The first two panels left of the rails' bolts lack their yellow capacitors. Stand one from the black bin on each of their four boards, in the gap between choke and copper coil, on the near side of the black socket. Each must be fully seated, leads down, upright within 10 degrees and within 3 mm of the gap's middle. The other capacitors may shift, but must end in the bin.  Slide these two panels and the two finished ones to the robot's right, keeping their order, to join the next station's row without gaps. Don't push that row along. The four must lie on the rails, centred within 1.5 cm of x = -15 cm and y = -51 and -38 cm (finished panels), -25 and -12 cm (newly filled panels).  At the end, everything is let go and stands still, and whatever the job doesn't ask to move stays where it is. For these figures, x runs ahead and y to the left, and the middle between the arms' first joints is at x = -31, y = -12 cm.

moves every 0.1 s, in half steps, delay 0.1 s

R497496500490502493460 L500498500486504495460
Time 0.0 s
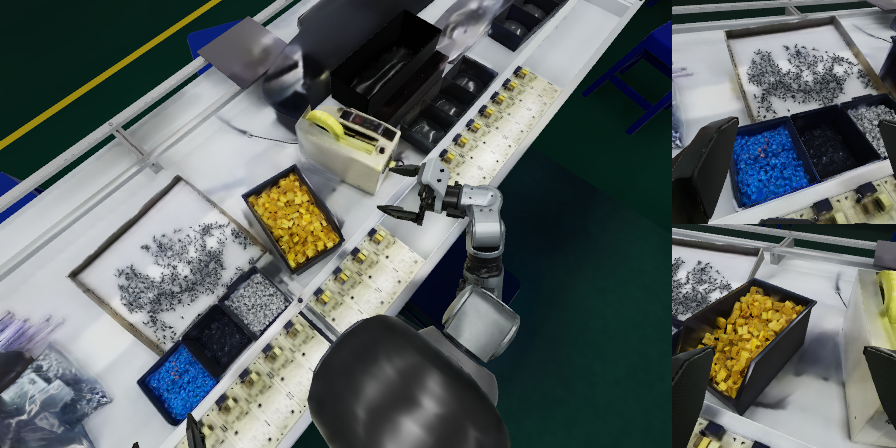C569 R524643323409528531533503594082e568651274 L433647219458529586589496545082e486655184

R492492500479502487460 L501498501468508490460
R456502498466504472460 L504510501441516485460
R422516497455504460475 L509524502425524481460
R425530494464506462487e472448585 L514558499420536487470e455404436
R447542493476506470500 L518588495422544491487e472418453
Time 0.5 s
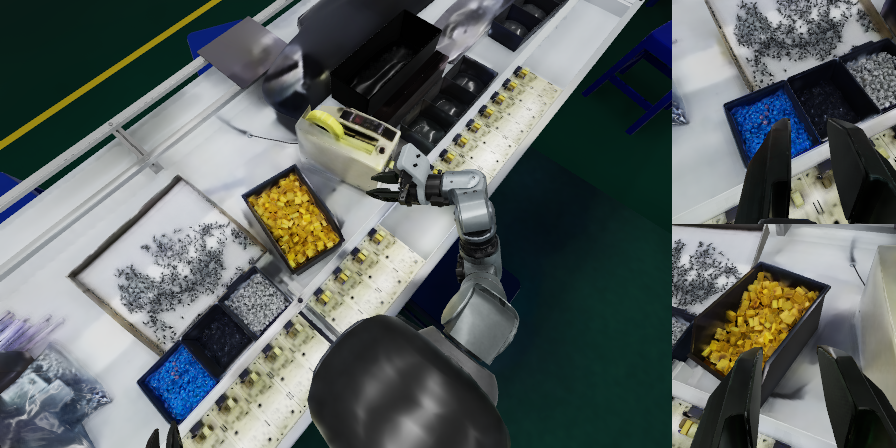C569 R513643325419552526538514591025e566644286 L434652219477571566596507527006e478644175

R451550483483502480500 L527616494442562493500
R442540483492500482500 L524626494456574495500
R427552480496504478500 L521610492477570493500
R420568482501506472500 L514584491490564493500
R412588478502512462500 L507548493498548493500e479480505
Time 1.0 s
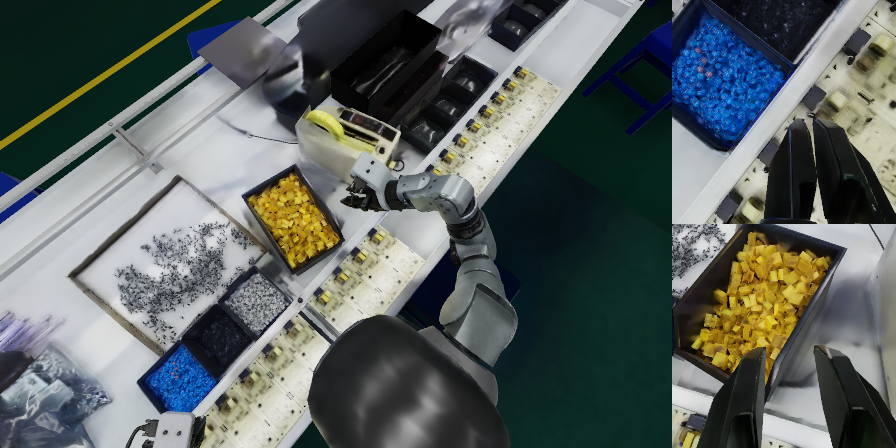C569 R501654323429565527544511589025e559640292 L440673218508585551598501482004e475637171

R415602478502516453500 L501528493501538496500e475474504
R435594479497518452500 L497508497501522499500
R457578485497520452500 L496502502504508501500
R477548496498518463500 L492494500
R489526498497514473500 L492492500
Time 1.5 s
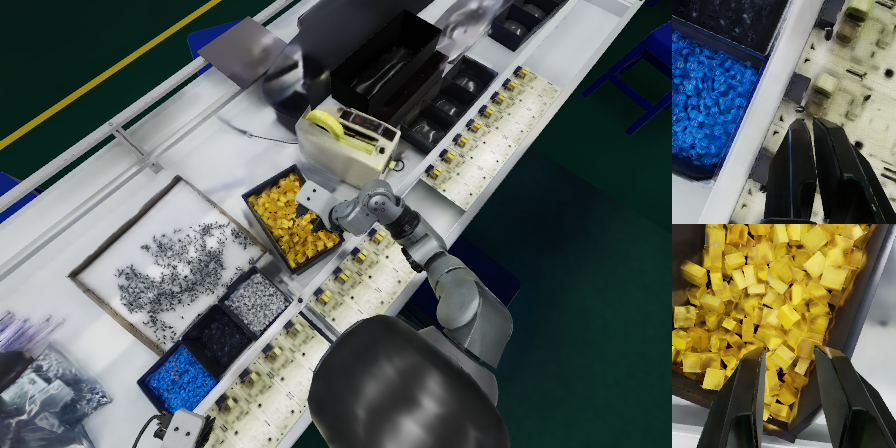C569 R488673319461585535558493581025e541643293 L441678217519585548594499465004e472634171

R497508503501508487500e485486508 L492492500e493482496
R492496500e495488509 L492492500e493482496
R489490501 L493494502
R487488499 L496498502
R487486499 L496498499
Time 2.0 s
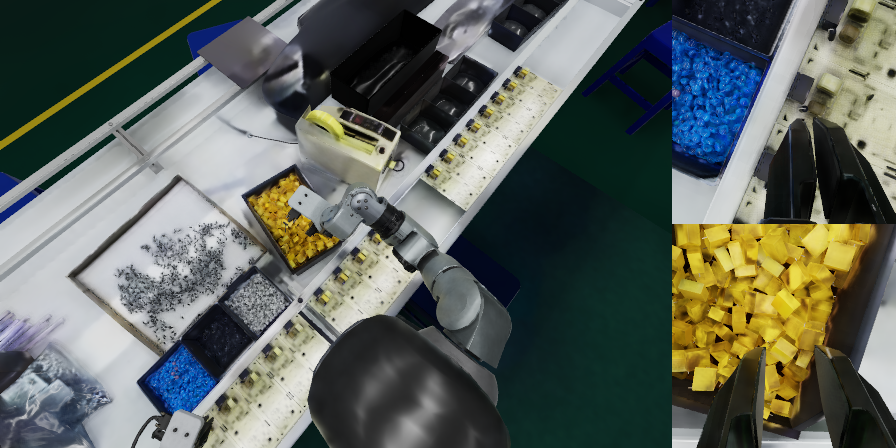C569 R488675319467587536560490580025e537642293 L440677217518585549594500466004e472632171

R487486499
R492490500
R494494500
R496496499
R497496500
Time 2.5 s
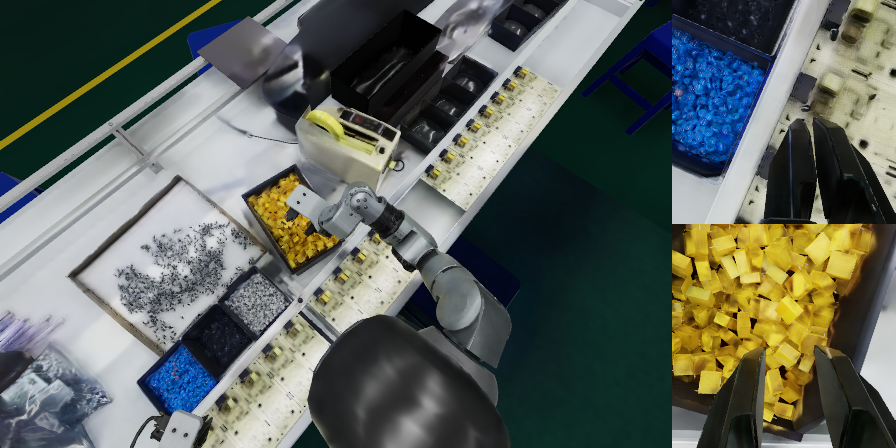C569 R487674319465587536559491580025e537642293 L439677217517585549594500466004e472632171

hold
hold
hold
R499502501500506500500 L507528498
R496504502500514500500 L515558495
R496506502497514500500 L517558493
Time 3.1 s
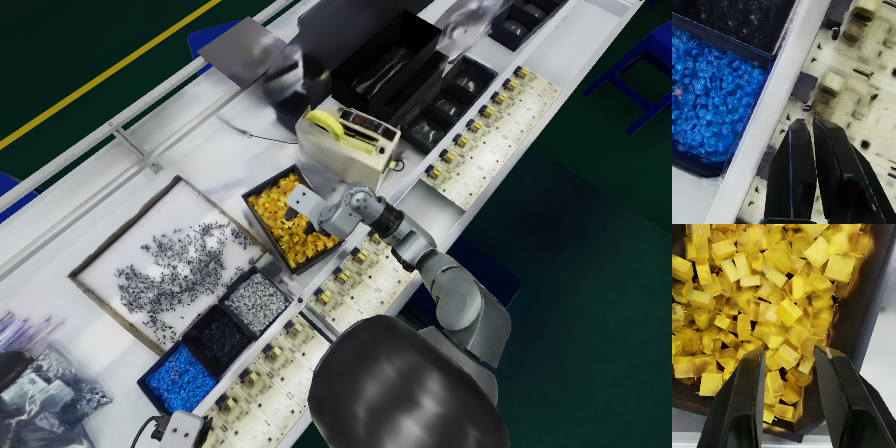C569 R487674319466586537562491578025e537642293 L440680217517585550594501466004e472633171

R497506503497518500500e503496505 L510544495
R499506504500520500500e505494507 L504528498
R496510502500522500500 L507520504
R494510500499522499500 L510510507
R497512503499524499500 L517504518
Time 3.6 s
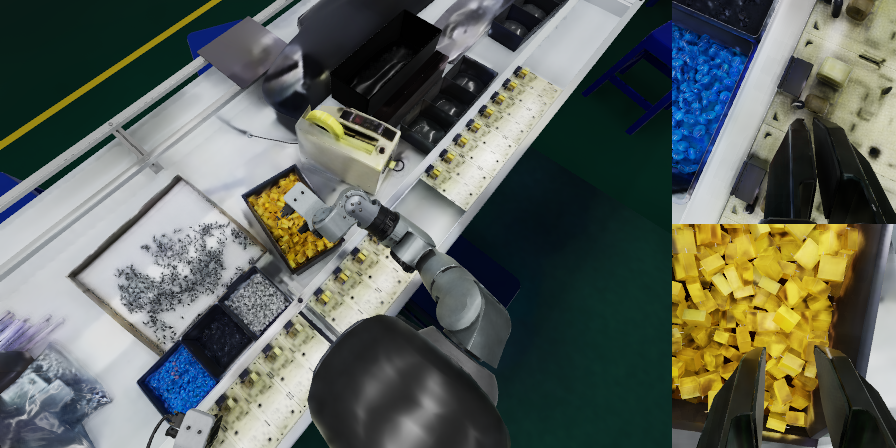C569 R485675320472586542573492567025e535642292 L442686217517585550594501466004e474636172

R499510504500524497500 L525504526
R499508504501526499500 L542506543
R499508507503526497500 L555506555
R499508507501526499500 L566506562
R499508510501526499500 L567506563
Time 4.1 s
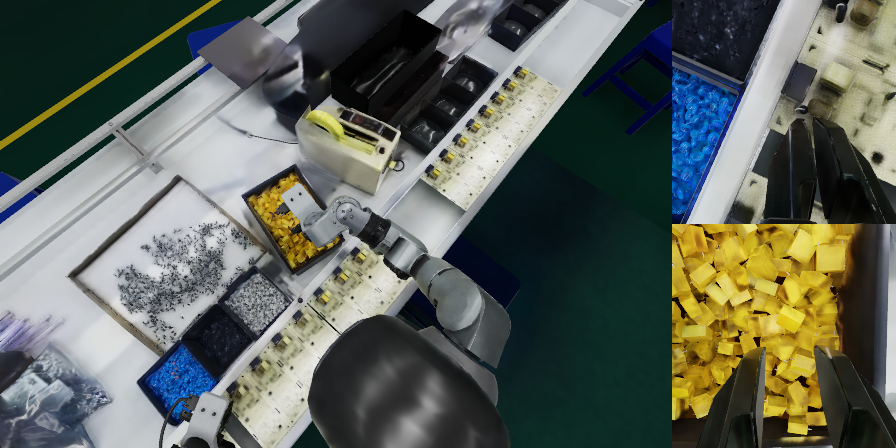C569 R484676319479587545583492555025e532643290 L448686225516585550594502466004e474638173

R499508507501526499500 L569506564
R498508509501526499500 L571508564498502493500
R499508507503524497500 L570508563497502495500
R500506508503524497500 L571508561
R499506507504524498500 L571508558
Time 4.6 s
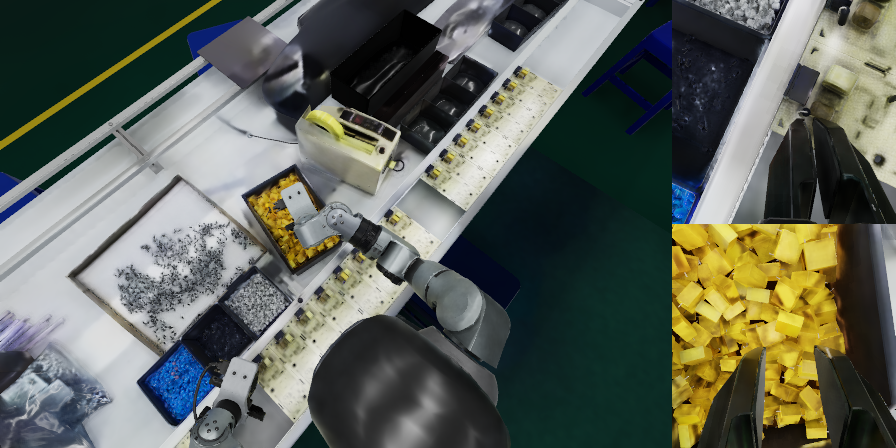C569 R483678320487587548592492539025e529644287 L460686240517585550594501467004e473643178

R497506506503522500500 L567506554
R500504506504518498500 L553508537
R500504506503514497500 L544508529
R500502506503512497500 L540506525
R499502504501510499500 L540504528
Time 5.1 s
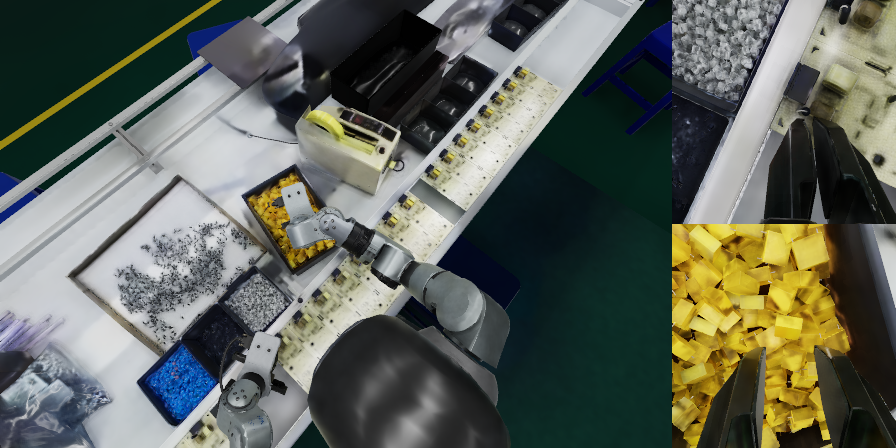C569 R483679321494587549596492527025e526644286 L468686249516585550594502467004e471648186

R500502503501508499500 L537504522
R500502503504508498500 L533506517
R500502503504506498500 L528506511
R497500503504506498500 L526504513
R497502503503506497500 L525504511
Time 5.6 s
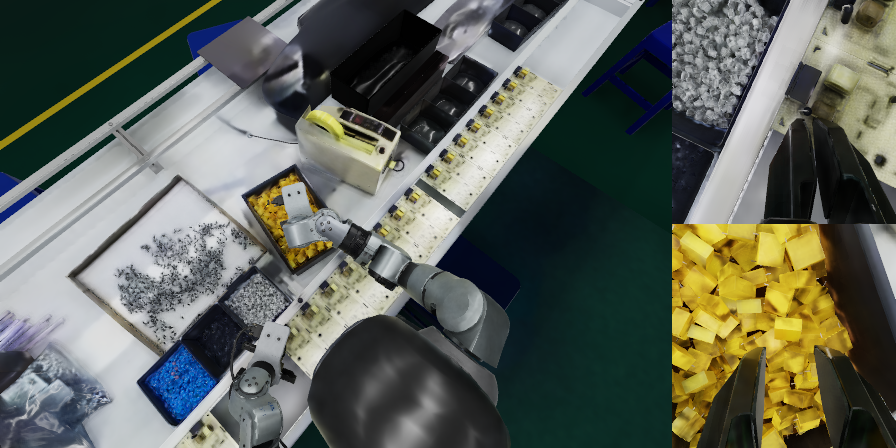C569 R483680321497587549597492521025e525643285 L472686253516586549595502467004e471651191

R497502503503508497500 L528504514
R500502503503510497500 L526504513
R500502503504508498500e488502486 L526504510
R500500503504506498500e489502488 L520504505
R502498504 L519502503
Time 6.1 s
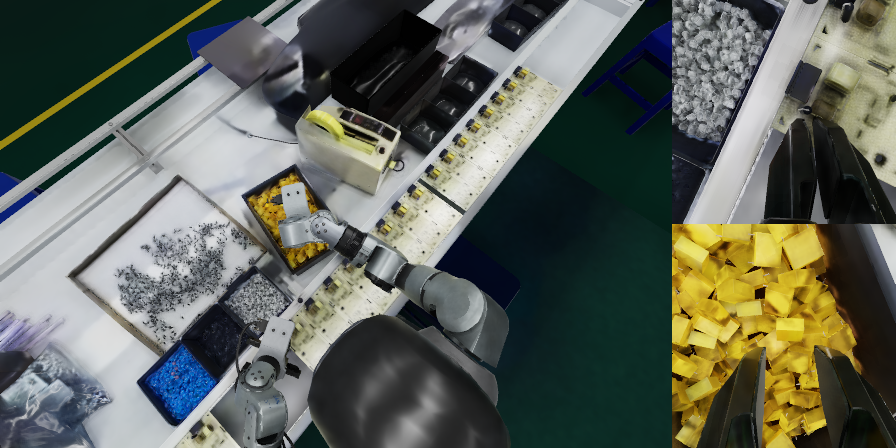C569 R482680321500587549599492515025e523643284 L473686255515586549595502468004e471652193

R503498505 L517502502
L517502502
L517502502
L517502502
L512498505
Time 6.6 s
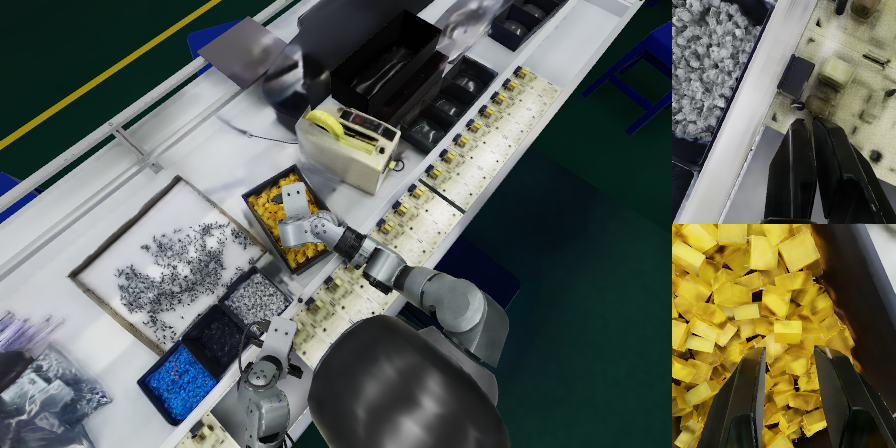C569 R482680321501586550599491514025e523643283 L475687254518586547594499466004e472652193

L506496505
L500496506
L499496504
L497498503
L497498503
L497498503
L497498503
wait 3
R500508506 L500500503
R500514508 L503500503
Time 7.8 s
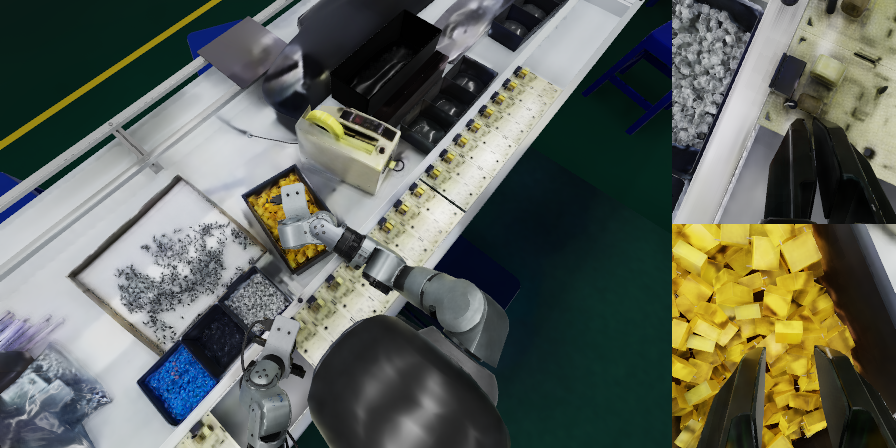C569 R482680321501586551598490515025e523643283 L476687255519586548594499465004e472653194

R501516511 L503500503
R502514513 L504502501
R503508511
R503508511 L506502503
R503506511 L506502503
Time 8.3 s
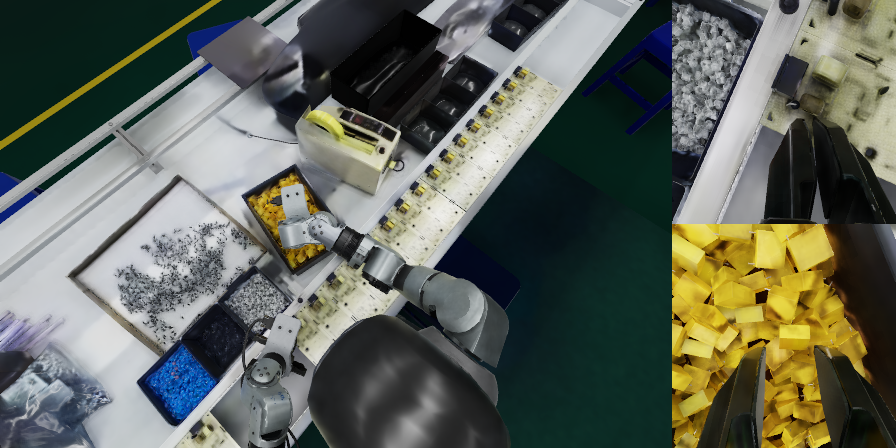C569 R482683322500586550598490516025e522643284 L477687256518585548594499465004e472653195

R503508511 L506502503
R503508511
R503504511
R503502508
R502500507
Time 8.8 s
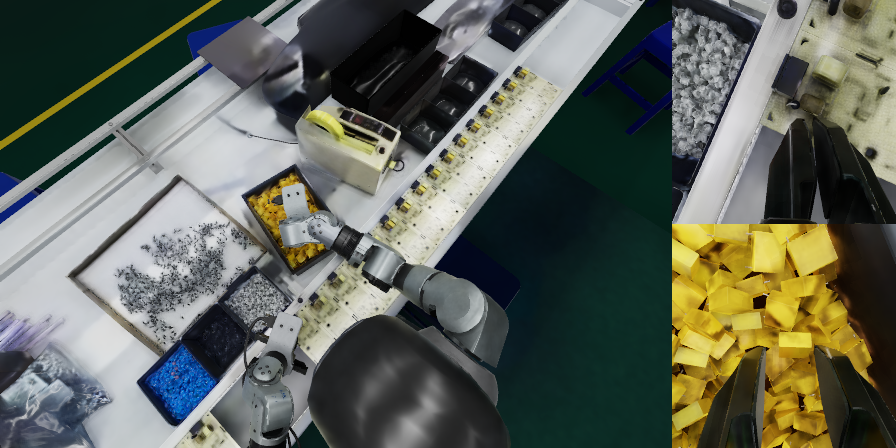C569 R482685323500586550598490516025e522642284 L477687256518586548594500465004e472653195

R503498505
R503498505
R503498505
R502500504
hold
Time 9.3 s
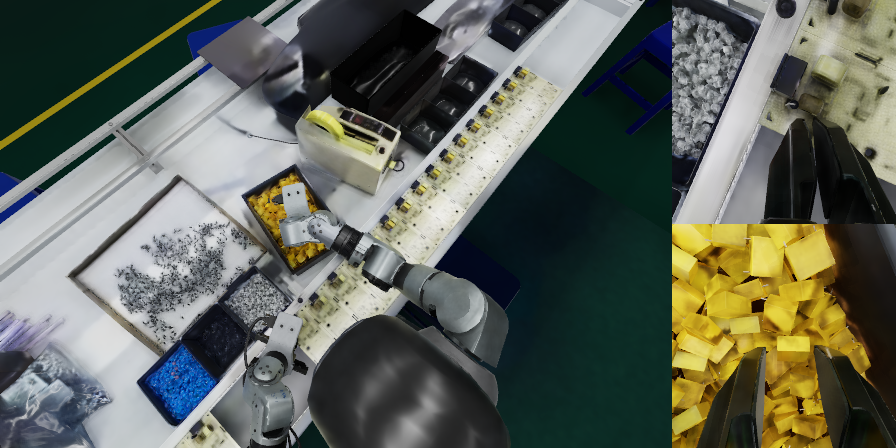C569 R482685324501586551598490515025e522642285 L477687256518586548594499465004e472653195

hold
hold
R501500501500500500494 L496496496
R501500501500500500494 L492494490
R500500500500500500488 L488476486
R500500497499500499489 L485460484
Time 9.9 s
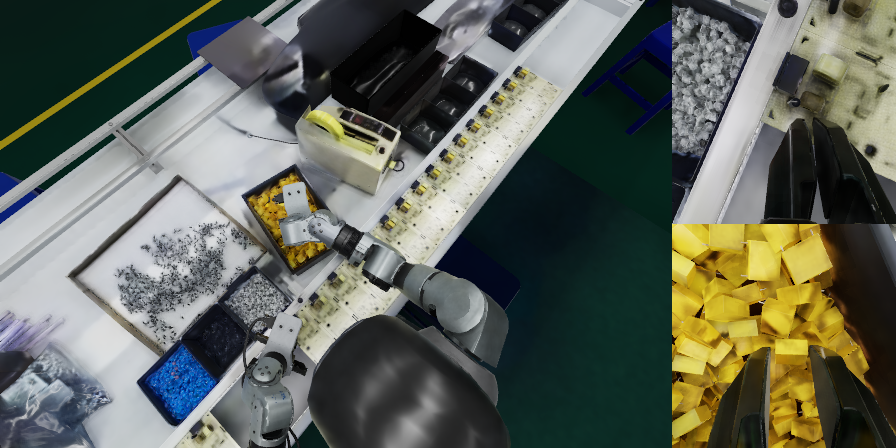C569 R482685324501586551598491515017e522642285 L476685255518586549594500465004e473652192

R500500497499500499491 L455434460516482491540
R500500497499500501494 L426416436530466481540
R499500499499498501494 L395408416539454484540
R499500499499498501504 L379400416542452495540
R500496500 L374414401536450505533
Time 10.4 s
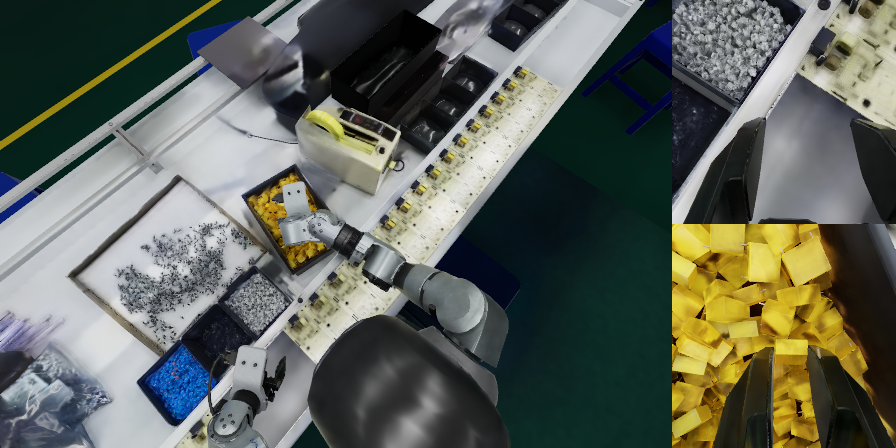C569 R482684324500586551598490515016e522642285 L463671241515574566599492487065e478649180

R500490503 L372426391532450510517
R499470507 L390444395525456511500
R498454511 L406458405521462513500
R496462507 L434472427515470511500
R497482503 L450480442510476509500e516488482
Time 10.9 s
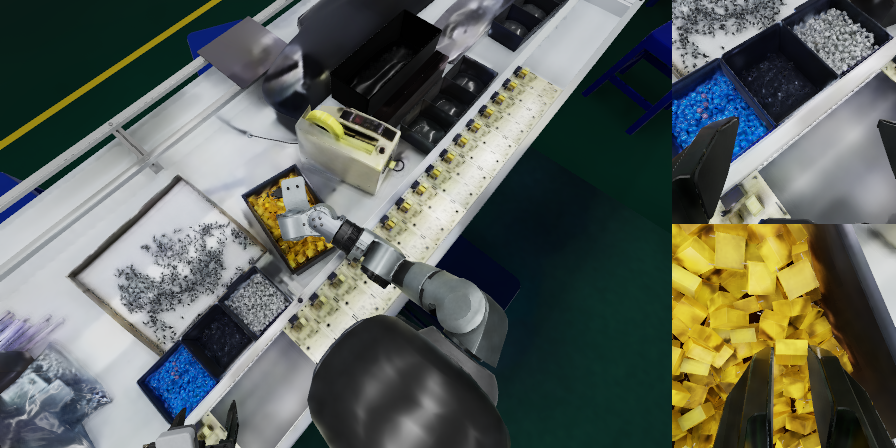C569 R482679326501586551598490515016e522641286 L442660222487560579599499517081e487647173

R500494500 L474488466506486505500e511488485
R499496501 L486494482502494504500
R497496500 L493494493
L495498493
L497498492
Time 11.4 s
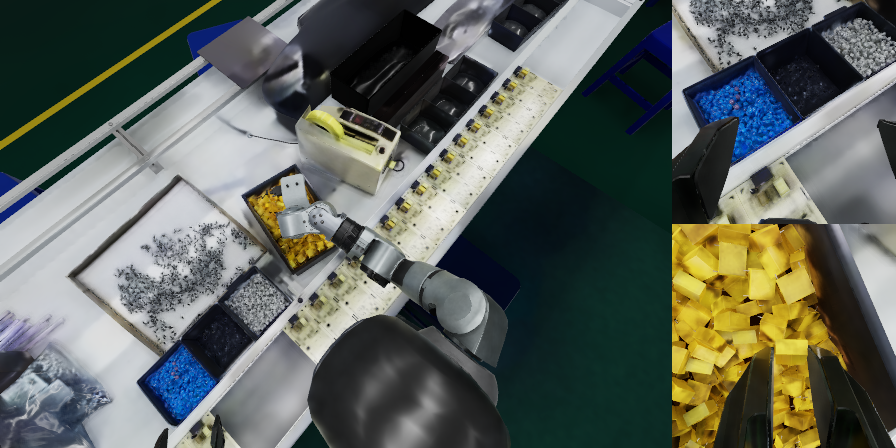C569 R482679325501586550598490515016e522640286 L439659218482558580598500522081e488647171

L498498493
L498500496
hold
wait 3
R499498499503486505500
R499496499505472512500
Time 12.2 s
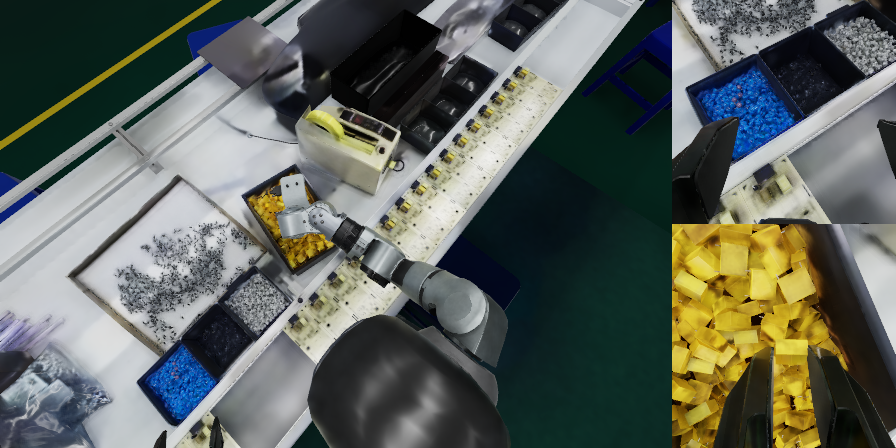C569 R482678326499586551598491517017e524641287 L439659218481558579597501522081e488646171

R496490486508446521500
R493486472510426528500
R487480451513414530500
R485478436511410529500
R485480414509408526500
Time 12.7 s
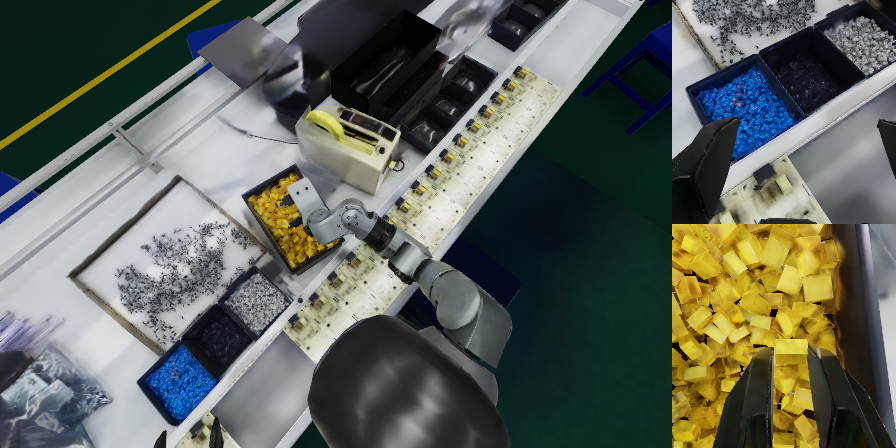C569 R482676321459578547579505561017e539645289 L439659218481558579597501522081e488646171

R492482404508410524500
R497486390505410521500
R499488381504410520500
R500494371501410517500
R503500365498412514500
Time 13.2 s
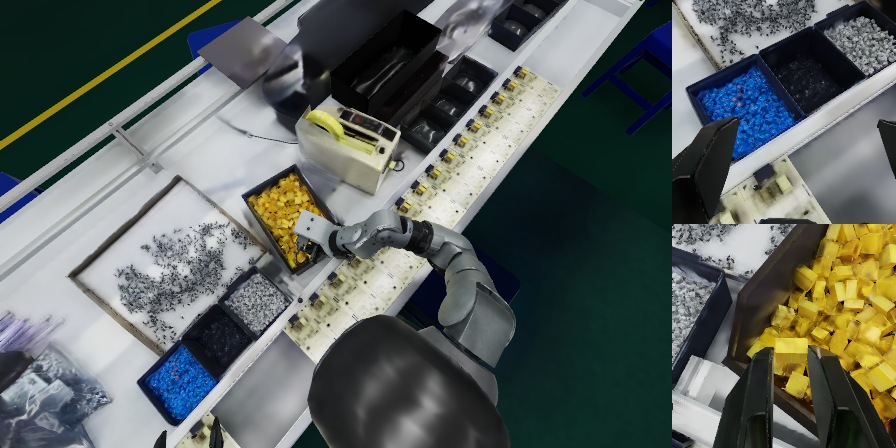C569 R481672295426567502513511599017e555643292 L439659218481558579597501522081e488646171

R505510365495412514500e524490500
R510518366495412514500e513498498
R512526382498414517500
R515532393501414520500
R512534427502426518500
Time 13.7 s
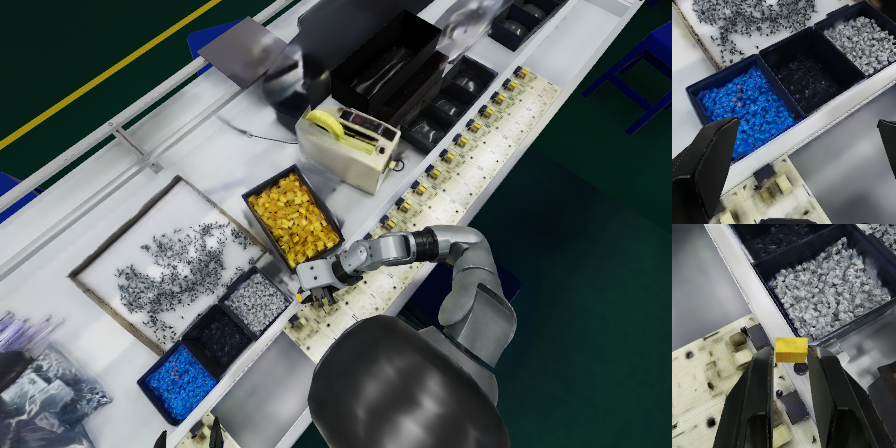C569 R481675270432558456453511588017e557641293 L439659218481558579597501522081e488646171

R510534450504436517500
R507526474504452514500
R505520488503466511500
R504512498502482507500
R501506501500494503500
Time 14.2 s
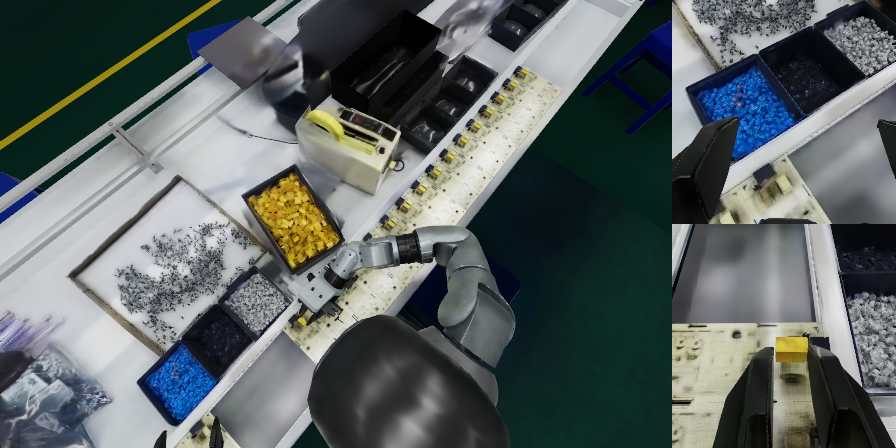C569 R483680263446554435424503565017e553641293 L439659218481558579597501522081e488646171

R502504504
R499502504
R499502504
R499502504
hold
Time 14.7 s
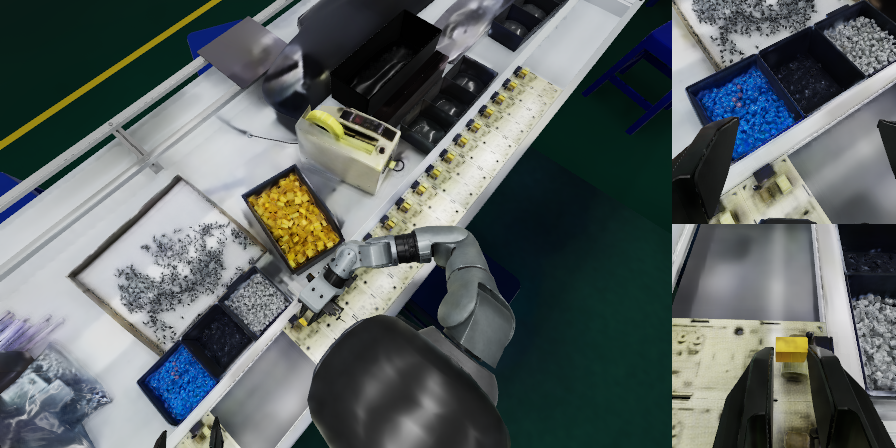C569 R483680263447554434424503565017e553642293 L439659218481558579597501522081e488646171

hold
hold
hold
hold
R497504495
R491508489
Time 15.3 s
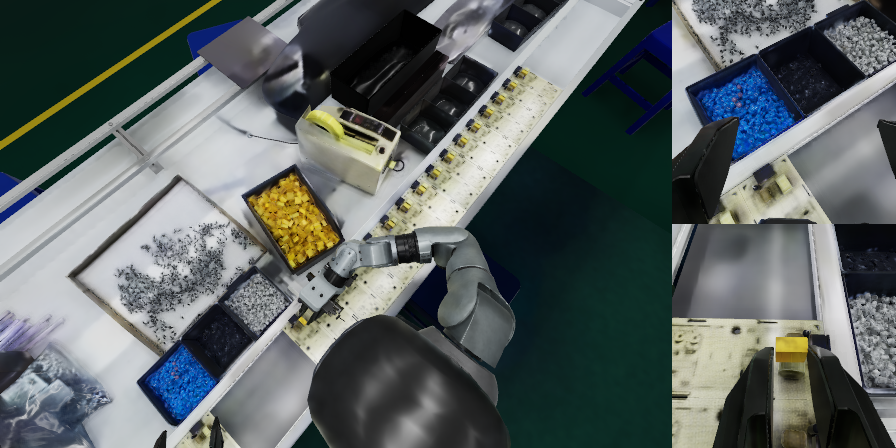C569 R482680263446553435424503565017e553642293 L439659218481558579597501522081e488646171

R491510489
R494514492503500497500
R496514499
R499512499
R500510500
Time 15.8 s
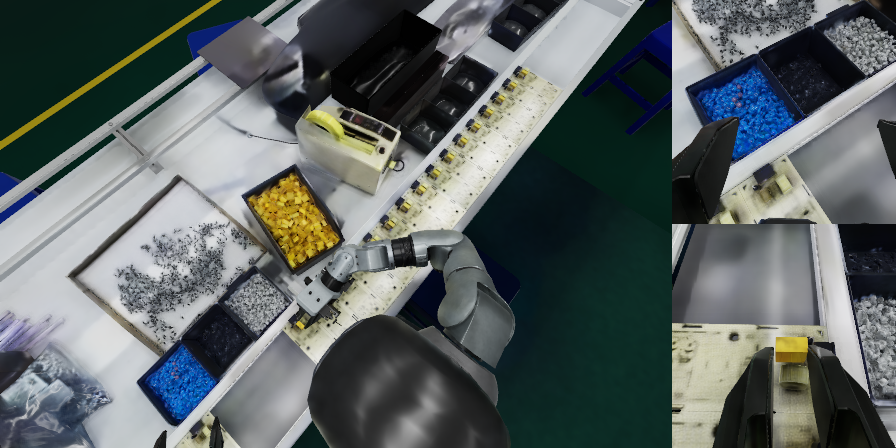C569 R481682261446554435425504566017e551643292 L439659218481558579597501522081e488646171

R499508499
R499510499
R500510500
R501510499
R501512499
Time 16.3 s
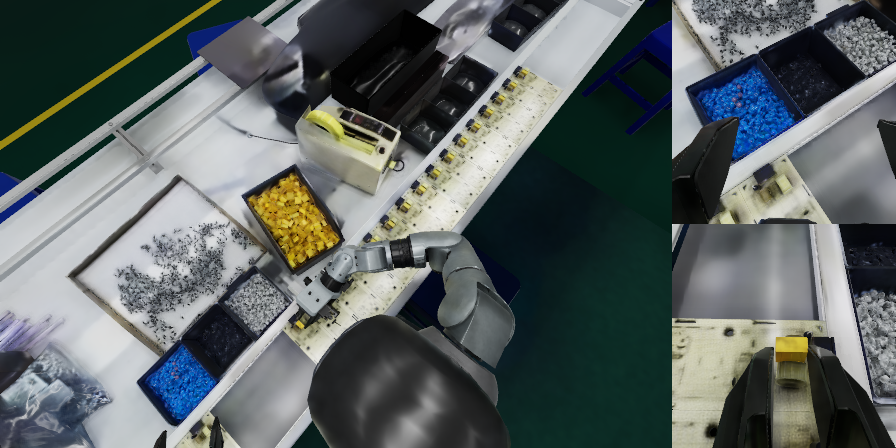C569 R481683262446554435424503565017e551644292 L439659218481558579597501522081e488646171

R501510499
R504508498
R504504498
R504504498
R504504498
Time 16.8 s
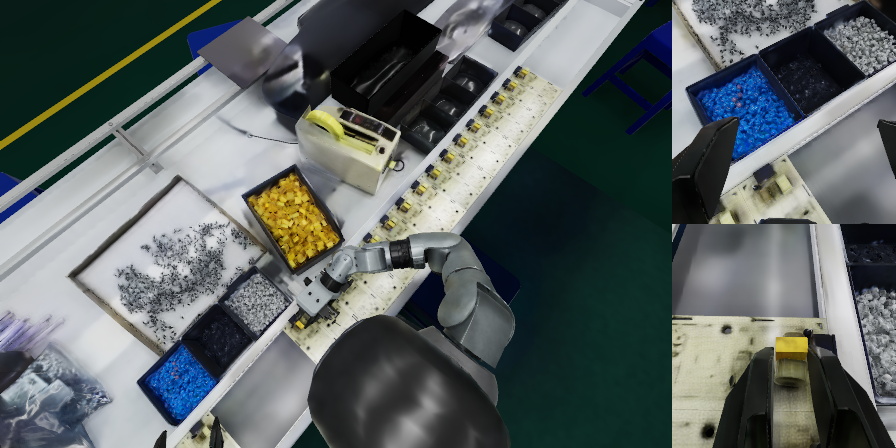C569 R481685261446554435424503565017e551644291 L439659218481558579597501522081e488646171

R501504499
R501502499
hold
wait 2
R500500500500500500514
R500500500500500500507
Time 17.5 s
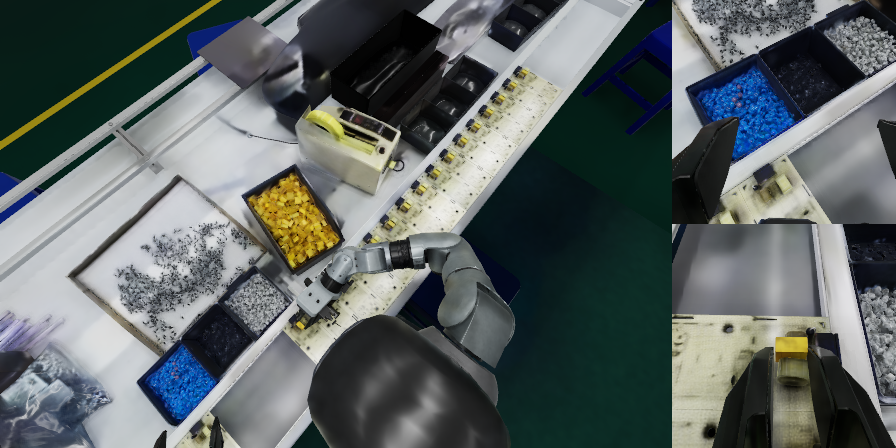C569 R481685261446554435424503565020e551644291 L439659218481558579597501522081e488646171

hold
R499500504
hold
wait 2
R500496503
R499492501
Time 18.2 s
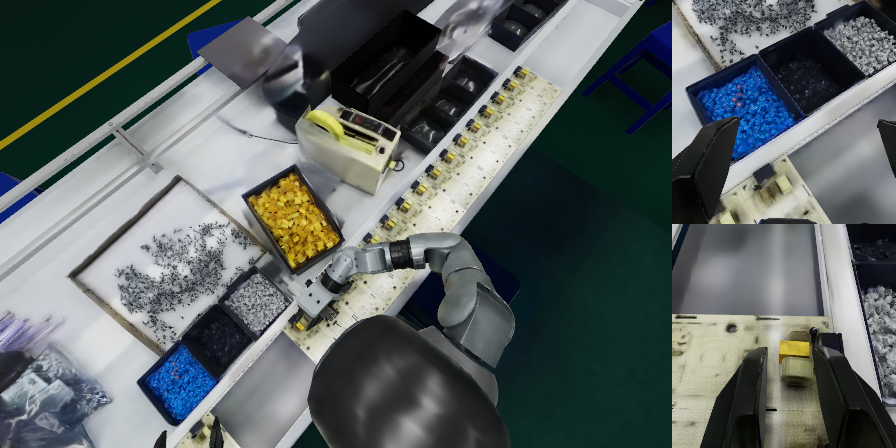C569 R481685261447554435424503565023e551644292 L439659218481558579597501522081e488646171

R500492497523490510494
R502490491546478520494
R505494486564466528488
R506498481568464529490
R505502483568464529492
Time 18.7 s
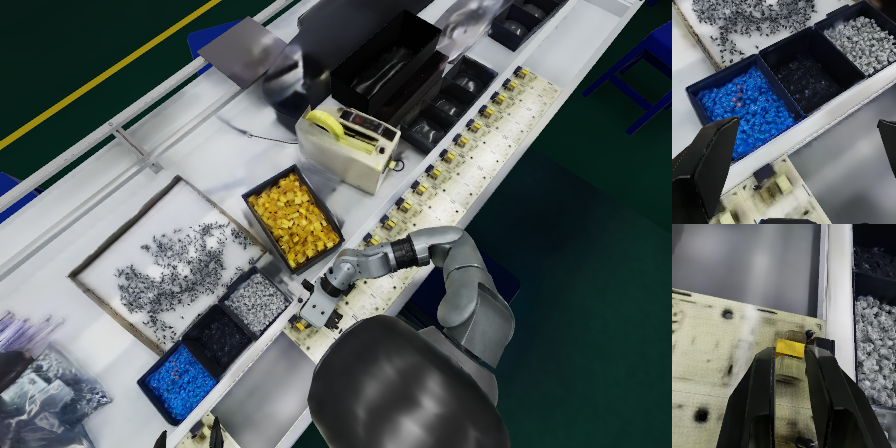C569 R481683261447566447417474550009e551641294 L439659218481558579597501522081e488646171

R505504483570464530494
R502508489545476519495
R503510494522488509500
R500510500506496503500e501510493
R497508500e501508493
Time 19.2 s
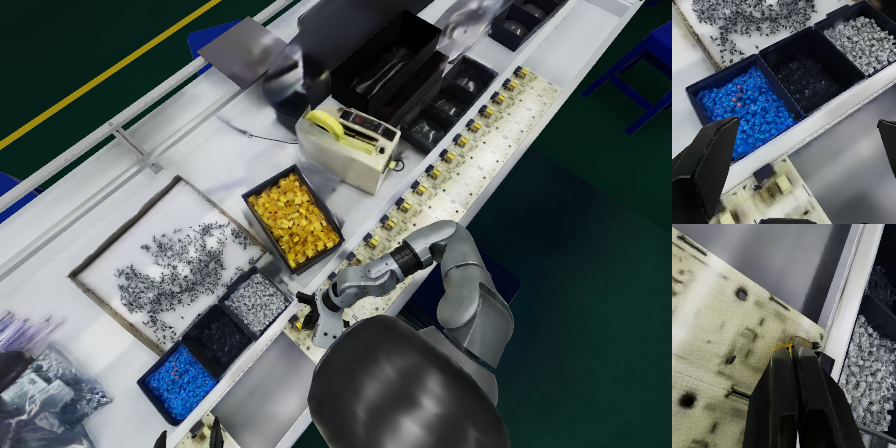C569 R482685259445573460416451526000e549640295 L439659218481558579597501522081e488646171

R499506501500498500504
R499508504
R499506504
R500506503
R500506503
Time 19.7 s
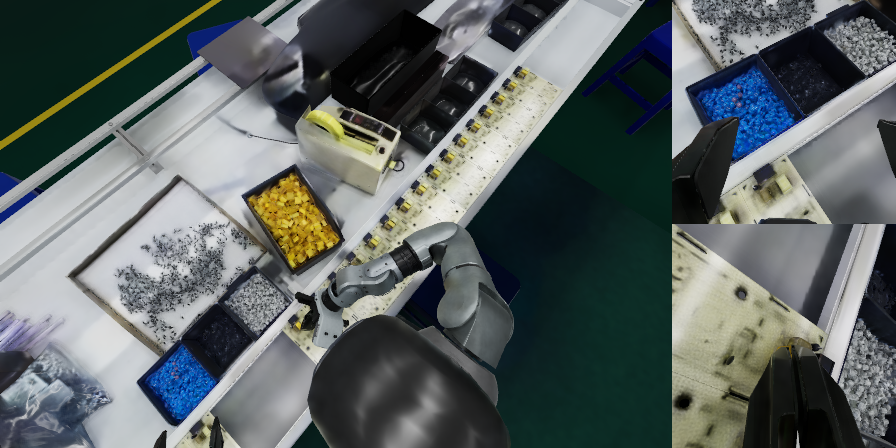C569 R481685259445572458417451525000e550641295 L439659218481558579597501522081e488646171

R500506503
R500506503
R502506504
R502506504
R502506504
R502506504
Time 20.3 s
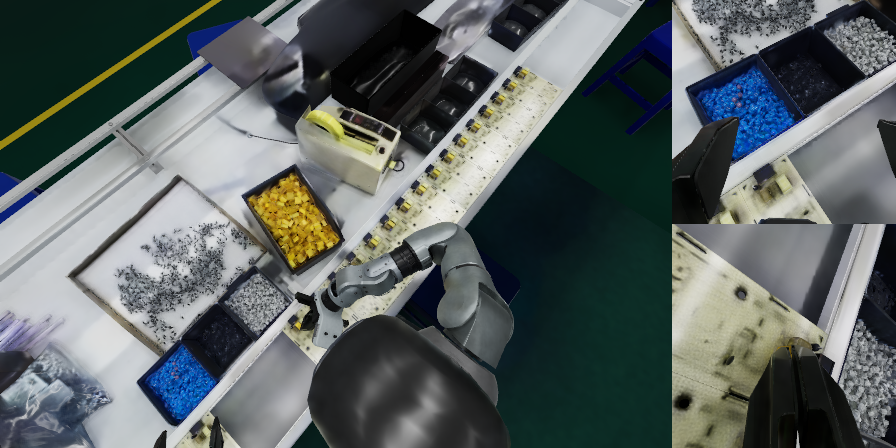C569 R481685259445572458417451525000e549640295 L439659218481558579597501522081e488646171

R502506504
R502506504
R502506504
R503504503
R504496498
R507486493
R510468504504488493500
R515450516505474488500
R521430554515456489500
R530418578521444492500
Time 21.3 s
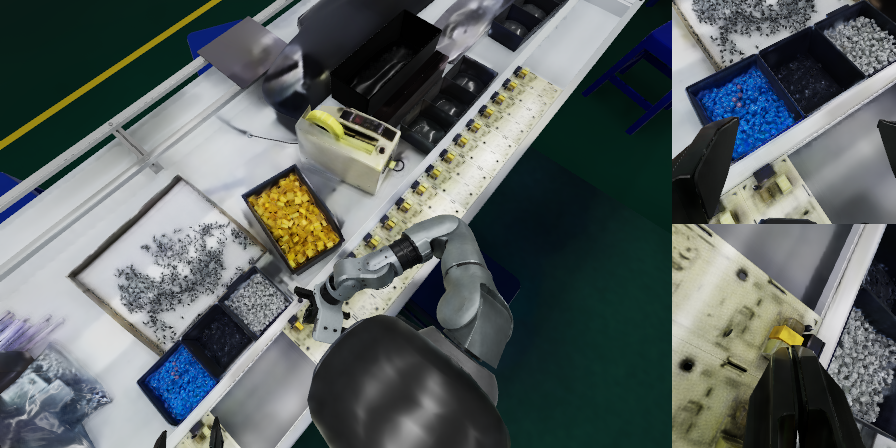C569 R484677267457580459410456508000e549632299 L439659218481558579597501522081e488646171

R530424607535438497525
R525434616543434501525
R517454628554438506517
R512466637563442508500
R505484644574454510500
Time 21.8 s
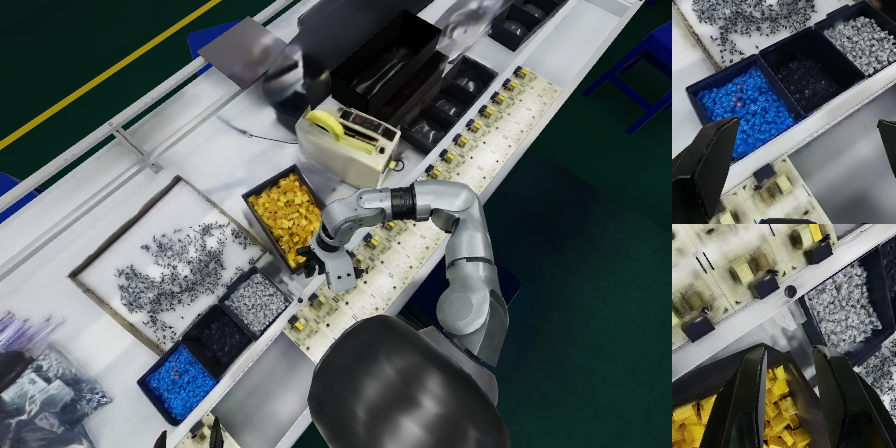C569 R488666294471593477419463454024e547620304 L439659218481558579597501522081e488646171

R501496646580462510500e490490502
R492508641585478510500e497508500
R483512635590490508500
R479516616591506506500
R476516599591516504500
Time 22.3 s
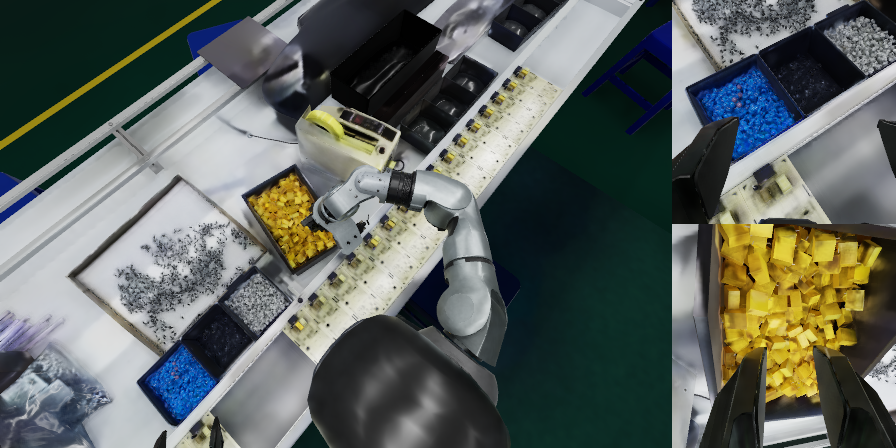C569 R487670319469592525427494432024e545621304 L439659218481558579597501522081e488646171

R478512572578520503500
R484508553565520499500
R489510542541514499500
R488518537521508500500
R495512530508504500500
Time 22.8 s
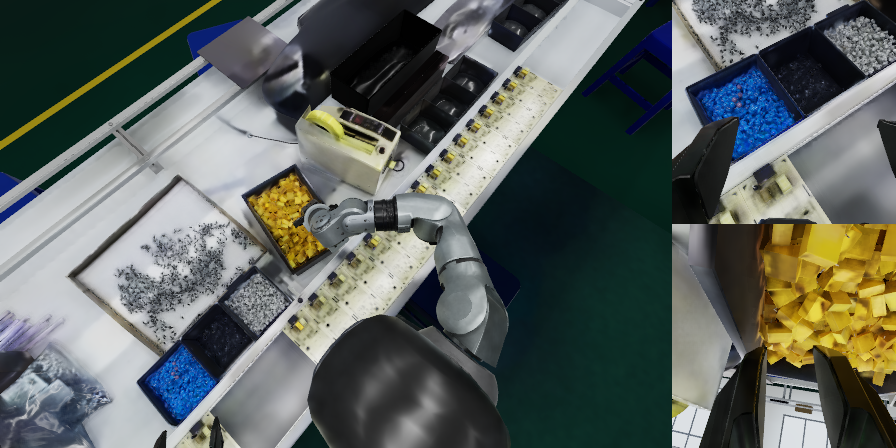C569 R483675329474574562420519444024e541628302 L439659218481558579597501522081e488646171

R495502517
R496492507
R496492504
R495490503
R495490503
R495492503
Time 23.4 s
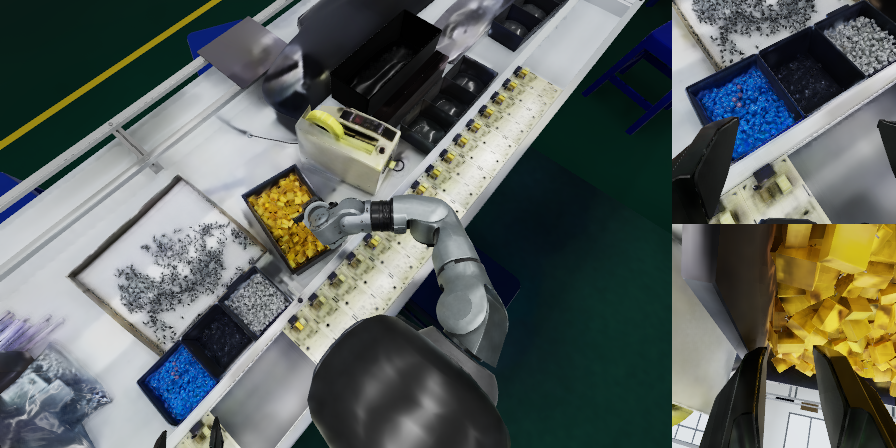C569 R483676331474574563419519444024e540629301 L439659218481558579597501522081e488646171

R497496503
hold
hold
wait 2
R496504504
R493510510
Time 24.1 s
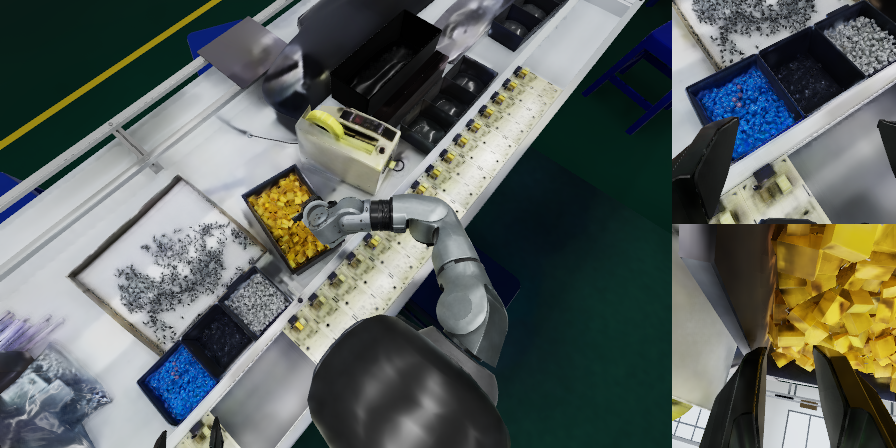C569 R483675331474573563420520444024e540629301 L439659218481558579597501522081e488646171

R492512512
R494514513
R495510509
R497508506
R497508506
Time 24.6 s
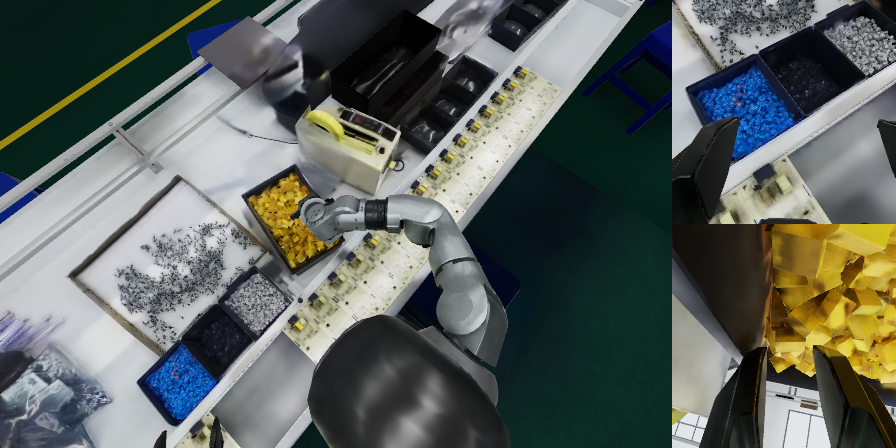C569 R481677334474573563419520444024e538629301 L439659218481558579597501522081e488646171

R497510506
R497510506
R499508504
R499504501
hold
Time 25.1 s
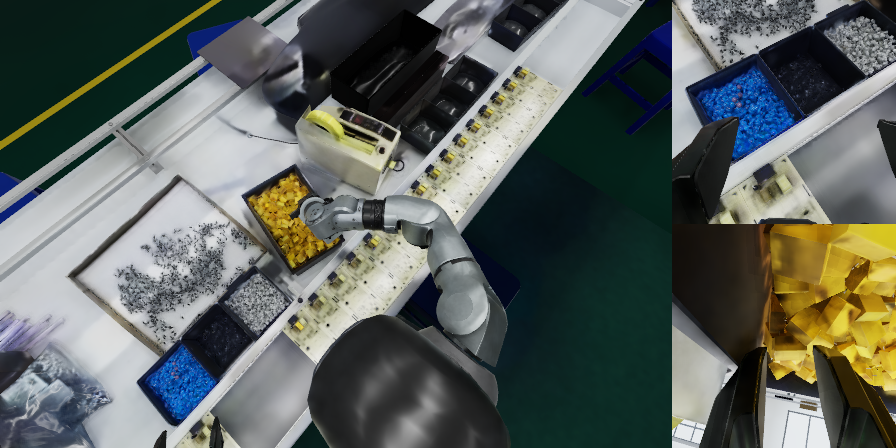C569 R481679335474573563420520444024e537629300 L439659218481558579597501522081e488646171

hold
hold
R501502501500500500494
R501502501500500500494
R500500500500500500488
R500500500500500500489
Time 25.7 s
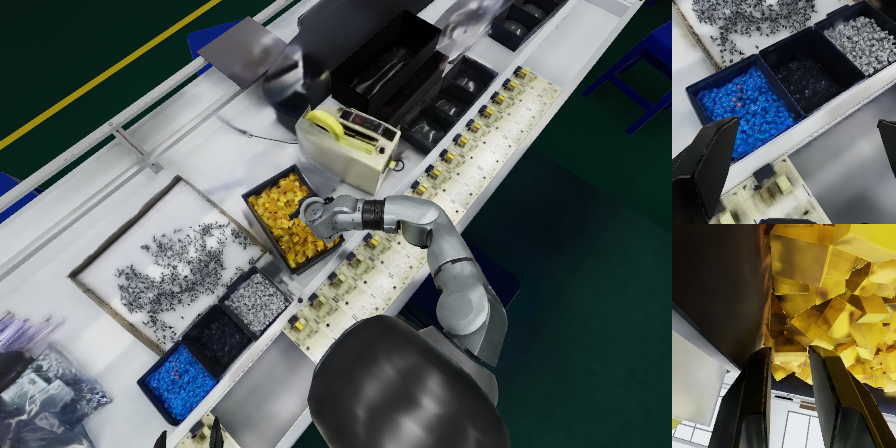C569 R481679335474573563420520444017e537629300 L439659218481558579597501522081e488646171

R500500500500500500491
R500500500500500500494
R500500500500500500494
R500494500500500500504
R500488497
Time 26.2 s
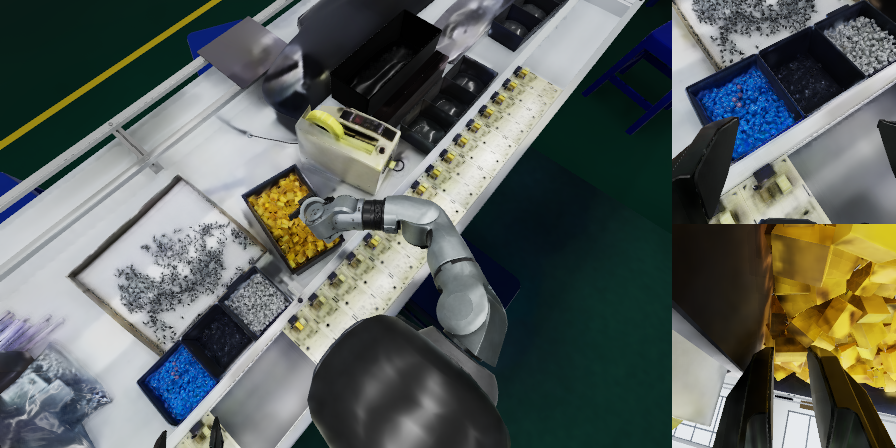C569 R481679335474573563420520444016e537629301 L439659218481558579597501522081e488646171

R500470494
R498454493
R500462494
R500482494
R500496497
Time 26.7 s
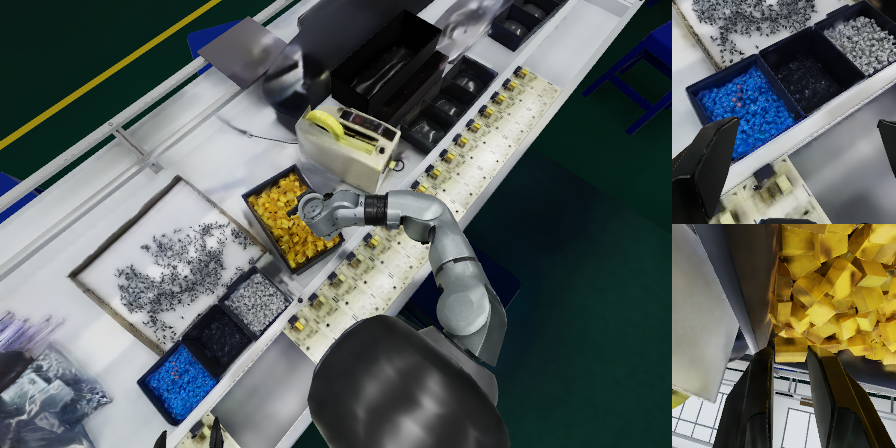C569 R481673334474573564420521444017e537627302 L439659218481558579597501522081e488646171

hold
hold
R500492494485508508500
R501484490472518513500
R501480463446530521500
R501480439429538525500
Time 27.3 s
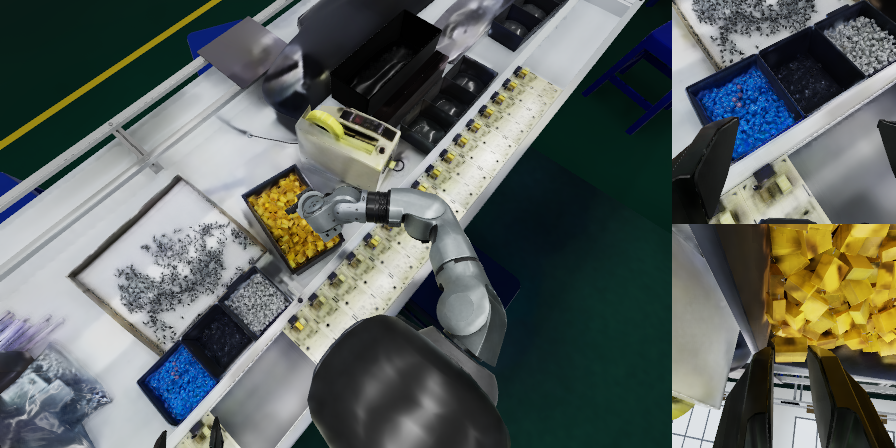C569 R481670331475582552413504452017e539627302 L439659218481558579597501522081e488646171

R504486415416542527500
R506496401411540525500
R508500392408540522500
R510502390408540519500
R514506386407540513500
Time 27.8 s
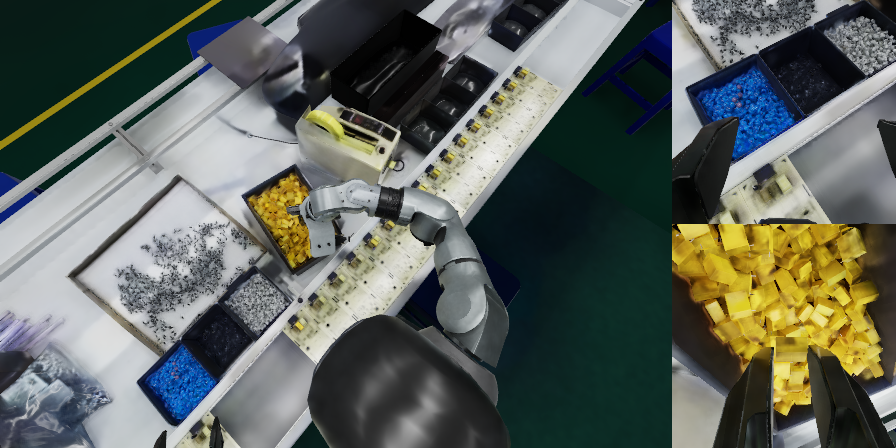C569 R483671313471595507405472486017e544630301 L439659218481558579597501522081e488646171

R515508384407538511500
R518510384407540508500e546530482
R521514384408542506500e553530477
R528520385411546503500
R531526385411548501500
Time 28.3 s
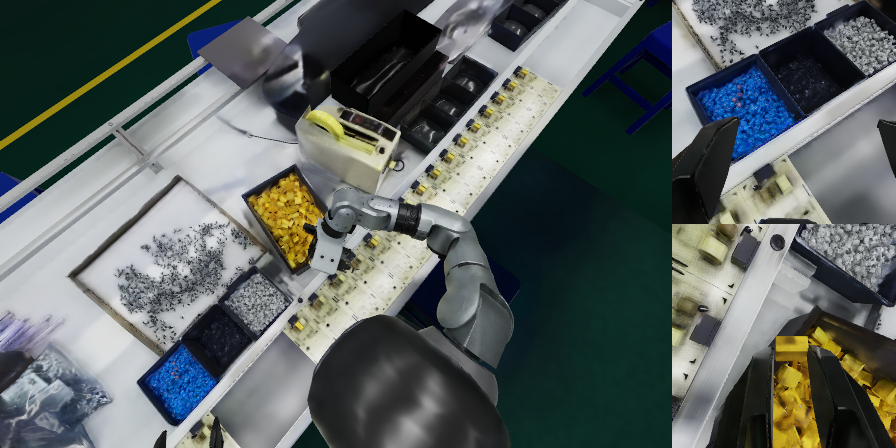C569 R490677287459578453412479542017e554638295 L439659218481558579597501522081e488646171

R522518410425544500500
R515514433436540499500
R508510461456532498500
R504508474466526499500
R502502486482514500500
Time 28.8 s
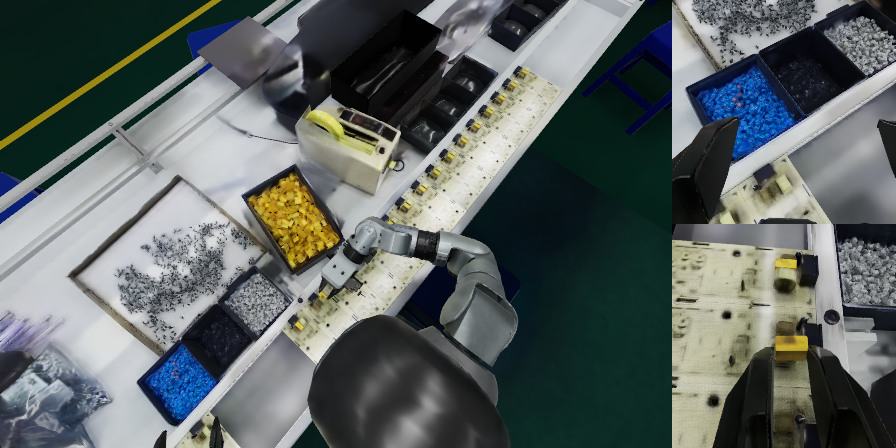C569 R493681277446560441426499567017e562644288 L439659218481558579597501522081e488646171

R502500489489506501500
R502500491493502499500
R504502490
R504502490
R504502490
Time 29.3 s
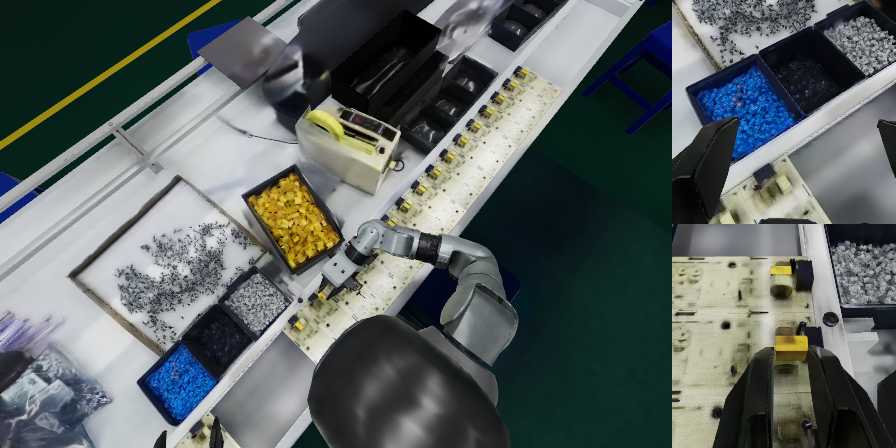C569 R493680276444557440428502569017e562645287 L439659218481558579597501522081e488646171

R502502491
R503500494
R501500496
hold
hold
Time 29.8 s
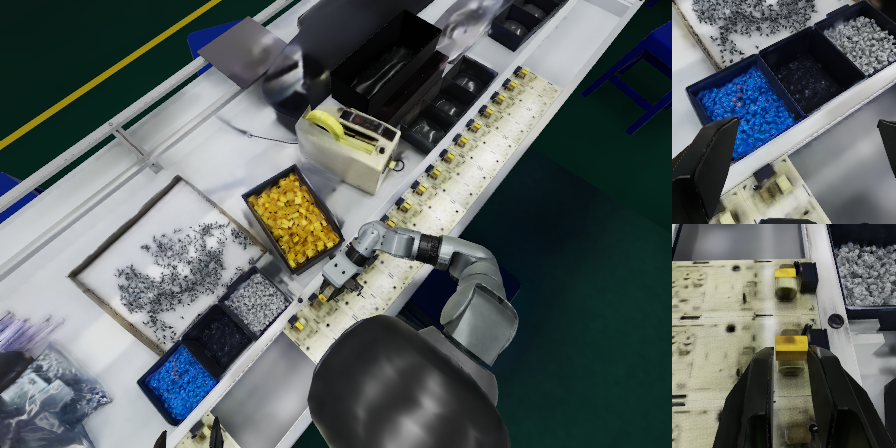C569 R493681275444556439428503569016e562646286 L439659218481558579597501522081e488646171

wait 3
R496502496
R491504492501498499500
R491504492
R491504495
R494508497
R497508500
R497510503
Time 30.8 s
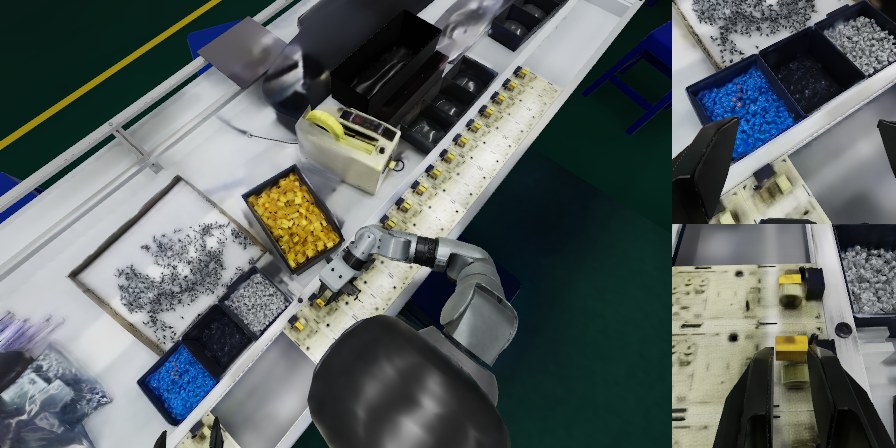C569 R492682273445556438427504568017e561646286 L439659218481558579597501522081e488646171

R499510504
R499512504
R497510503
R499510501
R497510503
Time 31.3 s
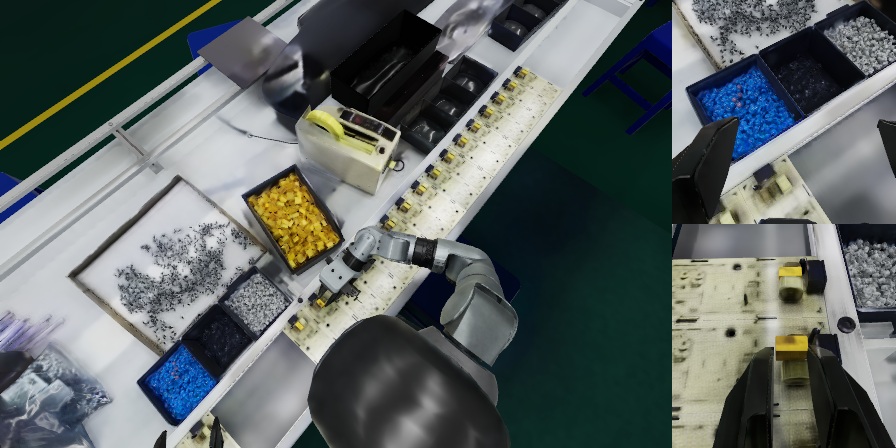C569 R492684273445556438427504568016e561647286 L439659218481558579597501522081e488646171

R499508504
R499506504
hold
hold
hold
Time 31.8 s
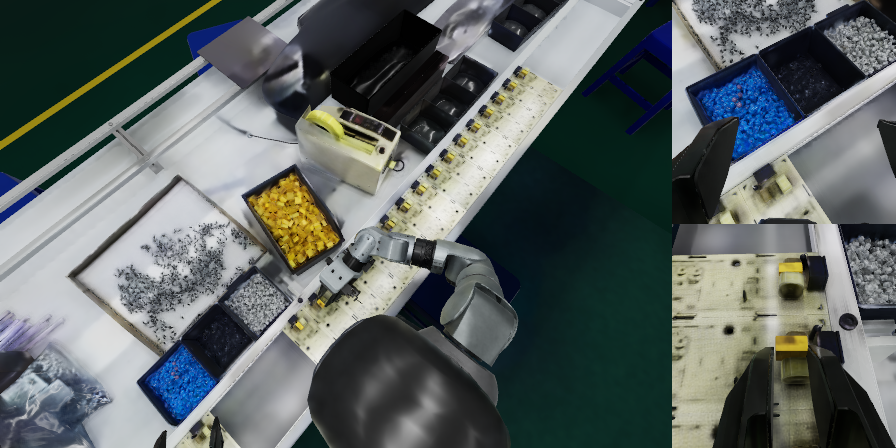C569 R492684273445556438427504568016e561647286 L439659218481558579597501522081e488646171

hold
R497500503
R496500504
R497500503
hold
R500500500500500500514
R500500500500500500507
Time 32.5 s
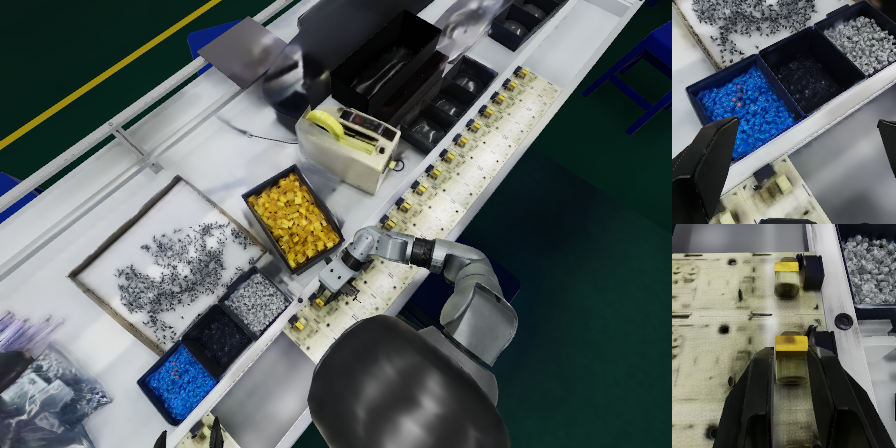C569 R491685274445557439427503568023e560647286 L439659218481558579597501522081e488646171

hold
hold
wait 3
R500496500
R500492500
R501490496522486512494
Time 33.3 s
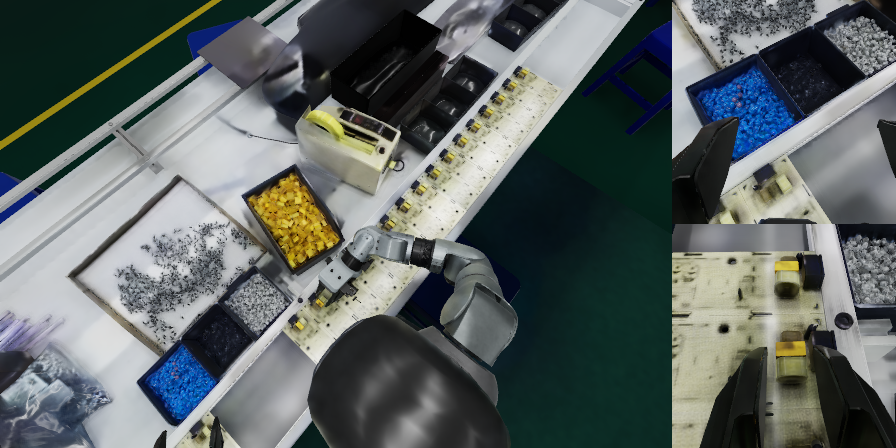C569 R491684274445557439427503568024e561647286 L439659218481558579597501522081e488646171

R502490491545474522494
R505496488562462529488
R506498484567460530490
R506502484567460530492
R506504484567460530494
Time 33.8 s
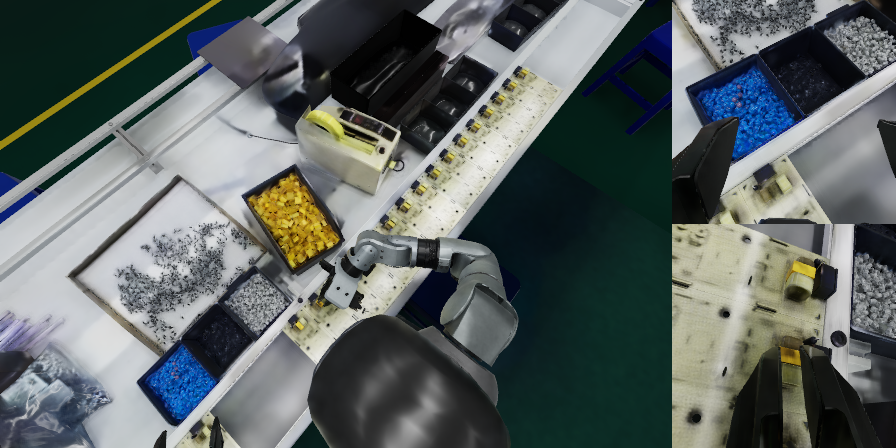C569 R492683272446569452417466544006e563645287 L439659218481558579597501522081e488646171

R505508488544472520495
R503512494522486509500
R503512500506496503500
R502512504
R502508504
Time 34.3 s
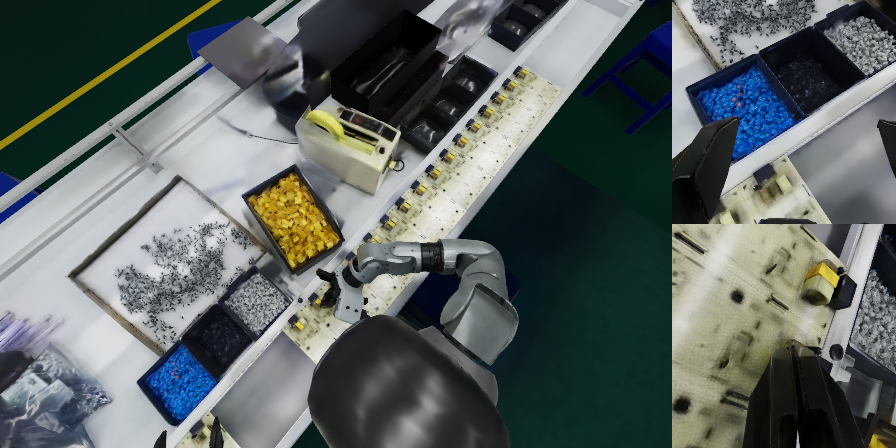C569 R492685271445573459417451525000e564644287 L439659218481558579597501522081e488646171

R502508504
R502506504
R502506504
R504506504
R504506504
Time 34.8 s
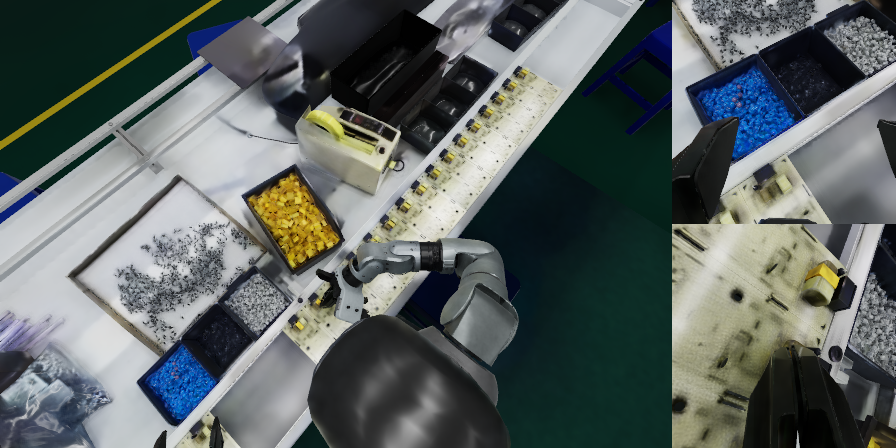C569 R491685271445572458417450524000e564644288 L439659218481558579597501522081e488646171

R504506504
R503506503
R503504503
R503504503
R503504503
R503504503
R503504503
R503504503
R503504503
R503504503
R503504503
R505494497
R507486493
R505476497513490498500
R502470504524480500500
R492452533545462503500
R487442556560452502500
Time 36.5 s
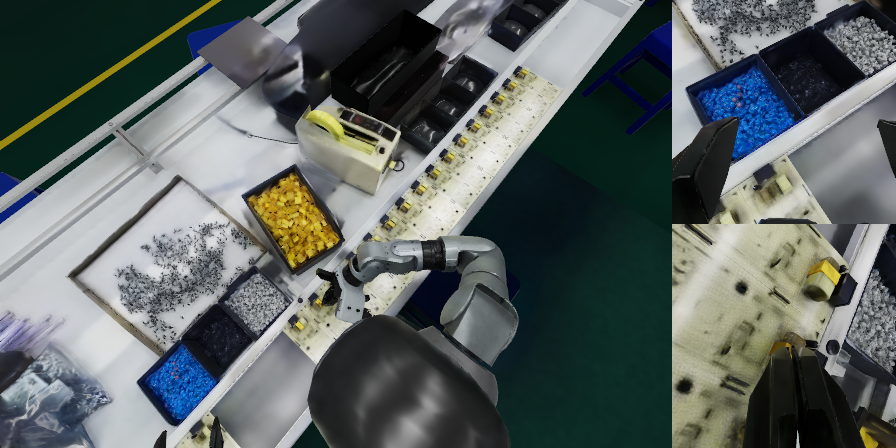C569 R492681274449579465414451513000e562640291 L439659218481558579597501522081e488646171

R482446583568442499518
R480458597566442498518
R478482614568444494514
R477498624569446489500
R474518625570446485500
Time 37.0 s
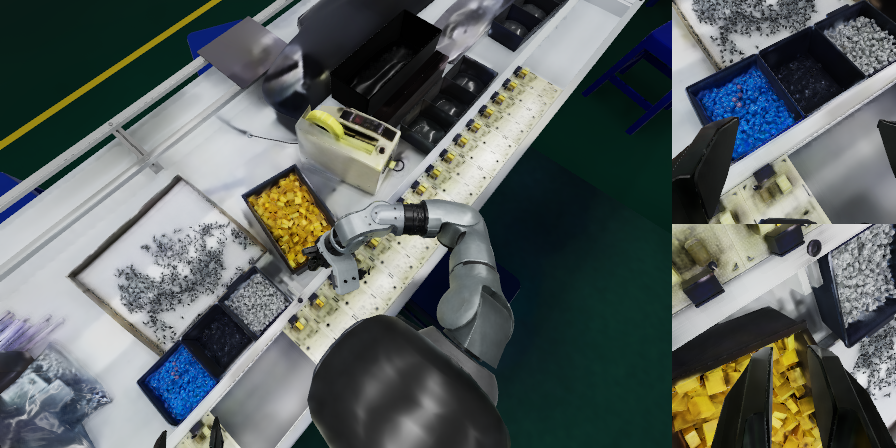C569 R486672296460591492420461454018e551630300 L439659218481558579597501522081e488646171

R474532622570446482500
R485540589560454481500
R494540564553462483500
R492536533531476490500
R483532522517486496500
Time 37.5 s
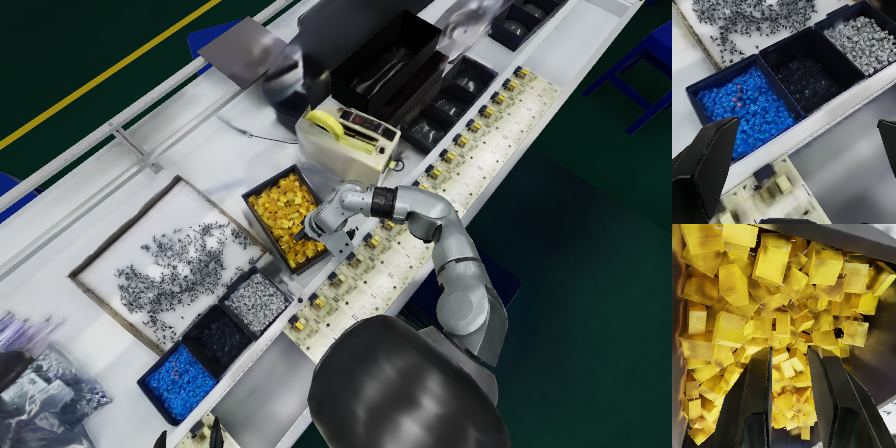C569 R482682313469593518438495422018e539627302 L439659218481558579597501522081e488646171

R485516514506496500500
R491502510
R490490505
R489488501
R490488499
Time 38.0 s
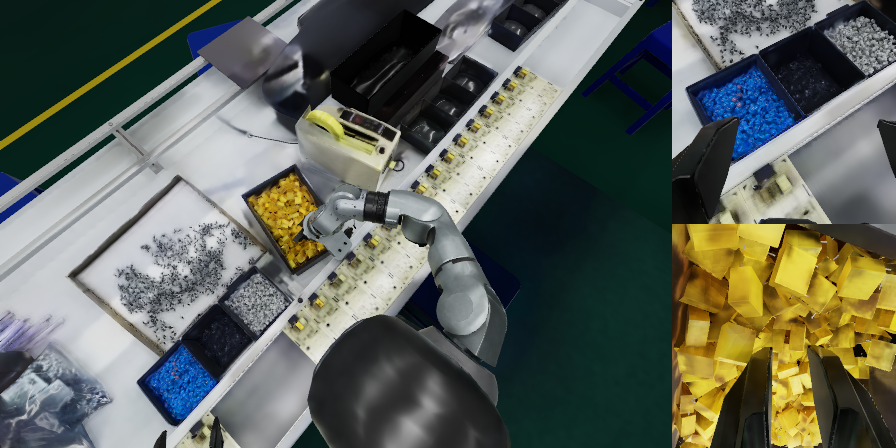C569 R481685315470593519438497421018e537628301 L439659218481558579597501522081e488646171

R492488500
R493490499
R493492499
R496494499
hold
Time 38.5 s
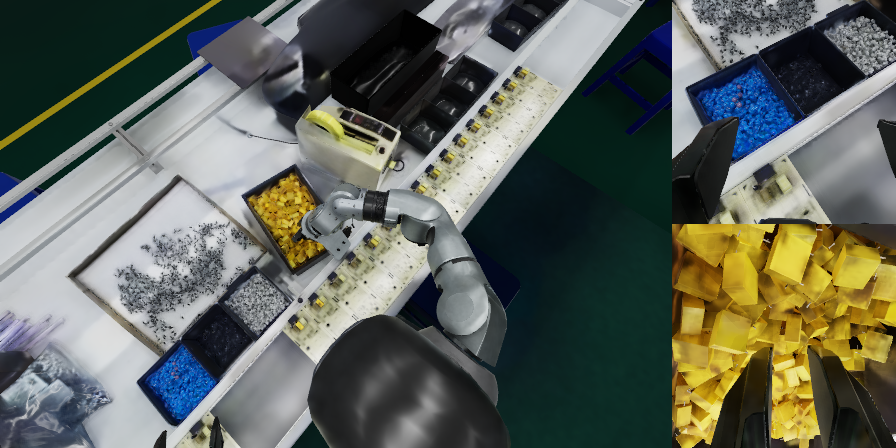C569 R480683315469593520439496421018e536628301 L439659218481558579597501522081e488646171

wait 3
R499508501
R495516503
R495520503
R496520504
R497512506
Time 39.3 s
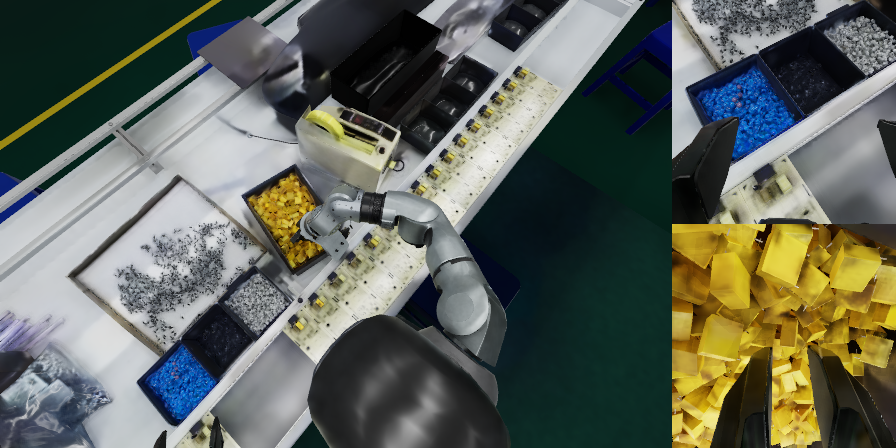C569 R479685315469593519439496421018e535628301 L439659218481558579597501522081e488646171

R499510504
R496510504
R495512503
R496512504
R496510504
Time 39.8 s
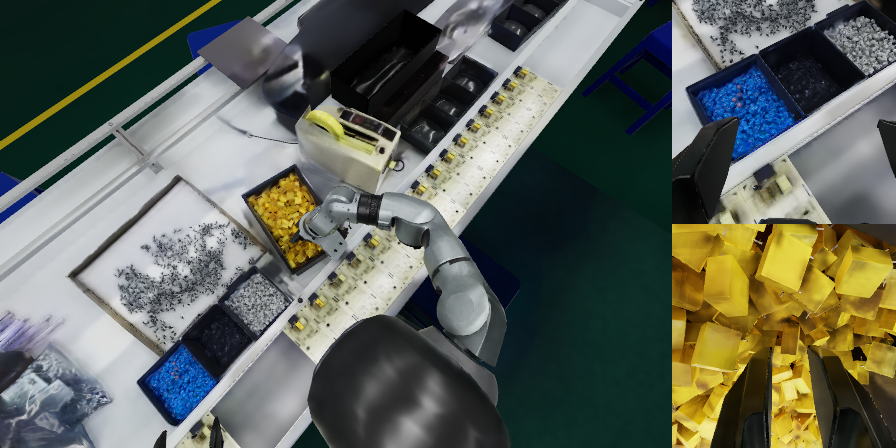C569 R479687315469593519440496420018e534629300 L439659218481558579597501522081e488646171

R499510501
R501510499
R507508498
R507508498
R507508498
R506508500
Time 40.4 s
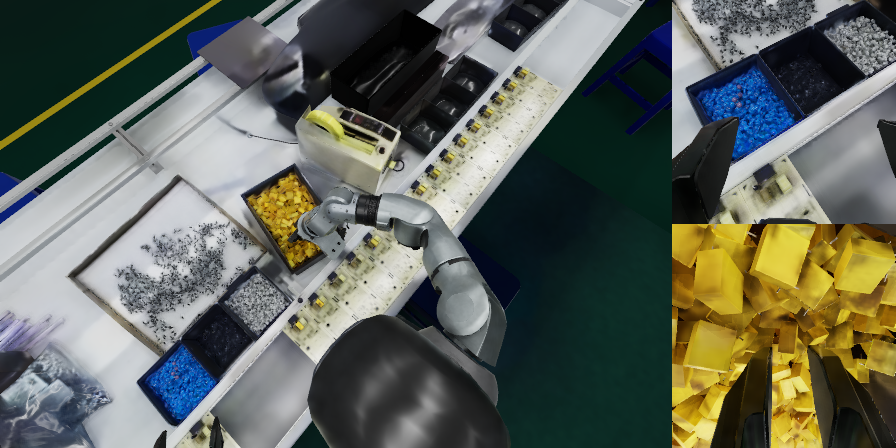C569 R478687315468593520439496421018e534629300 L439659218481558579597501522081e488646171

R506506500
R506506500
R504502504
R503500505
R502500504
R502500504
hold
R500500503501500499494
R500500503501500499494
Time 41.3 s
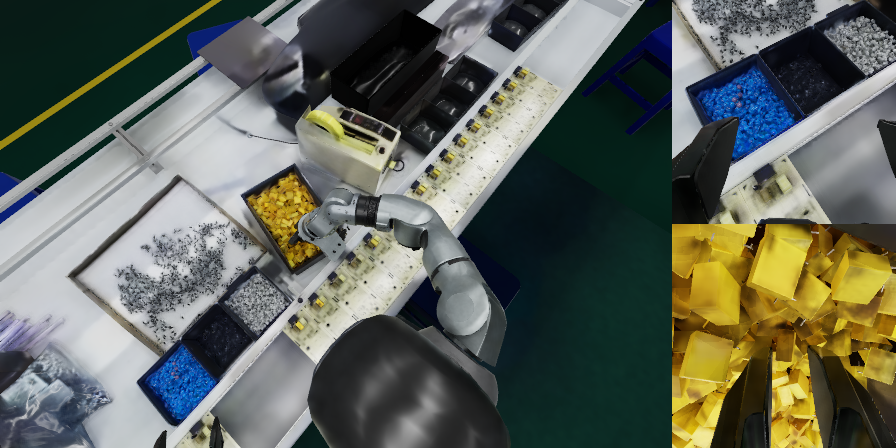C569 R478688315469593519440496420016e533629300 L439659218481558579597501522081e488646171

R500498500500500500491
R497496500501500501493
R497496500501500501494
R497498500500500503495
R497498500499500501495
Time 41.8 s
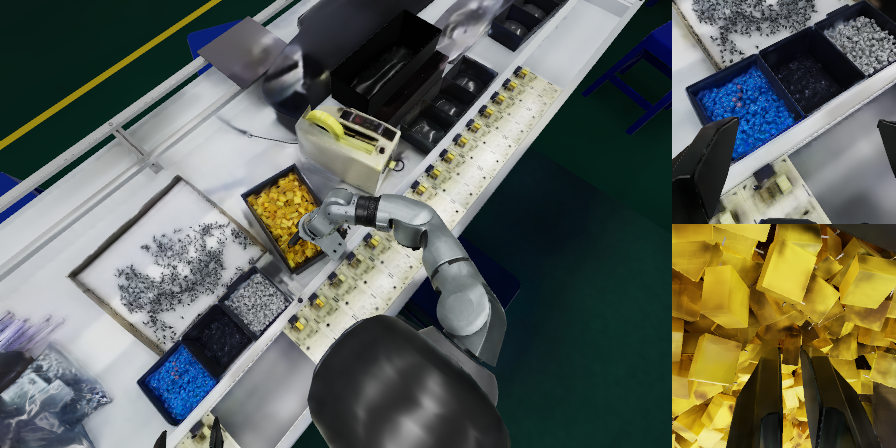C569 R479688315470593520439497420009e534629300 L439659218481558579597501522081e488646171

R499492499499500501504
R501486499
R504468498
R505452497
R500462492
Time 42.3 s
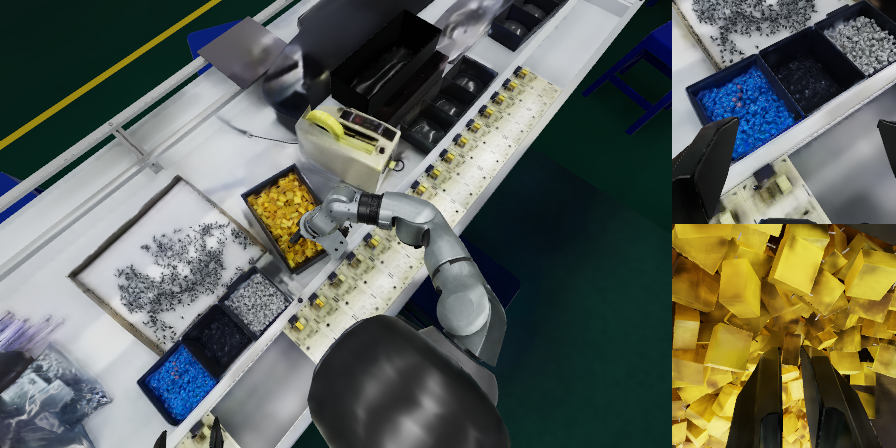C569 R481685317471593521438499421009e535628300 L439659218481558579597501522081e488646171

R492476488
R489490488
R491492492
R490494493
R490494493
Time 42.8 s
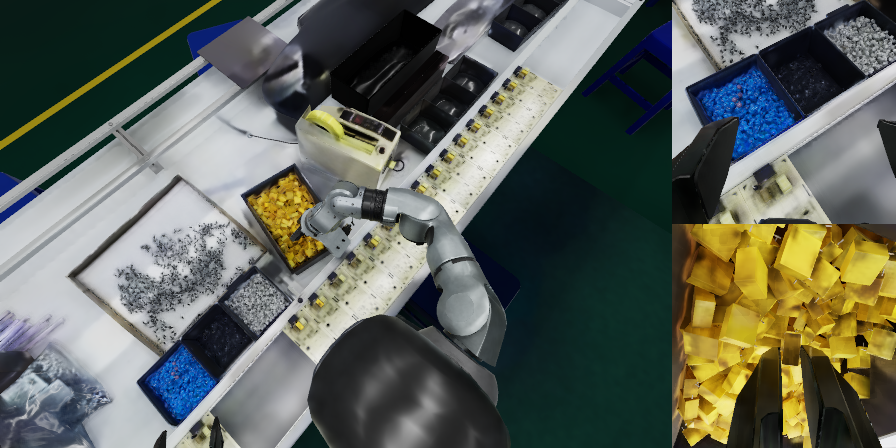C569 R480682316470593521439498421009e536627301 L439659218481558579597501522081e488646171

R494496495
R497498495
R497498495
hold
hold
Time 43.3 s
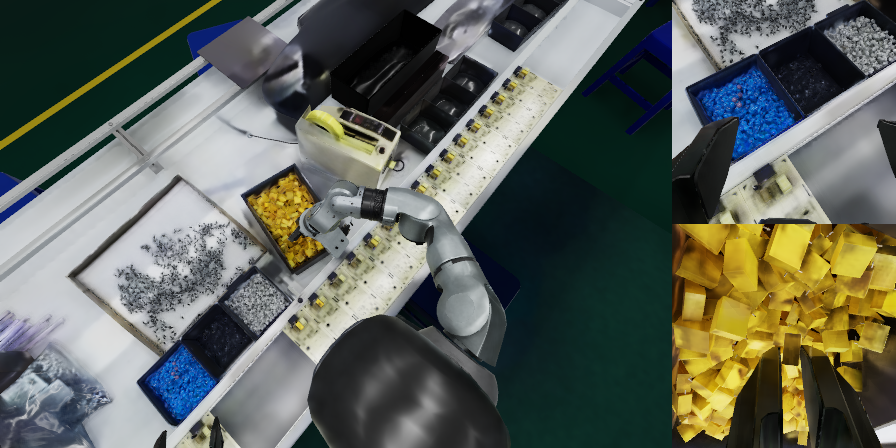C569 R480682315469593520439497421009e536626301 L439659218481558579597501522081e488646171

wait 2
R501494499486506506500
R504486496472512513500
R518472486446526518500
R534462477429536519500
R543454464417546517500
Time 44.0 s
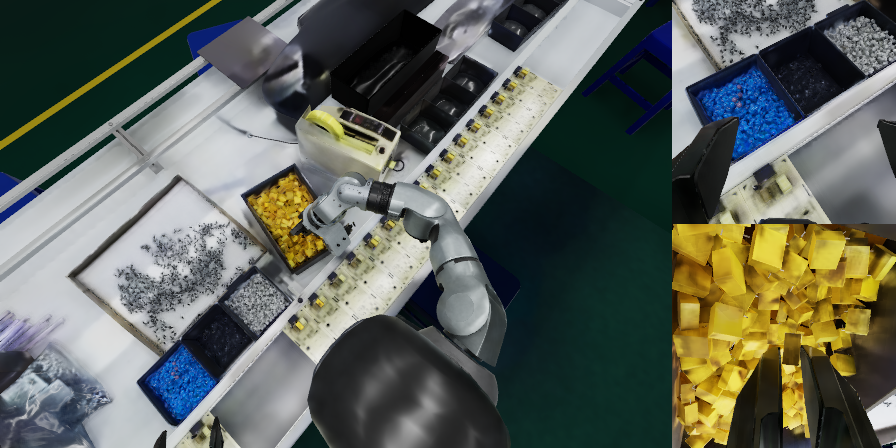C569 R482678314463593501431473433009e541626302 L439659218481558579597501522081e488646171

R546452452416552516500
R545456447418558510500
R542458447424562507500
R534464444428568505500
R531472447432572501500
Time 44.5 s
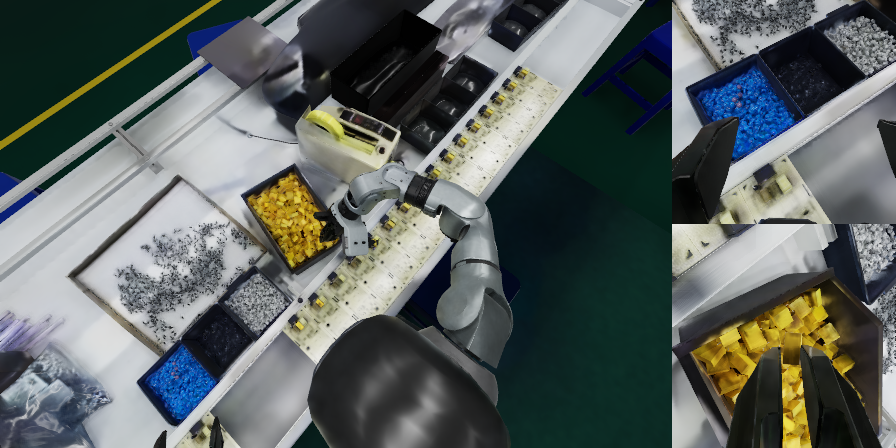C569 R494672304450581470416446493009e557625301 L439659218481558579597501522081e488646171

R524480449436576496500
R520486454440578495500
R519496458447580490500e559486470
R516504461450582487500e549490472
R511508467454584485500
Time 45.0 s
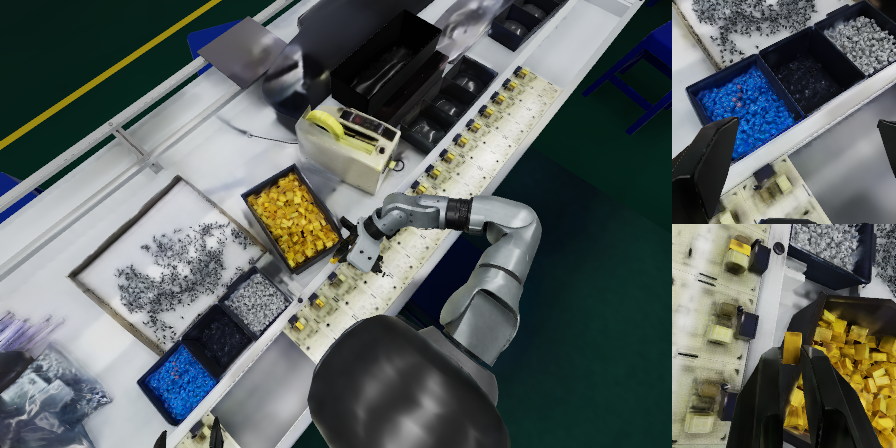C569 R500671293436570470430462561009e572623295 L439659218481558579597501522081e488646171

R513514471457586483500
R517524472459588480500
R520530472462588477500
R520534472465588476500
R523538475465588474500
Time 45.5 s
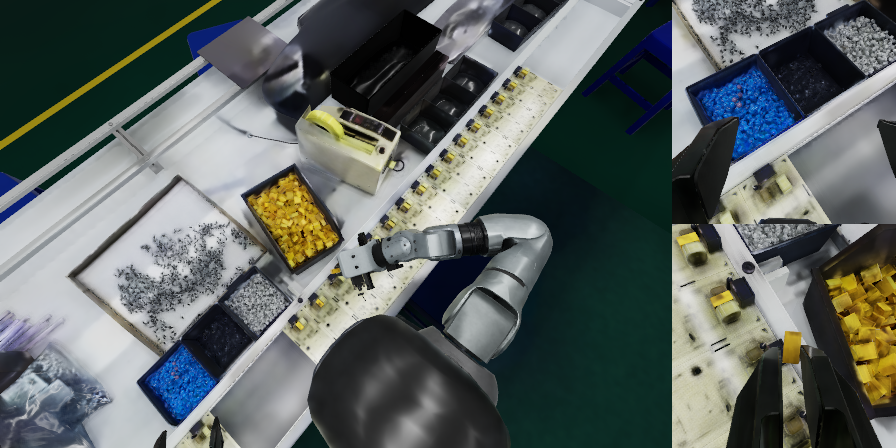C569 R501674287430571498491494599009e574632288 L439659218481558579597501522081e488646171

R523536478469588475500
R524536479472586475500e460606434
R525530482476576479500e464584435
R522526487482564481500
R522522496489548485500
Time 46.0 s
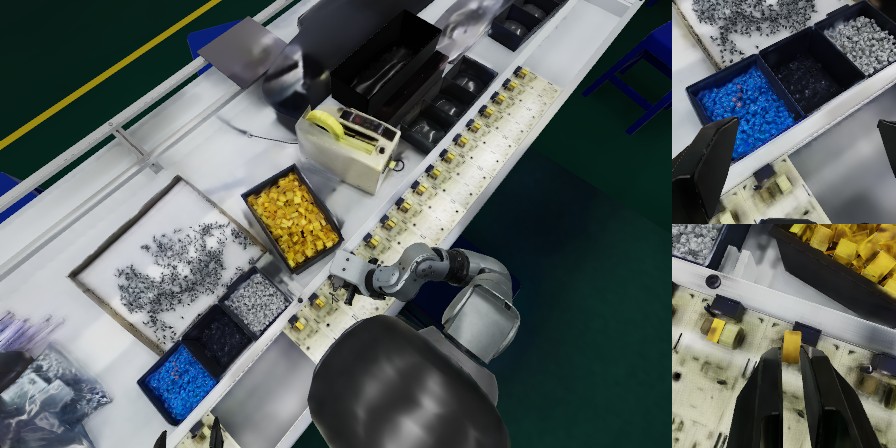C569 R502678285443579522546509589009e568648280 L439659218481558579597501522081e488646171

R515518489490536491500
R512514489494520492500
R509510487495508493500
R509510487497500495500
R506508487
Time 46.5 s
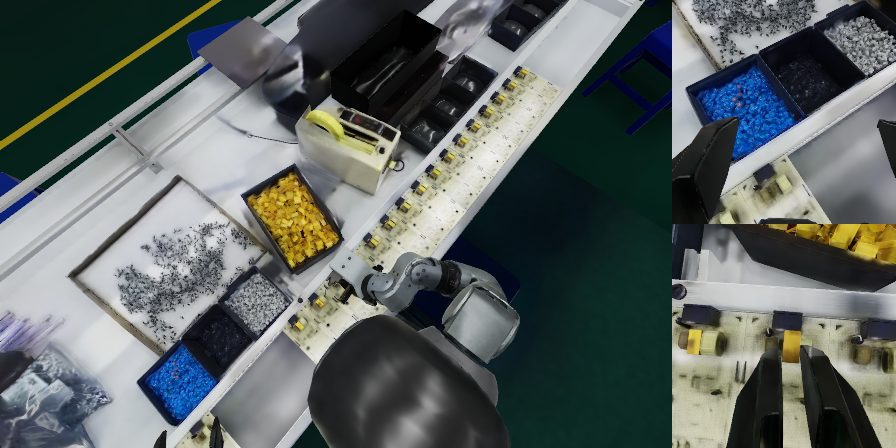C569 R503679286450582529560509579009e566651276 L439659218481558579597501522081e488646171

R506508487
R506508487
R505506491
R503502494
R501502496
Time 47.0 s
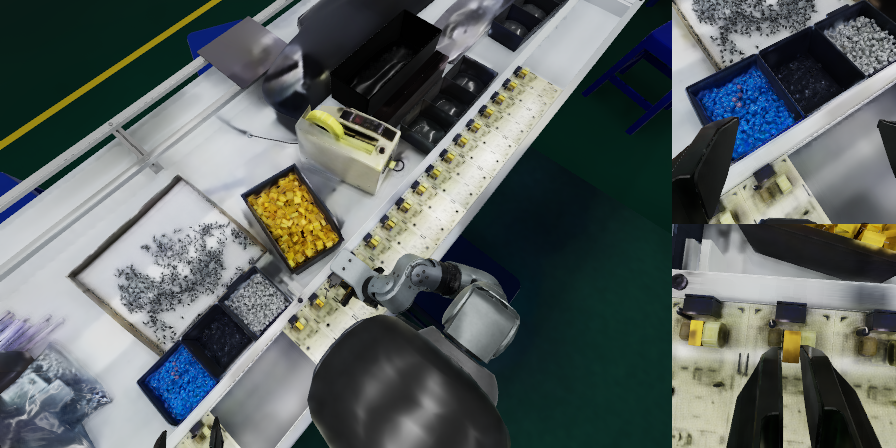C569 R504680284451583527560509580009e566651275 L439659218481558579597501522081e488646171

hold
hold
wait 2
R497500503
R496502504499502499500
R495504506
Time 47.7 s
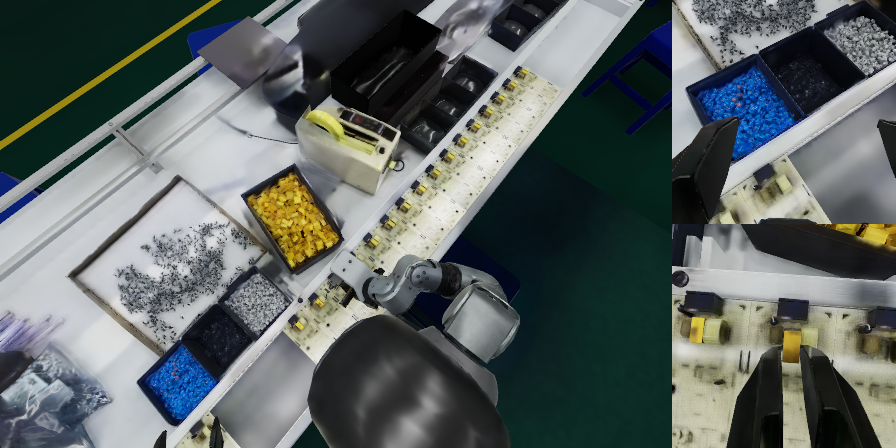C569 R504681284451583528560509579009e566651275 L439659218481558579597501522081e488646171

R495506503
R497506500
R497506500
R497508503
R499512501
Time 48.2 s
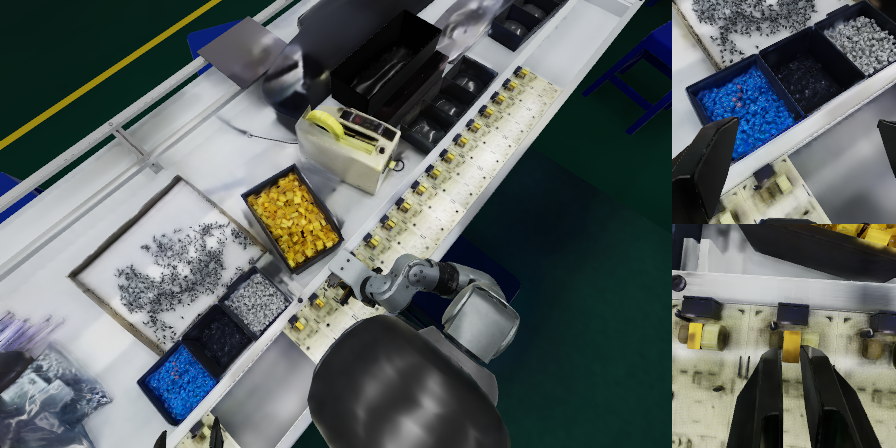C569 R503682284451583527560510579009e565652275 L439659218481558579597501522081e488646171

R501512501
R501512501
R501512501
R500512500
R500508500
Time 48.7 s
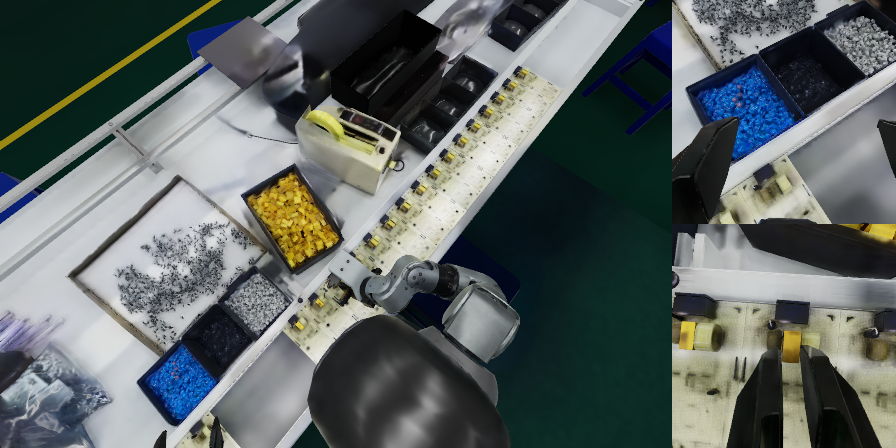C569 R503684284451583527560510579009e566652274 L439659218481558579597501522081e488646171

R499504501
hold
hold
hold
hold
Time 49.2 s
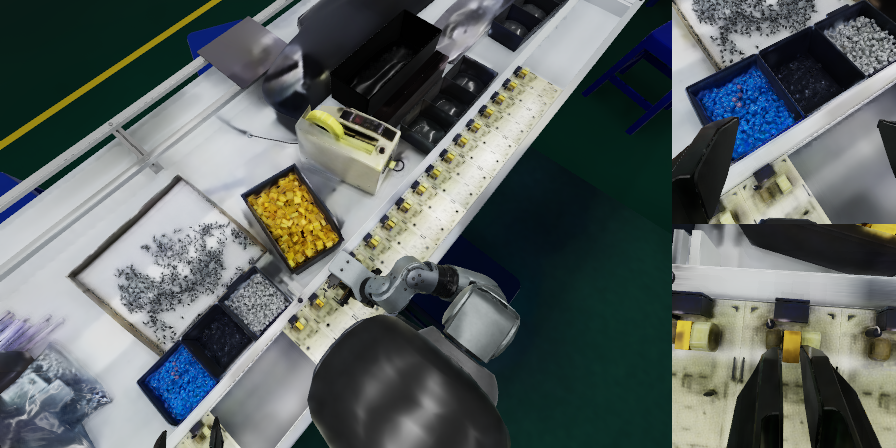C569 R503684284451583527560509579009e566652274 L439659218481558579597501522081e488646171

R500500500500500500514
R500500500500500500507
hold
hold
hold
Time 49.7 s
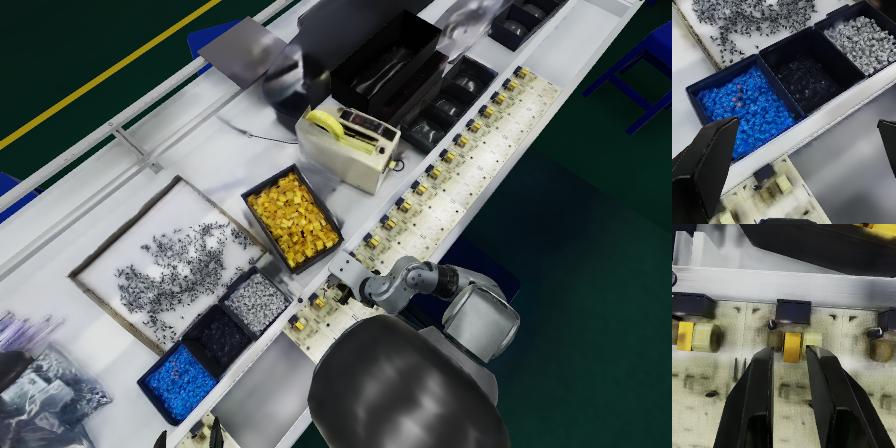C569 R503684284451583527560510579016e566652274 L439659218481558579597501522081e488646171

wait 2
R500498500
R500494500
R505496494499502501494
R508500485499502504494
R505502491499502504492
R497504497502500504494
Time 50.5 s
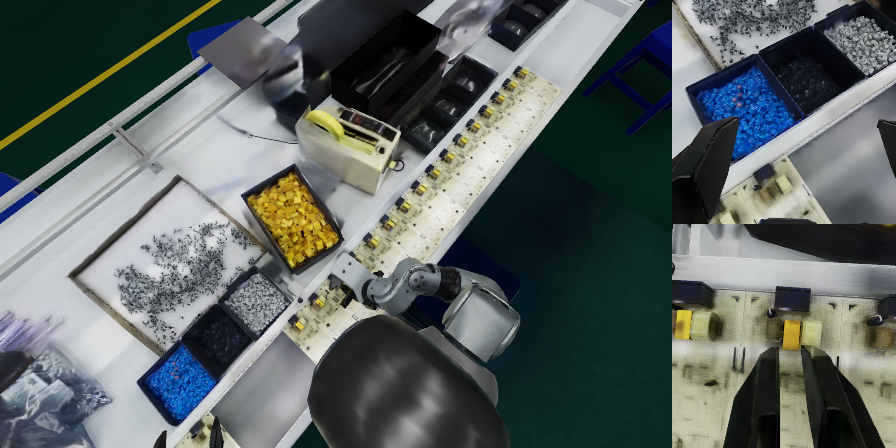C569 R505685283452583527561510579007e567652273 L439659218481558579597501522081e488646171

R494506500500500503495
R496506504
R499506501
R500506503
R501506501
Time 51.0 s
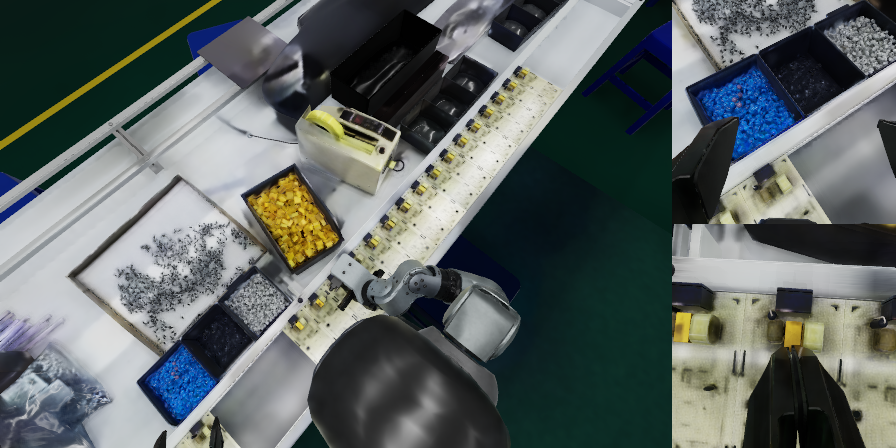C569 R504685284450582527561510579000e567652272 L439659218481558579597501522081e488646171

R503504500
R503504500
R503504500
R503504500
R503504500
R503504500
R503504500
R503504500
R503504500
R503504500
R503504500
R503504500
R504496496
R507486490
R503476494505488507500
R491466498509474516500
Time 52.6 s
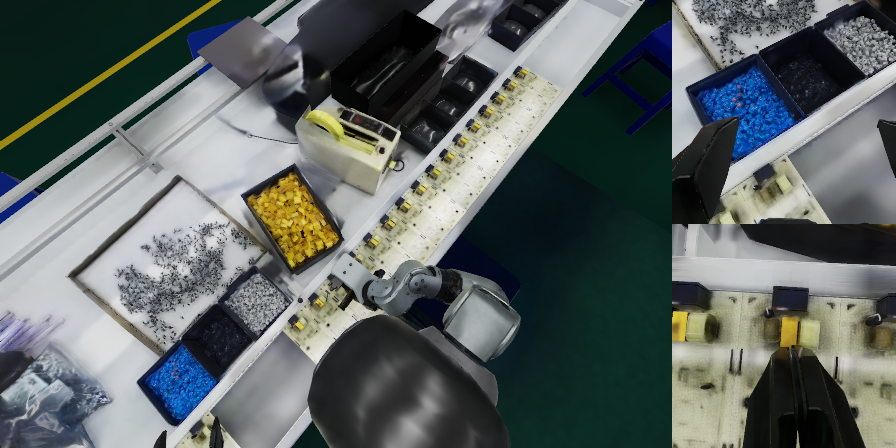C569 R504683283448581526557510581000e568649276 L439659218481558579597501522081e488646171

R468450536522452523500
R445436564533438527500
R430438596538430518518
R425448607536430508518
R426470624538438491512
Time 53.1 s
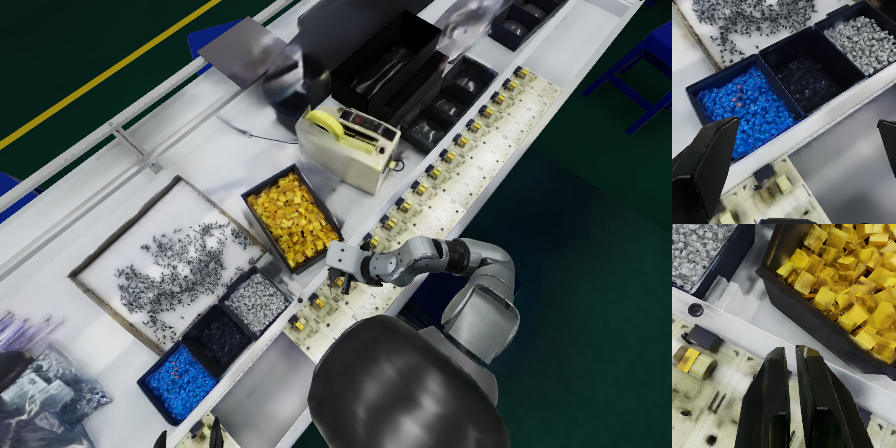C569 R492672296429569514516496599016e565640289 L439659218481558579597501522081e488646171

R433492631540446477500
R443520632543462455500
R457540631546476439500
R480550597539494436500
R500550572534506439500
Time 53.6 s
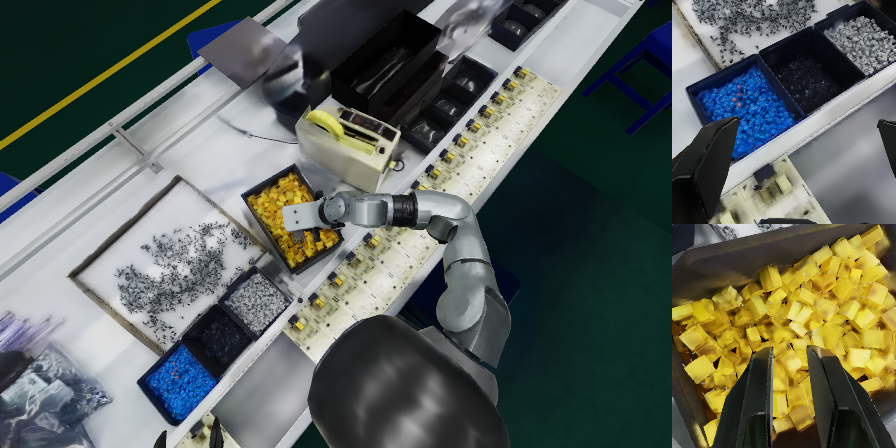C569 R477674320448584515479470593017e545627302 L439659218481558579597501522081e488646171

R504542547522508463500
R496534540515506484500
R493514529507504498500
R488496519
R492486515
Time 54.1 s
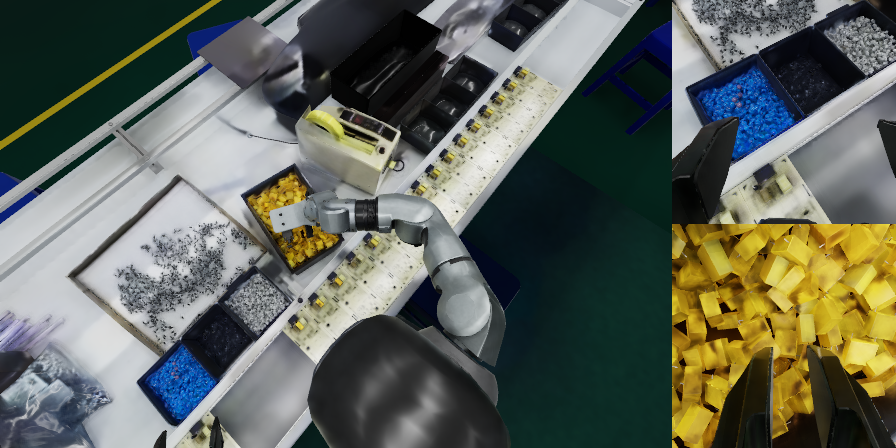C569 R479683325464590524476467591017e533627301 L439659218481558579597501522081e488646171

R489484509
R488482511503500505500
R488482511503500505500
R489484509
R493488507
R496492504
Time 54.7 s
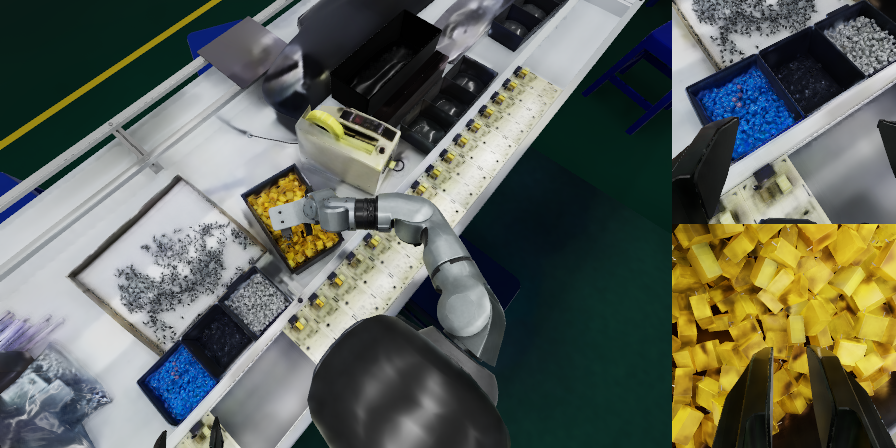C569 R477681326463590524476465591017e533627301 L439659218481558579597501522081e488646171

R497496503
hold
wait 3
R499508504
R496514507
R496518507
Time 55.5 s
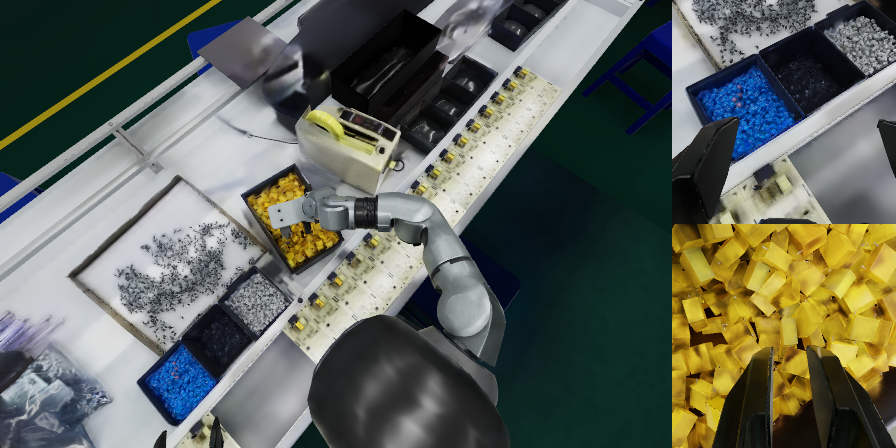C569 R477682327462589525477464591017e533627300 L439659218481558579597501522081e488646171

R496522502
R497518500
R499516499
R499516499
R497516497
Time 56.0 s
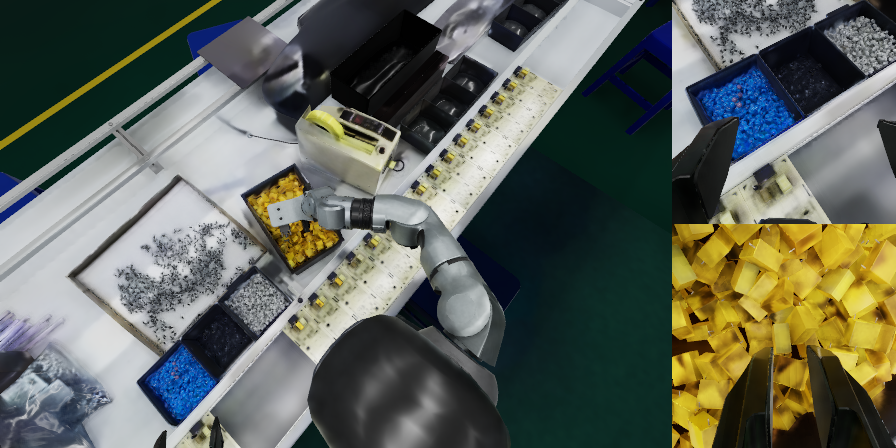C569 R476684328462589526477464591017e531628300 L439659218481558579597501522081e488646171

R497518497
R498512496
R498508496
R501506496
R501506496
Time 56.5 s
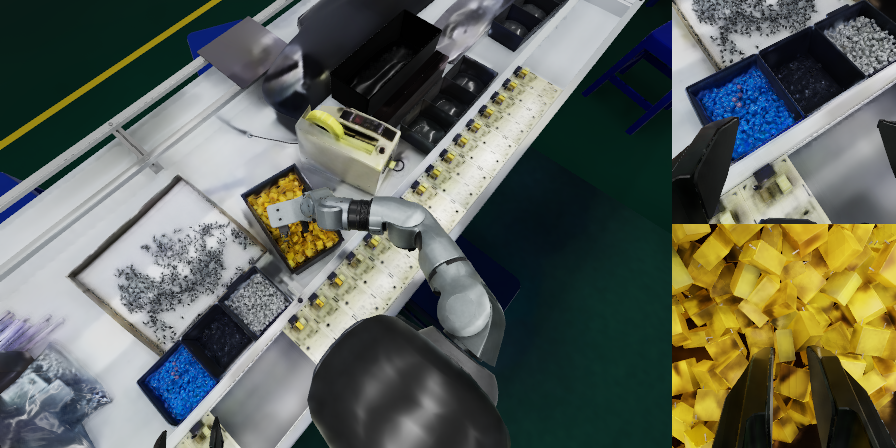C569 R475685329462589525477464591017e530629299 L439659218481558579597501522081e488646171

R500506494
R501506496
R501504496
hold
hold
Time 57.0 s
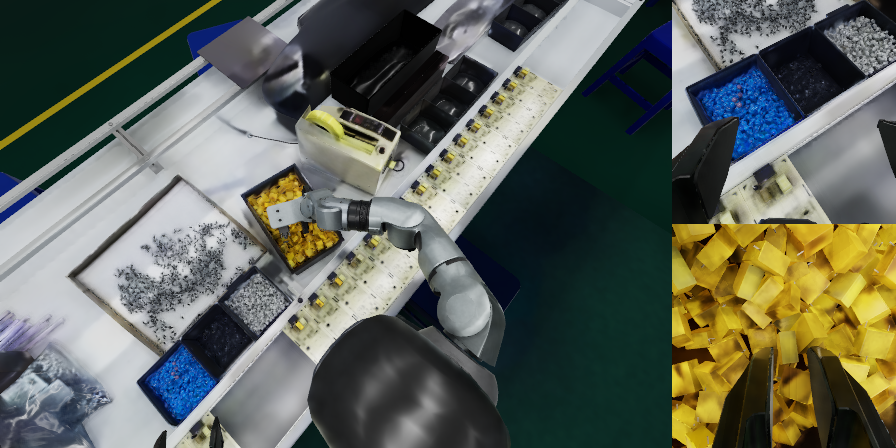C569 R475686328462589525476464590017e530629299 L439659218481558579597501522081e488646171

R501502499500500500494
R501502499500500500494
R500500500500500500491
R501502501499502499493
R501502501499502499494
R501502501500500500495
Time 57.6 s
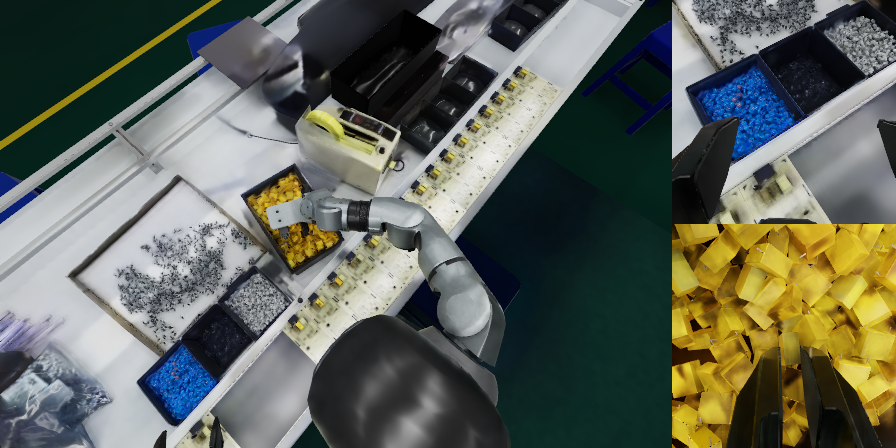C569 R475686328462589525476465591009e530629299 L439659218481558579597501522081e488646171

R501502501500500500495
R501496499500500500504
R500490497
R495472493
R491454489
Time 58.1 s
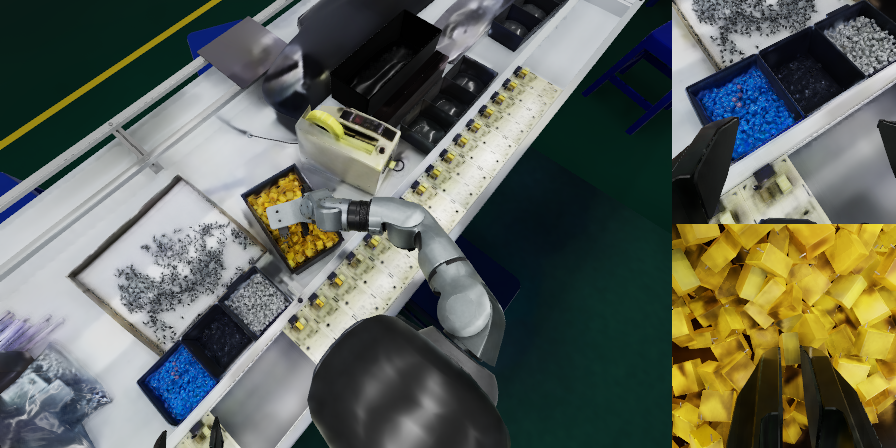C569 R475685328463589525476464590009e530628299 L439659218481558579597501522081e488646171

R491460492
R494478492
R497492497
R496492499
R496492502
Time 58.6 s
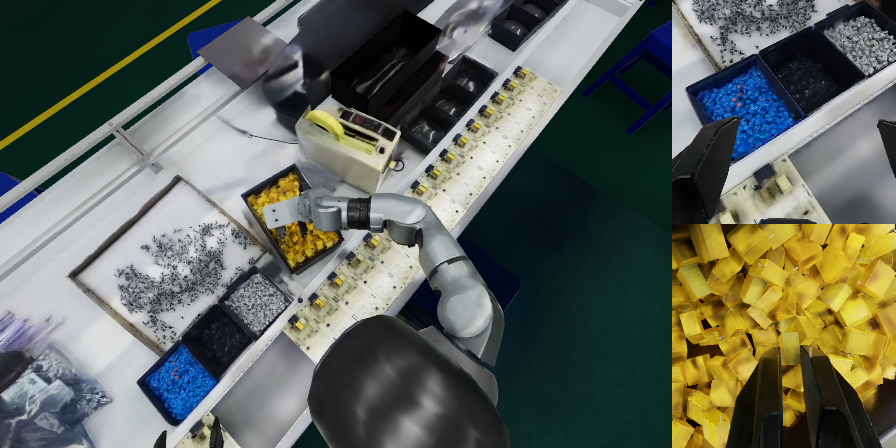C569 R475681326463590525476465590009e530626300 L439659218481558579597501522081e488646171

R496492502
R496494502
R497494500
R497496500
hold
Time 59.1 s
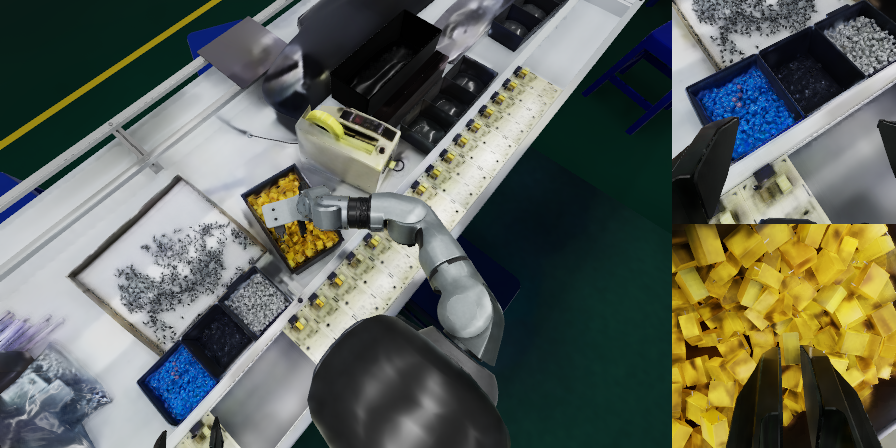C569 R474680326462589525476465591009e531626300 L439659218481558579597501522081e488646171

hold
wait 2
R503492497498502514500
R505482494496502529500
R530462473490510550500
R544446451484518566500
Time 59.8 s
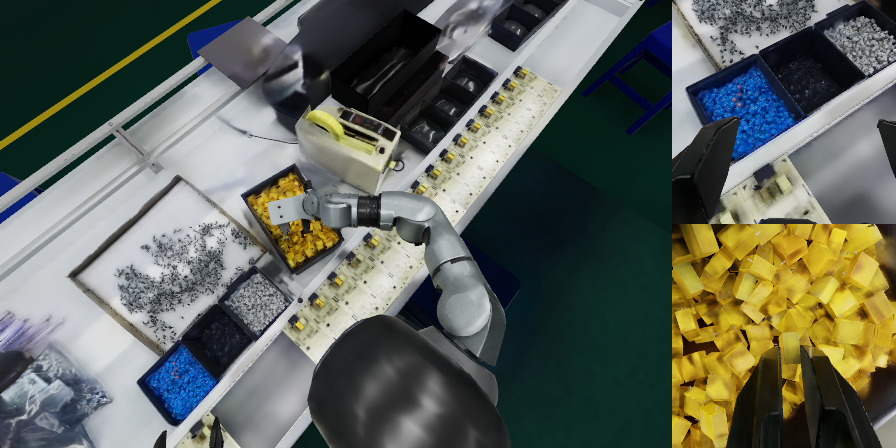C569 R478679326453584525484464592009e540628300 L439659218481558579597501522081e488646171

R565440427477532565500
R569440417475544558500
R579456415475554540500
R589474419477562525500e577576402
R593498417479566511500e548588384
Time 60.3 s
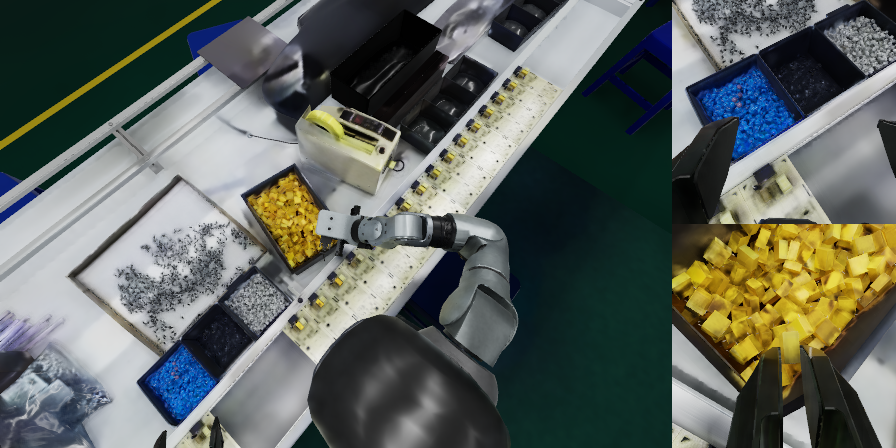C569 R499674307437571533534486593009e566640287 L439659218481558579597501522081e488646171

R603516421483570501500
R590528438490562491500
R569532447492554488500
R539526465496538486500e499518450
R524522470495526488500e494510473
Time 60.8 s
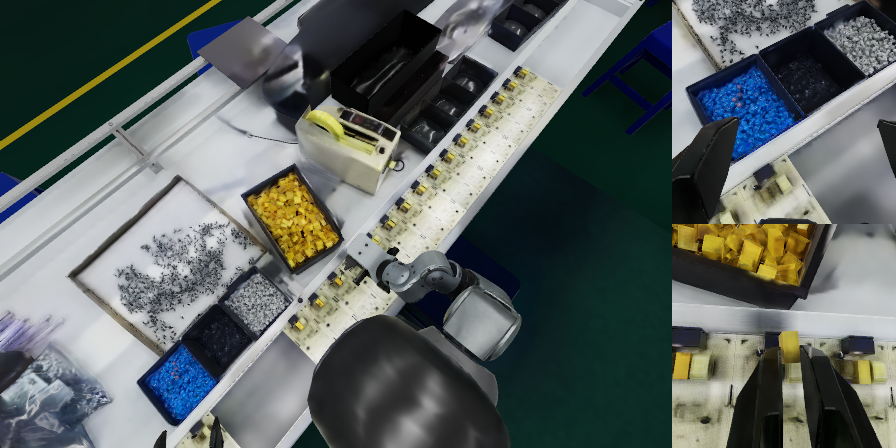C569 R513679298458575552569489571009e570652268 L439659218481558579597501522081e488646171

R512516478494512492500
R507512477493506496500
R505508480494500497500
R502508480494498500500
R502508480494496500500
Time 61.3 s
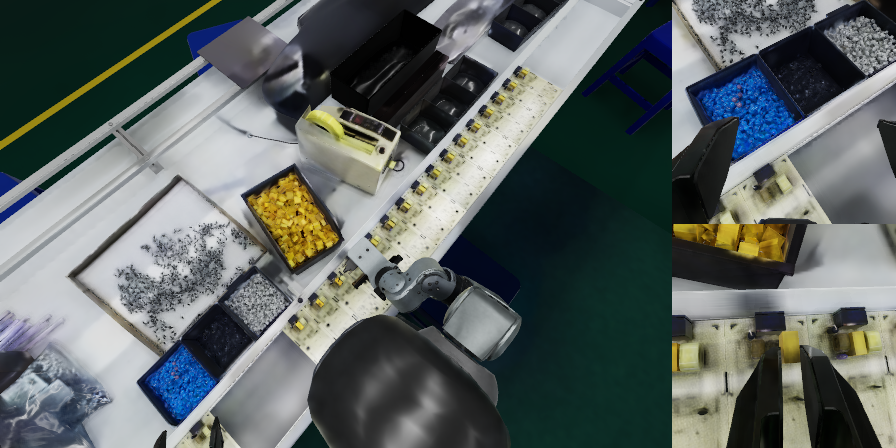C569 R515679297464576555573487567009e569653266 L439659218481558579597501522081e488646171

R500506482494498500500
R502504489
R502502491
R501502493
R498500496
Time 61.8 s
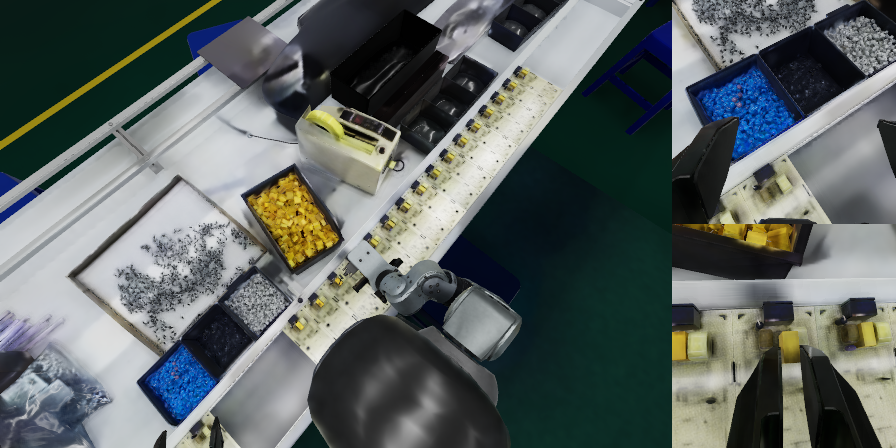C569 R515680295464577553573488567009e570653265 L439659218481558579597501522081e488646171

hold
hold
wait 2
R497502506
R495504509501498499500
R493504510
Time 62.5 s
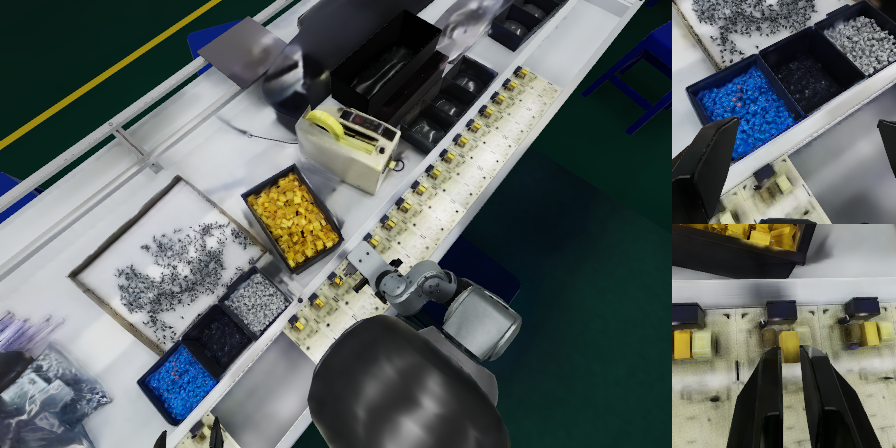C569 R514680295463577552573489568009e569653266 L439659218481558579597501522081e488646171

R496504510
R499506507
R500508506e508492512
R502510507e509492511
R503512505
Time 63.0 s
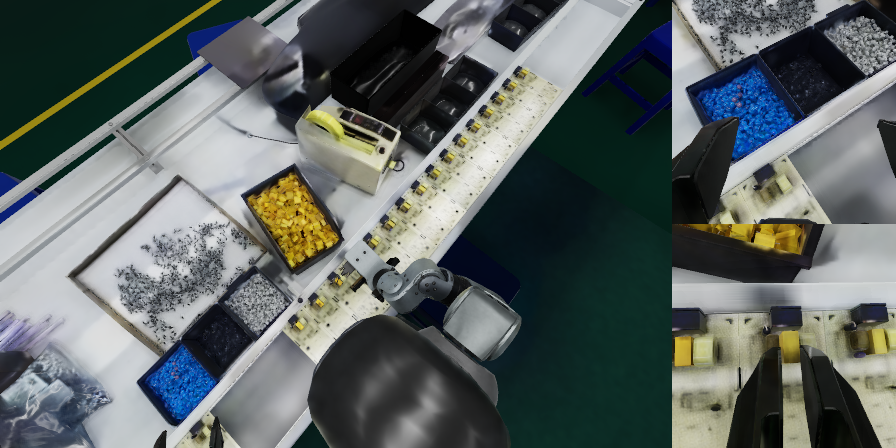C569 R513682296463577552572488569009e569653267 L439659218481558579597501522081e488646171

R502512504
R503512505
R502512507
R503512505
R504510504
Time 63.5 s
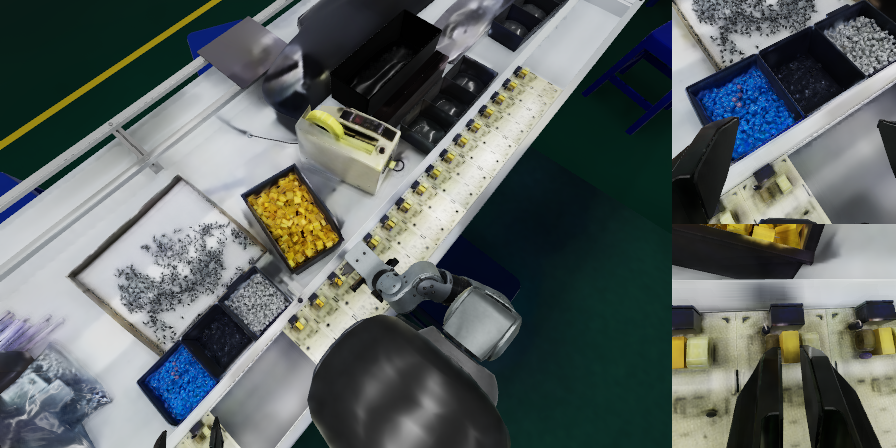C569 R513684296463577552572488568009e570652267 L439659218481558579597501522081e488646171

R503506503
R503502505
R503500505
R502500504
R502500504
R502500504
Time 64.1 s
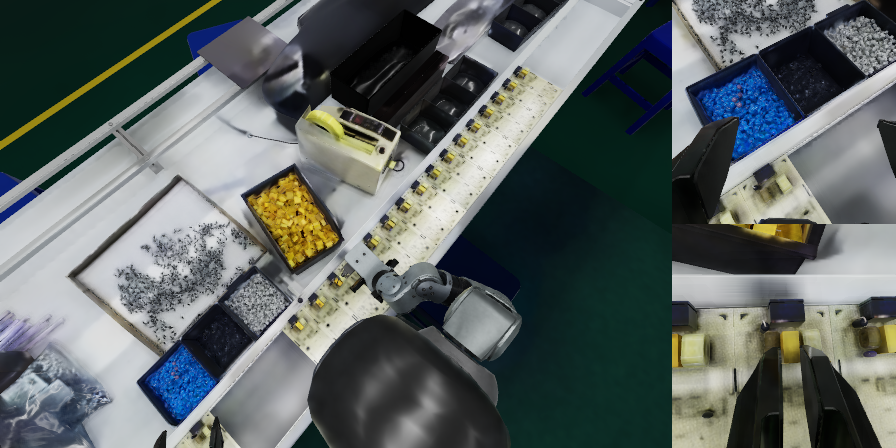C569 R513685296463577552572488568009e571652267 L439659218481558579597501522081e488646171

R502500504
hold
hold
R501500501500500500514
R501500501500500500507
hold
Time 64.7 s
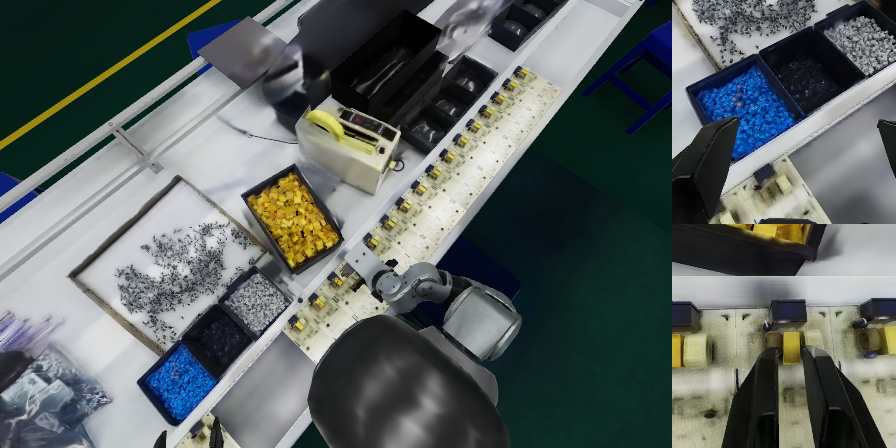C569 R513685296463577552572489569017e571652267 L439659218481558579597501522081e488646171

R503500503
hold
hold
hold
R500496500
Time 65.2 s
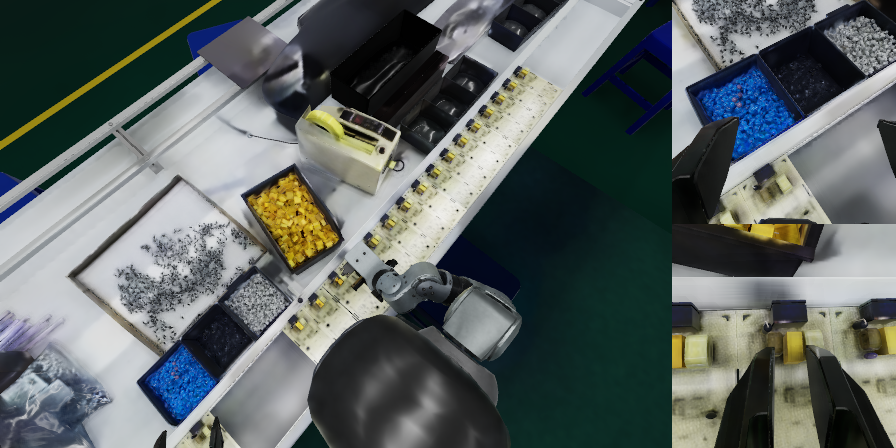C569 R514685297463577552572488568015e572651267 L439659218481558579597501522081e488646171

R500492500
R505494494489490509494
R505498483477478522494
R501500487481482521492
R490500496492492515494
R483498501499498510495
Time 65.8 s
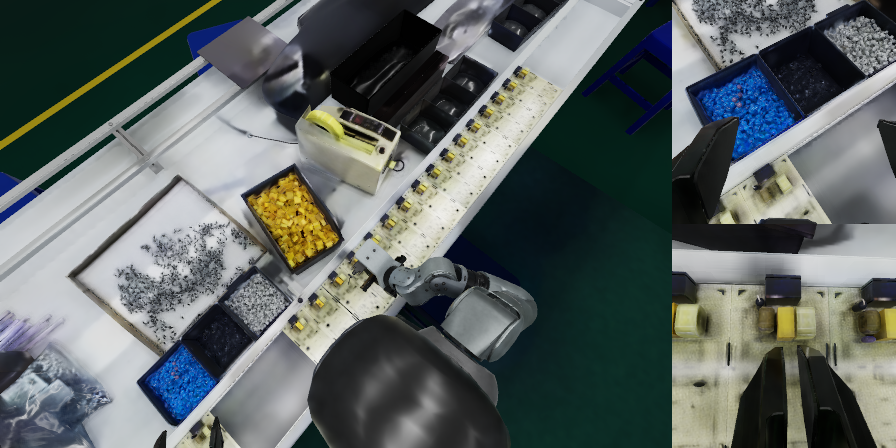C569 R516685296454578542567499575001e578647268 L439659218481558579597501522081e488646171

R490504502
R493504499
R494504497e505494507
R496502496e505494507
R496502496
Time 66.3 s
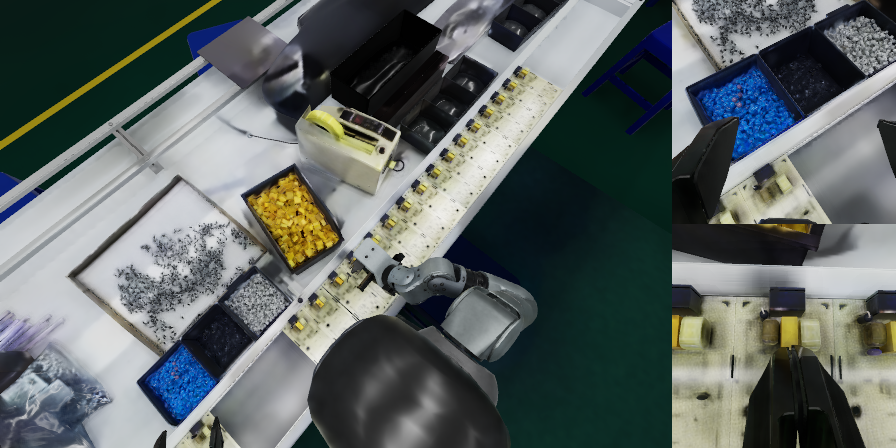C569 R515686296453578543566499575000e578646269 L439659218481558579597501522081e488646171

R496500496
R497500497
R497500497
R497500497
hold
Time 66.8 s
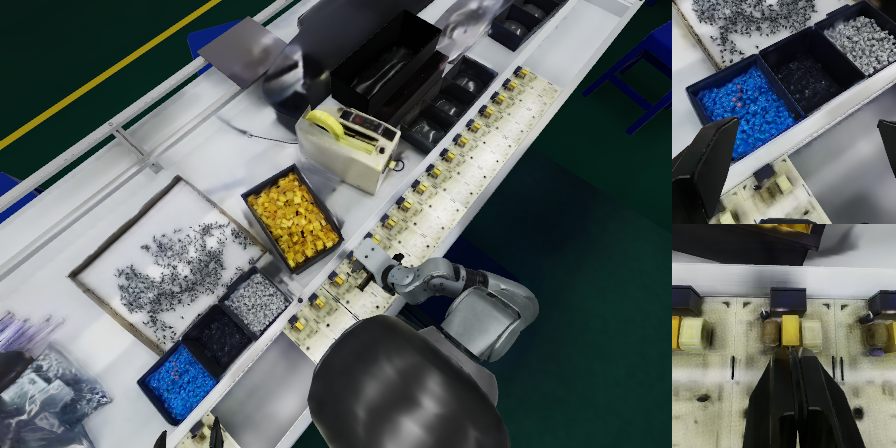C569 R515686296453577543567499575000e578646269 L439659218481558579597501522081e488646171

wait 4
R503490494
R504482490
R503474484506492508500
R501474484512484516500
R495462458526470528500
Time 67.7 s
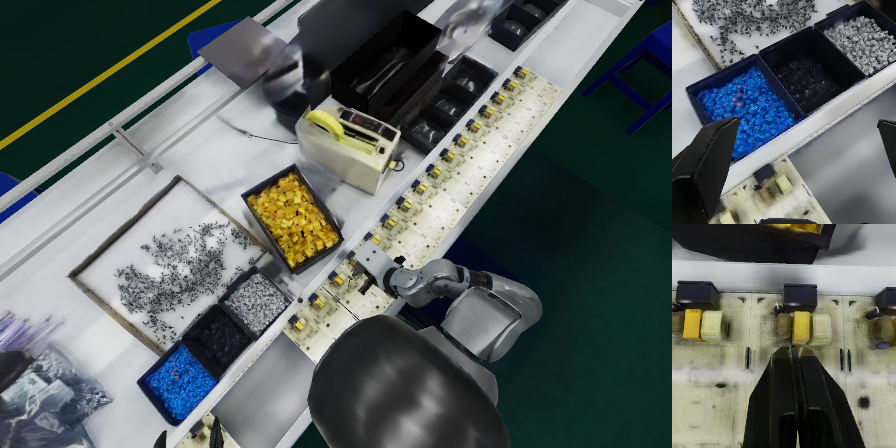C569 R516684293449576541563501577000e581643267 L439659218481558579597501522081e488646171

R481448429533458538500
R484448410527454533540
R489456407518456525540
R505470426505466512540
R514478445499474507540
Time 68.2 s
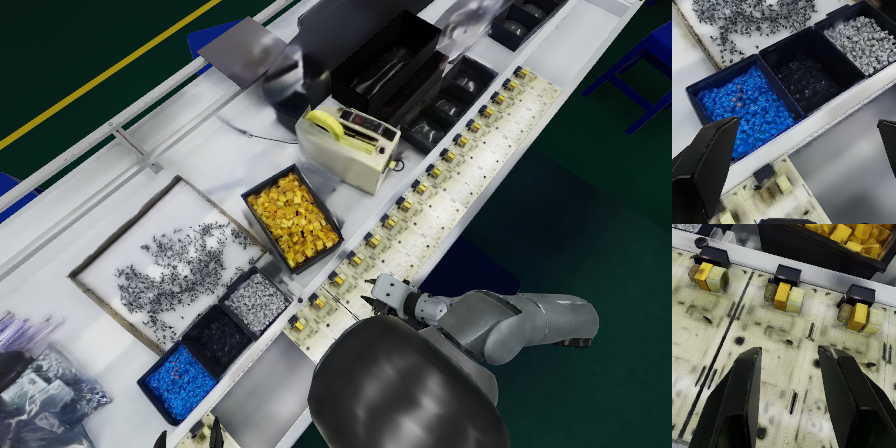C569 R517678276427561532538498592043e591631261 L439659218481558579597501522081e488646171

R508484473496486504539
R501488487499494504524
R497494497500500503509
R498496496
R500498497
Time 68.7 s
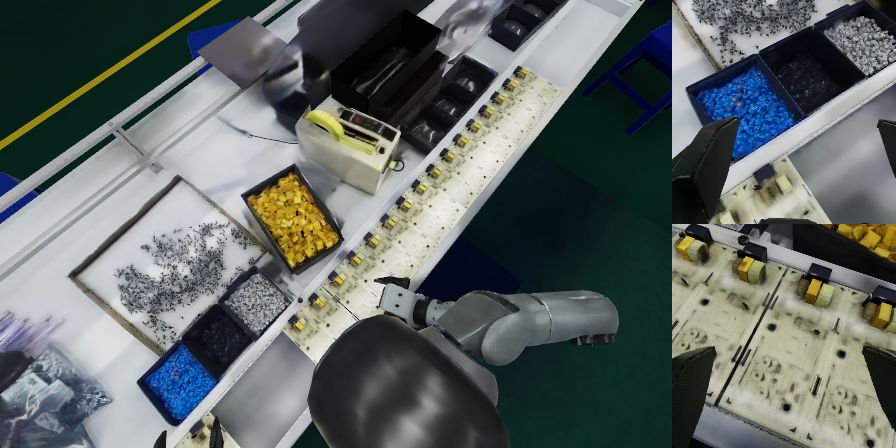C569 R518676273424560526533500594081e593625261 L439659218481558579597501522081e488646171

R500498494
hold
hold
hold
hold
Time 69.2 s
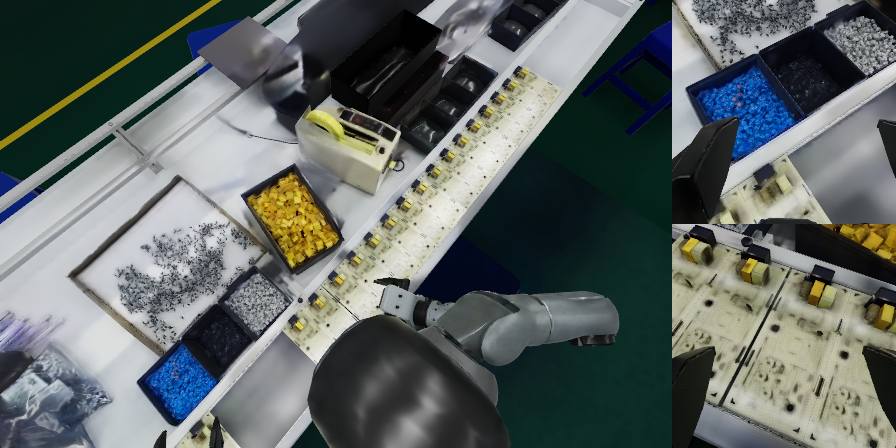C569 R518676273424560526533500595081e593625261 L439659218481558579597501522081e487646171

hold
L514496520496504496494
L529492542491508495494
L561504582484520488488
L584516607479528484488
L604534618474538482488
L614550610469544480488
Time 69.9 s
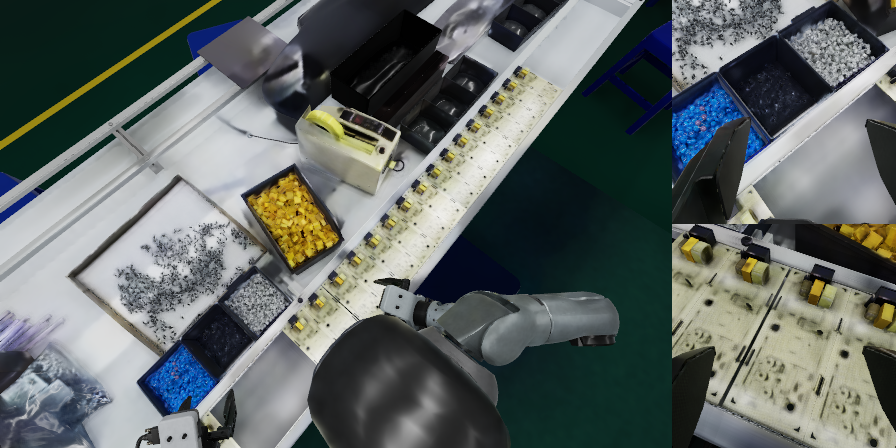C569 R518676273424560526533500594081e593625261 L450659235496566575600497507063e479646177

L620566597465548482488
L622574585463550488488
L610576563466546499488
L599576546471542509488
L566560522478530515488
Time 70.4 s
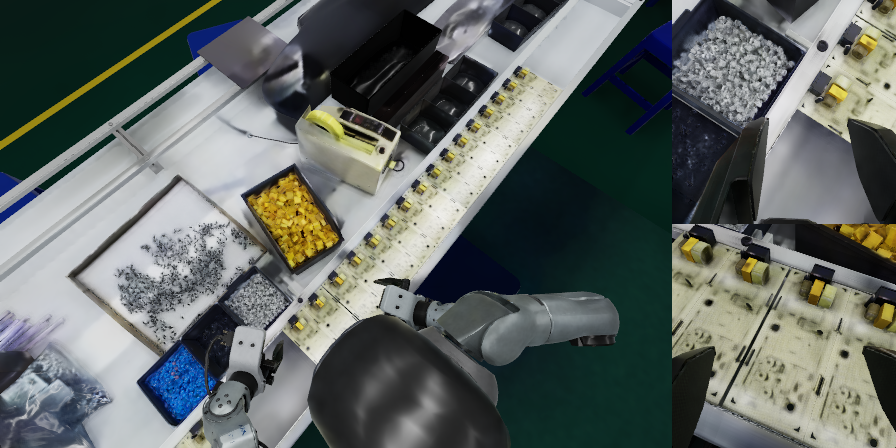C569 R518676273424560526533500594081e593625261 L471671254520580556597494475041e466647193

L543542512485524519488
L520524502491512513488
L509510502496506507488
L503502500499502501488
L499498501500502503488
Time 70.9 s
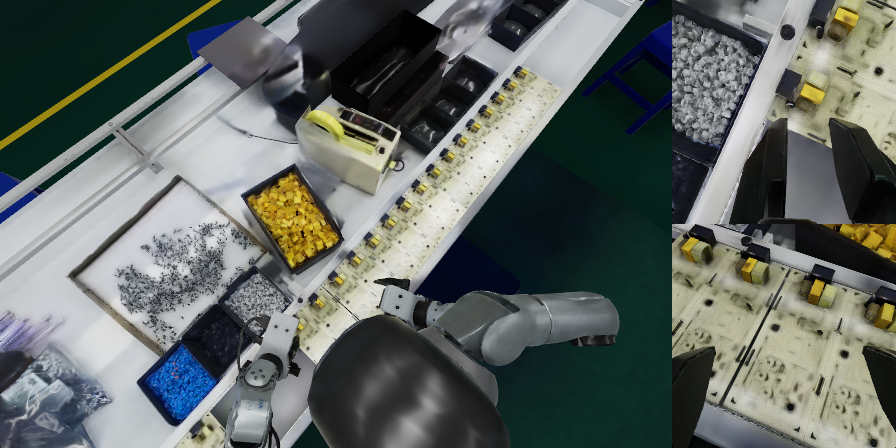C569 R518676273424560526533500594081e593625261 L477677255518585549594499466019e464647198

L497498503500500503490
L499498504501502501492
hold
hold
L502498504
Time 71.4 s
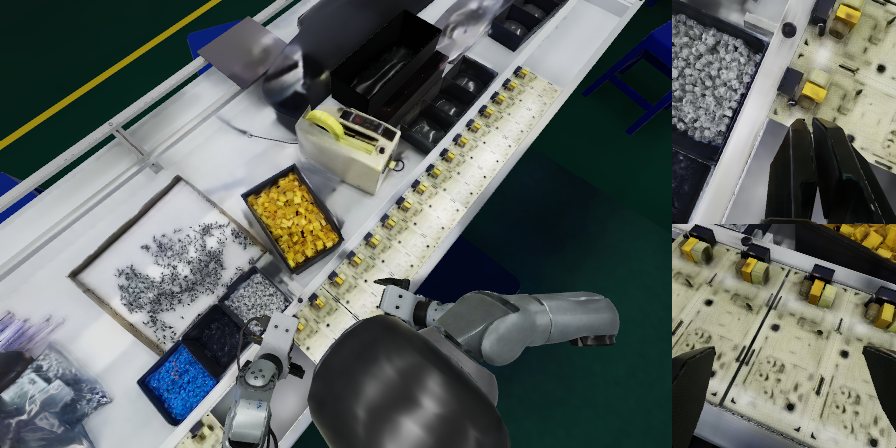C569 R518676273424560526533500594081e593625261 L476677255518586549594500466004e463646198

hold
hold
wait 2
L500518500
L499534501
L497540503
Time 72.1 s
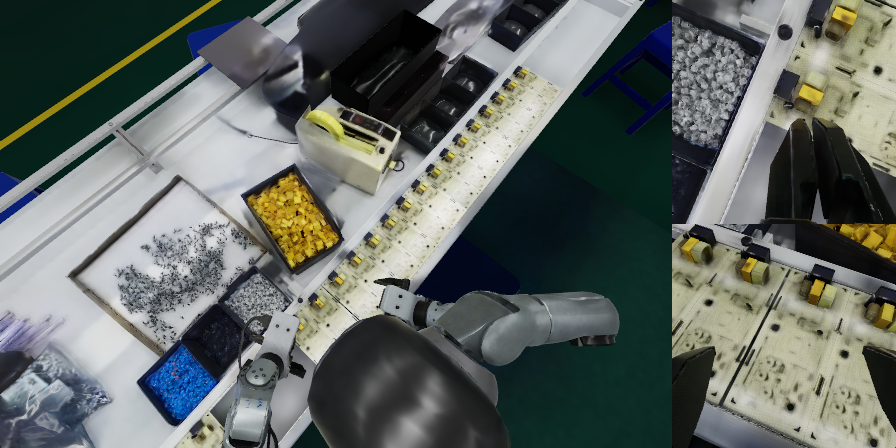C569 R518676273424560526533500594081e593625261 L477679255519586548594499465004e463646197

L496534504
L497528503
L499522501
L497518500e493490493
L499516499e493488493
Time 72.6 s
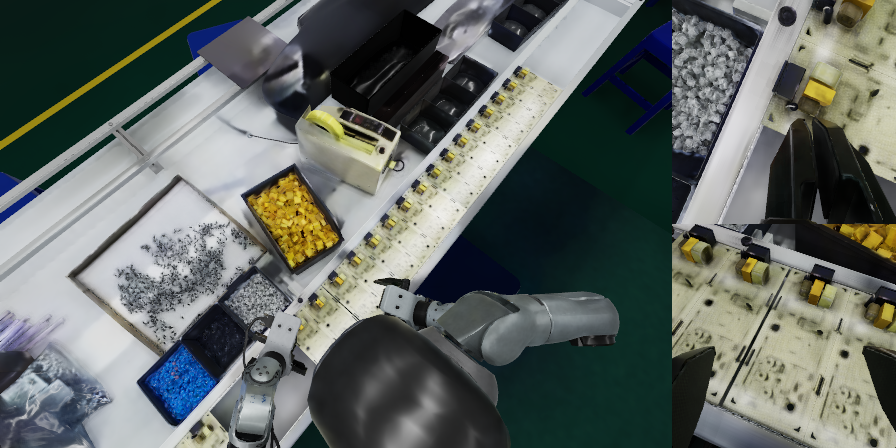C569 R518676273424560526533500594081e593625261 L476685256518585549594500465004e464646195

L500516497
L504510501
L500504503
L502502504
L503500505
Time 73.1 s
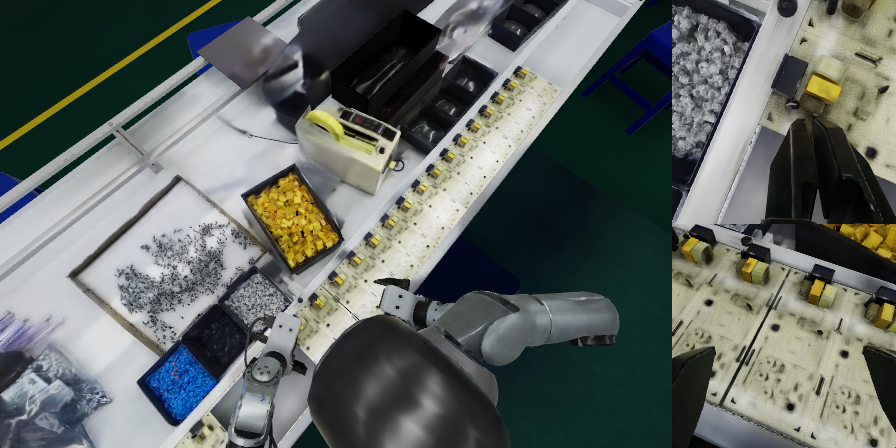C569 R518676273424560526533500594081e593625261 L477687256519585548594499465004e463645194

L506500505
L503498503
hold
hold
hold
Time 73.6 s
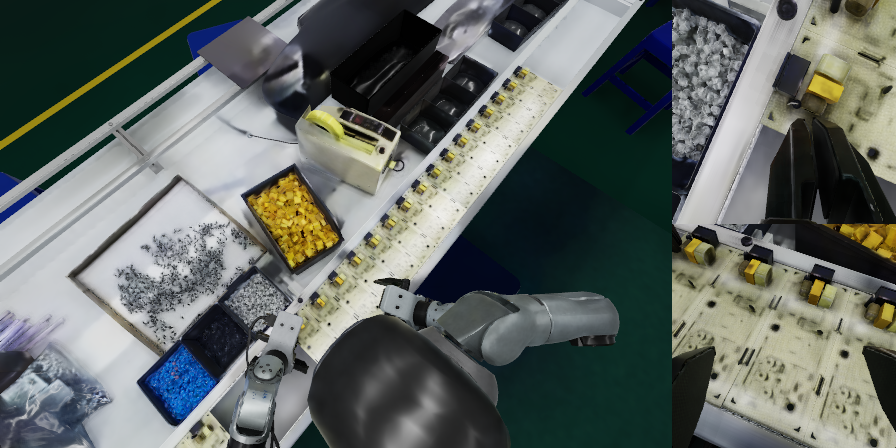C569 R518676273424560526533500594081e593625261 L477687257518586548594499466004e464645195

hold
hold
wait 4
L496498496
L491494492
L489476488
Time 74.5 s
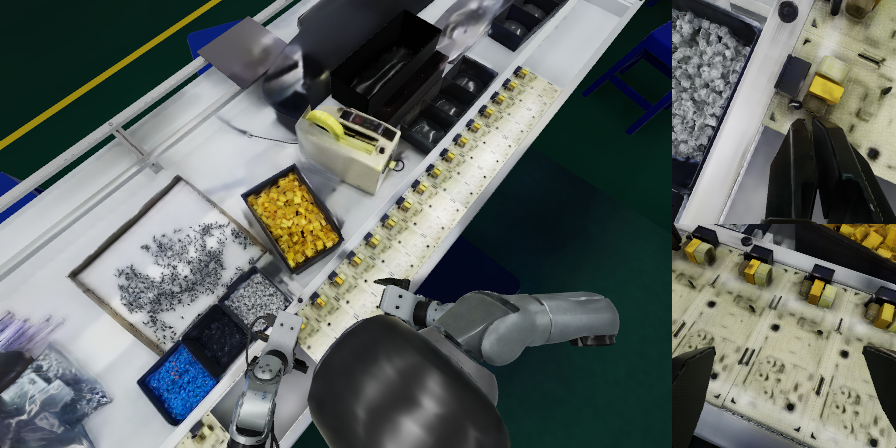C569 R518676273424560526533500594081e593625261 L476686257517585549594501466004e464644193

L491460486
L468440463510486495540
L440424444521472489540
L421418432528464490540
L414406447537464495540
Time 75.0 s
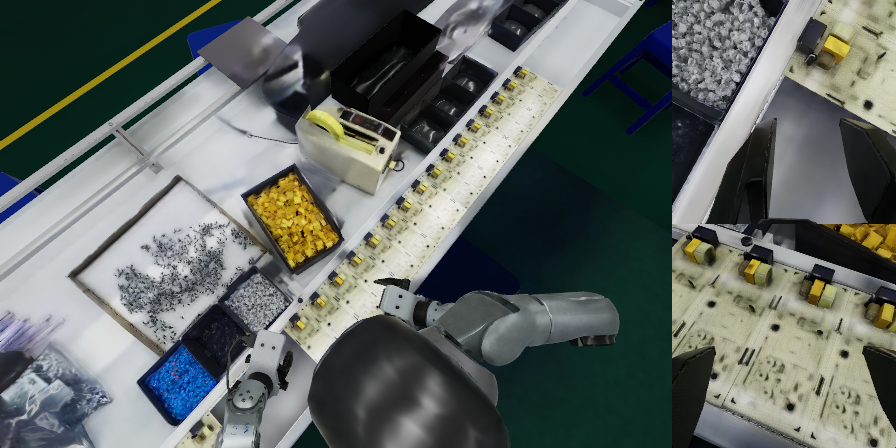C569 R518676273424560526533500594081e593625261 L469677245516582555598495479048e467638181

L406408446538464502534
L396412439537462506518e574464429
L387424428533460511505e575486449
L386438414529460513500
L403458416523464513500
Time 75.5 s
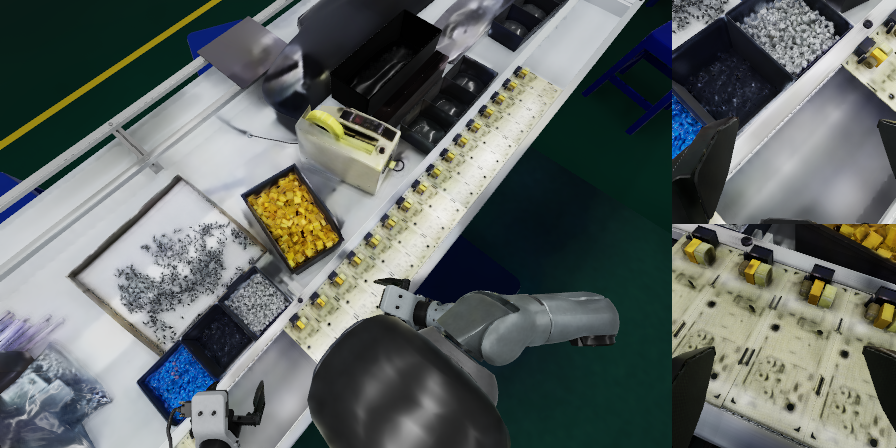C569 R518676273424560526533500594081e593625261 L451662230499565576600494507081e481630165

L421474418516470512500
L443486438509480511500
L458492448506484508500
L477496469502492504500
L490500481
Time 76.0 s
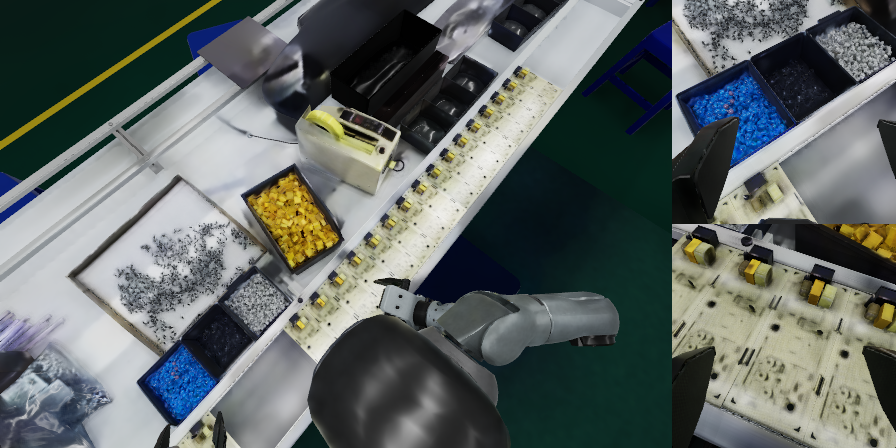C569 R518676273424560526533500594081e593625261 L439658219482556581598499522081e488632162

L497504489
L498504490
L498504490
L500504492
L500502494
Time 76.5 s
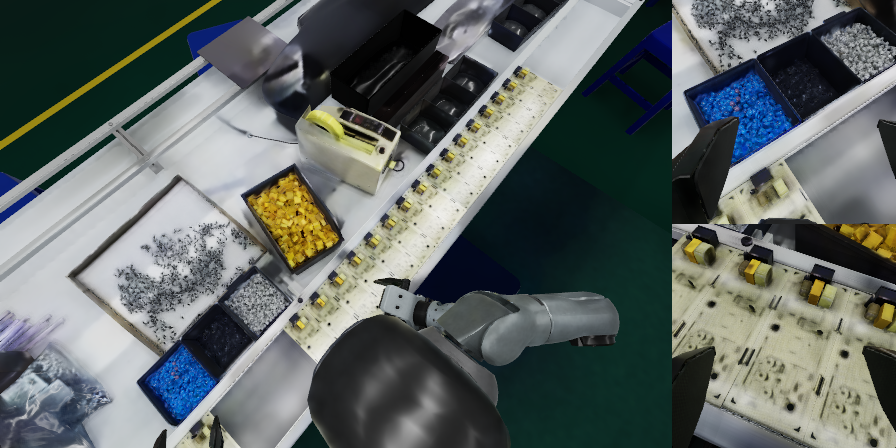C569 R518676273424560526533500594081e593625261 L439658218482557580597499523081e489632162

hold
hold
hold
hold
hold
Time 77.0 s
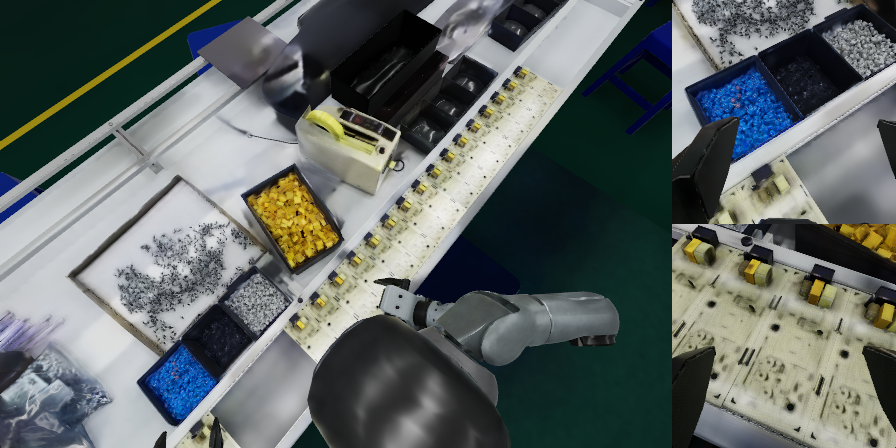C569 R518676273424560526533500594081e593625261 L439658218482557580597500523081e489632162

hold
hold
hold
hold
hold
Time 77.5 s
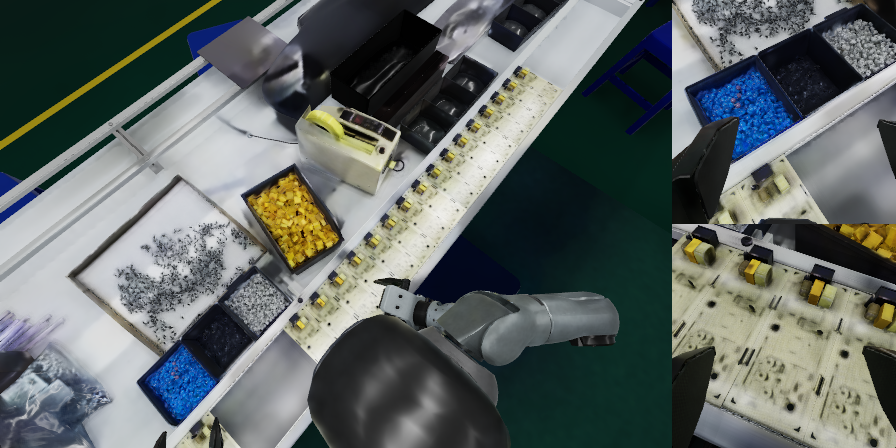C569 R518676273424560526533500594081e593625261 L439658218482557580597500523081e489632162

hold
hold
hold
hold
hold
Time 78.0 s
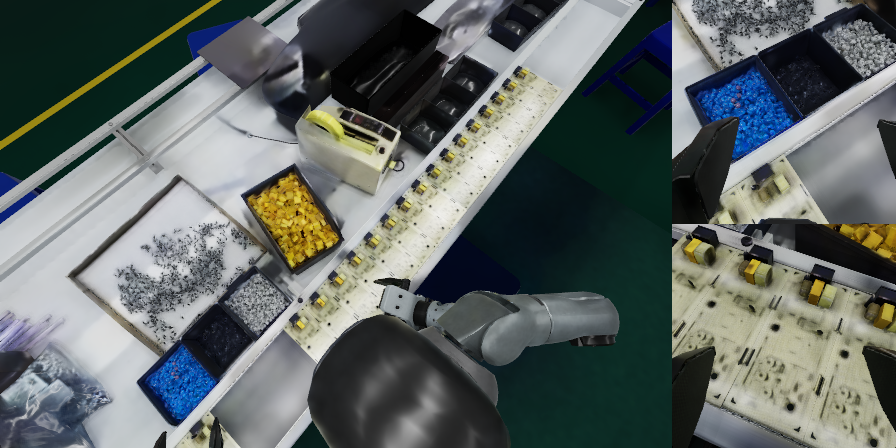C569 R518676273424560526533500594081e593625261 L439658218482557580597500523081e489632162

done
